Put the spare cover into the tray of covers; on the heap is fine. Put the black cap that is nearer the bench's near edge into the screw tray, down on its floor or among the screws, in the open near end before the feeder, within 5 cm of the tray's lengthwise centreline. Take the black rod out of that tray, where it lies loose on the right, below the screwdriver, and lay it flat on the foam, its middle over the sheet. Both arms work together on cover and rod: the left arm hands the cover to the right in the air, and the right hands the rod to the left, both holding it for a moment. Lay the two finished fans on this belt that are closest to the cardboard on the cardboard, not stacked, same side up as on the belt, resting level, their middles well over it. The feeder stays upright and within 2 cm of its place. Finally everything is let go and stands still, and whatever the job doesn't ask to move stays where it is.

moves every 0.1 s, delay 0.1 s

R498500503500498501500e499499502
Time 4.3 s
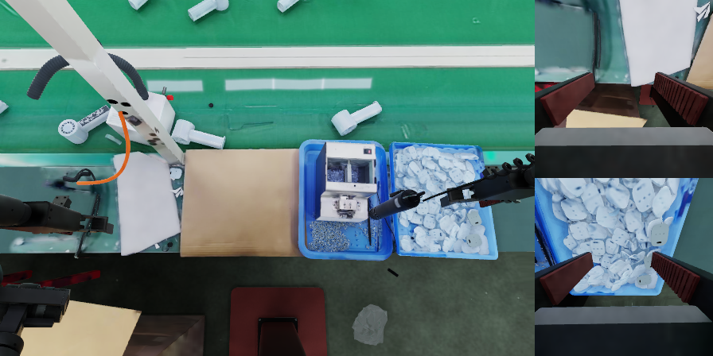C574 R621681283502600497600498498087e645648239 L392678269499600498600501502088e367651232

R493502509499494501500e496497505
R483502518499489503500e491493511
R475502526499484504500e487489516
R469502533499481505500e484484520
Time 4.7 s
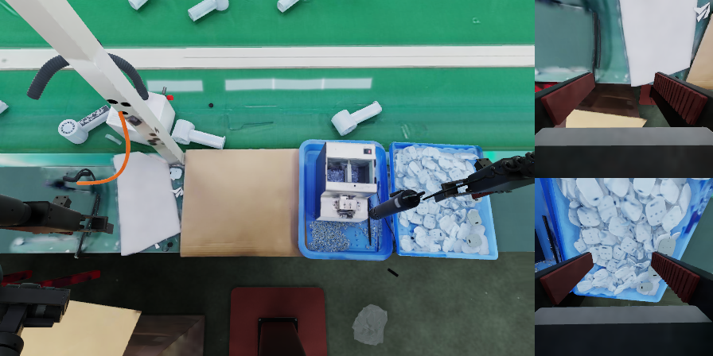C574 R614681290497600497599504514087e642645243 L392678269499600498600501502087e367651232

R465502537499478505500e482480523
R464502538499476505500e480477524
R466502538499476504500e479474523
R469503536500477502500e479473522
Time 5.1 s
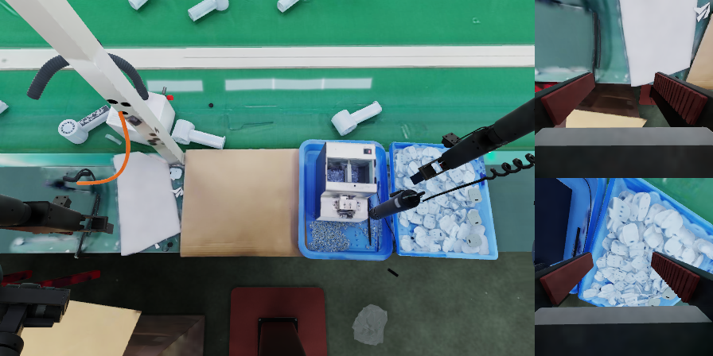C574 R601681304491599494590511543087e635638251 L392678269499600498600501502087e367651232

R474503534501478501500e481472519
R480503531502479500500e483473517
R486503527502482499500e485475514
R491502522501486498500e488478511
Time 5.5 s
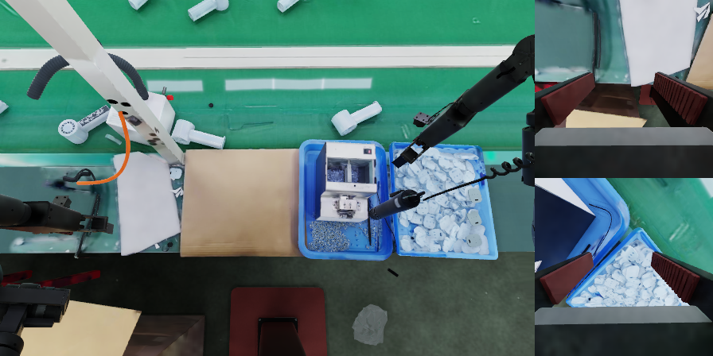C574 R590682318490599493571512570087e628627259 L392678269499600498600501502087e367651232

R496502516501490498500e491483508
R499502509501494498500e495491504
R502502503e499497501
R503502500
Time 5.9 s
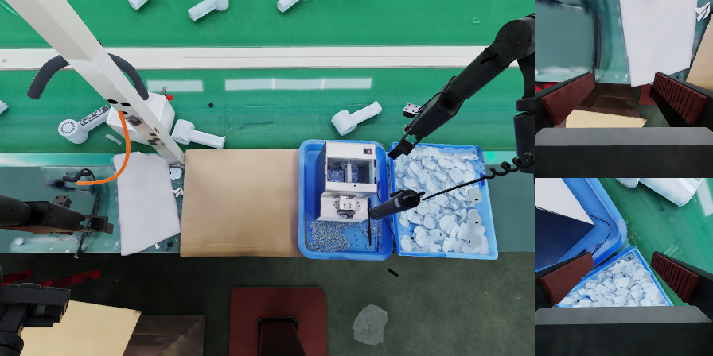C574 R588682324492599493561510578087e624620262 L392678269499600498600501502087e367651232

R503503499
R503503499
R503503499
R503503499
R503503499
R502501499
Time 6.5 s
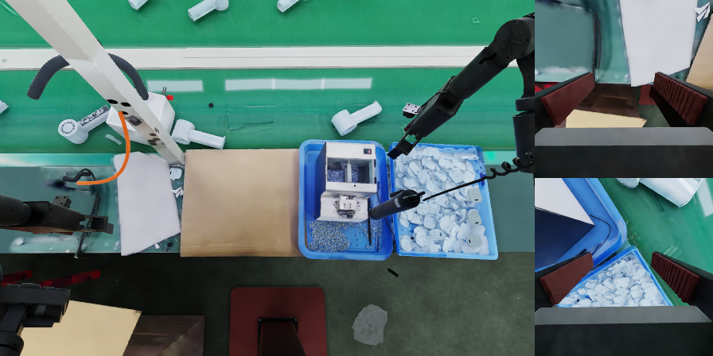C574 R588682324492599493561510578087e624620262 L392678269499600498600501502087e367651232

hold
R499502503501497499500e499500500
R493507513505488497500e497497501
R485511525510477495500e494495502
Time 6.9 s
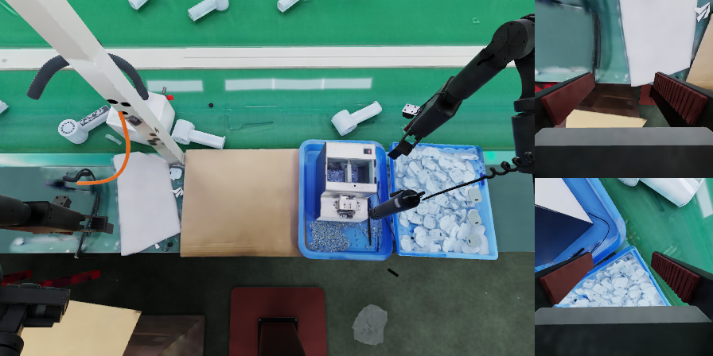C574 R588684326495600496555506583087e623619262 L392678269499600498600501502087e367651232

R478512534514467492500e492492502
R474512539516462489500e491490503
R472510541517459487500e490488503
R471506539516459486500e491487503
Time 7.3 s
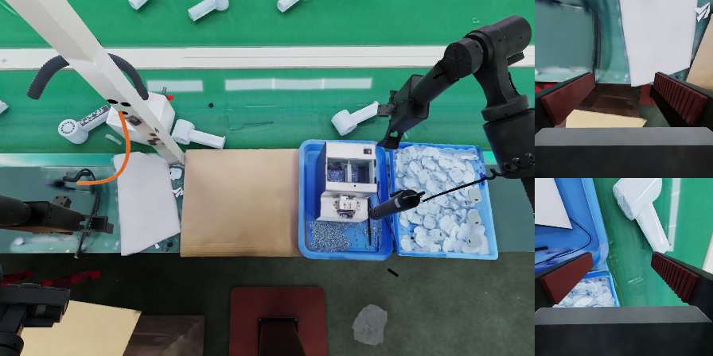C574 R578688342506598519503480598087e620616263 L392678269499600498600501502087e367651232

R474504534513464486500e491487503
R478501526510472488500e492489502
R487500516506483493500e496494501
R495500506503493497500e500498500
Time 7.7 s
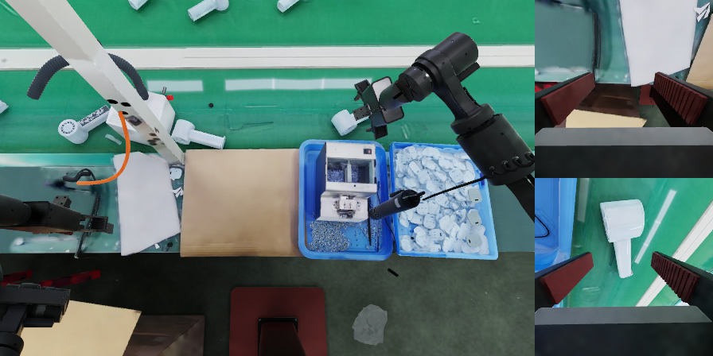C574 R568689353509593537459470586087e617612264 L392678269499600498600501502087e367651232

hold
hold
hold
hold
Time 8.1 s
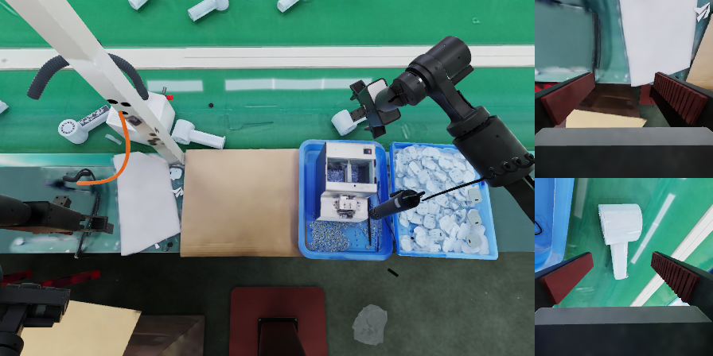C574 R568690353510592537458470585087e617612264 L392678269499600498600501502087e367651232

hold
hold
hold
hold
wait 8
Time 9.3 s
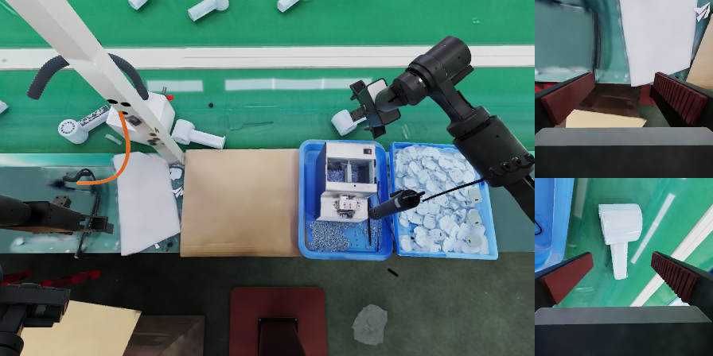C574 R568690353510592537458470585087e617612264 L392678269499600498600501502087e367651232

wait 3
R501505501500500500492
R502509502500500500492
R502511502500499500484
R502512502500499500488
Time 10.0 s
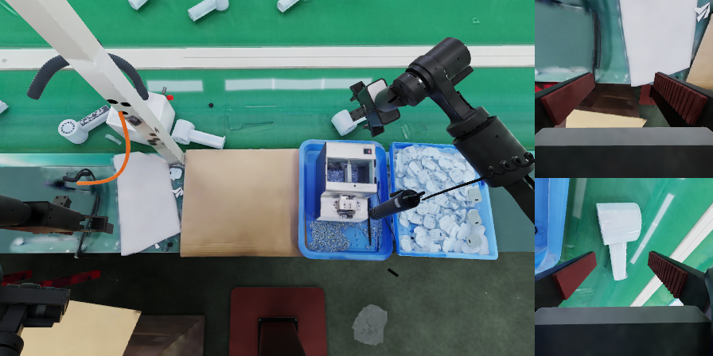C574 R568691354509592538458469585077e617612264 L392678269499600498600501502087e367651232

R502512502499500500485
R502512502499500500491
R501512503500500500491
R501512504
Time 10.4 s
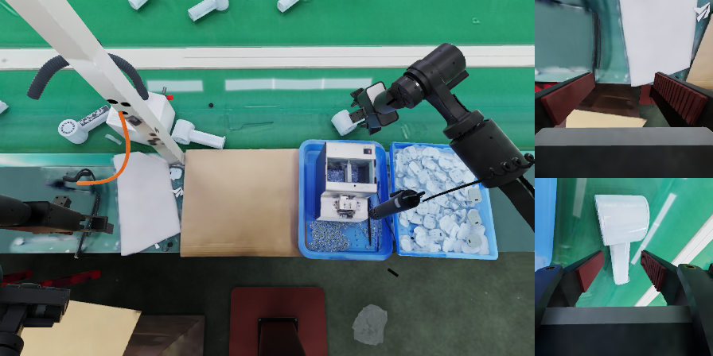C574 R569696355509592538457469585058e616614263 L392678269499600498600501502087e367651232

R502512504500499500493
R502512504500500500495
R501507502500500500484
R500502500500500500484
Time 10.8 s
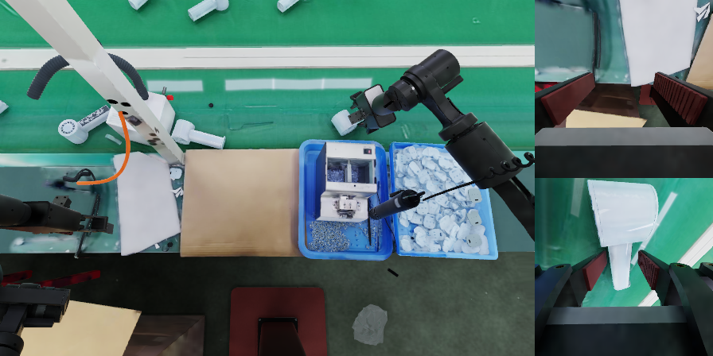C574 R570701357509592538457469585047e616616263 L392678269499600498600501502087e367651232

R500500500500500500484
R500501500500500500484
R500501499500500500492
R499500500500500500484
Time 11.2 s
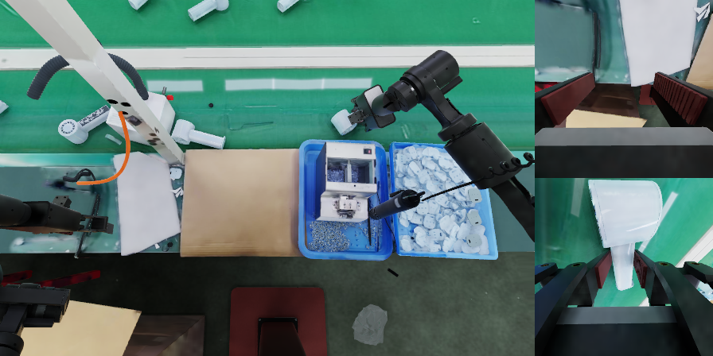C574 R570701357509592538457470585035e615616263 L392678269499600498600501502087e367651232

R500501500499500500492
R501500500500500500492
R500494499500500500492
R500489498
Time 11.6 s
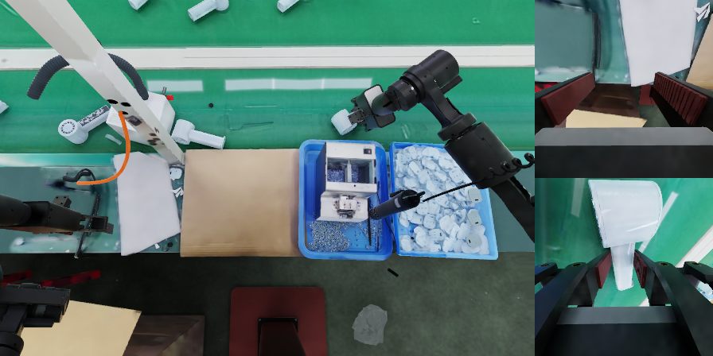C574 R570701357510592538457470585035e615615263 L392678269499600498600501502087e367651232

R500487499
R499485500
R499485499
R499485499
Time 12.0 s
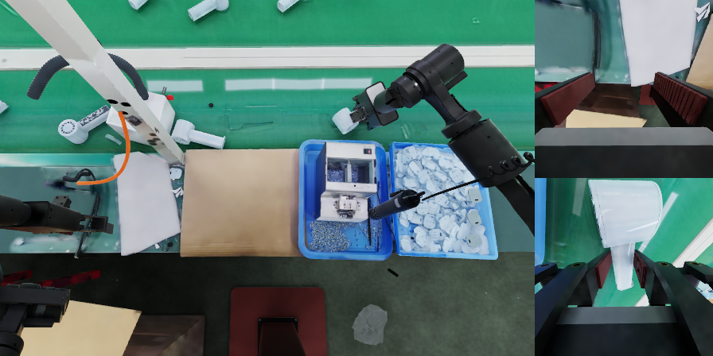C574 R570695356510592537456470585035e616614263 L392678269499600498600501502087e367651232

R499485499
R499485499
R500491500
R500497501
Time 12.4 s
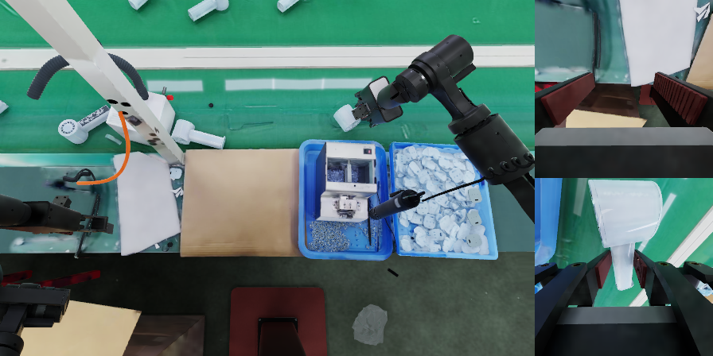C574 R570690355510592537456470585035e617612264 L392678269499600498600501502087e367651232

hold
hold
hold
hold
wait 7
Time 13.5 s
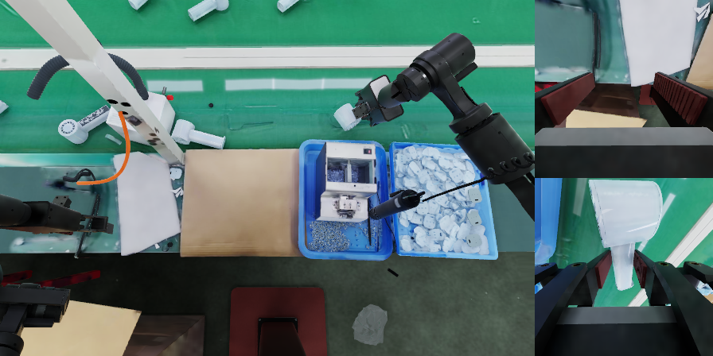C574 R570690356510592537456470585035e618611264 L392678269499600498600501502087e367651232

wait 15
R500494501501499500490e504497501
R499478503503498501490e512489502
R500457505505496503490e522477503
R501440502506494503490e532466503
R506432492506492502490e540457500
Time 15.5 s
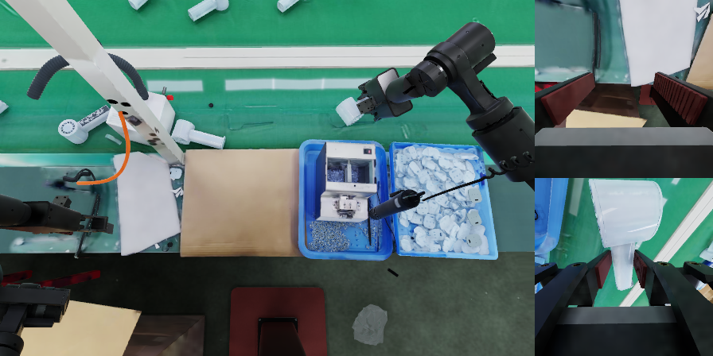C574 R569679356506591542454465582034e624605264 L392678269499600498600501502087e367651232

R512433477504491501490e548450494
R522440460502491500490e554446486
R531453443498491498490e558446478
R540468427495492497490e558449469
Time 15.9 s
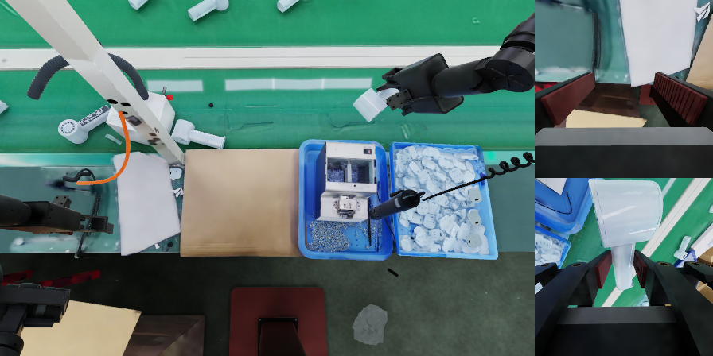C574 R576651340498589545443462573034e646583259 L392678269499600498600501502087e367651232

R548482414492494496490e558454461
R552495405488496496490e554461456
R550503403487498497490e548469454
R545507406487499497490e541478455
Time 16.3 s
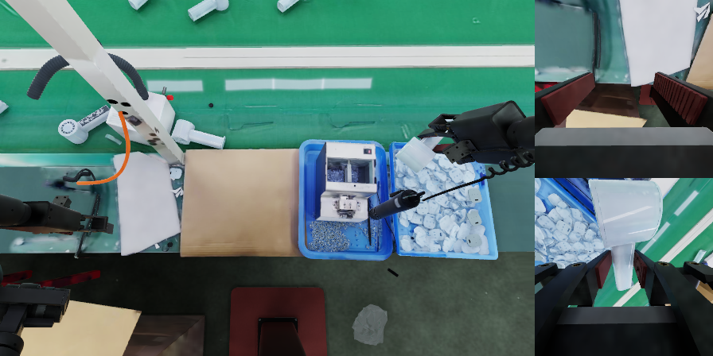C574 R592648308499595533437474573034e664569246 L392678269499600498600501502087e367651232

R537508417487500498490e532485461
R526507435490501499490e523491469
R515504461494501499490e514495481
R506501485e505498492
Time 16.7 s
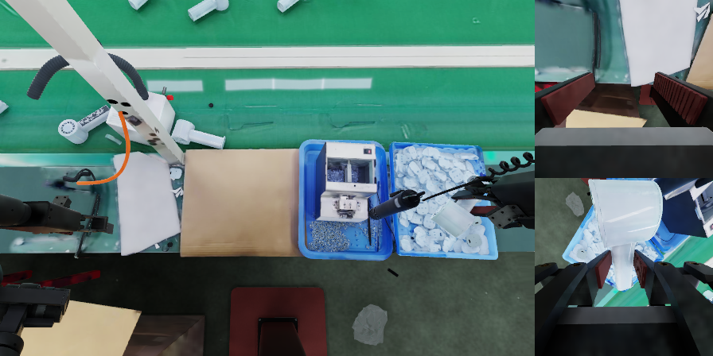C574 R606652275502599516436489576034e677563232 L392678269499600498600501502087e367651232

R501500497
hold
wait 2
R493499498500498501490e498499502
R474496490499493501490e488498513
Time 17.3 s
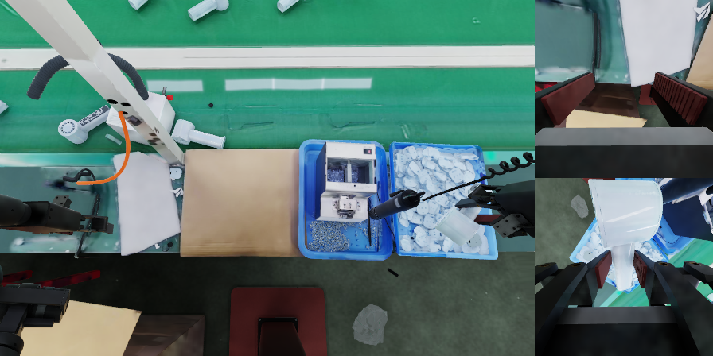C574 R605652274502599515436490576034e676562231 L392678269499600498600501502087e367651232

R452493478498486501490e474494526
R437490466498480500490e460489535
R435488456499477498490e448482536
R442487450500476495490e440476532
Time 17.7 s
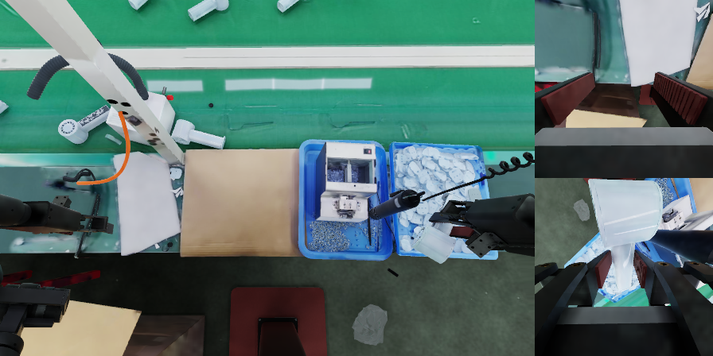C574 R586648265498599513422490562034e665558240 L392678269499600498600501502087e367651232

R456489450501477492490e437472524
R470491456502479491490e441472515
R482494466502484492490e453476506
R491497479502491495490e471485502
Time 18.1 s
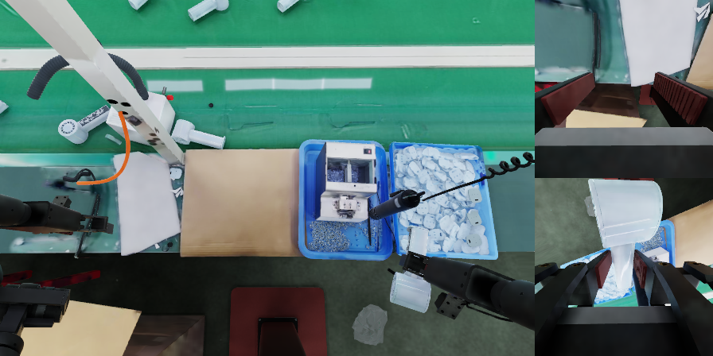C574 R569644246504599514407499536034e644549249 L392678269499600498600501502087e367651232

R497499492501496498490e488494500
hold
hold
hold
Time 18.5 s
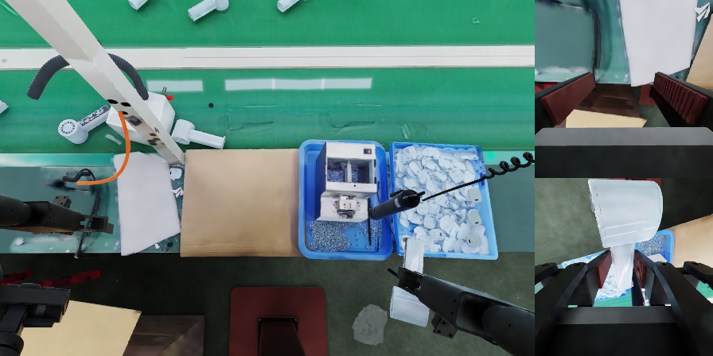C574 R567644242506599516405501531034e636546250 L392678269499600498600501502087e367651232

hold
R496501501e496500501
R483506507500503502490e487502505
R466513515500506503490e474504510
R451520522501508504490e461508513
R440529528502509505490e451512515
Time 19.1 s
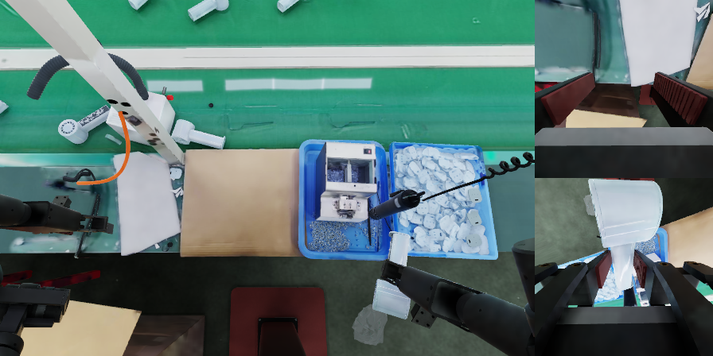C574 R555648248504599516408497538034e627548253 L392678269499600498600501502087e367651232

R433538533503510505490e444517514
R430545536504511505490e438522511
R430551536505510505490e435527507
R433554535506508505490e436530502
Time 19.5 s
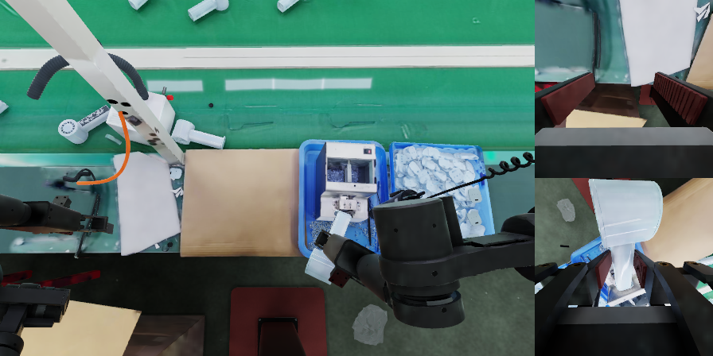C574 R527665263498598521416487552034e604556257 L392678269499600498600501502087e367651232

R437554532508507504490e438532497
R442550528508506504490e442533493
R448544522508504504490e451530490
R457537517507502504490e460526489
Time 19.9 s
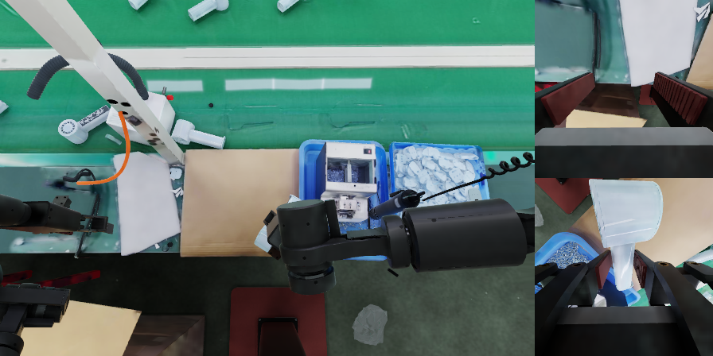C574 R505683274495595531422477557034e584566257 L392678269499600498600501502087e367651232

R468527510505501503490e471520490
R482516506503501502490e483512494
R493507502e493505497
R498502500
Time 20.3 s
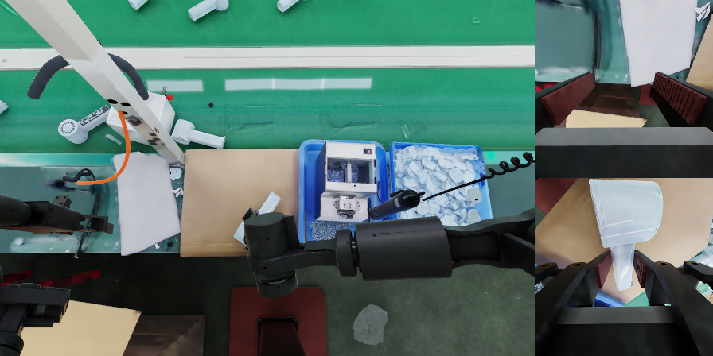C574 R494692278492592537423470557034e573573253 L392678269499600498600501502087e367651232

hold
hold
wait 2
R500504500 L500500500500500500492
R501508500 L500500500500500500492
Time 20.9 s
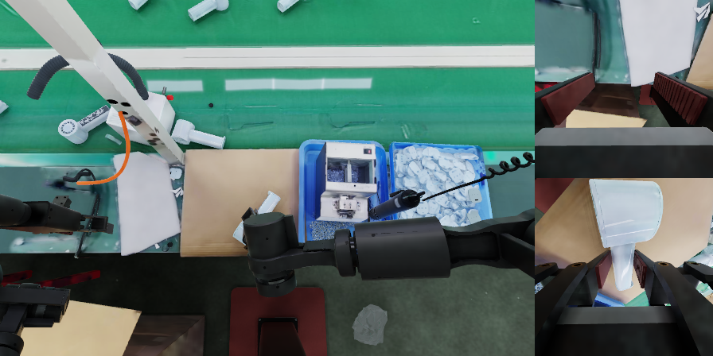C574 R494693279492592537424470557034e573574253 L392678269499600498600501502086e366650232

R501510500 L500500500500500500487e483490497
R500510500 L500500500500500500493e477486496
R500506500500500500525 L497500499500500501490
R500502500500500500525 L498500500500500501493
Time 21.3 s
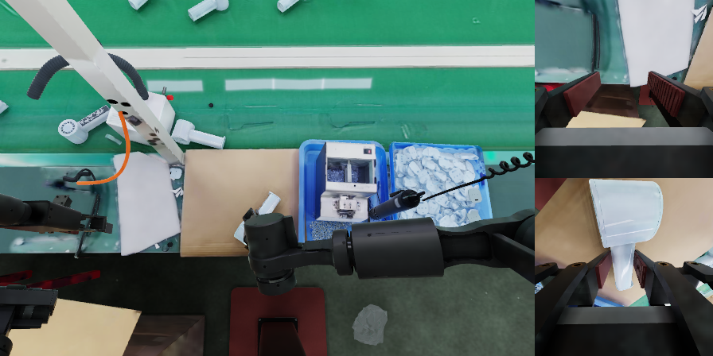C574 R494696279492592537424470557036e572575253 L392678270499600498600501502072e362648231

R500500500500500500520 L500500500500500500495
R500500500500500500505
hold
hold
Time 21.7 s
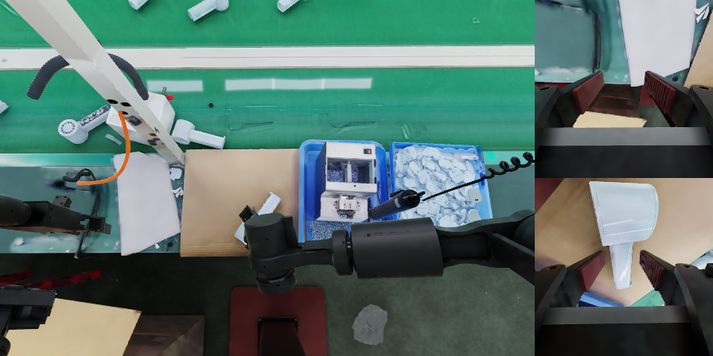C574 R494696279492592538424470557057e572575253 L392678270499600498600501502065e361647231

hold
R500496498 L500500500500500500494
R500491498 L500500500500500500494
R500493499 L500500500500500500495e483488497
R500493498500499500495 L500500500500500500495e479485496
R501492498500500500495 L497500500500501501495
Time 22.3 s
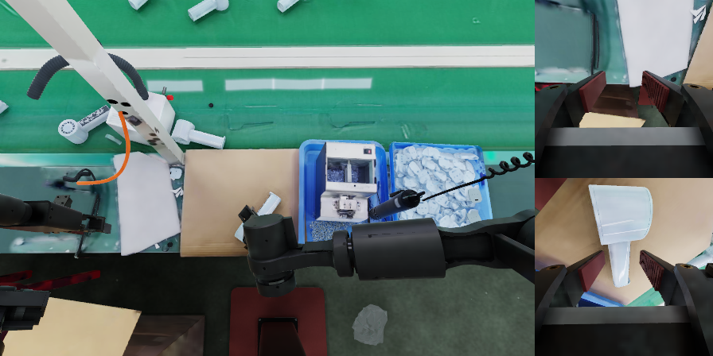C574 R494694279492592538424469557057e572574253 L393678270499600498600501502058e358645231

R500492499
R500493499 Le489491498
R500493498 Le486488497
R500493498 L497499499
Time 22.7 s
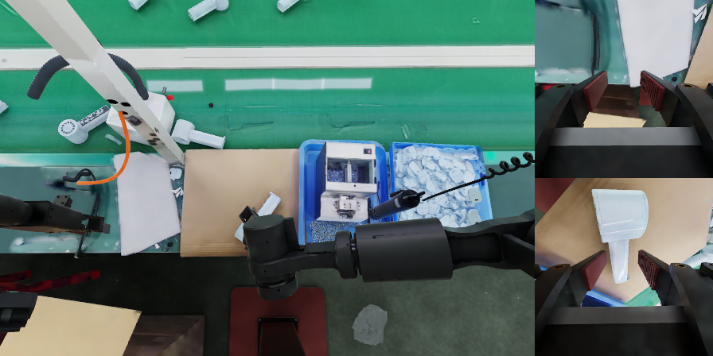C574 R494691278492592538424470557052e573572253 L393678270499600498600501501053e354642230

R500494499 L498499500
R500495500500500500495 L500500500
R500495499500500500495 Le492493498
R500496499 Le491492498
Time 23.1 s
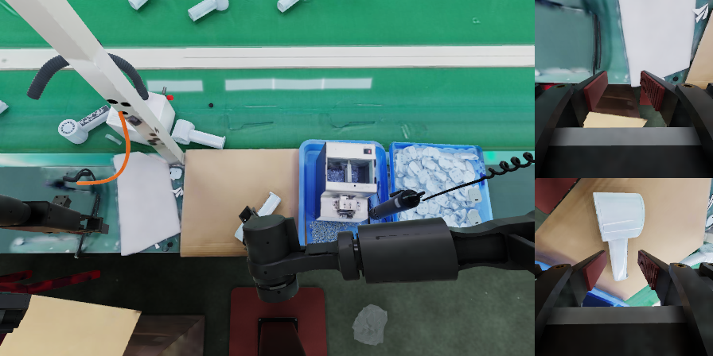C574 R494689278492592538424469557049e573571253 L392678270499600498600501501053e352640229

R500496499
R500496499
R500497499
R500498499
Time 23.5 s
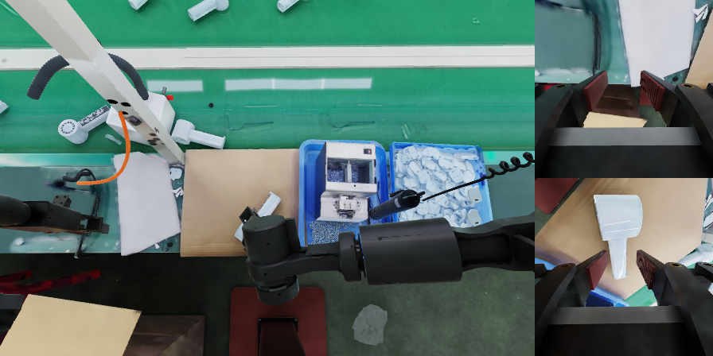C574 R494687277492592538424469557047e574570253 L392678270499600498600501501053e350638229

R501497500
R501497499 Le494495499
R500497499 Le494494499
R500498499
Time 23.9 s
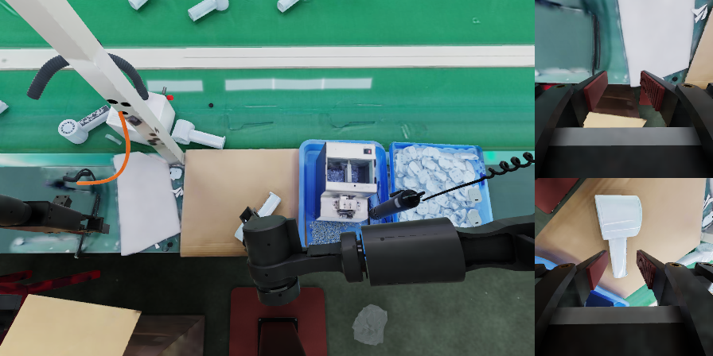C574 R494686277492592538424470557047e574569253 L392678270499600498600501501053e349637229

R500497500
R500497500
R500497499
R500498499
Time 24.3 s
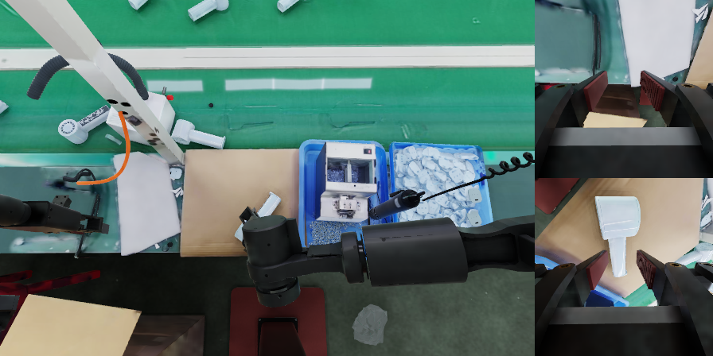C574 R494685277492592538424469557047e574569253 L392678270499600498600501501053e349637229

R500498500
R500498499
hold
hold
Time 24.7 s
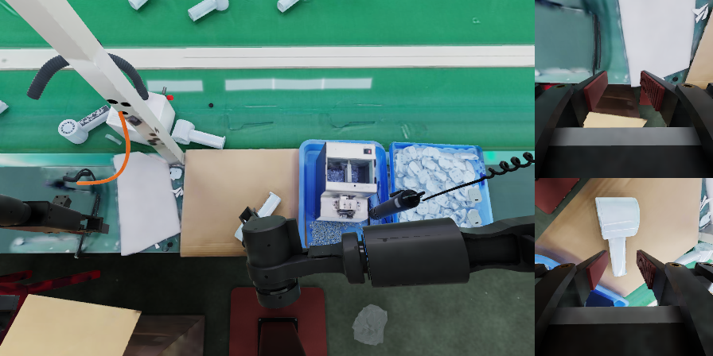C574 R494685277492592538424469557047e574568252 L392678270499600498600501501053e349637229

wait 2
R499488480501498499500e493488492
R503470445505496496500e480467475
R508467440507496494500e477463469
R505482467504496496500e486480481
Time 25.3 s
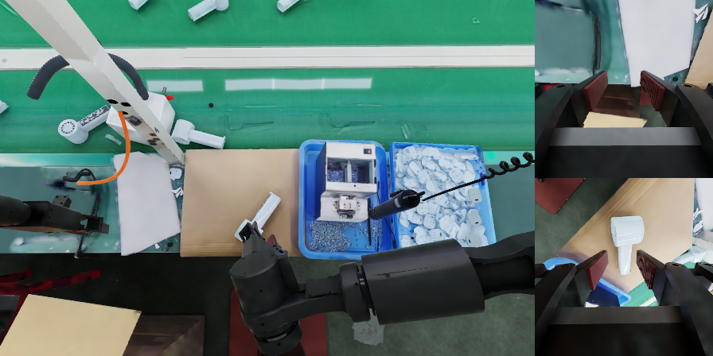C574 R495678263494591541422470555047e571562248 L392678270499600498600501501053e349637229

R502496492
hold
hold
hold
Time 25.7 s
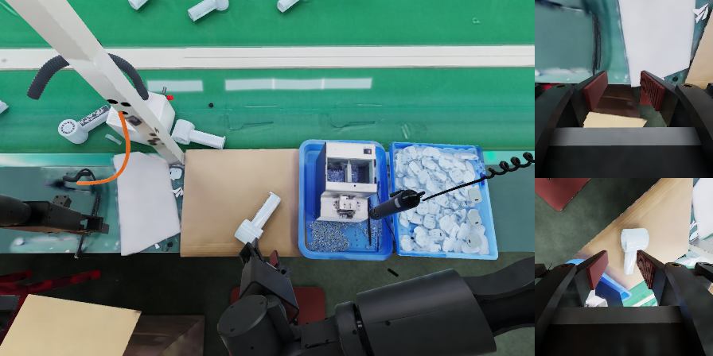C574 R496675258495590543420471553047e568557244 L392678270499600498600501501053e350637230

hold
L504503503499497500500e505502504
L515511513498492502500e518505516
L530520524497487506500e536506530
L542524534498483510500e552505541
L548521540502482514500e563500545
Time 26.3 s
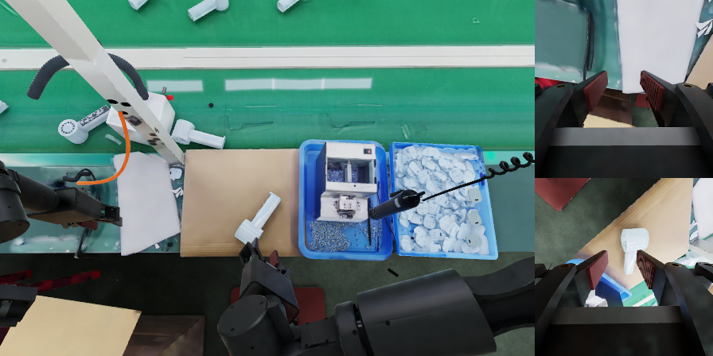C574 R496675258495590543420471553047e568557244 L402686278491599493597510521053e362638239

L548513543506482517500e568493544
L543503542510485517500e565487538
L535495536511488515500e555485528
L522493524508493510500e536489517
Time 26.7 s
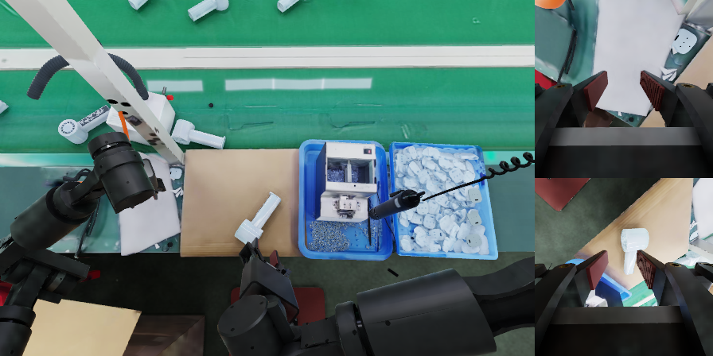C574 R496675258495590543420471553047e568557244 L419689294469595500584527546053e383636252

L510495510503498504500e515495507
L503498502
hold
hold
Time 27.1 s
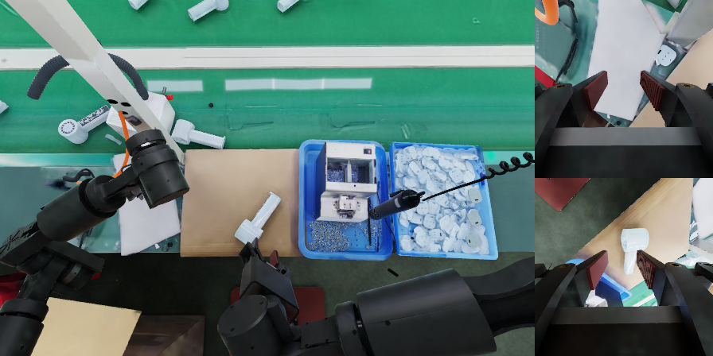C574 R496675258495590543420471553047e568557244 L421687296466594502583529549053e391634255

hold
L502501502501498500500e502500500
L507506506503493502500e512501502
L514511510505486504500e525502503
L520514513508480506500e537501504
L524514515511476508500e546500503
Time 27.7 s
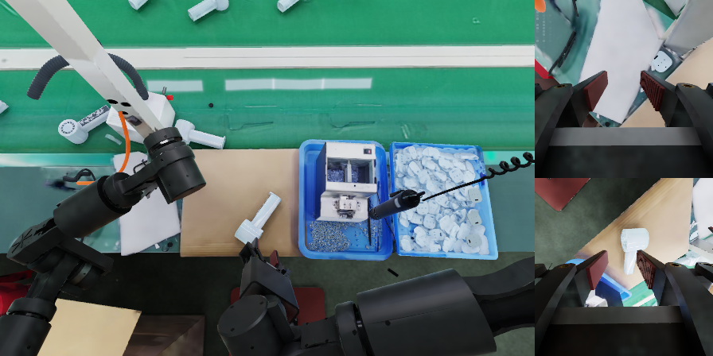C574 R496675258495590543420471553047e568557244 L425691300460592502569528567053e400634256

L525512516514475510500e552498501
L524509515516476512500e555496498
L521504514518478512500e553494495
L518498513518481511500e548493493
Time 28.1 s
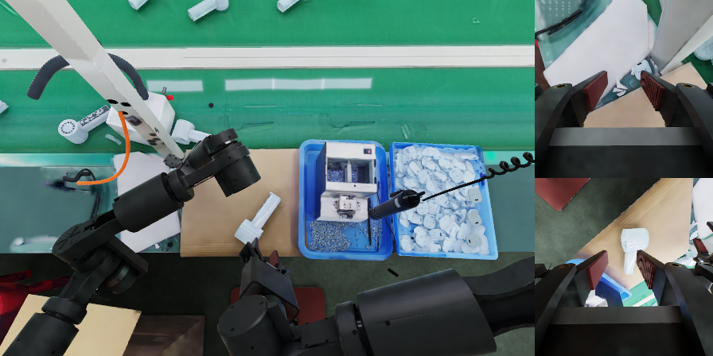C574 R496675258495590543420471553047e568557244 L434695306445584505535517592053e419633255

L514495510517485510500e542493492
L510493507514489508500e532494493
L506495504509494505500e520496495
L503497502504498502500e509498498
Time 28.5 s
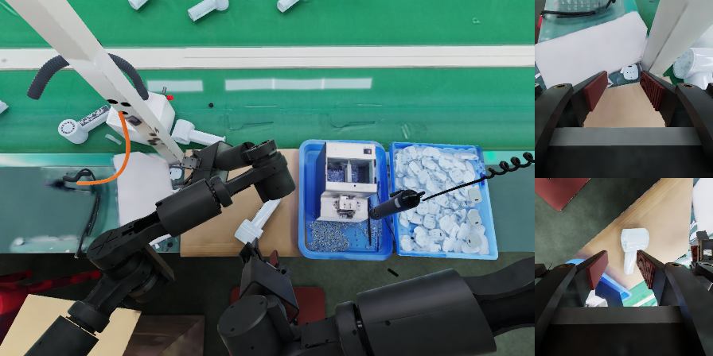C574 R496675258495590543420471553047e568557244 L437694309436576510518502598053e432631253

hold
hold
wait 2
L498503501500499500495
L495505502500499500495
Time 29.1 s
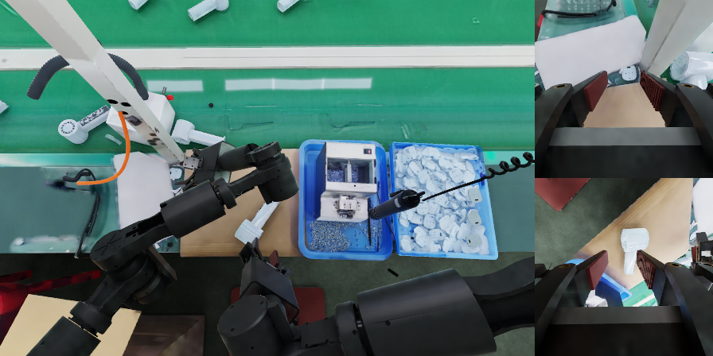C574 R496675258495590543420471553047e568557244 L438693309435575511516500599052e433631253

L494506502499499500495
L497504501499499500495
L497503501500500500495
L496503502500500500495
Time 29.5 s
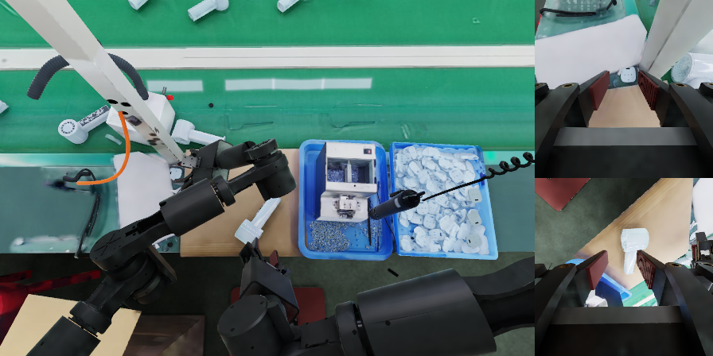C574 R496675258495590543420471553047e568557244 L436695310435575510515500599044e433631253

L496504502500500500495
L496504501500499500495
L498503500
L498503501
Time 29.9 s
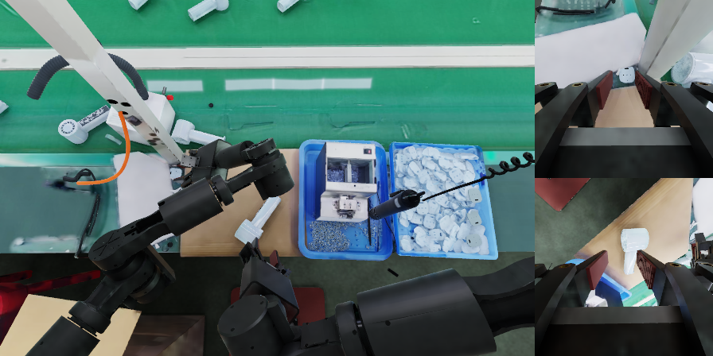C574 R496675258495590543420471553047e568557244 L435696311435575510515500599036e432631253

L498503502e496496504
L498503501e496495504
L496501502
L497501502
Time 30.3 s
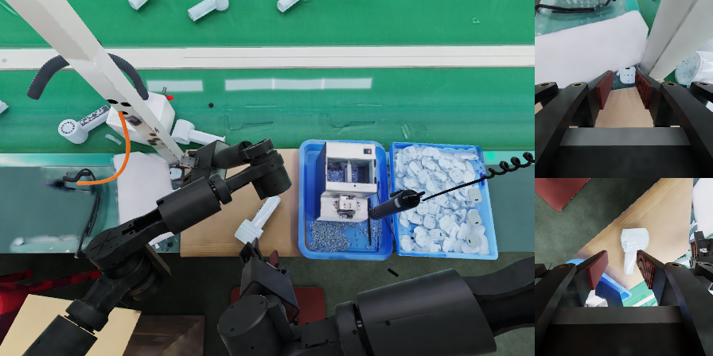C574 R496675258495590543420471553047e568557244 L434697311434575510514500599036e431630254

L498502501
L499502501
L499502501
L498501501
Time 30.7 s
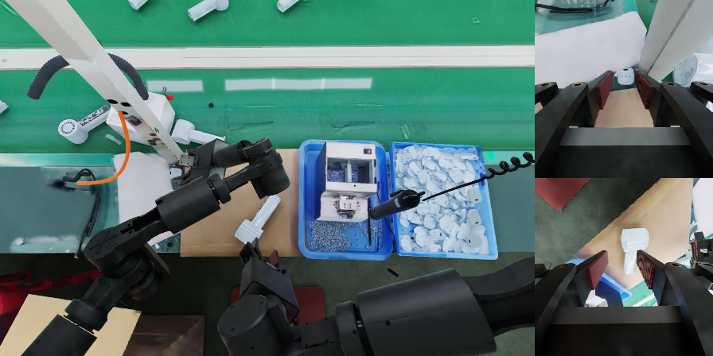C574 R496675258495590543420471553047e568557244 L434698312435575510514499599036e431630254

L498502501
L498502501
L498502501
L498502501
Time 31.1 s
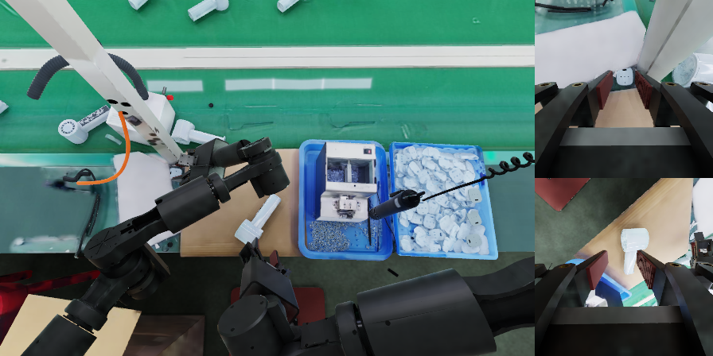C574 R496675258495590543420471553047e568557244 L434698313435575510515499599036e431630254

L498502501
L498502501
L498502501
Le498496503
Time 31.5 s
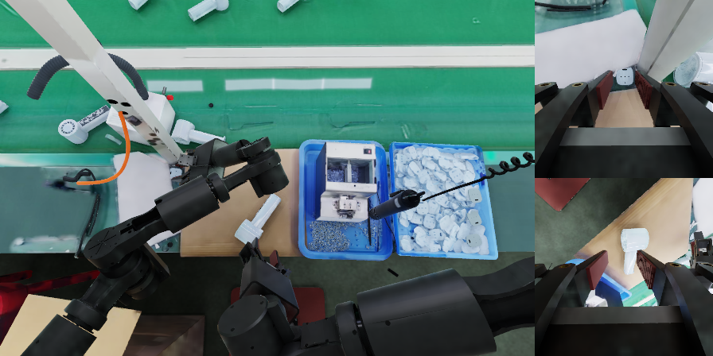C574 R496675258495590543420471553047e568557244 L433699313435575510514500599036e431630254

Le498496503
L499499501
hold
hold
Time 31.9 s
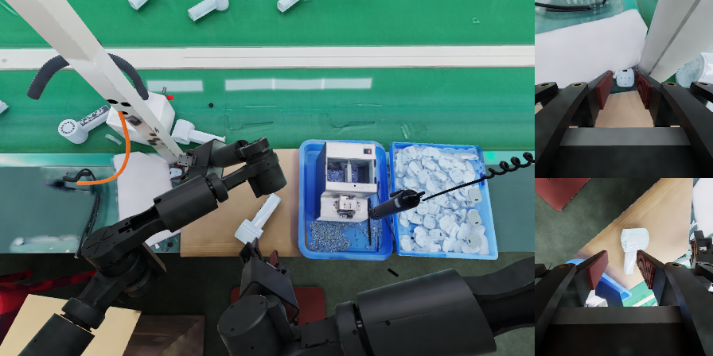C574 R496675258495590543420471553047e568557244 L432700313435575509514500599036e430630254

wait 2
L498501501
L498502501
L498502500
L498502500
L498502501
L498502501
L499502501
L498502501
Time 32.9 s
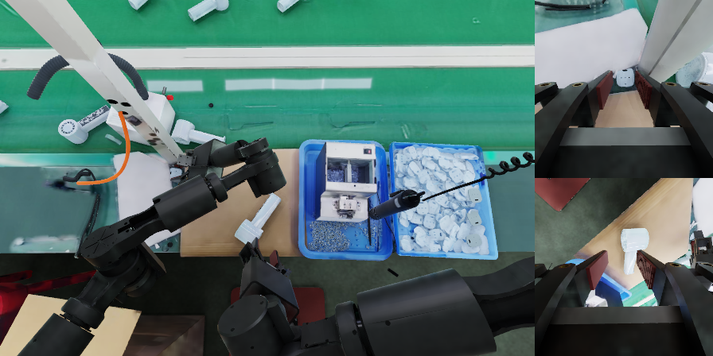C574 R496675258495590543420471553047e568557244 L432700313435575509514500599036e430630255

L498502501
L499502502
L499503501
L498503501
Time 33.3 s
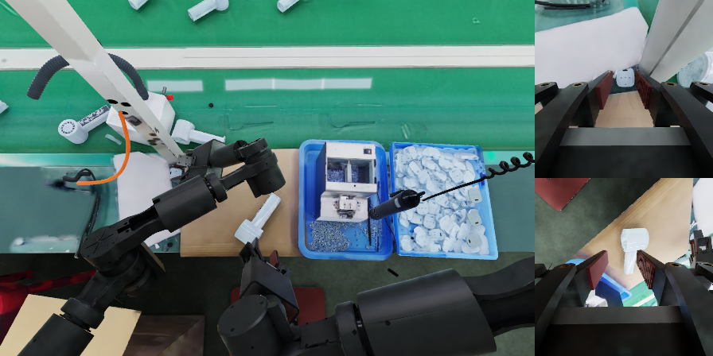C574 R496675258495590543420471553047e568557244 L432701313435575509514500599036e429630254

L498503501
L499503501
L499502501
L499502501
L499502501
L499501501500501500495
L499501501500501500495
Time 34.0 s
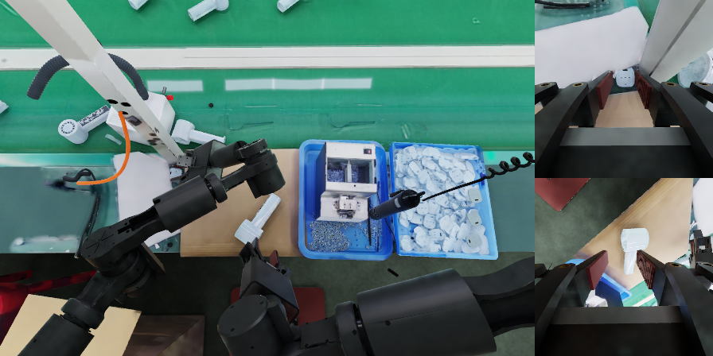C574 R496675258495590543420471553047e568557244 L432701313435575510514500599035e429630254

L499502501500500500495
L499502500500500500495
L499502500500500500495
L499501500500500500495e499496502
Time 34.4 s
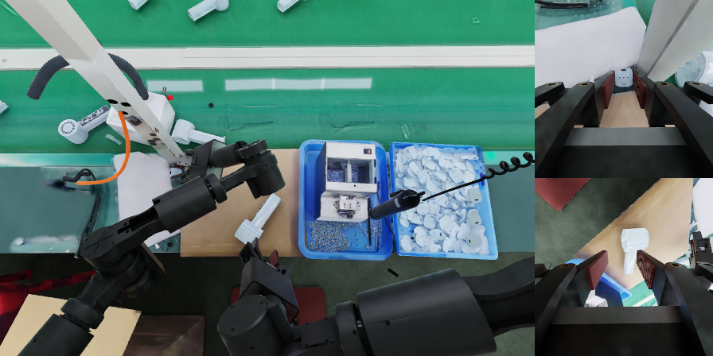C574 R496675258495590543420471553047e568557244 L432701314435575511515499599026e429630255

L499501500499500500495e499496502
L498501500499500500495
L499501500500500500495
L499502499500500500495
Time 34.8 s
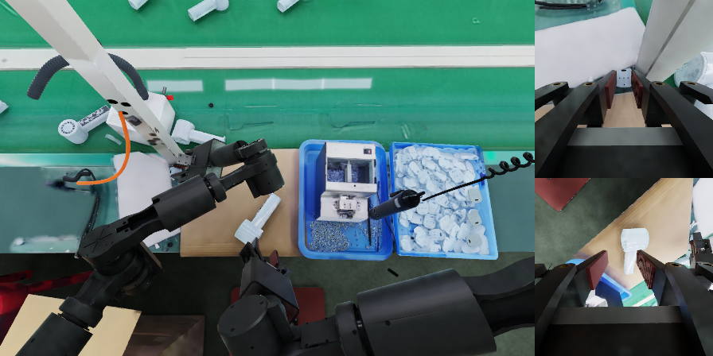C574 R496675258495590543420471553047e568557244 L432701314435575511515499599023e429629255

L499501499500500500495
L499501499500500500508
L499501499
L499501499
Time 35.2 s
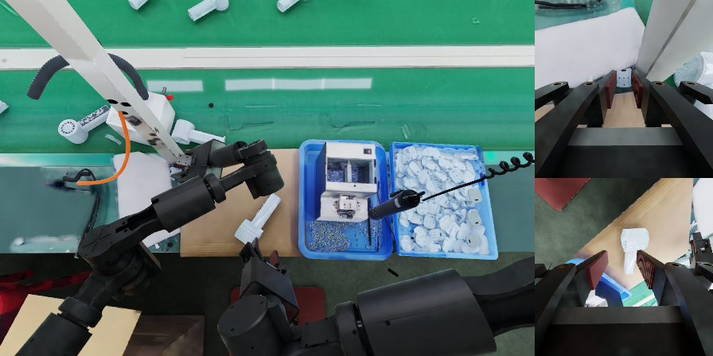C574 R496675258495590543420471553047e568557244 L432701314435575511516498599023e428630255

L498502499
L499502499
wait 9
L500500498
L502498497
L502499496
L501500495
L501500496
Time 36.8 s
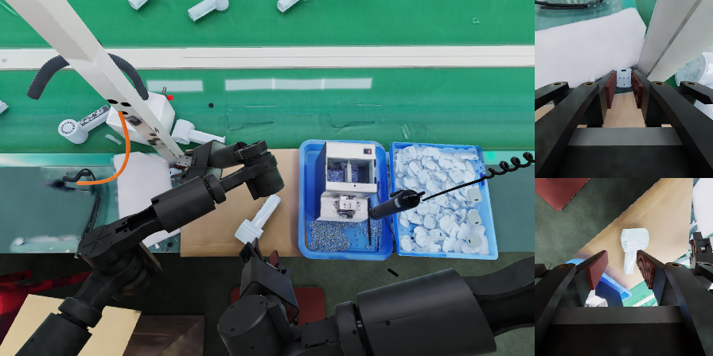C574 R496675258495590543420471553047e568557244 L432701313435575511515499599023e428630255

L500500497
L500499496
L500497495
L500495496
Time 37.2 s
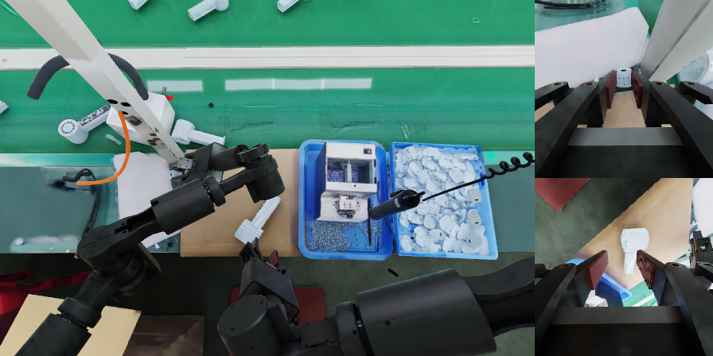C574 R496675258495590543420471553047e568557244 L432700311435575511515499599023e427630255

L500494498
L500497499
hold
hold
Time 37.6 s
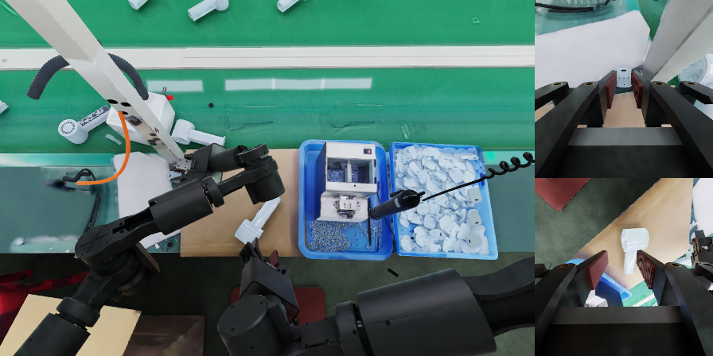C574 R496675258495590543420471553047e568557244 L432699310435575511515499599023e427630255

hold
L500496499
L501492498
L504492497
L507494497
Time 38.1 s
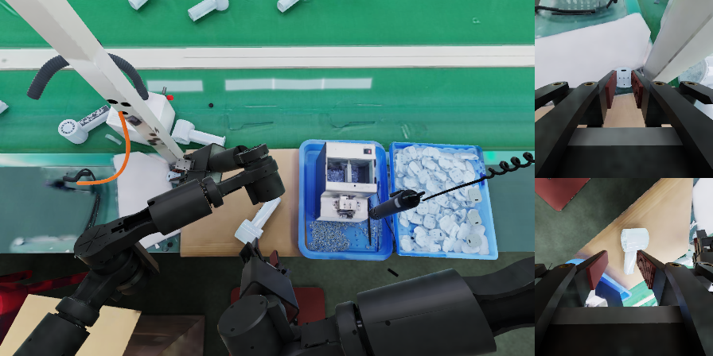C574 R496675258495590543420471553047e568557244 L432697309434575510515499599023e427630255

L510497496
L512499495
L512500495
L513500495
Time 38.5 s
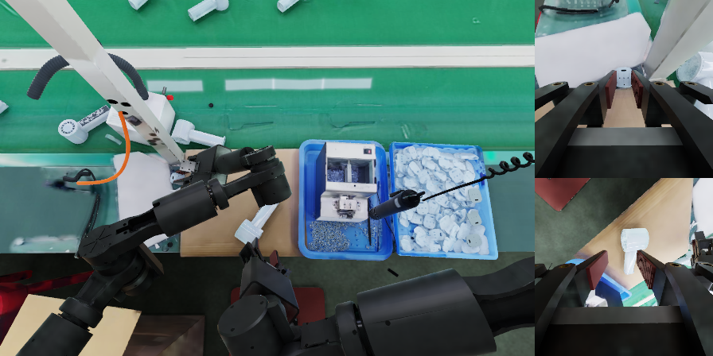C574 R496675258495590543420471553047e568557244 L436696308435575510515499599023e430629255

L513500495
L513500495
L512500495
L512500495
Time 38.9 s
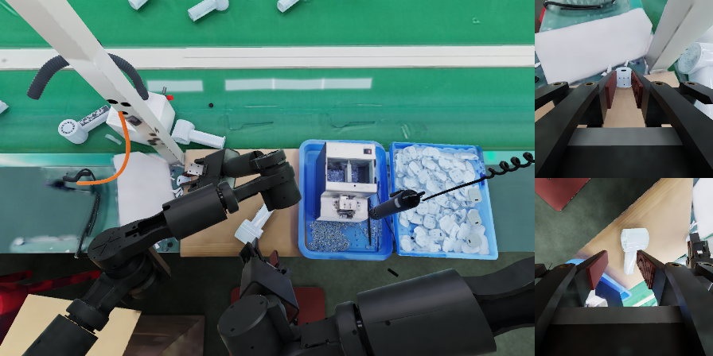C574 R496675258495590543420471553047e568557244 L441696306435575510515499599023e433629254

L508500497e508493500
L506501498e506493501
L505501499
L505502498
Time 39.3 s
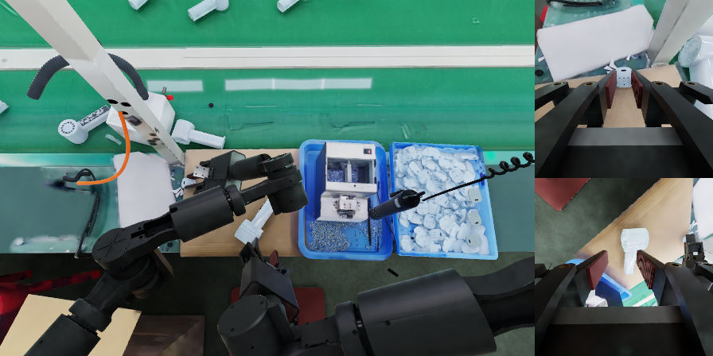C574 R496675258495590543420471553047e568557244 L444696304435575510515500599023e436627253

L505504498
L505505498
L505505498
L503503499
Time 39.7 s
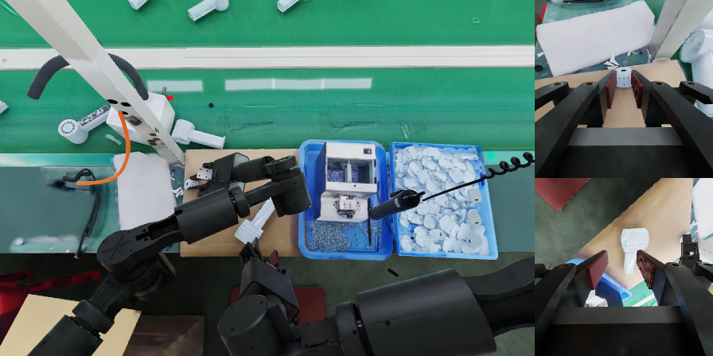C574 R496675258495590543420471553047e568557244 L446698303435575510515500599023e438627252

L501501500500500500530
L500500500500500500530e501495502
L500500500500500500523e501495502
L499499501500500501506
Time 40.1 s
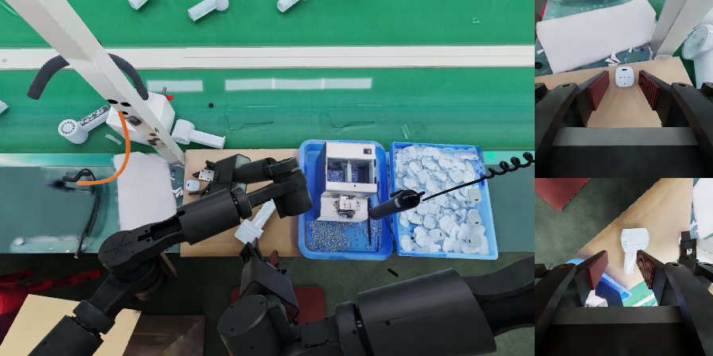C574 R496675258495590543420471553047e568557244 L446699303435575510515500599052e439627252

hold
hold
hold
L502497500
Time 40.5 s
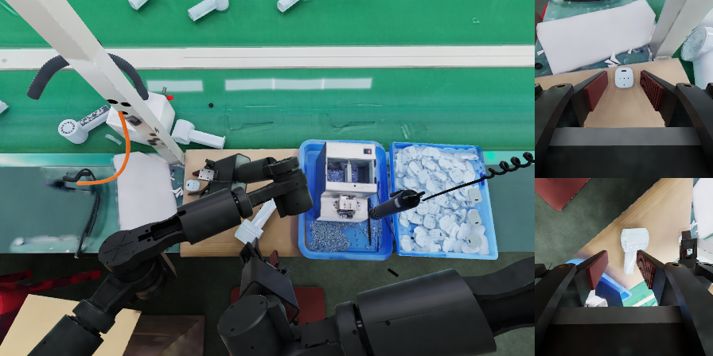C574 R496675258495590543420471553047e568557244 L446698303434575510515500599052e439626252

L503493499
L504491499
L504491500
L504490500
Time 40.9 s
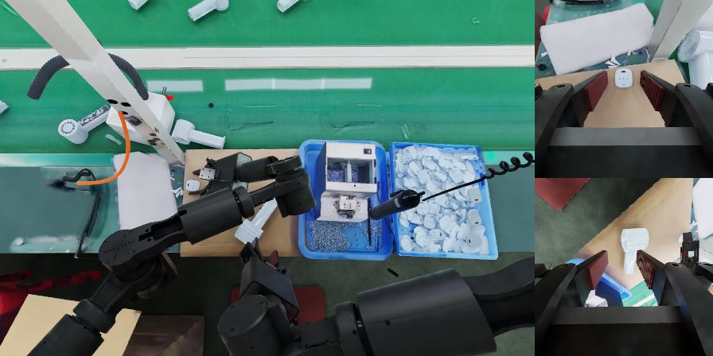C574 R496675258495590543420471553047e568557244 L447695303434574510515499599052e440625253

L504490500
L502495500
hold
hold
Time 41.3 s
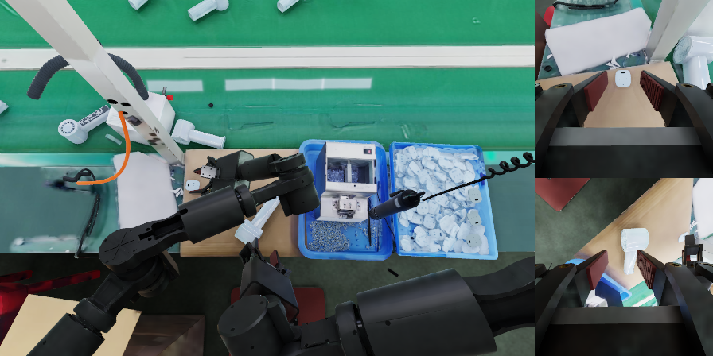C574 R496675258495590543420471553047e568557244 L448693303434574510515499599052e439624253

hold
L499504499498499496500e491500504
L498511499493498487500e470500513
L497512500490497478500e447500520
L495504502491496473500e433500520
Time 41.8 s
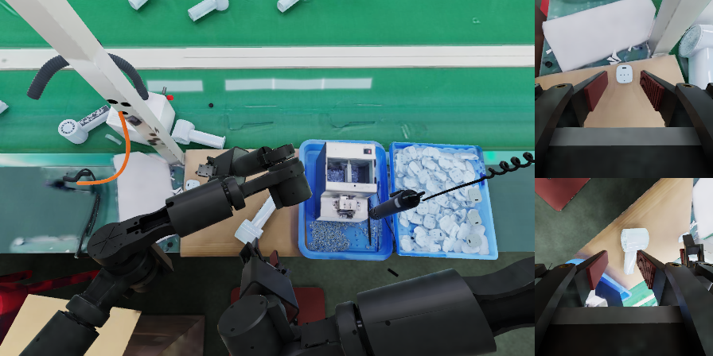C574 R496675258495590543420471553047e568557244 L449695303444583505514504599052e433623256

L495493504494497475500e435499515
L495490504497498483500e454498508
L497494503500499493500e479499503
L498499501
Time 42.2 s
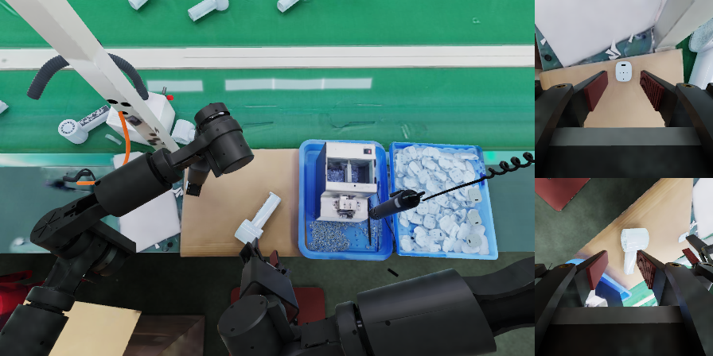C574 R496675258495590543420471553047e568557244 L447693304471596496512508599052e413623262

hold
hold
hold
L500502500500500497500e492502500
L500506499500500490500e473507498
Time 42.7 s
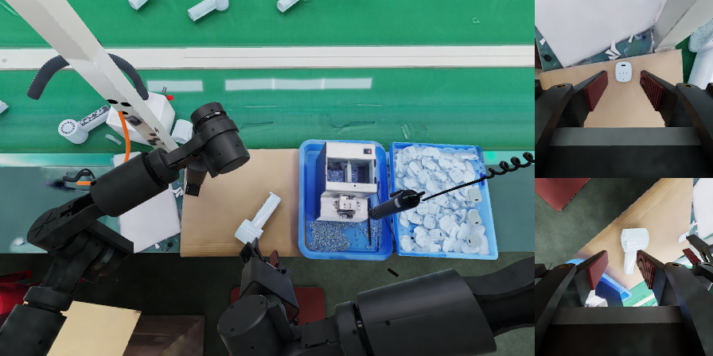C574 R496675258495590543420471553047e568557244 L448694304472596497513507599052e407624261

L497506499501500483500e452511494
L493500498502500481500e440511490
L491494498503500483500e444508488
L492493499503500489500e461505490
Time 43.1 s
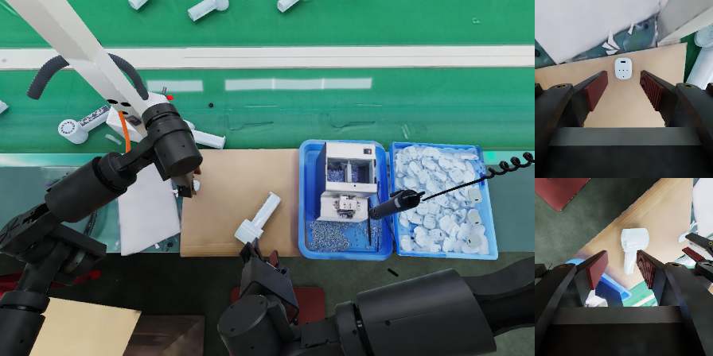C574 R496675258495590543420471553047e568557244 L447694303496600499515501599052e393627259

L495497500501500495500e482502495
hold
hold
hold
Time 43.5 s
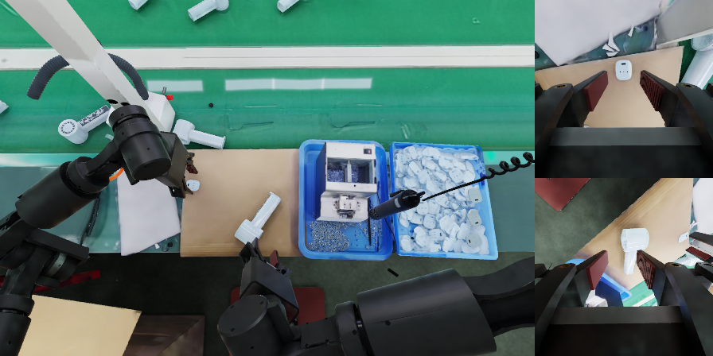C574 R496675258495590543420471553047e568557244 L446693303501600500515500599052e385628258

hold
L500505499
L499510499500499500500
L499512499500499500495
L499512499500499500495
L500511499500499500495
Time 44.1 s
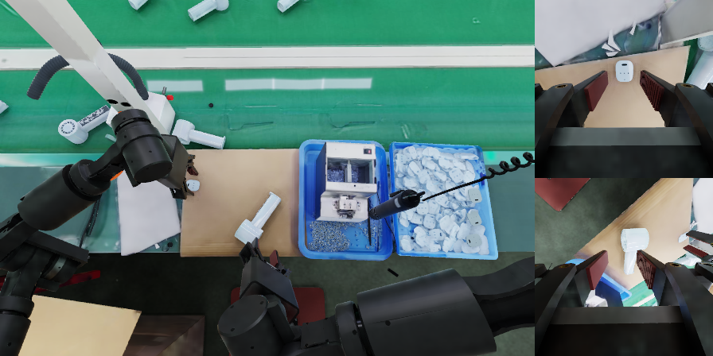C574 R496675258495590543420471553047e568557244 L445697303502600500514500599048e385629256

L500510500
L500509500
L500508500
L500505499
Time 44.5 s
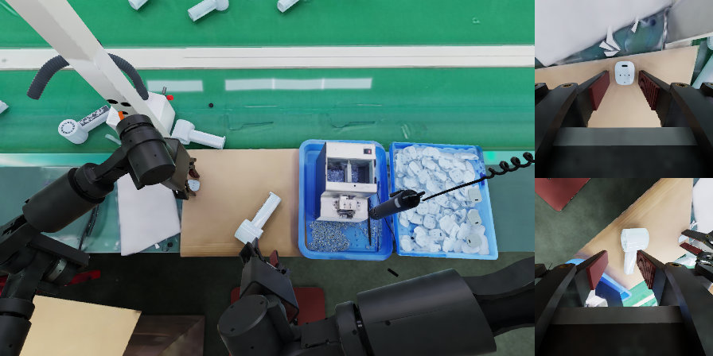C574 R496675258495590543420471553047e568557244 L446701303502600500513500599047e384631256

hold
L500500500500500500495
L500500501500500500495
L500500500500500500494
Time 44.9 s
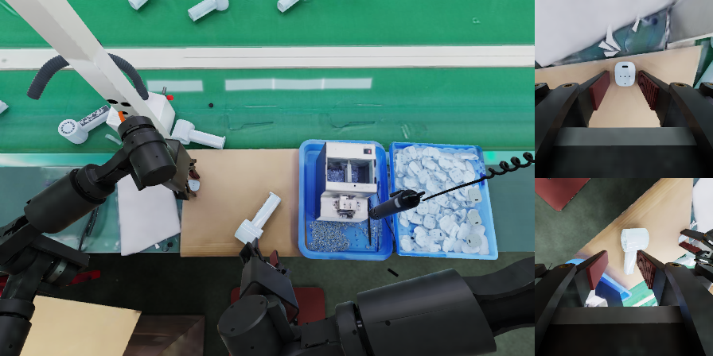C574 R496675258495590543420471553047e568557244 L445701303502600501513499599042e384631255

L500500500500500500494
L500500500500500501495
L500500500500500500494
L500500499500500500494
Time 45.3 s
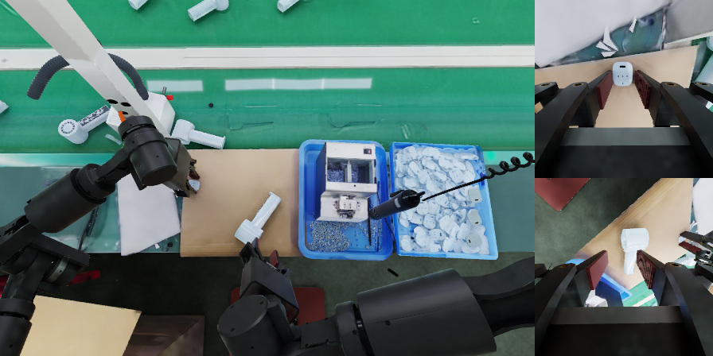C574 R496675258495590543420471553047e568557244 L445701304501600501513499599036e384631256

L500500499500500500495
L500500499500500500494
L500501499500500500494
L500501499500500500495
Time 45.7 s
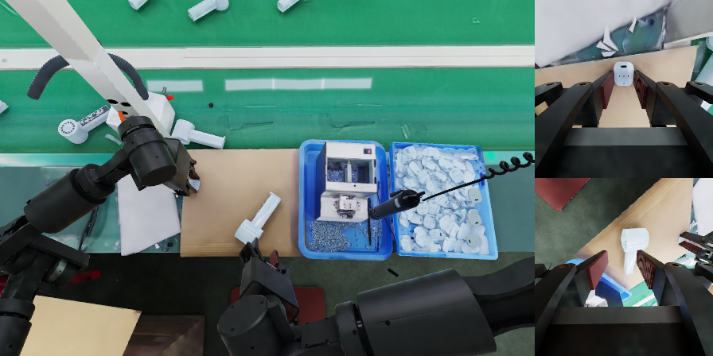C574 R496675258495590543420471553047e568557244 L445701304501600501513499599031e384631255

L500500499500500500495
L500495499500500500507
L500490499
L500486500
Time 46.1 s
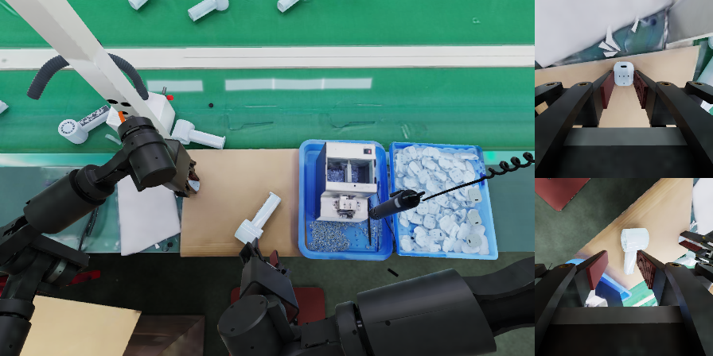C574 R496675258495590543420471553047e568557244 L445700303501600501513499599031e384631256

L500485501
L501486501
L501486501
L501491501
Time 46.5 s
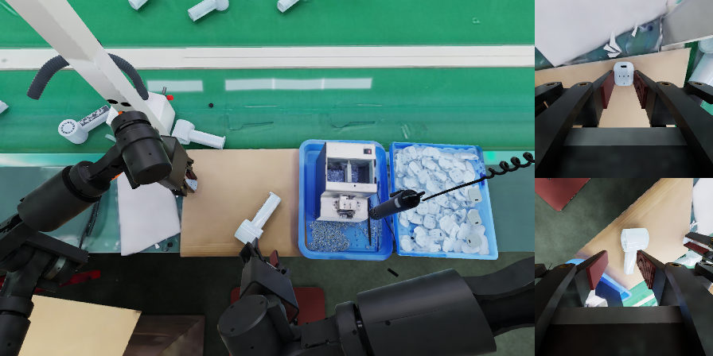C574 R496675258495590543420471553047e568557244 L445695303501600500513500599031e384629257

L500497501
L500499500
hold
R497499500499501502500e503500502
R491495500497504509500e514500510
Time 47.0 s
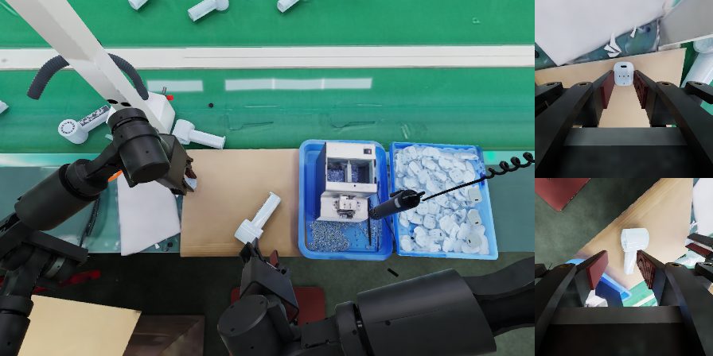C574 R496675258495590543421470553047e570557246 L445694303501600501513499599031e385628257

R483489502493509517500e529501520
R476480505489513525500e544504528
R472468510487516531500e558506531
R473455515485517534500e567508529
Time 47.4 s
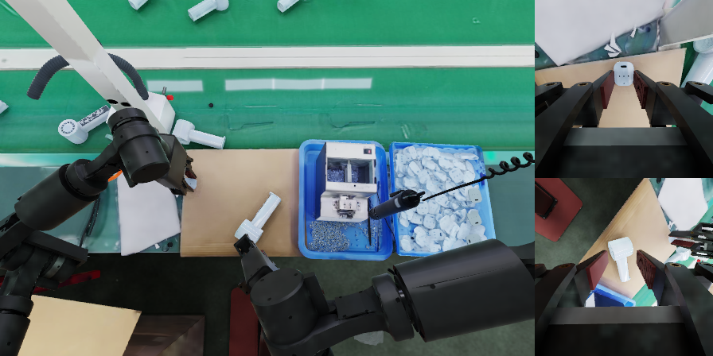C574 R488669259475590535440457568047e582558252 L445694303501600501513499599031e385628257

R477442521485518536500e574510524
R484431527486519536500e576510517
R493427529487516534500e574510510
R502428528490513531500e569509503
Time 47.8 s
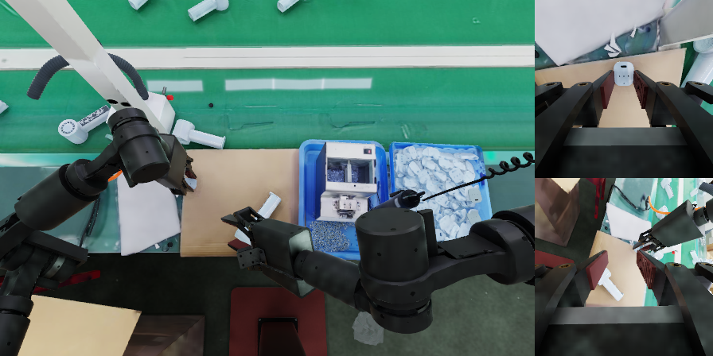C574 R479644267439574528485455588047e610561261 L445694303501600501513499599031e385628257

R509437525492511525500e559507498
R511451517495508518500e544505495
R508470511497505511500e527503496
R504488504500501505500e512502498
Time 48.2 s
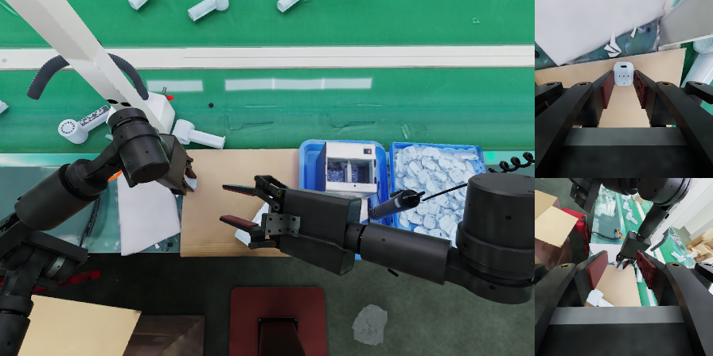C574 R482621276422555531512464592047e631564260 L445694303501600501513499599031e385628257

R501498501
hold
hold
hold
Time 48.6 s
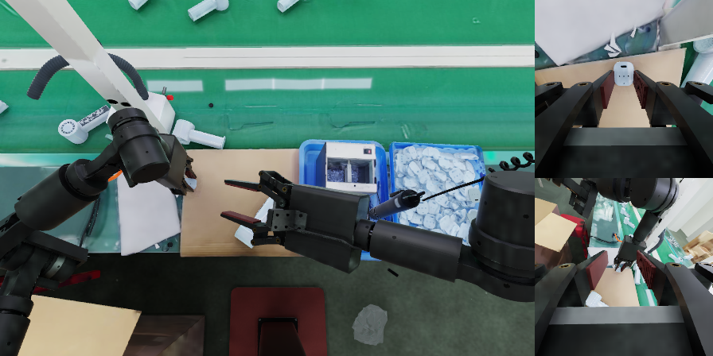C574 R482619276421552532514464592047e633564260 L445693303501600501513499599031e384628257

L501500500e501500500
L503500498499503498500e499501499
L506500496499506496500e496502498
L510499495499508494500e493502497
L512498493499511492500e491503496
L514497492500513490500e488504494
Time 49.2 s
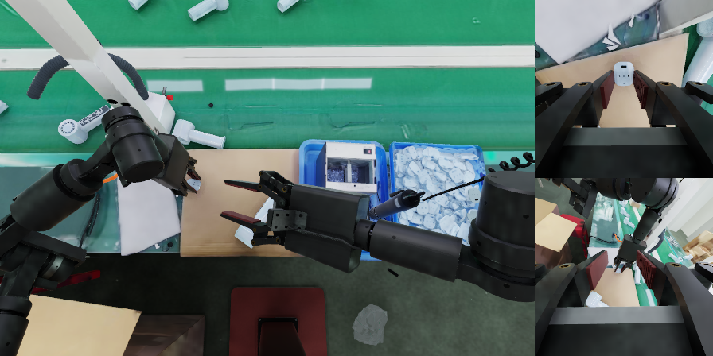C574 R482619276421552532514464592047e633564260 L449692301509600499526499597031e382629256

L516495491500514489500e486505493
L517492490501516488500e486505492
L519489490502518486500e484505491
L520486489504519485500e482505489
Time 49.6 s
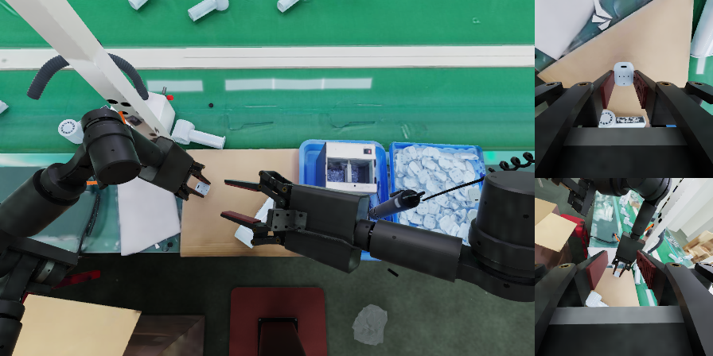C574 R482619276421552532514464592047e633564260 L457689297526596496548491587031e377631253

L520482489505519484500e481505488
L519478489507519483500e480505487
L518474489509519483500e479505486
L517470489510519483500e480504486
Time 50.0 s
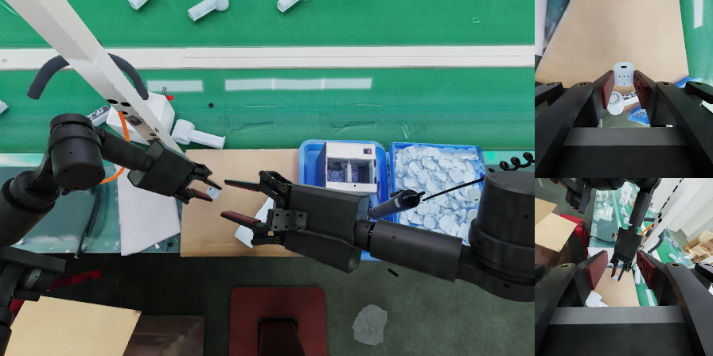C574 R482619276421552532514464592047e633564260 L464681293545589495565471570031e370632249

L516467490512518483500e480503486
L514464491514517483500e479502485
L511462491515517483500e480502485
L509460491516516484500e481501485
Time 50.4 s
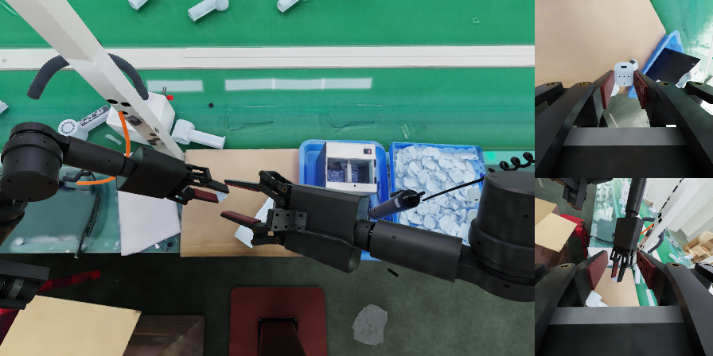C574 R482619276421552532514464592047e633564260 L471667289564576496571443541031e362633244

L508459491517514485500e482500485
L506459491518513486500e482499485
L504460492517512487500e483499486
L503461492517510488500e485499486
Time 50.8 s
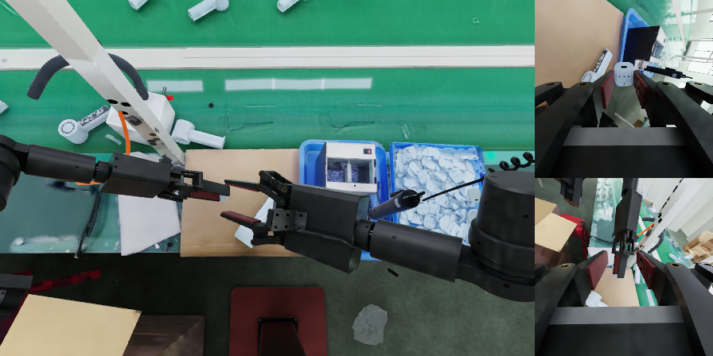C574 R482619276421552532514464592047e633564260 L475649285579562498561422508031e355634238

L502462492517509489500e486499486
L501465491516508490500e487498487
L500469493514506491500e488498488
L499473493513505492500e490498490
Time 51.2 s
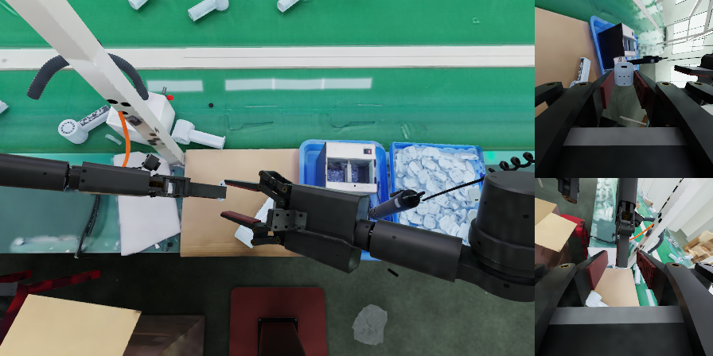C574 R482619276421552532514464592047e633564260 L476632282588547501546414477031e349633233

L499477494511504494500e492498492
L499482495508503496500e494498495
L499487496506503497500e496498496
L499492498504502498500e497499497
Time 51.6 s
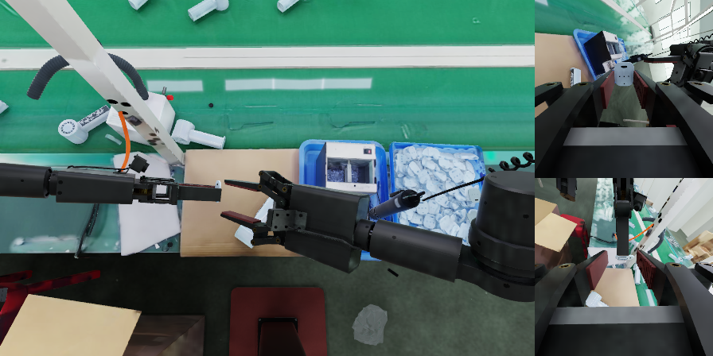C574 R482619276421552532514464592047e633564260 L475625280591541502539415464031e346632230

L499497500e498500498
hold
hold
hold
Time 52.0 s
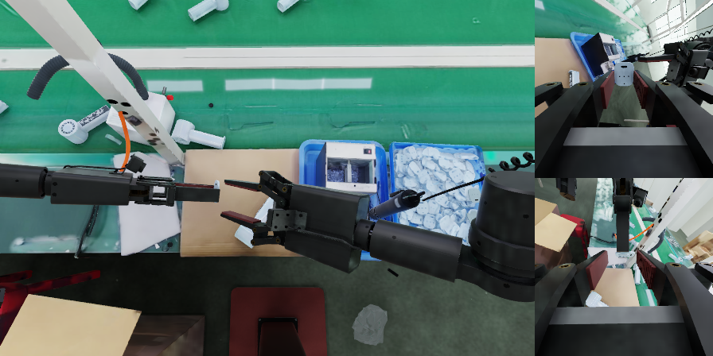C574 R482619276421552532514464592047e633565260 L475624279592540501537415462031e346632230

hold
R493505504e492504503
R479517512e478512508
R476521513e475515509
R487514506e485509505
R496504501
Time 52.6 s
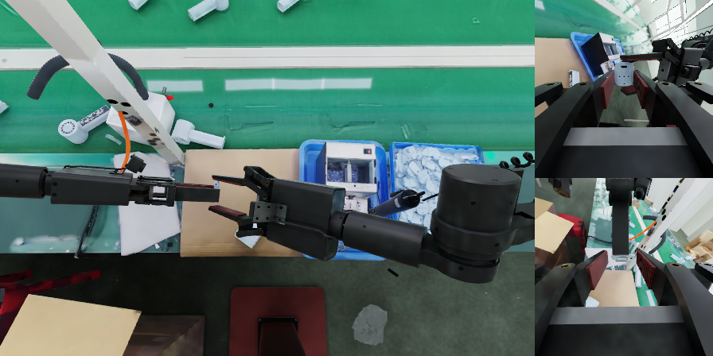C574 R475624280421552532514464592047e627568262 L475624279592540501537415462031e346632230

hold
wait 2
R500500500500501500495
R500500500500501500495
R500500499500500499494
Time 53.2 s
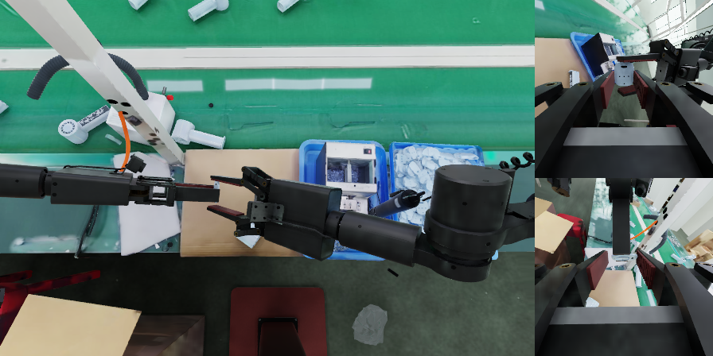C574 R475625281421552532514464592042e626569263 L475624279592540501537415462031e346632230

R500500499500500500494
R500500500500500500495
R500500500500499500494
R500500500500500500494
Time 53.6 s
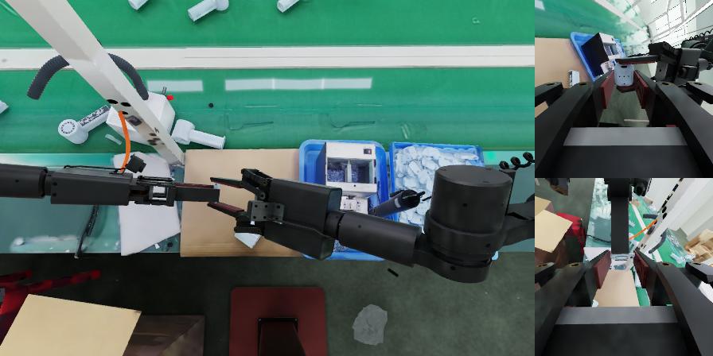C574 R475625280421552532513464592036e626569263 L475624279592540501537415462031e346632230

R500500500500500500495
R499499499500500500494
R500500500500500500494
R500500500500500500495
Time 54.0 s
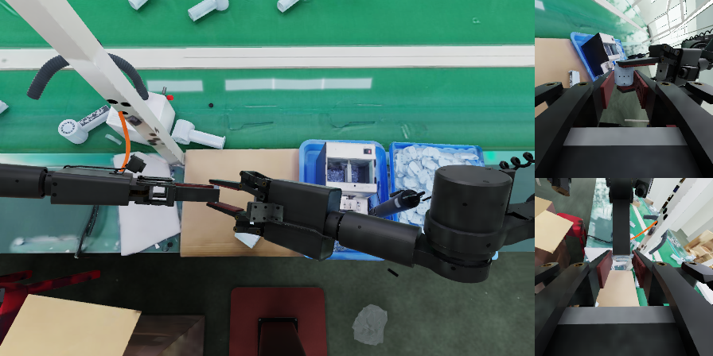C574 R475625280421552532514464592032e626569263 L475624279592540501537416462031e346632230

R500500500500500500495
R500500500500500500507
hold
hold
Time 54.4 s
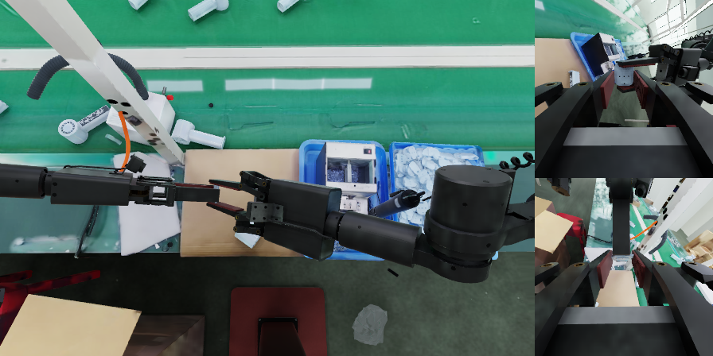C574 R475625280421552532514464592032e626569263 L475624279592540501537416461031e346632230

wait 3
L500500500500500500514
L500500500500500500514
L500500500500500500511
hold
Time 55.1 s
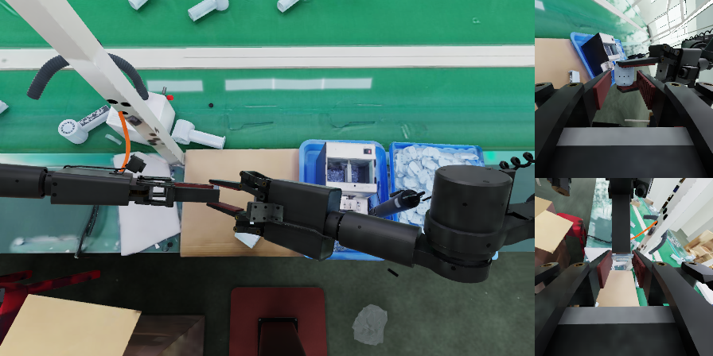C574 R475625280421552532514464592032e626569263 L475624279592540501537416461042e346632230

hold
hold
hold
R501495499 L498496500500500500517
R503490499 L496491500500500500517
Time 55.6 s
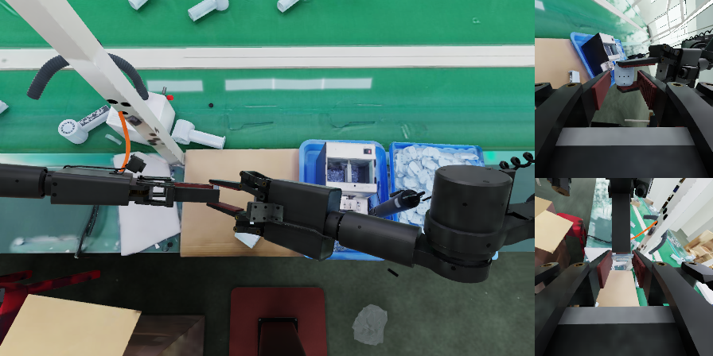C574 R475625280421552532514464592032e626568262 L475623279592540502537415462047e345631230

R504489499 L495488500500500500523
R503488499 L495488500500500500514
R502493499 L497493500500500500509
R501498500 L499498500
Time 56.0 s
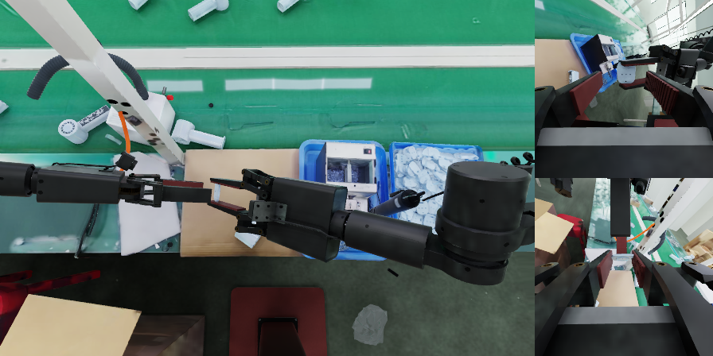C574 R476620280421552532514464592032e627566262 L473619279592540501537415462069e345630230

hold
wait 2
R503503499499501499500e501499499
R513512499494504497500e503495498
R528524498489509494500e507491496
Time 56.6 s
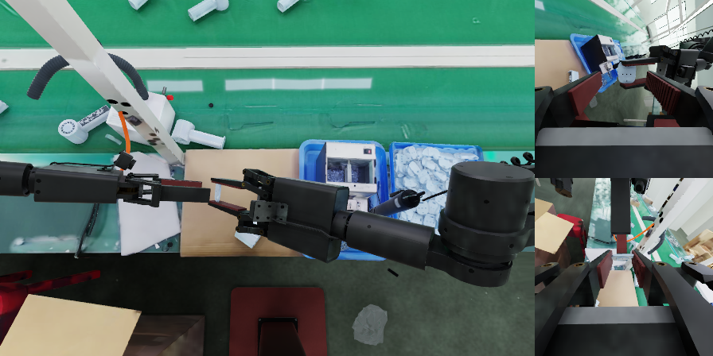C574 R478622279423555532515467593032e629565261 L473619279592540501537415462069e345630230

R544534497485514491500e511487494
R559541494482519489500e514484491
R572545491480523487500e517482489
R584546487479526486500e519481488
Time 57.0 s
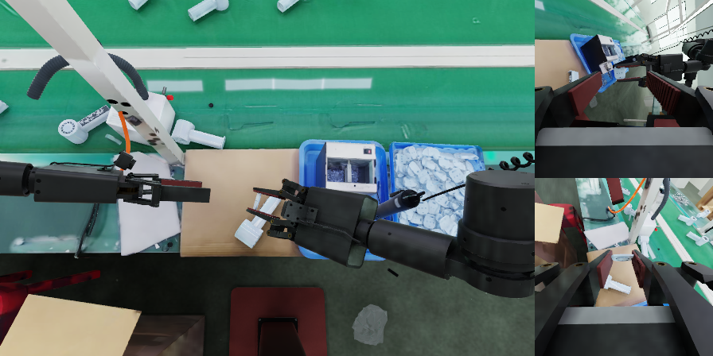C574 R501639277441574533538489592032e634559258 L473619279592540501537415462069e345630230

R593542483479529485500e521481486
R599537477480531484500e520482485
R600530472482532483500e519483484
R598523468485531483500e518485485
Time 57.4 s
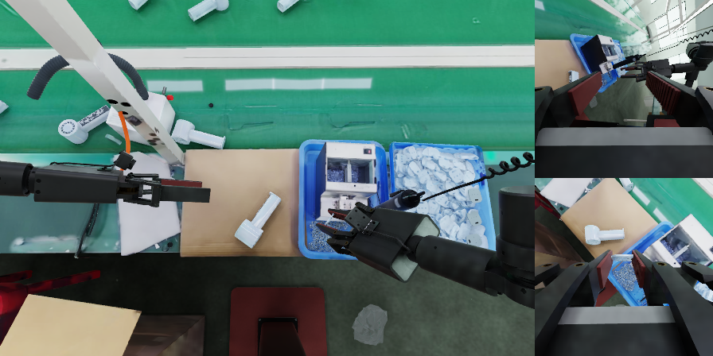C574 R535654269469591528570502571032e641553253 L473619279592540501537415462069e345630230

R591515466488529484500e518487485
R580509467490526486500e517489486
R566504471492521488500e515492488
R549501477495515491500e512494491
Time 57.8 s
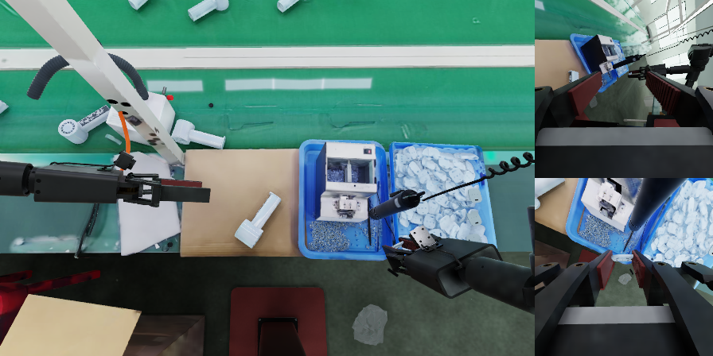C574 R574660254502599516594493534032e647548247 L473619279592540501537415462069e345630230

R528500486497509495500e507497494
R511500494499503498500e503499497
R502500499
hold
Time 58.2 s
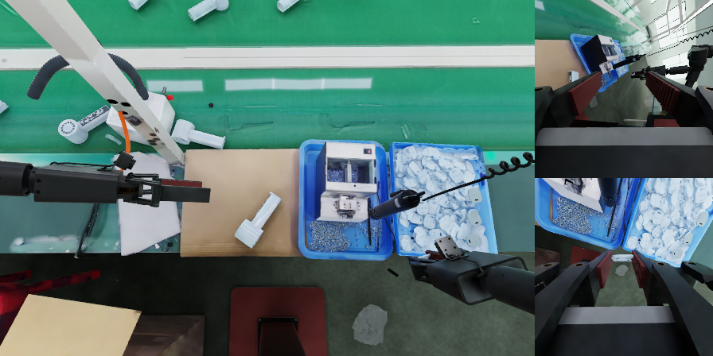C574 R581660250508599514596489527032e650548245 L473619279592540501537415462069e345630230

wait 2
R498504497497504502500e506504500
R492513492489515508500e519514498
R486523492481528516500e536526493
R486529504477542521500e550534484
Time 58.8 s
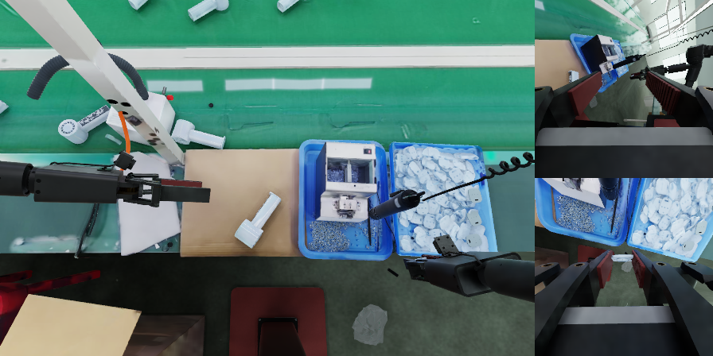C574 R578664248500600503599499514032e655551244 L473619279592540501537415462069e345630230

R497532526477552522500e555534473
R519534552482559520500e554527462
R549536571488561514500e548517455
R576535573493555508500e537506455
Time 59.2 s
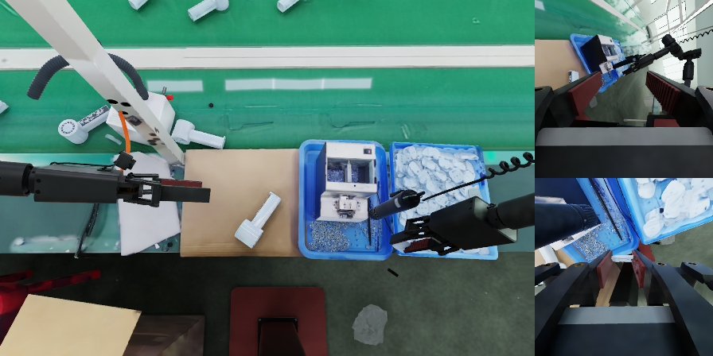C574 R582678266461592491571524433032e676562232 L473619279592540501537415462069e345630230

R584530560497544503500e526499461
R563519535499528500500e514497474
R529508513500511500500e506497489
R507502502
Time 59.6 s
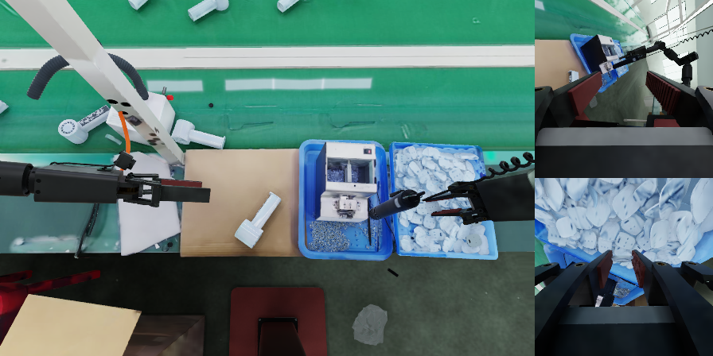C574 R607686283458591507535523409032e684563220 L473619279592540501537415462069e345630230

hold
hold
hold
R499505500
R500510500
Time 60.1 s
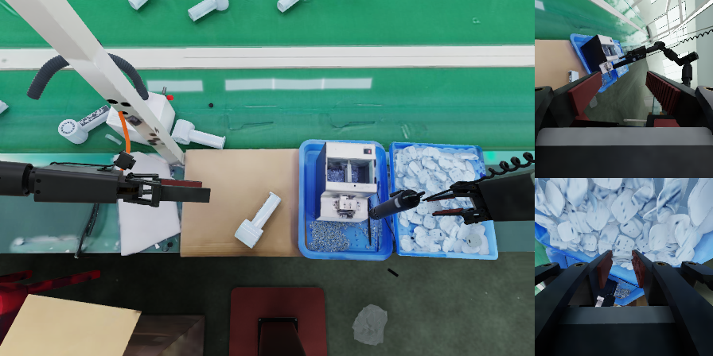C574 R607686283458590507535524409032e684563220 L473619279592540501537415462069e345630230

R500508499
R501508499
R500509500
R500508500
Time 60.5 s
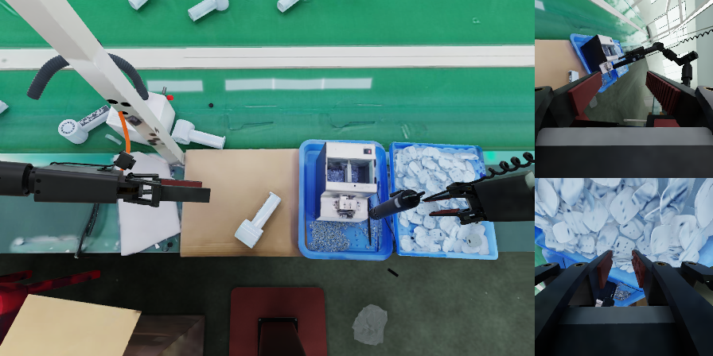C574 R607690283458590507535524409032e684564221 L473619279592540501537415462069e345630230

R500504499500500500514
R500501499500500500512
R500500500500500500509
hold
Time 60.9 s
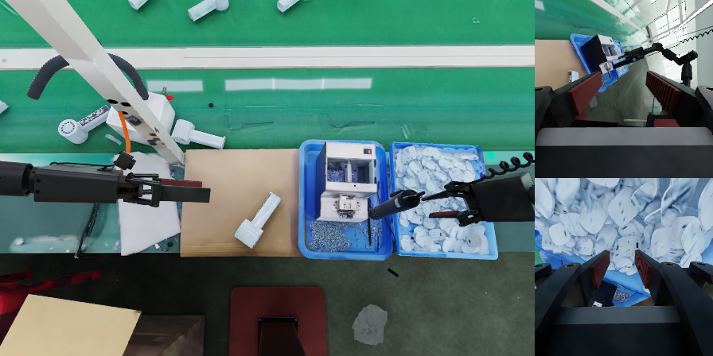C574 R607690283458590507535524409042e684564222 L473619279592540501537415462069e345630230

hold
hold
hold
R500494500
R500489500
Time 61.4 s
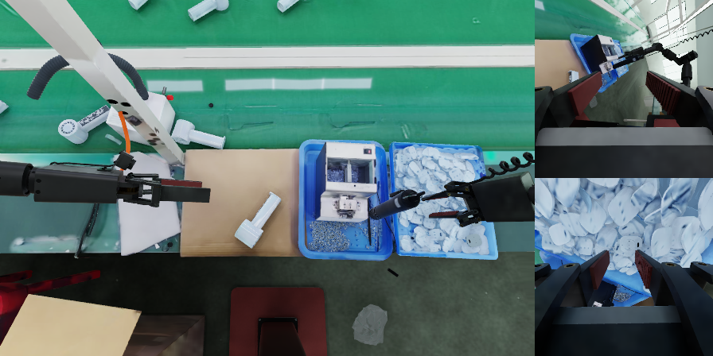C574 R607690283458590507535523409042e684564221 L473619279592540501537415462069e345630230

R500487500500500500495
R500485501500500500495
R500485500500500500495
R500486501500500500494
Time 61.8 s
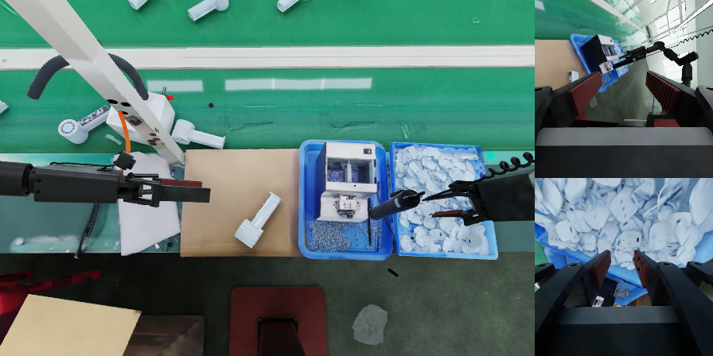C574 R607685283458590507535523409037e684563220 L473619279592540501537415462069e345630230

R500492501500500500495
R500497501501500500494
R500499500500500500494
R500500500500500500495
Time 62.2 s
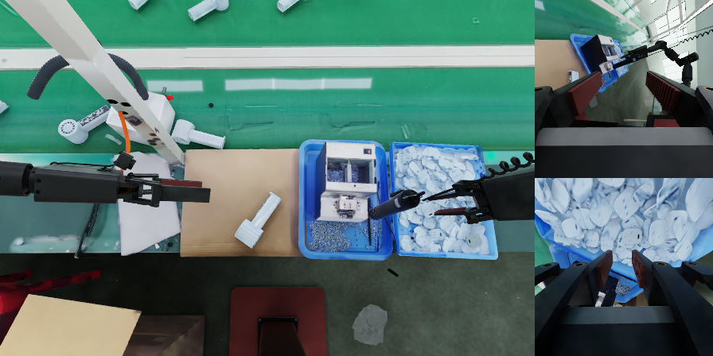C574 R607683283458590507535523409031e685563218 L473619279592540501537415462069e345630230

R500500500500500500494
R500500500500500500494
R500500500500501500495
hold
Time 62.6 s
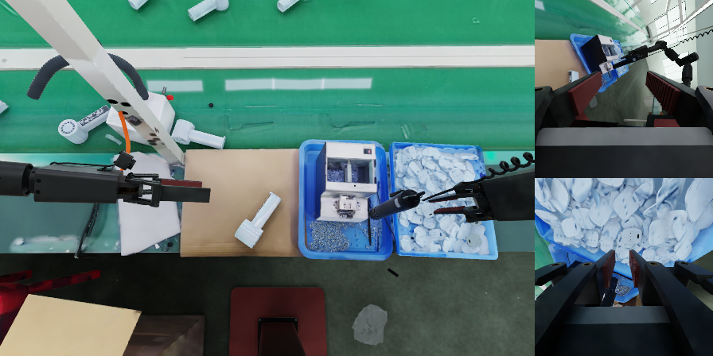C574 R607683283458590507535523409022e685563218 L473619279592540501537415462069e345630231

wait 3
L501503501501500501500e501500501
L505512504503502502500e504500505
L509525508505504505500e509500511
L513538512507507508500e515499518
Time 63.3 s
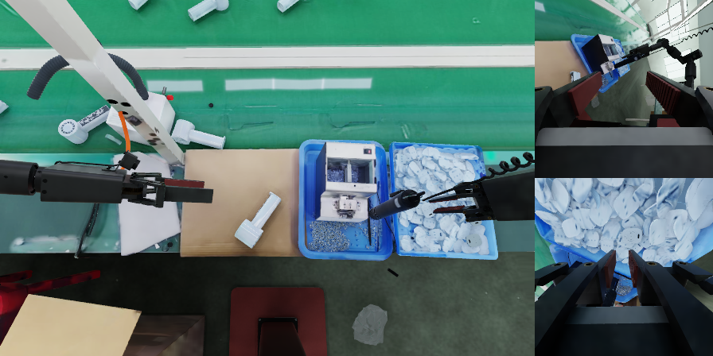C574 R607682283458590507534523409020e685562218 L475624281590543501539418458069e347629233

L517548514510510511500e521498524
L519558516511512514500e526496528
L518566516513514517500e530493530
L514572518516517519500e533491531
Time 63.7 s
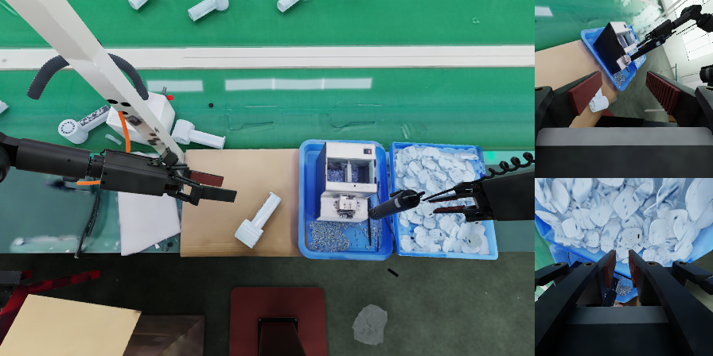C574 R607682283458590507534523409020e685562218 L482648287580560495544436437069e356628243

L508574520517520521500e537488532
L501574524518521524500e540484532
L492569529519523526500e542480531
L482562535519524527500e542477528
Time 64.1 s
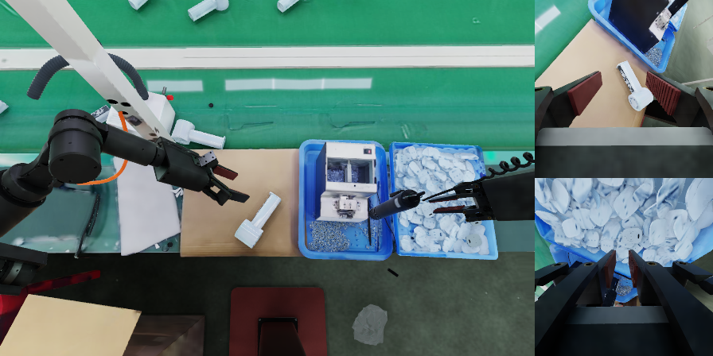C574 R607682283458590507534523409020e685562218 L482675295558582493537466414069e369623253

L473550541518524528500e542475525
L466537547518523528500e541474521
L461522552517522528500e538474517
L459508554516520527500e536474514
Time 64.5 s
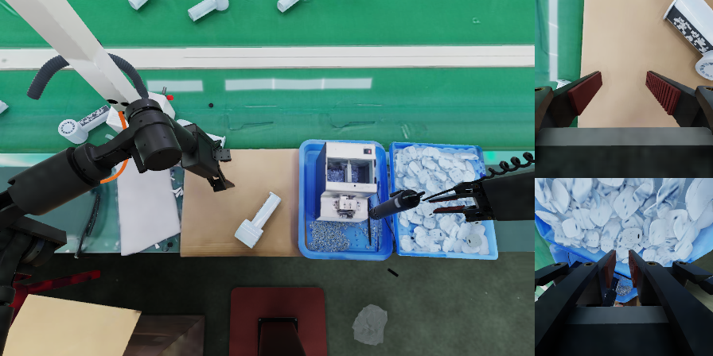C574 R607682283458590507534523409020e685562218 L470695312520598504510502400069e386613263

L460495552514517525500e532475511
L464487548511514522500e528478508
L470482541509511518500e523482505
L478483530507507514500e517486503
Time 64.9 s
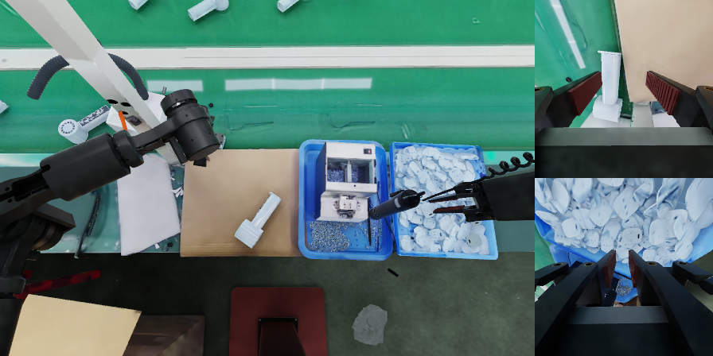C574 R607682283458590507534523409020e685562218 L453692335487597523479520404069e399604267

L487489517504504508500e510492502
L495495507502502503500e504497501
L499499502
hold
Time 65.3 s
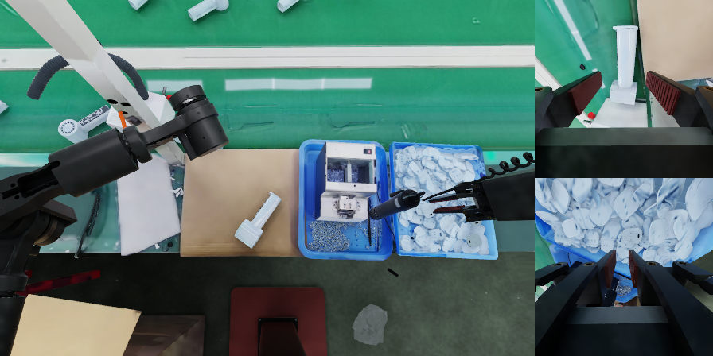C574 R607682283458590507534523409020e685562218 L450690339481594527474522406069e402601268

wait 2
L499505501
L499509502
L499512501500499500495
L498513501500499500495
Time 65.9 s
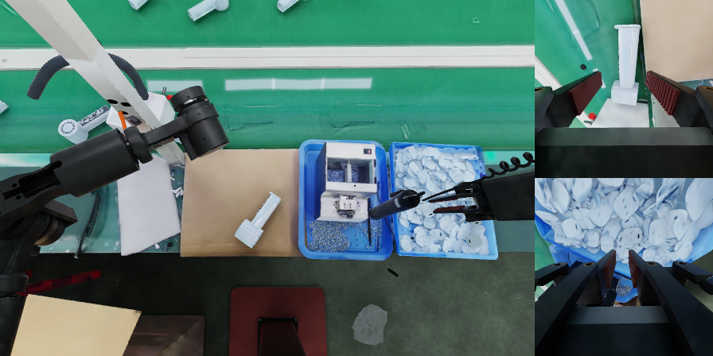C574 R607682283458590507534523409020e685562218 L450691340481594528474522406069e402602267

L498513502500499500492
L498513502
L498512502499500500494
L498512502
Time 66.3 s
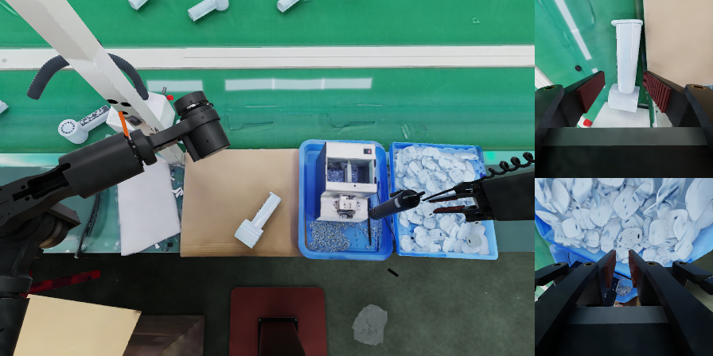C574 R607682283458590507534523409020e685562218 L449696341481594527475522406060e403604267

L497512503500500500492
L497513502500500500495
L498508501500500500484
L500503500500500501484
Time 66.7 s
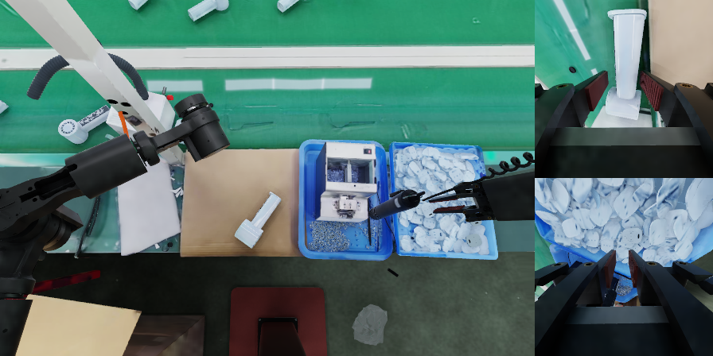C574 R607682283458590507534523409020e685562218 L448701342481594527475522406047e404606267

L500500500500500500484
L501500500500500500484
L500500500500500500484
L500500500500500500484
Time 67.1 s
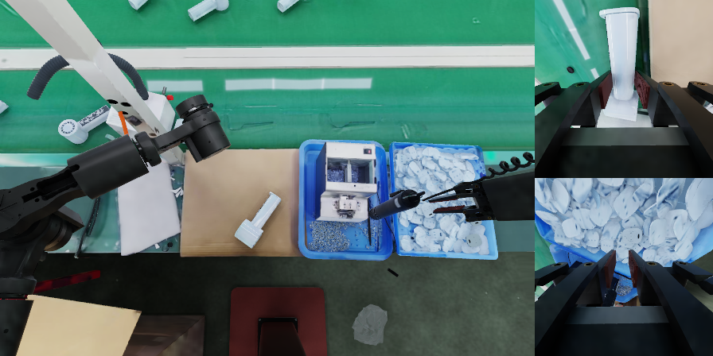C574 R607682283458590507534523409020e685562218 L448701342481594527475522406033e404606267

L500500500500500500492
L500501500500500500492
L500495500500500500492
L501488499
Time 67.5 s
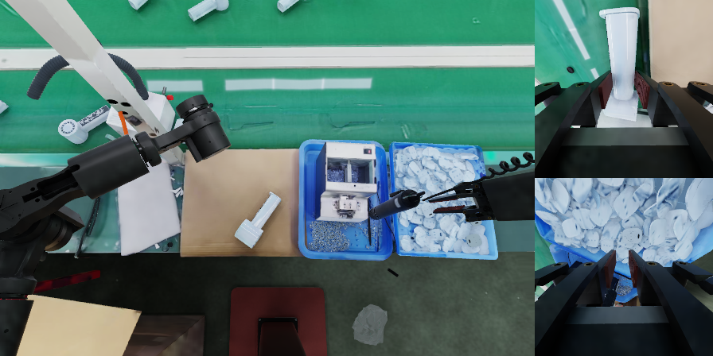C574 R607682283458590507534523409020e685562218 L448701342480594527475522406033e404606267

L501487498
L501485500
L500485500
L501485499
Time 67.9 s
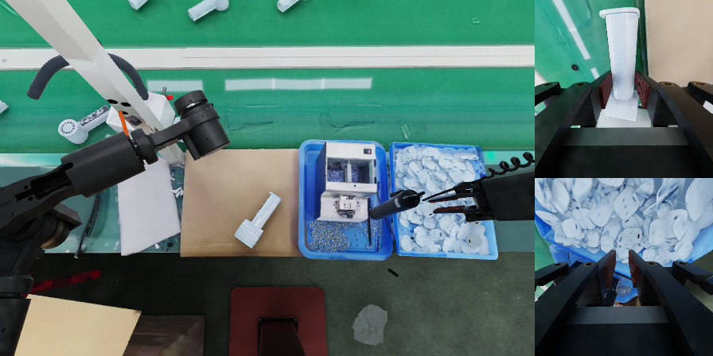C574 R607682283458590507534523409020e685562218 L448696341480594527475521406033e403604267

L501485499
L501485500
L501491500
L501497500
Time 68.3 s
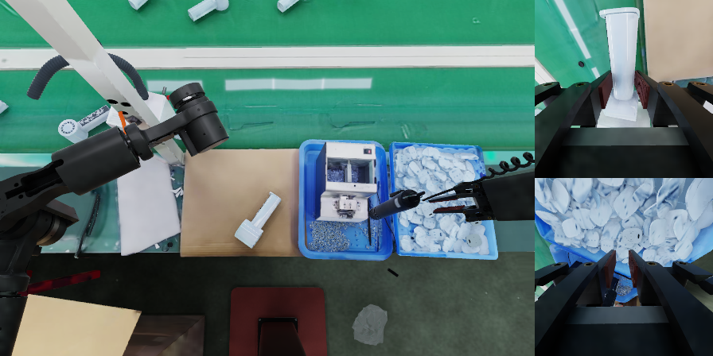C574 R607682283458590507534523409020e685562218 L449690341481594527475522406033e403602268

hold
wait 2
L507498500501502501490e506501500
L521495501503506504490e518503500
L525495500504506504490e521504499
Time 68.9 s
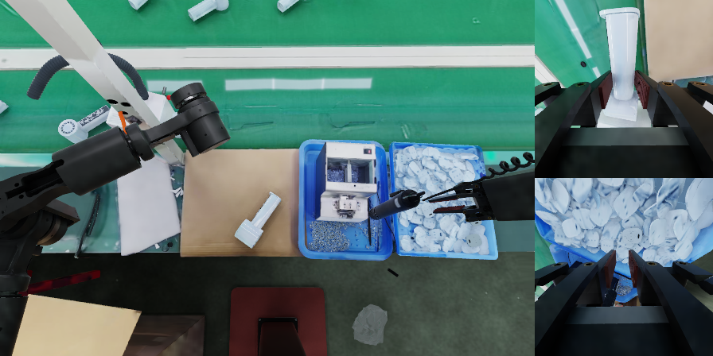C574 R607682283458590507534523409020e685562218 L451689341479593529472523407033e404602268

L516497499502503502490e512502500
L504499500
hold
hold
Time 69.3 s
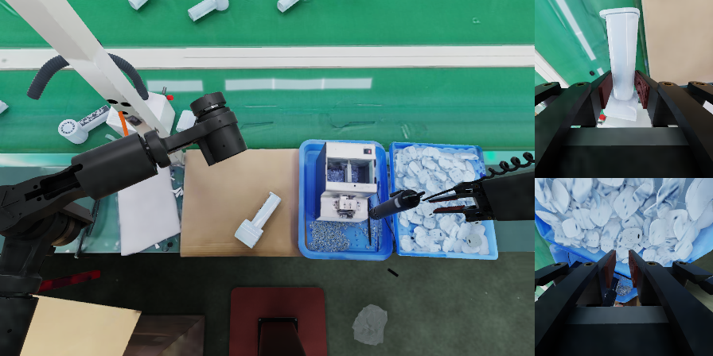C574 R607682283458590507534523409020e685562218 L456689341478592531469524408033e409603267

hold
L527506472497501499490e511503499
L570514418491502498490e532509496
L578514403489504498490e539511494
L543507445494505499490e522507496
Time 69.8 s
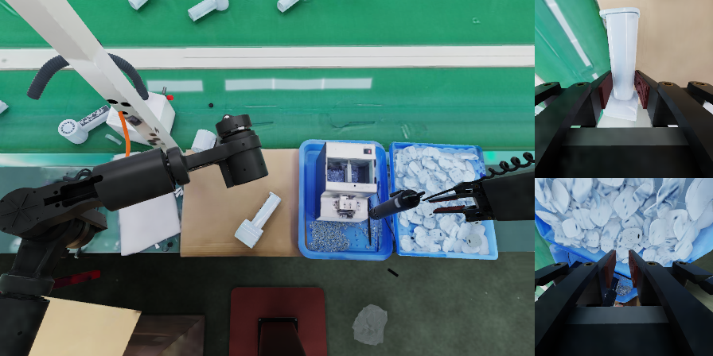C574 R607682283458590507534523409020e685562218 L476693316481595523467515407033e416604266

L510501487
hold
hold
hold
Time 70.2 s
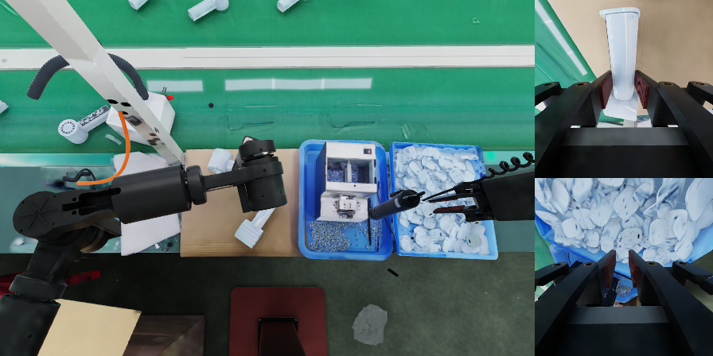C574 R607682283458590507534523409020e685562218 L478692313481596522466515407033e420606266

L499505500
L500508500
L500509500
L500510499
L500507499500500500521
L500503500500500500521
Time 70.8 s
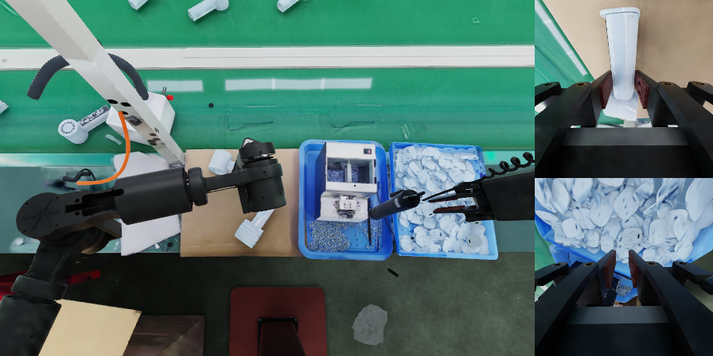C574 R607682283458590507534523409020e685562218 L478695313481596523466515407034e420607265

L499500500500499500518
L499500500500499500505
hold
hold
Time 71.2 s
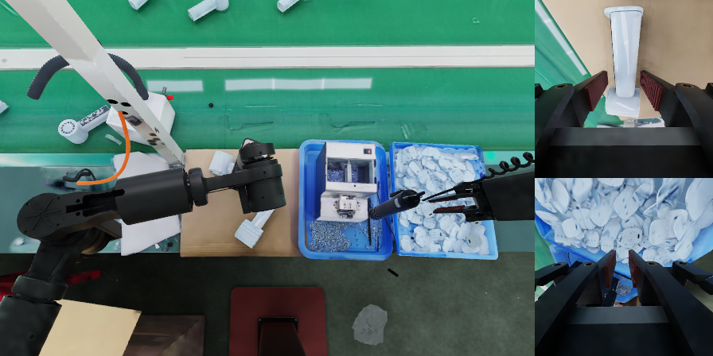C574 R607682283458590507534523409020e685562218 L478696313481596523466515407052e420607265

hold
L501495499
L502490498
L501487499500500500496
L502487499
L501487499500500500494
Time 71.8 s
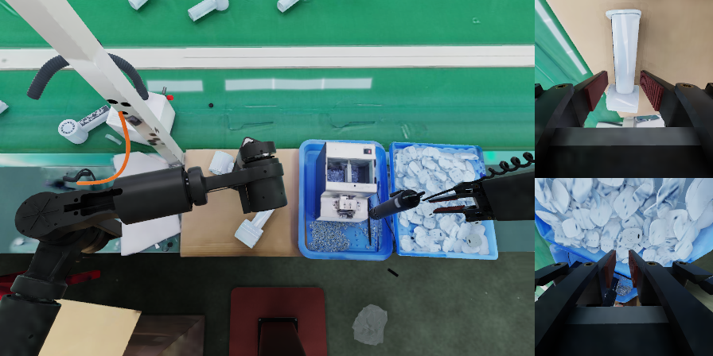C574 R607682283458590507534523409020e685562218 L478692313481596522466515407049e420605266

L502487498
L502486499
L502486499
L501492499
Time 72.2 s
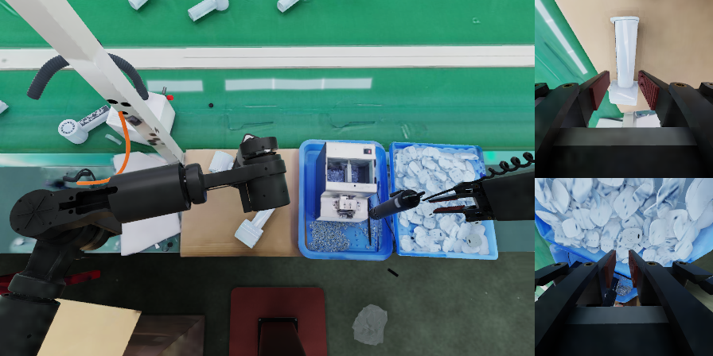C574 R607682283458590507534523409020e685562218 L479687312481596522466515407046e420603266

L500497500
hold
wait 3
L500502496499502501500e500503500
L499508483496507501500e496512499
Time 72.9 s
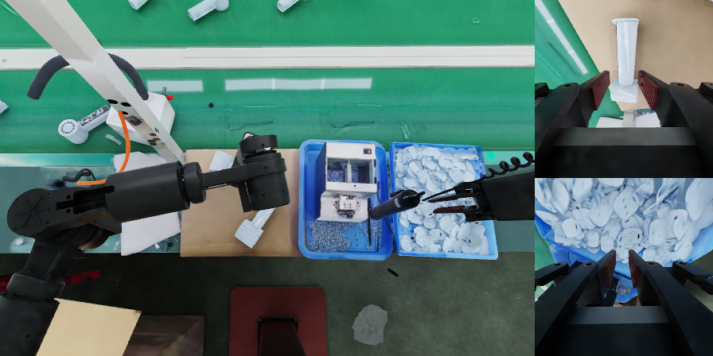C574 R607682283458590507534523409020e685562218 L479686312481596522466515407046e419604266

L498515467491512500500e489524497
L495519454488517500500e483535495
L491519446486520499500e479544491
L486516443485522496500e474551486
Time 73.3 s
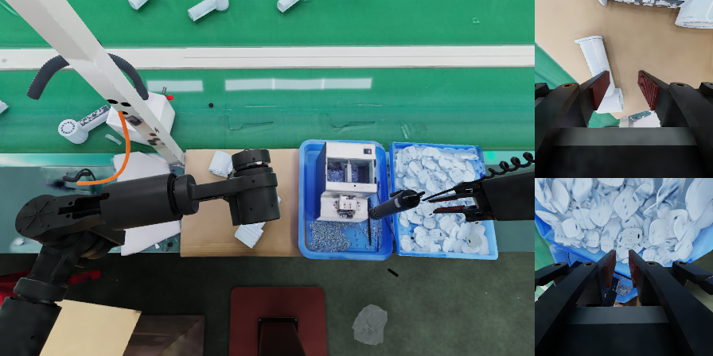C574 R607682283458590507534523409020e685562218 L477692295484598512444501417046e414616263

L479511446486522494500e469555480
L471506451488520493500e467556473
L462504458490517492500e465555467
L454502465492513491500e464552462
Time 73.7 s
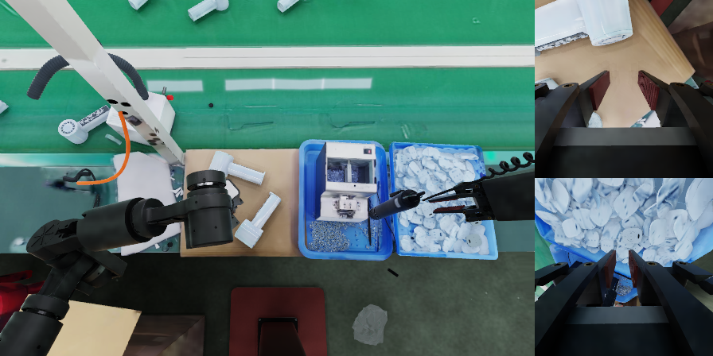C574 R607682283458590507534523409020e685562218 L467694277493600499422495437046e403634256

L447502471494510492500e465547458
L443502475496506494500e468540457
L443502478497503495500e472533459
L449503481498502496500e477525463
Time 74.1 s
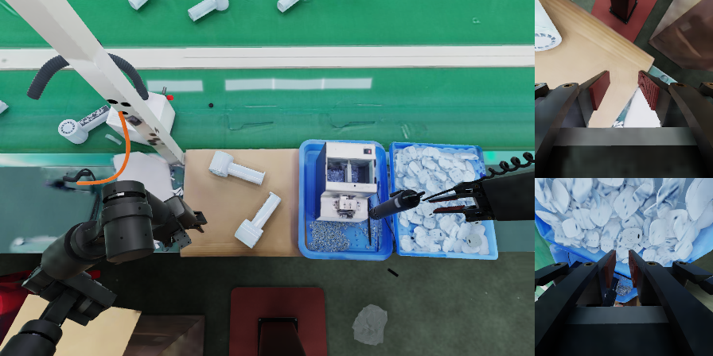C574 R607682283458590507534523409020e685562218 L445694267503600493413499450046e390652241

L460503485e483518471
L475502490e490510483
L490501495e496504493
L498500498
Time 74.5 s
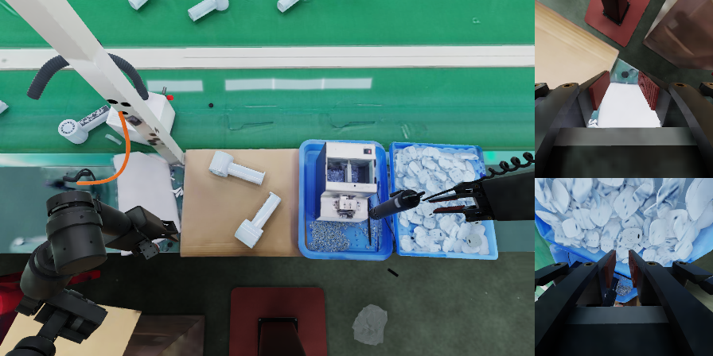C574 R607682283458590507534523409020e685562218 L431695262505599491413500451046e384658231

hold
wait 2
L501506499e498502496
L501515497e495505489
L501517496e494506488
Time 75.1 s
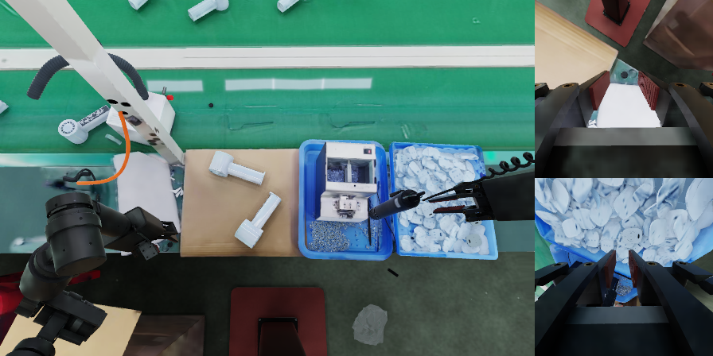C574 R607682283458590507534523409020e685562218 L431696261505600492413500451046e383659230

L500510496e496503493
L500503498
hold
hold
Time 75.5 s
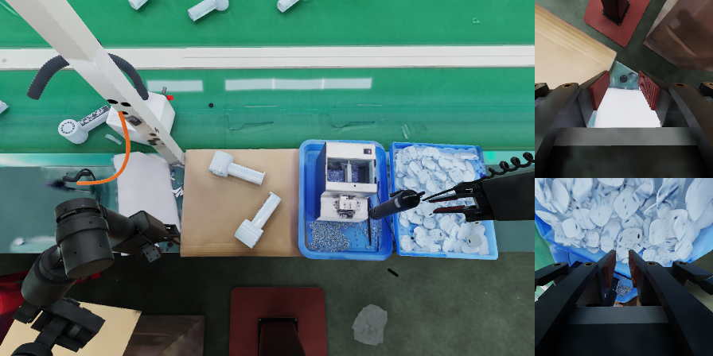C574 R607682283458590507534523409020e685562218 L431700260505599491413500451046e382660227

hold
L500503500500500500495
L500505500500500500495
L500505500500500500494
L500505500500500500494
L500505500500500500495
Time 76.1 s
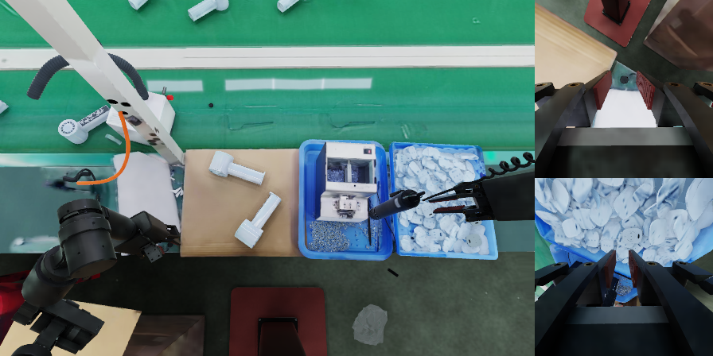C574 R607682283458590507534523409020e685562218 L432701260505599491413500451039e381660226

L500506500500500500494
L500504500500500500494
L500501499500500500495
L500500500500500500494
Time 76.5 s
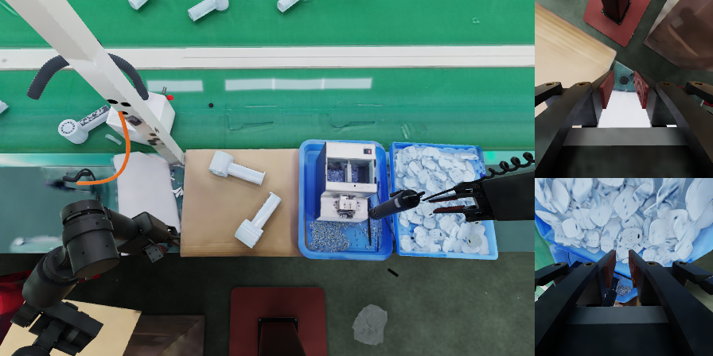C574 R607682283458590507534523409020e685562218 L431703260505599491413500451029e381661225

L500500500500500500494
L500500500500500500495
L500500500500500500494
L501500500500500500494
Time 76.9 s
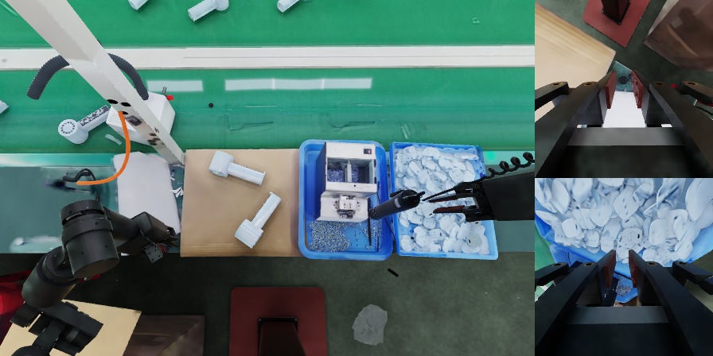C574 R607682283458590507534523409020e685562218 L431703260505600491413500451023e381661225

L501500500500500500495
L501500500500500500494
L500499500500500500494
L501500500500500500495
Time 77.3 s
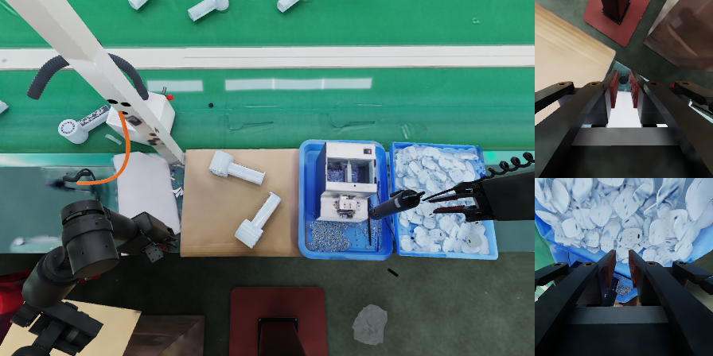C574 R607682283458590507534523409020e685562218 L431703260505600491413500451013e381661225

L500500500500500500495
L500500500500500500495
L500500500500500500495
L500495500500500500507
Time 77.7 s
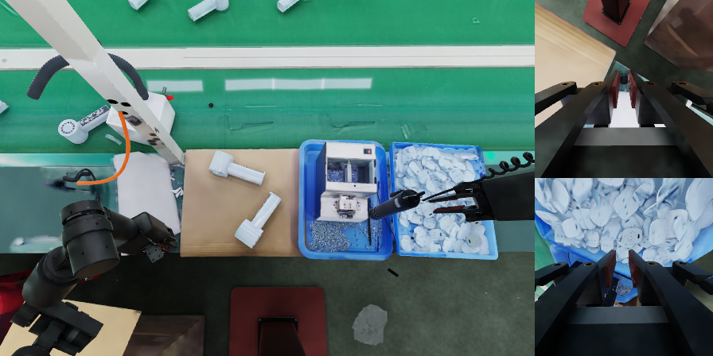C574 R607682283458590507534523409020e685562218 L431703260505600492413500451013e381661226

L500491500
L500488501
L500488501
L501488501
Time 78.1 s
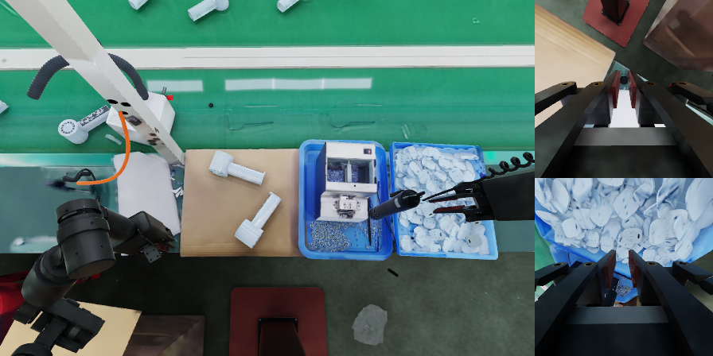C574 R607682283458590507534523409020e685562218 L431699260505600491413500450013e382660227

L501488501
L500488501
L500488501e496492510
L501492501e494493507
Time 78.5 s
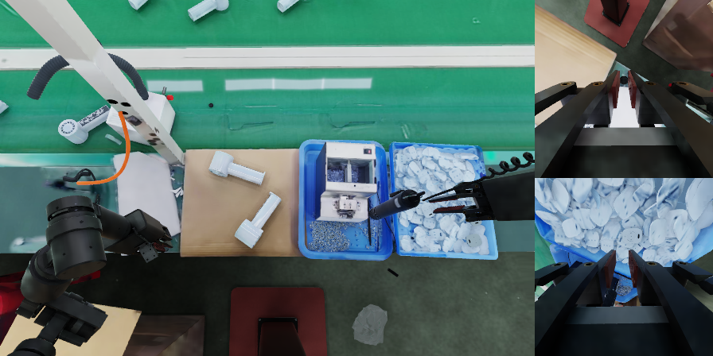C574 R607682283458590507534523409020e685562218 L431694260505599491413500450013e383659230

L499497502
hold
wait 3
L506499502e502499503
L522495507504500499500e508495510
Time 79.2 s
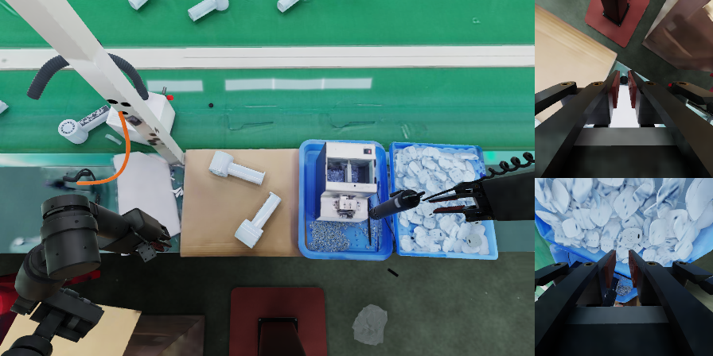C574 R607682283458590507534523409020e685562218 L431693260505600491413500450013e383657233

L542490512508499499500e516489519
L559486514510499498500e523483528
L571483513512500498500e529476533
L575482509513500497500e533471535
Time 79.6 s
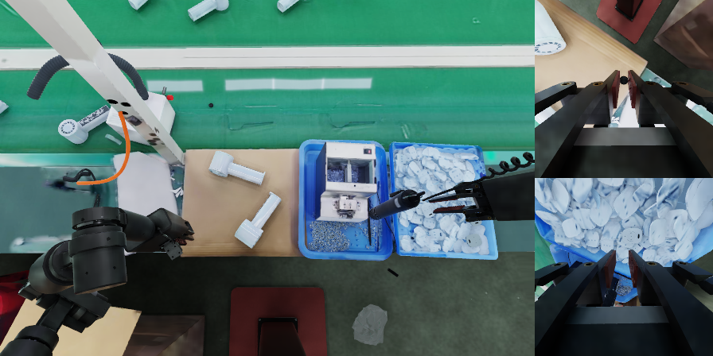C574 R607682283458590507534523409020e685562218 L450689265507600502415507448013e390652240

L575483504513500497500e535468533
L569486499512499497500e535466530
L560489495511499497500e533466526
L547492494510500498500e528469520
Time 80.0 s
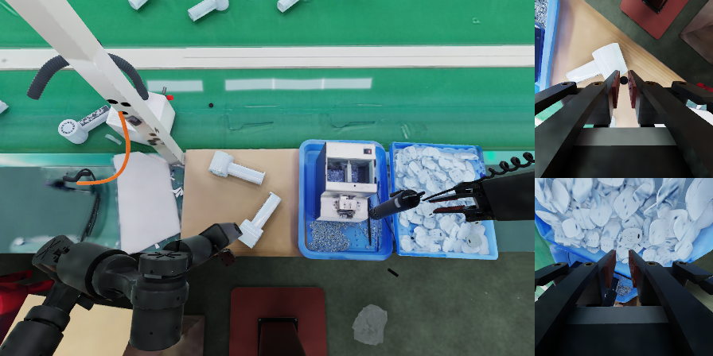C574 R607682283458590507534523409020e685562218 L482683265512597521418522447013e404639253

L533495495508500499500e522476514
L519498497504500499500e513485508
L508499499e505494503
hold
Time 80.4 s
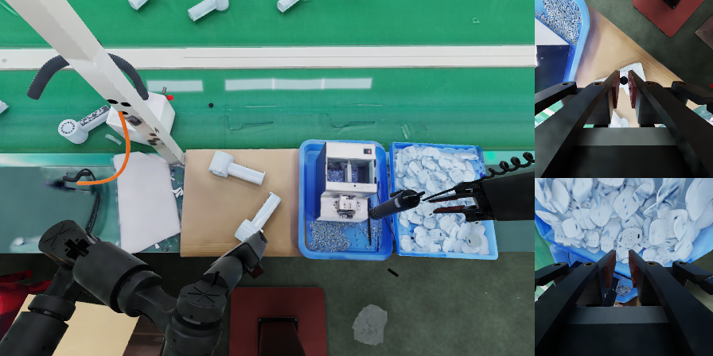C574 R607682283458590507534523409020e685562218 L491682263514595528419527448013e410631258

hold
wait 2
L508502500500498499500e504500500
L529506500498493494500e514500498
L556510499495487489500e525501496
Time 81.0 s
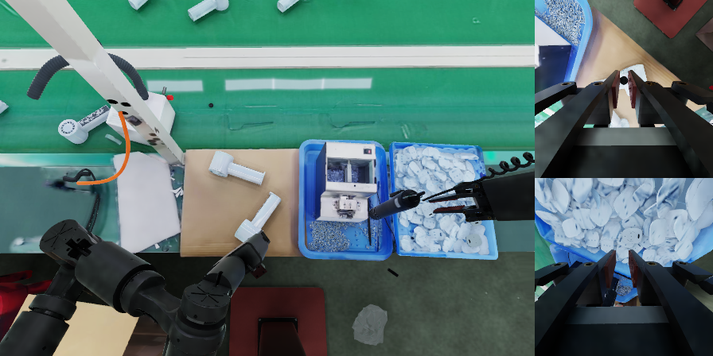C574 R607682283458590507534523409020e685562218 L496683263516595527422529444013e414631257

L575513500494482486500e536500494
L586513500493480484500e542499491
L586512500494480484500e541499489
L577510500495482485500e538498488
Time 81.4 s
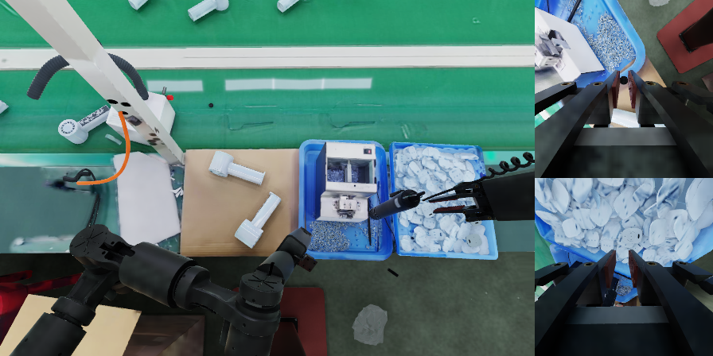C574 R607682283458590507534523409020e685562218 L529688264529593524451536421013e427631254

L561507500496487488500e530498490
L538504500497492493500e519499493
L515502499499497497500e509499497
L504500499
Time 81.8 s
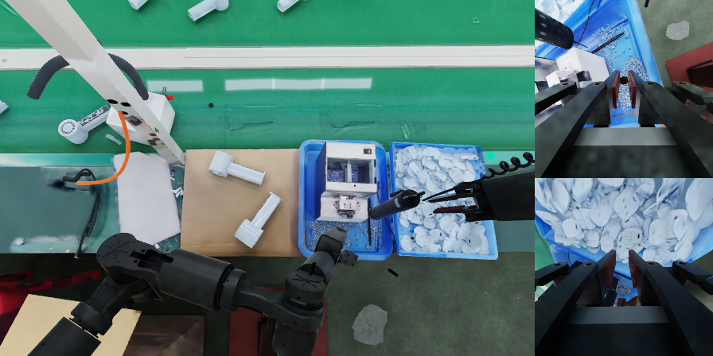C574 R607682283458590507534523409020e685562218 L546690263537590525466538414013e436630251

hold
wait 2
L501506501
L502511502
L502513502
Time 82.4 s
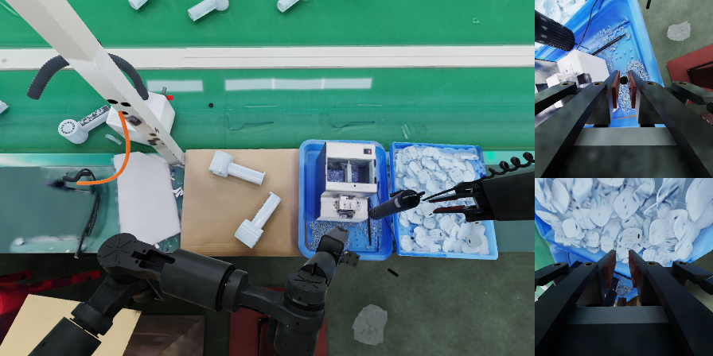C574 R607682283458590507534523409020e685562218 L547691264537589525466538414013e436630251

L502514501e499496503
L502514501e499494504
L501513503
L501507502
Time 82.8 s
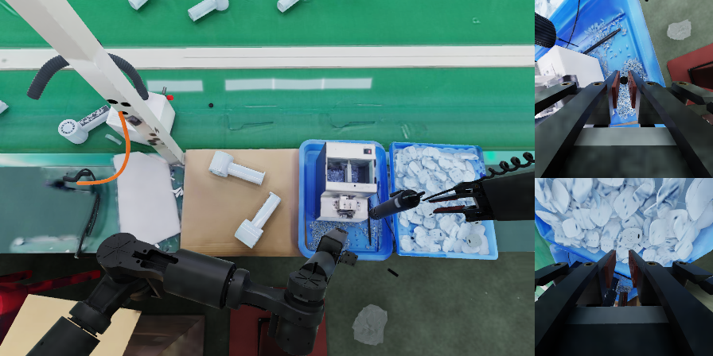C574 R607682283458590507534523409020e685562218 L548697264537590525466538414013e436630252

L500503501500500501514
L500501500500500500513
L500500499500500500510
hold
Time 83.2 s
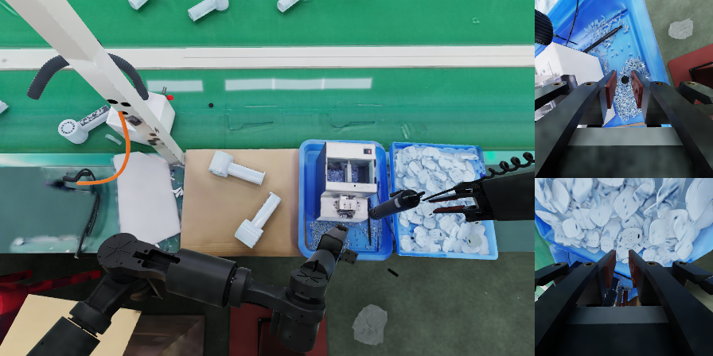C574 R607682283458590507534523409020e685562218 L548698265537590525466538414024e436630251

hold
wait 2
L499495500
L498489499
L498486498e499486508
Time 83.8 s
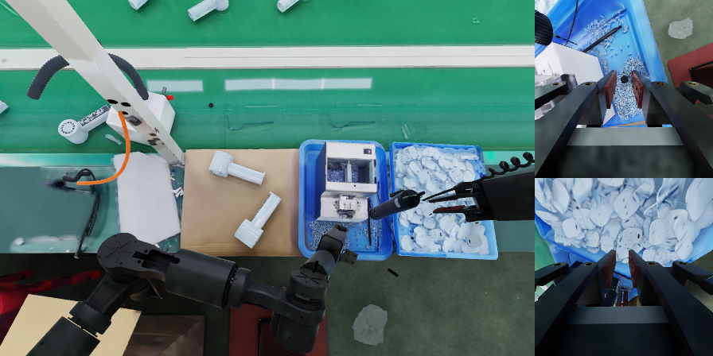C574 R607682283458590507534523409020e685562218 L548696264536590525466538414024e436629252

L498485498e498484509
L497485500
L498485500
L498486499
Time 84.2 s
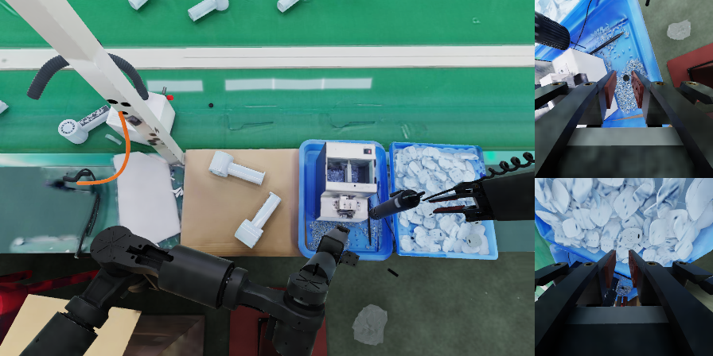C574 R607682283458590507534523409020e685562218 L547690264536590525466538414024e436625254

L498486499
L499491499
L500496500e499494503
Le499495503
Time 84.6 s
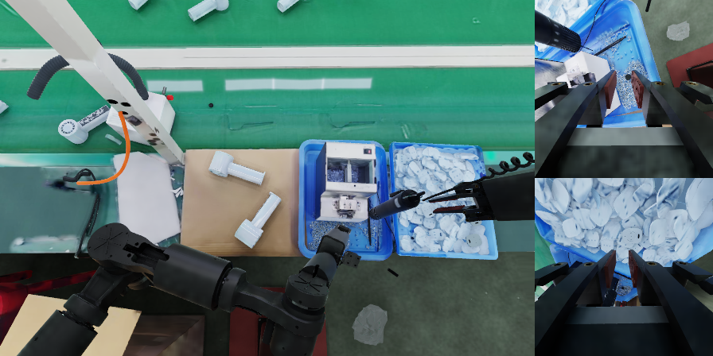C574 R607682283458590507534523409020e685562218 L546687263536590525466538414024e436623255

hold
hold
hold
L498500501499498499500e497500501
L494498502495493498500e493499503
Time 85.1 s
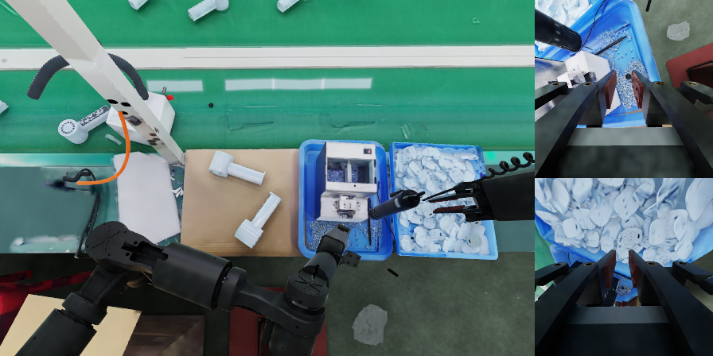C574 R607682283458590507534523409020e685562218 L546686263537590525467538413024e434622256

L487496504490486496500e487497506
L482493505487480495500e480495509
L478490507484476494500e475494511
L476487506482474493500e471493511
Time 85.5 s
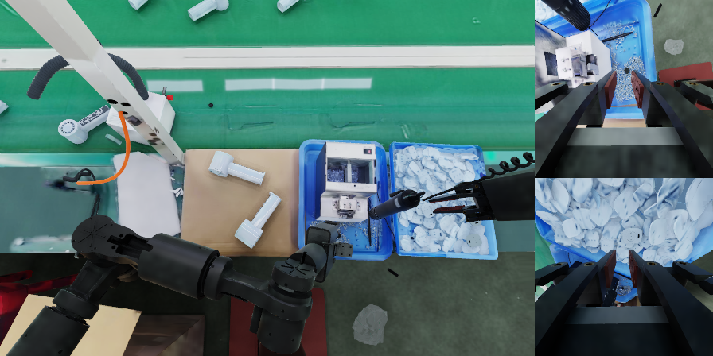C574 R607682283458590507534523409020e685562218 L539684265537591518496521402024e428620259

L474484507481472493500e468492511
L474482505480472494500e469492509
L475482504481473494500e470492508
L478482503483476495500e472492506
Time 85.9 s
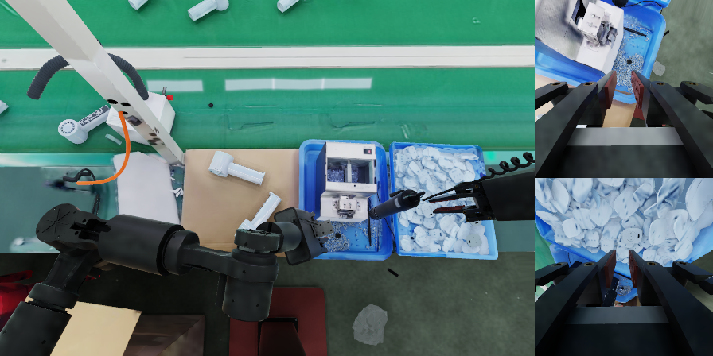C574 R607682283458590507534523409020e685562218 L529677267540591508537491408024e416617263

L481484502486480496500e476493505
L486487501490485497500e482494503
L491492501494491499500e489496502
L496497501498497500500e496499501
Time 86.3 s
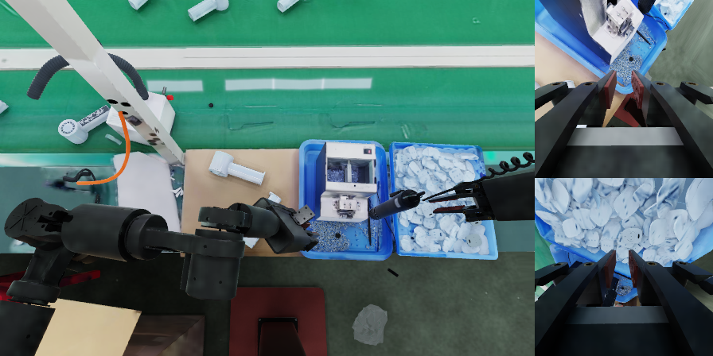C574 R607682283458590507534523409020e685562218 L524672267543590503555476420024e409615265

hold
hold
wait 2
L496498502498497499500e494499500
L485494506492490498500e481497501
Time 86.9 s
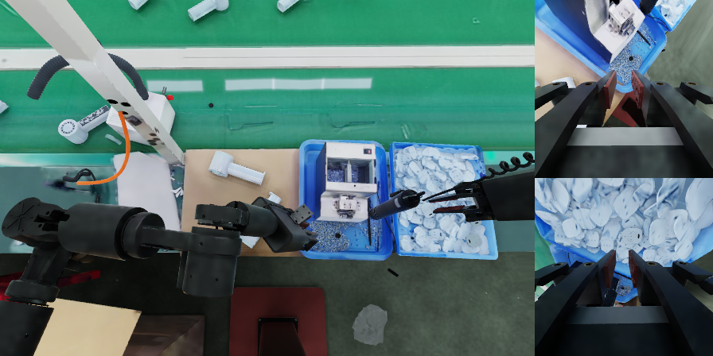C574 R607682283458590507534523409020e685562218 L523671267543590502557474422024e405614265

L470487512486481497500e464492501
L458479515482473496500e450488499
L451473515479469496500e441484495
L448469514477468495500e437481490
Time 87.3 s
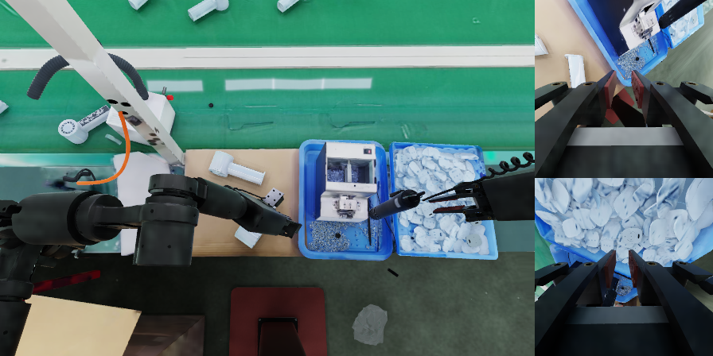C574 R607682283458590507534523409020e685562218 L508663271548587495578455457024e389610264

L451466512479469495500e439481485
L456468508482472495500e446482483
L466473504486479496500e458485484
L478483502491488498500e475490489
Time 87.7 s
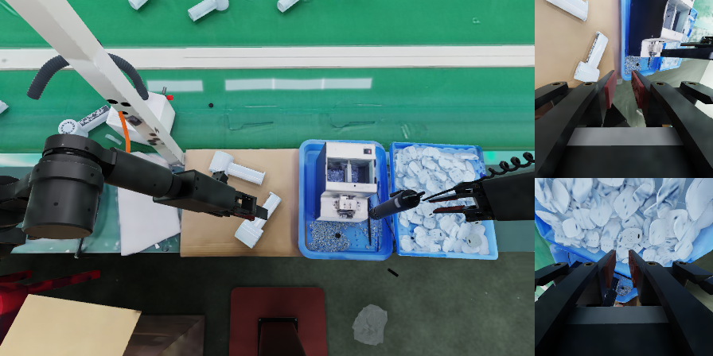C574 R607682283458590507534523409020e685562218 L491651274557582493582443504024e370604260

L491493501496495499500e490496496
L498499501
hold
hold
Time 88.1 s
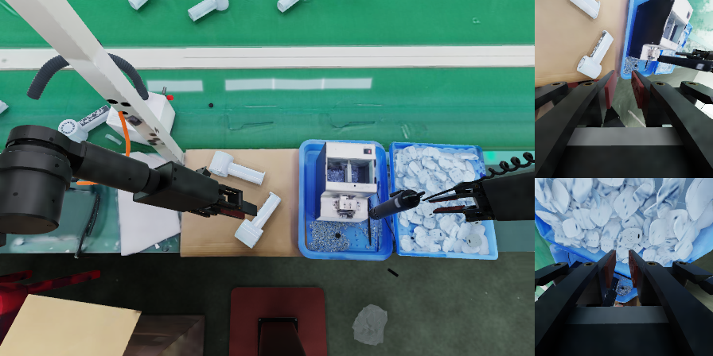C574 R607682283458590507534523409020e685563219 L489649275558581492581443509024e365602258

hold
R490501494500496499500e497501506
R465503477500485497500e490503520
R441504458501472493500e478504538
R433503446505462488500e464500550
R442500449511457484500e451491553
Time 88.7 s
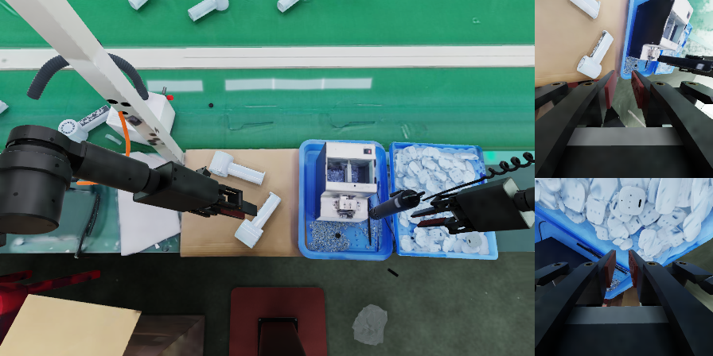C574 R588684269467594497564520426020e676562230 L489649275558581492581443509024e365602258

R458496463516457483500e443482548
R473493480520461483500e442476537
R483491494519469486500e449476524
R490492500513480492500e467483512
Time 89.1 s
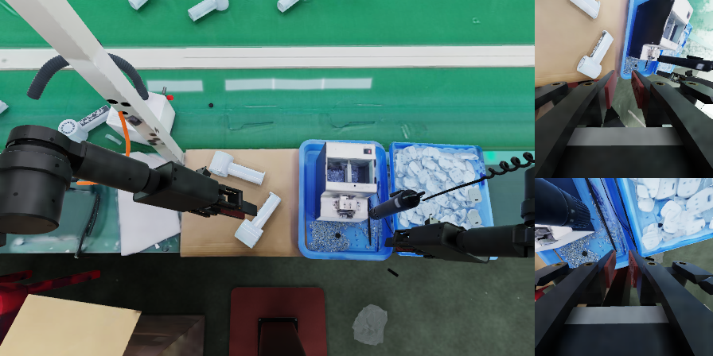C574 R576683258488599506594514468020e659557245 L489649275558581492581443509024e365602258

R496496501506492497500e487492503
hold
hold
hold
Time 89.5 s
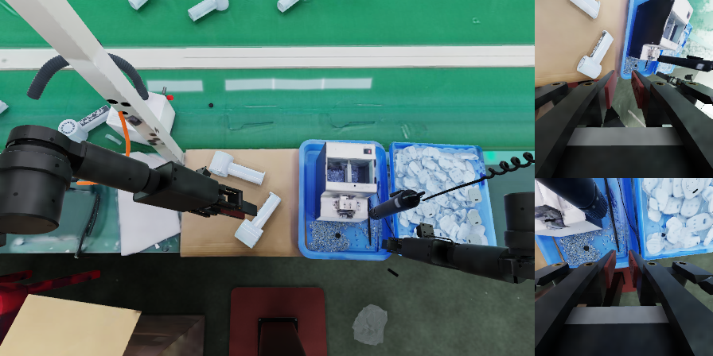C574 R574681258492599513597511480020e651553248 L489649275558581492581443509024e365602258

hold
R500502502501499499500e494499503
R499508506505498495500e477496510
R496514510510495492500e455494517
R491516513514491492500e440492518
R486513515515489493500e436492514
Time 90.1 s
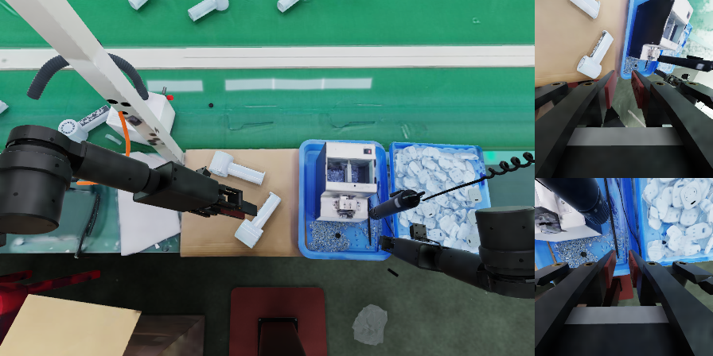C574 R573686262499597525599505484020e638551252 L489649275558581492581443509024e365602258

R484509513513489494500e442494509
R487505508509492497500e461497504
R494502503504496499500e483499501
hold
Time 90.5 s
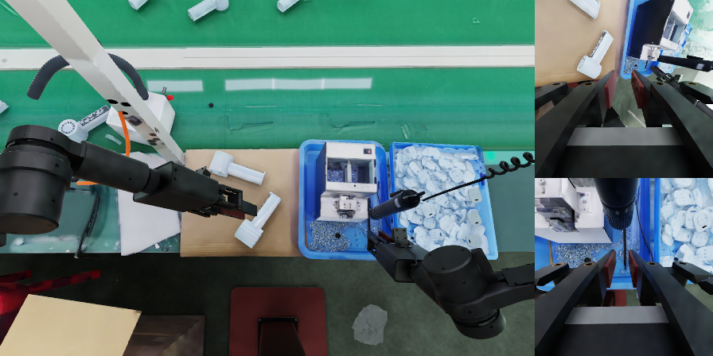C574 R568689266501593538600501496020e621549256 L489649275558581492581443509024e365602258

hold
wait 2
R501506501
R502511502
R503514502
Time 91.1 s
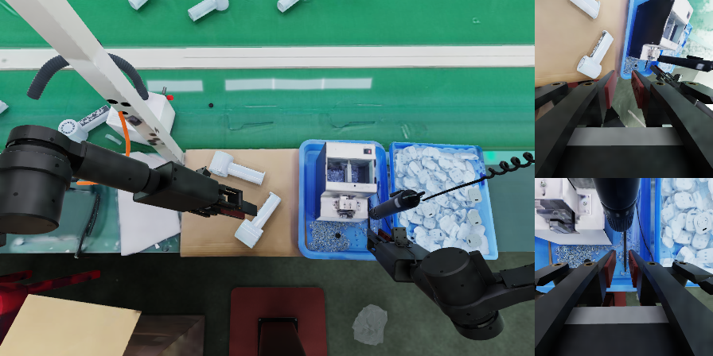C574 R568690266501592538600501496020e620550256 L489649275558581492581443509024e365602258

R503514502
R503514502e489502502
R503514502e488501501
R503514502
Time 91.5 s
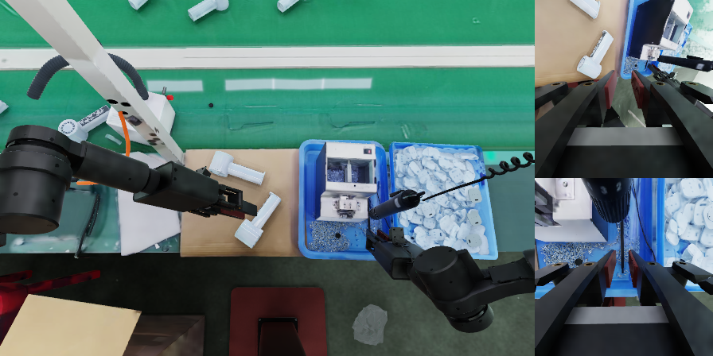C574 R570696267501593538600501495020e618553258 L489649275558581492581443509024e365602258

R502512502
R502511500
R500511500
R500507499e492500500
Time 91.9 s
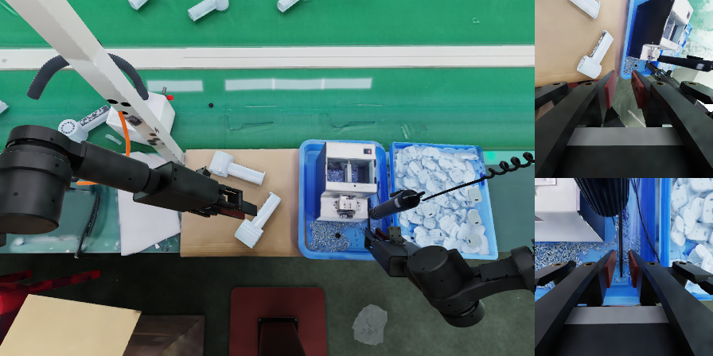C574 R570700268501592538600501495020e615554258 L489649275558581492581443509024e365602258

R500502499e494497498
R500500500500499500495
R500500500500500500495
R500501500500500500495
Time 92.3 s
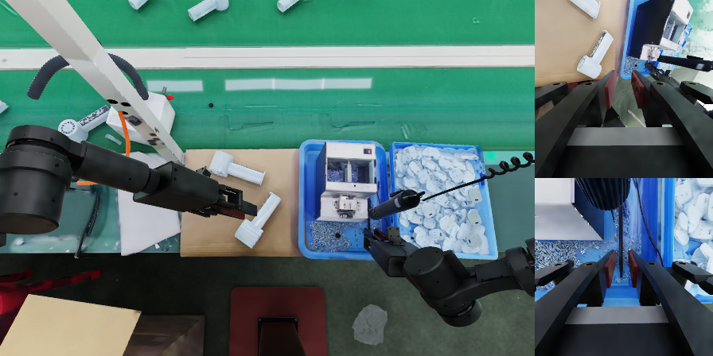C574 R570701268501592538600501496017e614554259 L489649275558581492581443509024e365602258

R500501500499500500492
R500500500500500500495
R499500500500500500493
R498500500500500500495
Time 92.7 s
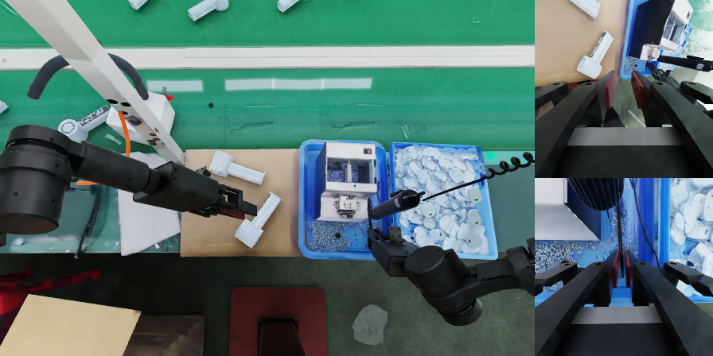C574 R571701268502592538600500495009e614554259 L489649275558581492581443509024e365602258

R499500500500500500495
R499501500500500500495
R499501500500500500495
R499500500500500501495
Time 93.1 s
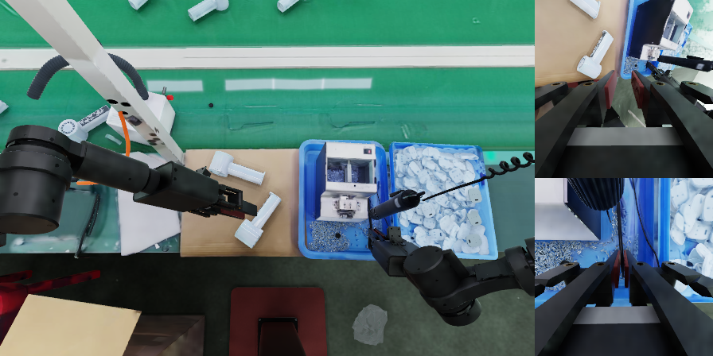C574 R571701268502592538600499495006e613554258 L489649275558581492581443509024e365602258

R500495498498502499505
R501491497496503496500
R500488496494503492500
R500487496493503490500
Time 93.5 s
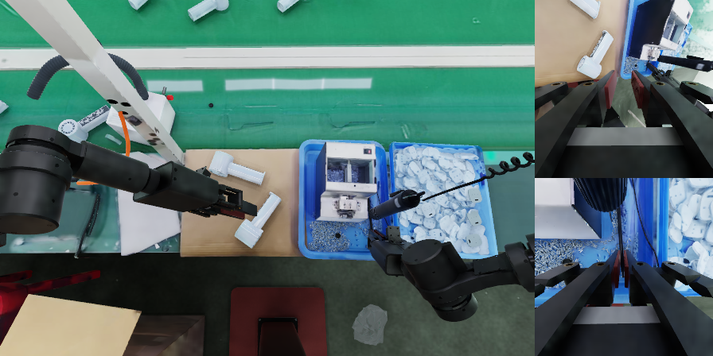C574 R571699267506594534600495494006e613553258 L489649275558581492581443509024e365602258

R498487495493502489500
R498487496493500489500e480498497
R497488494493500490500e483499498
R497488494493501492500
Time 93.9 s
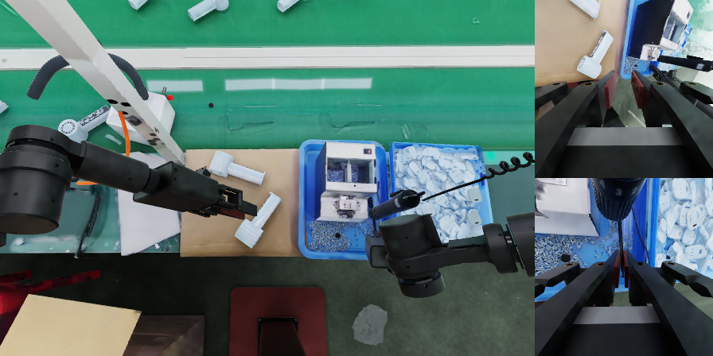C574 R571693265524594523597477495006e607552257 L489649275558581492581443509024e365602258

R497491491494501497500
R498493490495501501500
R499495487495501505500
R500496488496503508500
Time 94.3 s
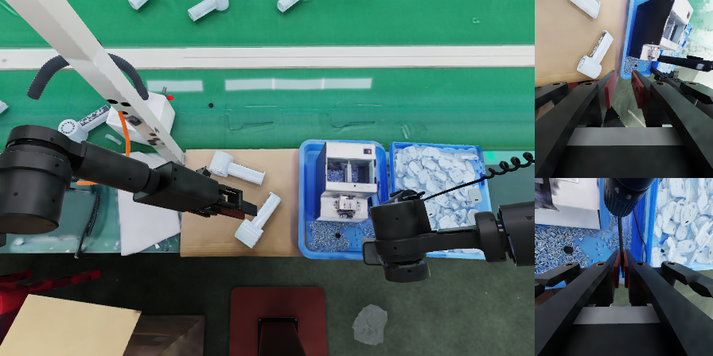C574 R570690262525595516597475496006e608552257 L489649275558581492581443509024e365602258

R500496487497502509500
R499496487497502509500
R499496487497503507500
R498496488497503506500
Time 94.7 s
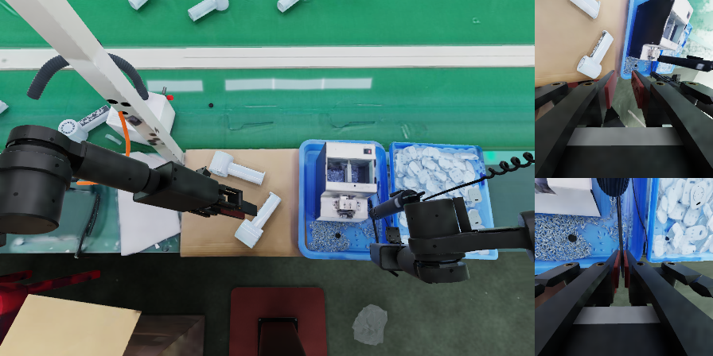C574 R570689256513599511599488494006e619549256 L489649275558581492581443509024e365602258

R496496487497503504500
R496497487497504502500e502495497
R495497488497503501500
R494497489497503501500
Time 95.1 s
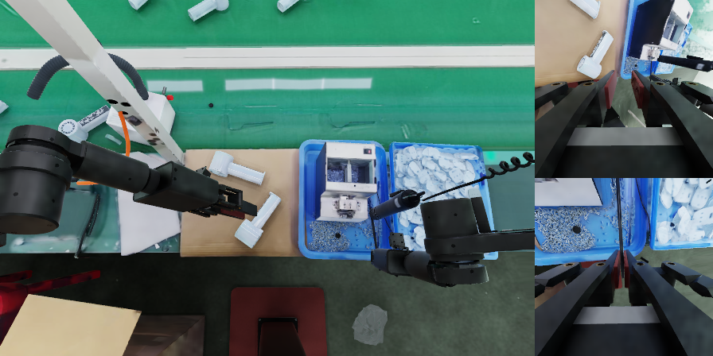C574 R568687251509599506599492490006e623548255 L489649275558581492581443509024e365602258

R496498493
R497498493498502500500
R497497492498502501500
R497498492498502501500
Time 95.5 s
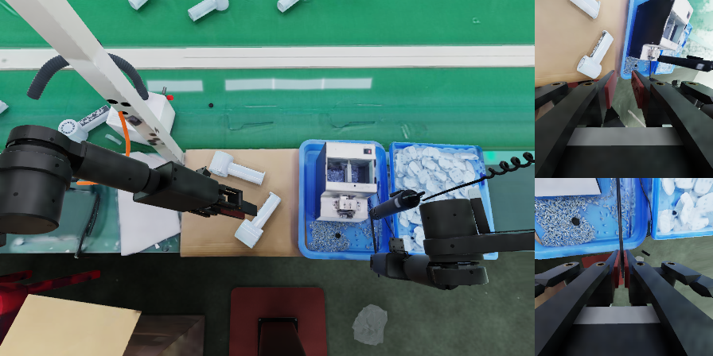C574 R567686248509600503599492487006e623548255 L489649275558581492581443509024e365602258

R496495492499502501500
R496492491499502502500e502491495
R496490492500502504500
R497489494501502504500
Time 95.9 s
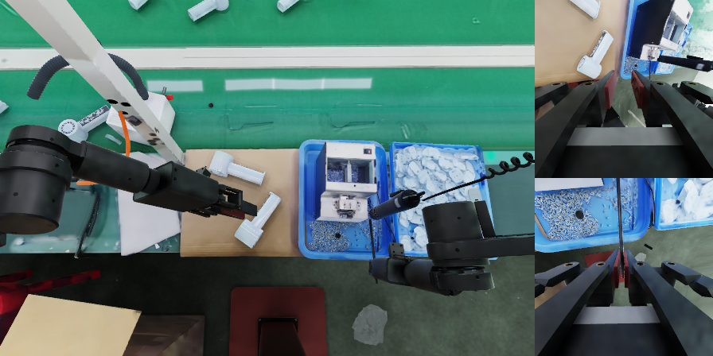C574 R565683244505600501599495483006e624546253 L489649275558581492581443509024e365602258

R497489494501501504500
R497488494501501504500
R498493496
R499498499
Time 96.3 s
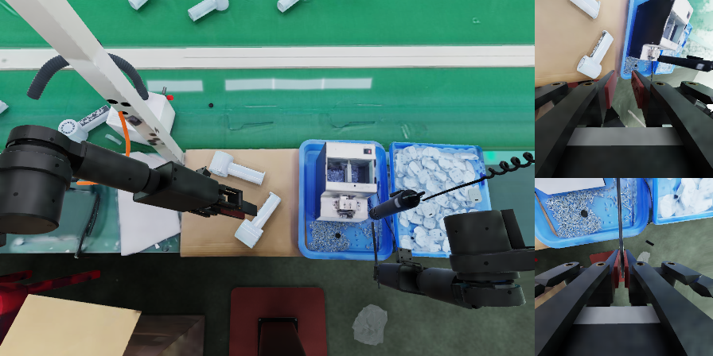C574 R564680242501600502598499482006e628543251 L489649275558581492581443509024e365602258

hold
hold
R483493496498503503500e500504502
R448477486495509509500e496510507
R423463477492513513500e492515510
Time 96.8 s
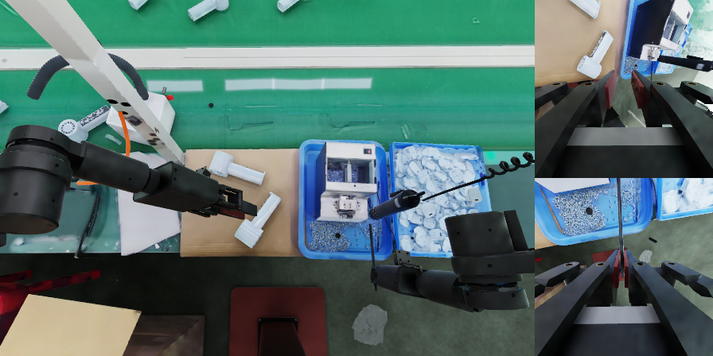C574 R559677240498600501598503478006e628544251 L489649275558581492581443509024e365602258

R435465479493510512500e492513509
R470483489496504506500e497506504
R493496497
hold
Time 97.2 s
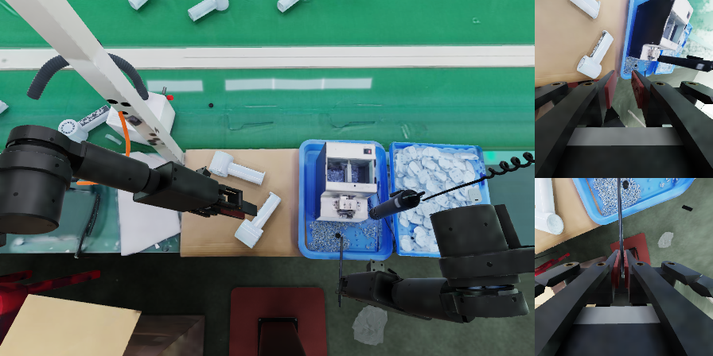C574 R538666234484599494593513466006e626547254 L489649275558581492581443509024e365602258

hold
hold
R487498510503498502500e492499501
R454492533511495506500e473497501
R417482554519491510500e453495500
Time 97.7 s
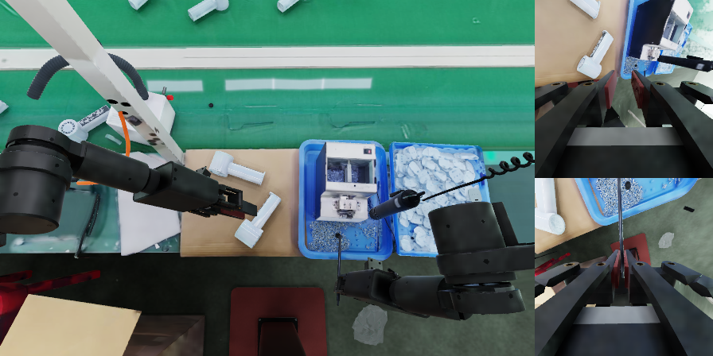C574 R532666240482598499594517469006e620547254 L489649275558581492581443509024e365602258

R396471559523488513500e442495497
R400468547521488512500e446497494
R431476527514492508500e462498494
R470489509505497503500e483499497
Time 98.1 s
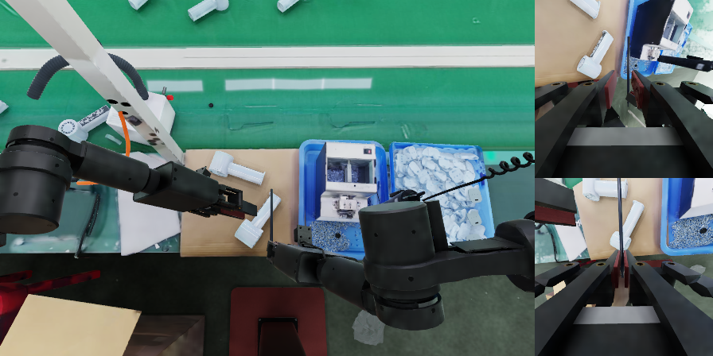C574 R494654259464591522592538492006e604546253 L489649275558581492581443509024e365602258

R493497501
hold
hold
hold
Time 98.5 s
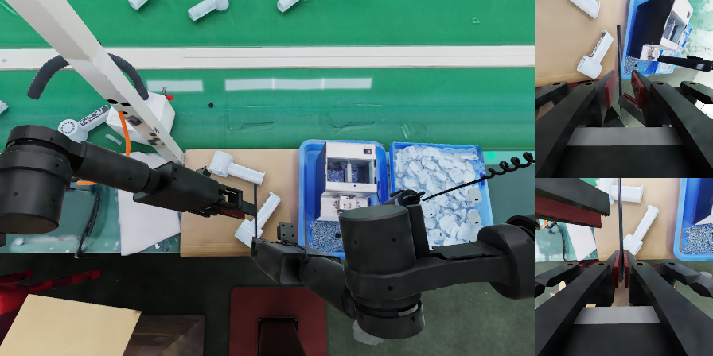C574 R493654260464591522592538493006e600546252 L489649275558581492581443509024e365603258

L504510499e502504500
L512529497e506512501
L514535495e507514500
L507520495e504508500
L502505499
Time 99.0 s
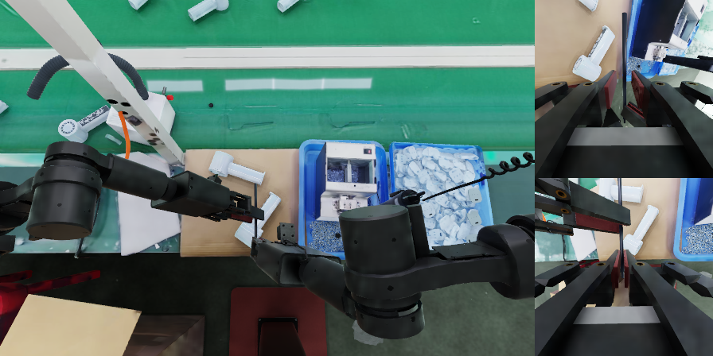C574 R493654260464591522592538493006e600546252 L492658273558581492582443510024e366606258

hold
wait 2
L500500500500500500495
L500500500500500500495
L500500500500500500490
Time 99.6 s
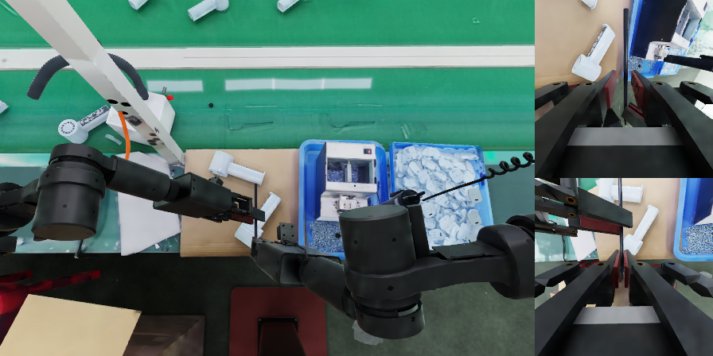C574 R493654260464591522592538493006e600546252 L493659273558581492582443510022e367606258

L500500500500500500490
L500500500500500500492
L500500500500500500495
L500500500501500500495
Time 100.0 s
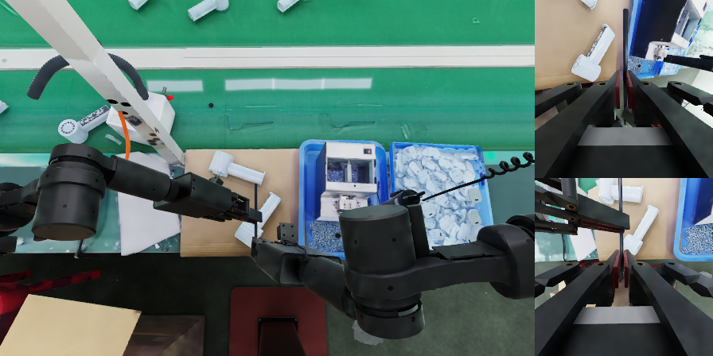C574 R493654260464591522592538493006e600546252 L493659273558581492581443510006e367606258

L500500500500500500495
hold
hold
hold
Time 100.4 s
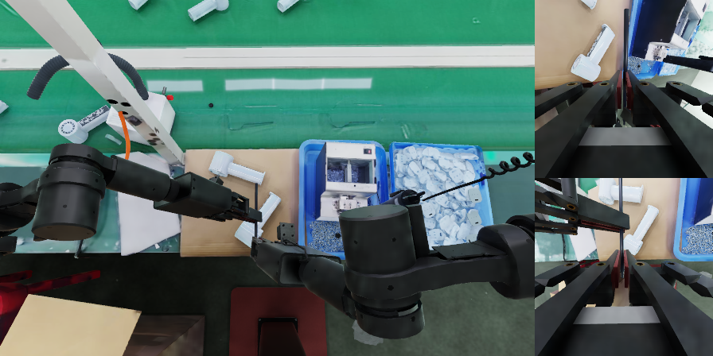C574 R493654260464591522592538493005e600546252 L493659273558581492581443510005e367606258

L500500500501501500505
hold
hold
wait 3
R501500500500500500520
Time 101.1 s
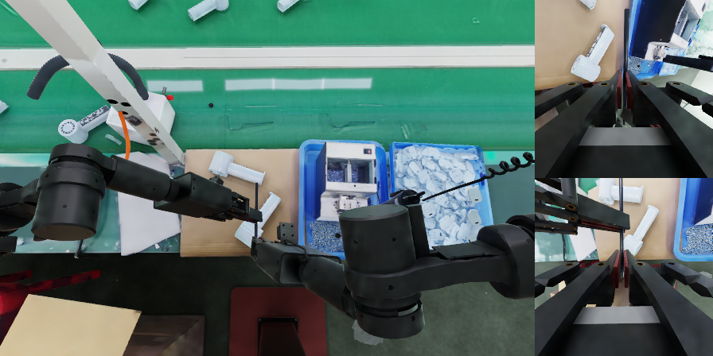C574 R493654260464591523592538493005e600546252 L493658274558581492581443510005e367606258

R500500500500500500520
R500500500500500500516
hold
hold
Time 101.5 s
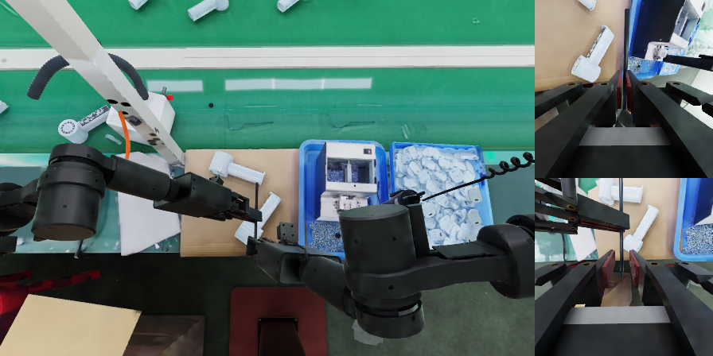C574 R493654260464591523592538493023e601546252 L493659274558581492581443509005e367606258

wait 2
R502495499500500500507
R504490497500500500507
R504487498500500500514
R503487498501500500511
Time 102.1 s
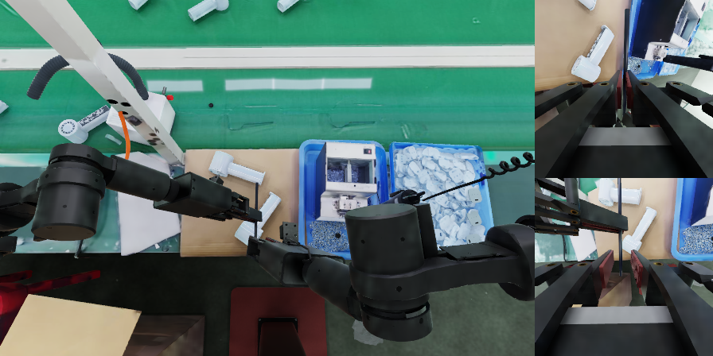C574 R494651259465591523592538492031e602544252 L493659274558581492581443509005e367606258

R503487498501500501518
R502486498500500500513
R502486499500500500519
R502486498500500500513
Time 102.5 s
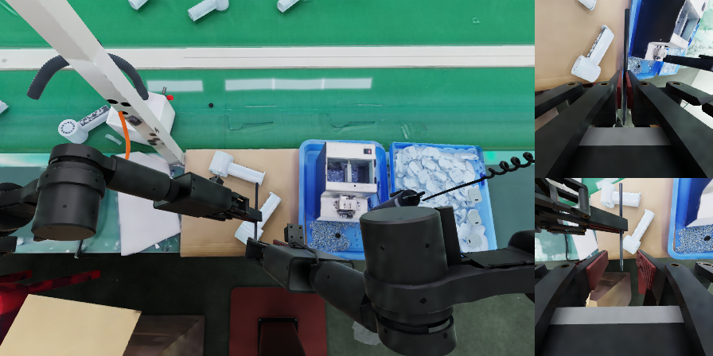C574 R495646258464591523592538493051e604542250 L493659274558581492581443509005e367606258

R502492500500500500509
R500497500
hold
hold
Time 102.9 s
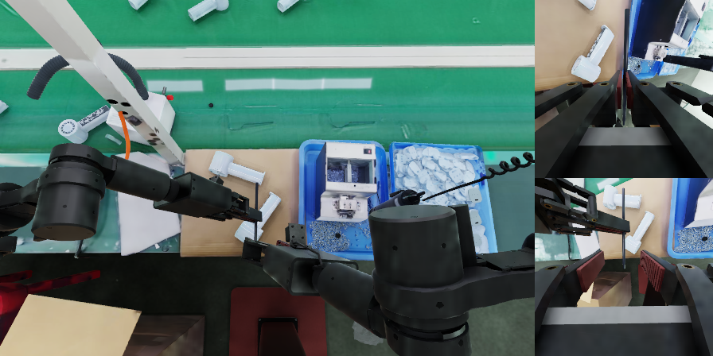C574 R496643258464591523592538493058e605541250 L493659274558581492581443509005e366606258

L492506503501501502500e497500498
L472522510505503506500e490501494
L446540518510507512500e480502488
L420555522513510518500e473501483
L402559521514513523500e469499479
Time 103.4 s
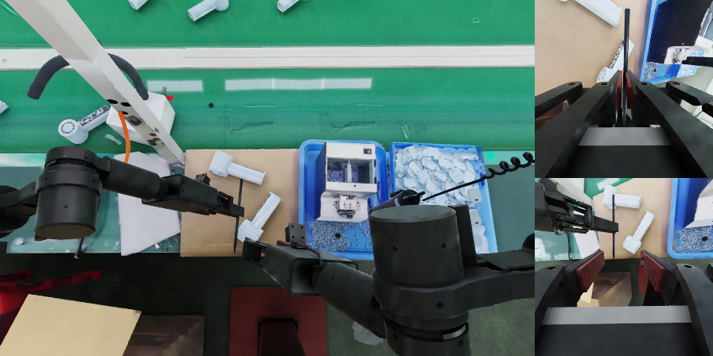C574 R496643258464591523592538493058e605541250 L478670279548588497588452496005e361607254

L391556517512515525500e469497477
L389548511509515525500e470496476
L397537505506513523500e474494478
L418525500503511519500e481494483
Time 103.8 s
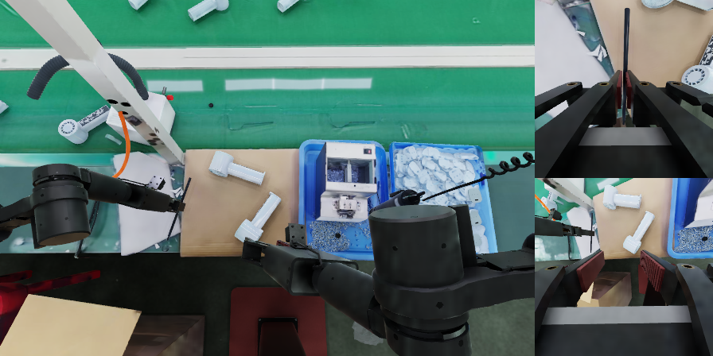C574 R496643258464591523592538493058e605541250 L430692286512599507594491467005e349605246

L449513499501507512500e489496490
L480505499500502505500e496498496
L495501499
hold
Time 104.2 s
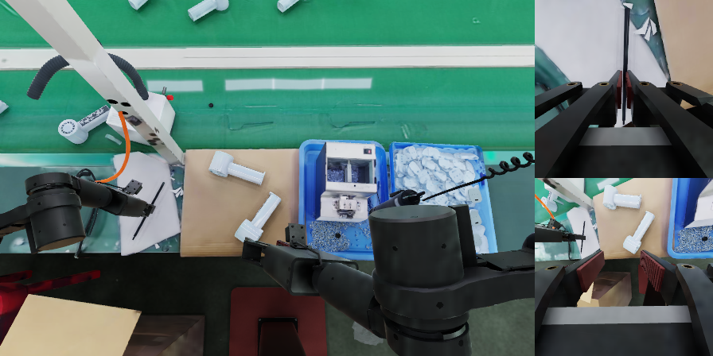C574 R496643258464591523592538493058e605541250 L418696286501600507592502461005e345604242

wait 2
L500505500
L500509501
L500511500
L500512499
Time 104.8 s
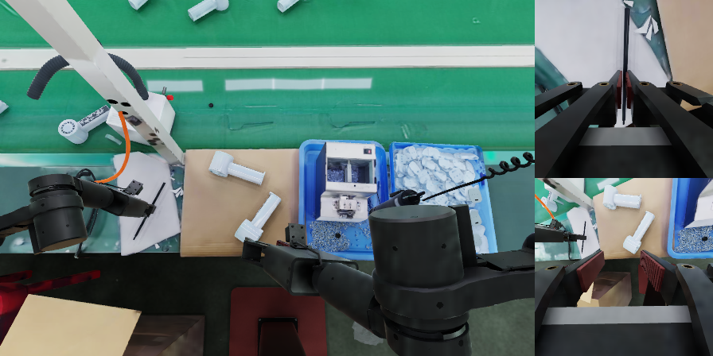C574 R496643258464591523592538493058e605541250 L418698286501600508592502461005e345605242

L500507499500500500516
L500503499500500500516
L500500500500500500513
hold
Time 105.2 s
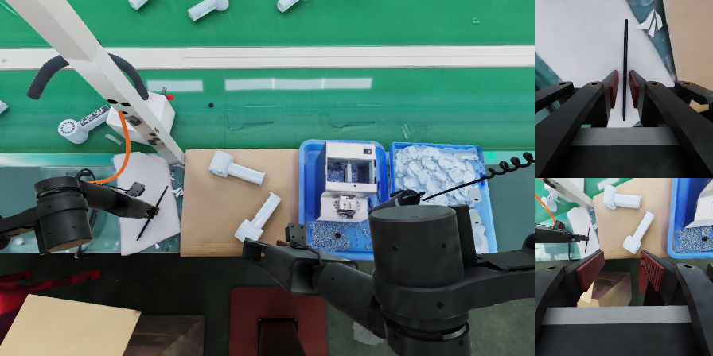C574 R496643258464591523592538493058e605541250 L417700286501600508592502461019e345605242

hold
hold
hold
L500495500500500500505
L500490500500500500505
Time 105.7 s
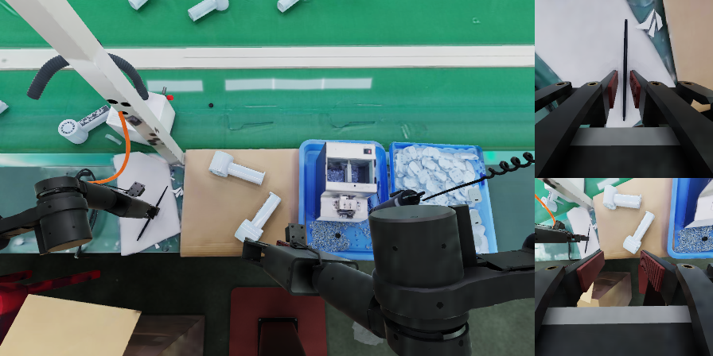C574 R496643258464591523592538493058e605541250 L417700286501600508592502461020e345605242

L500488500500500500511
L501487500500500500509e499502499
L501487499500500500516e499503498
L501488497500500499512
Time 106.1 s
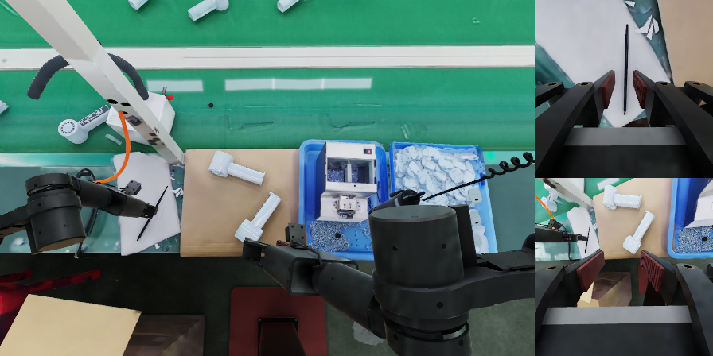C574 R496643258464591523592538493058e605541250 L418694286501600508592502461033e345605242

L500488497500500500518
L500488498500500500512
L500488498500501500518
L500487498501500500512
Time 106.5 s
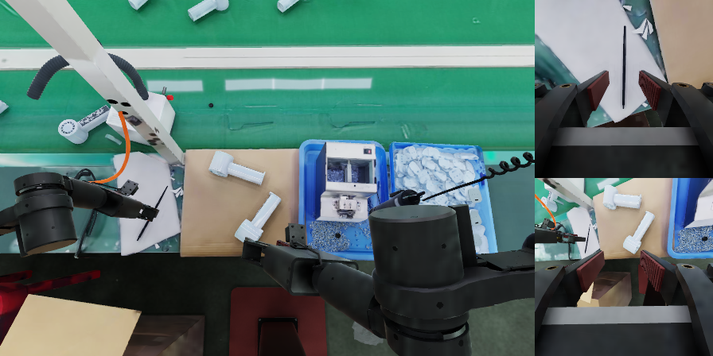C574 R496643258464591523592538493058e605541250 L417691284501600507592502461050e345604242

L500492499501500500508
L500497500
hold
hold
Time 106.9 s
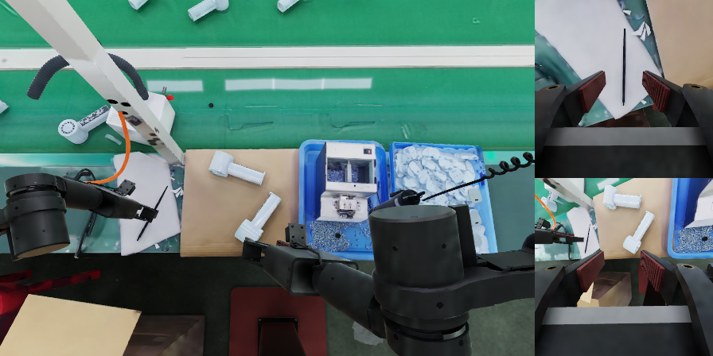C574 R496643258464591523592538493058e605541250 L417688284501600508592502461059e344603242

hold
hold
hold
hold
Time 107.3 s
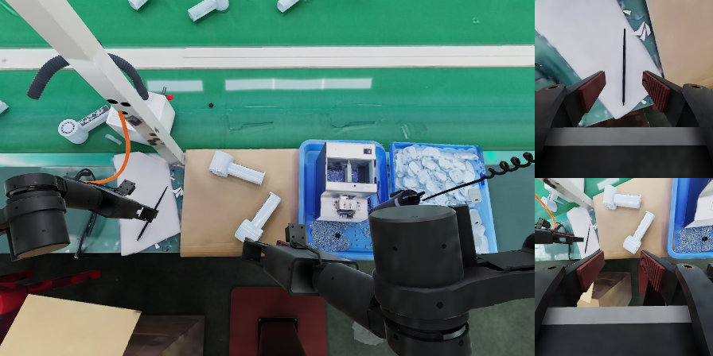C574 R496643258464591523592538493058e605541250 L417688284501600508592502461059e344603242

hold
hold
hold
hold
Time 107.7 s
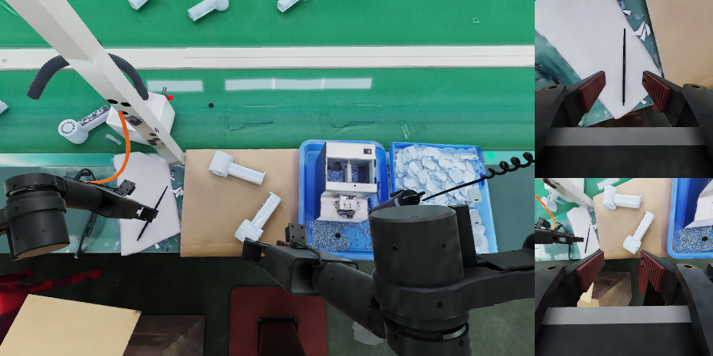C574 R496643258464591523592538493058e605541250 L417688284501600508592502461059e344603242

hold
hold
hold
hold
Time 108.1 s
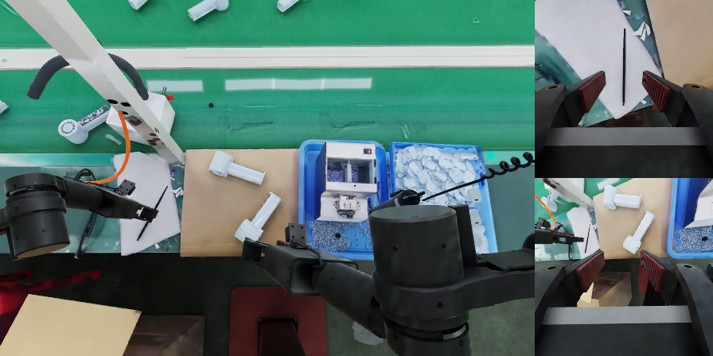C574 R496643258464591523592538493058e605541250 L417688284501600508592502461059e344603242

done
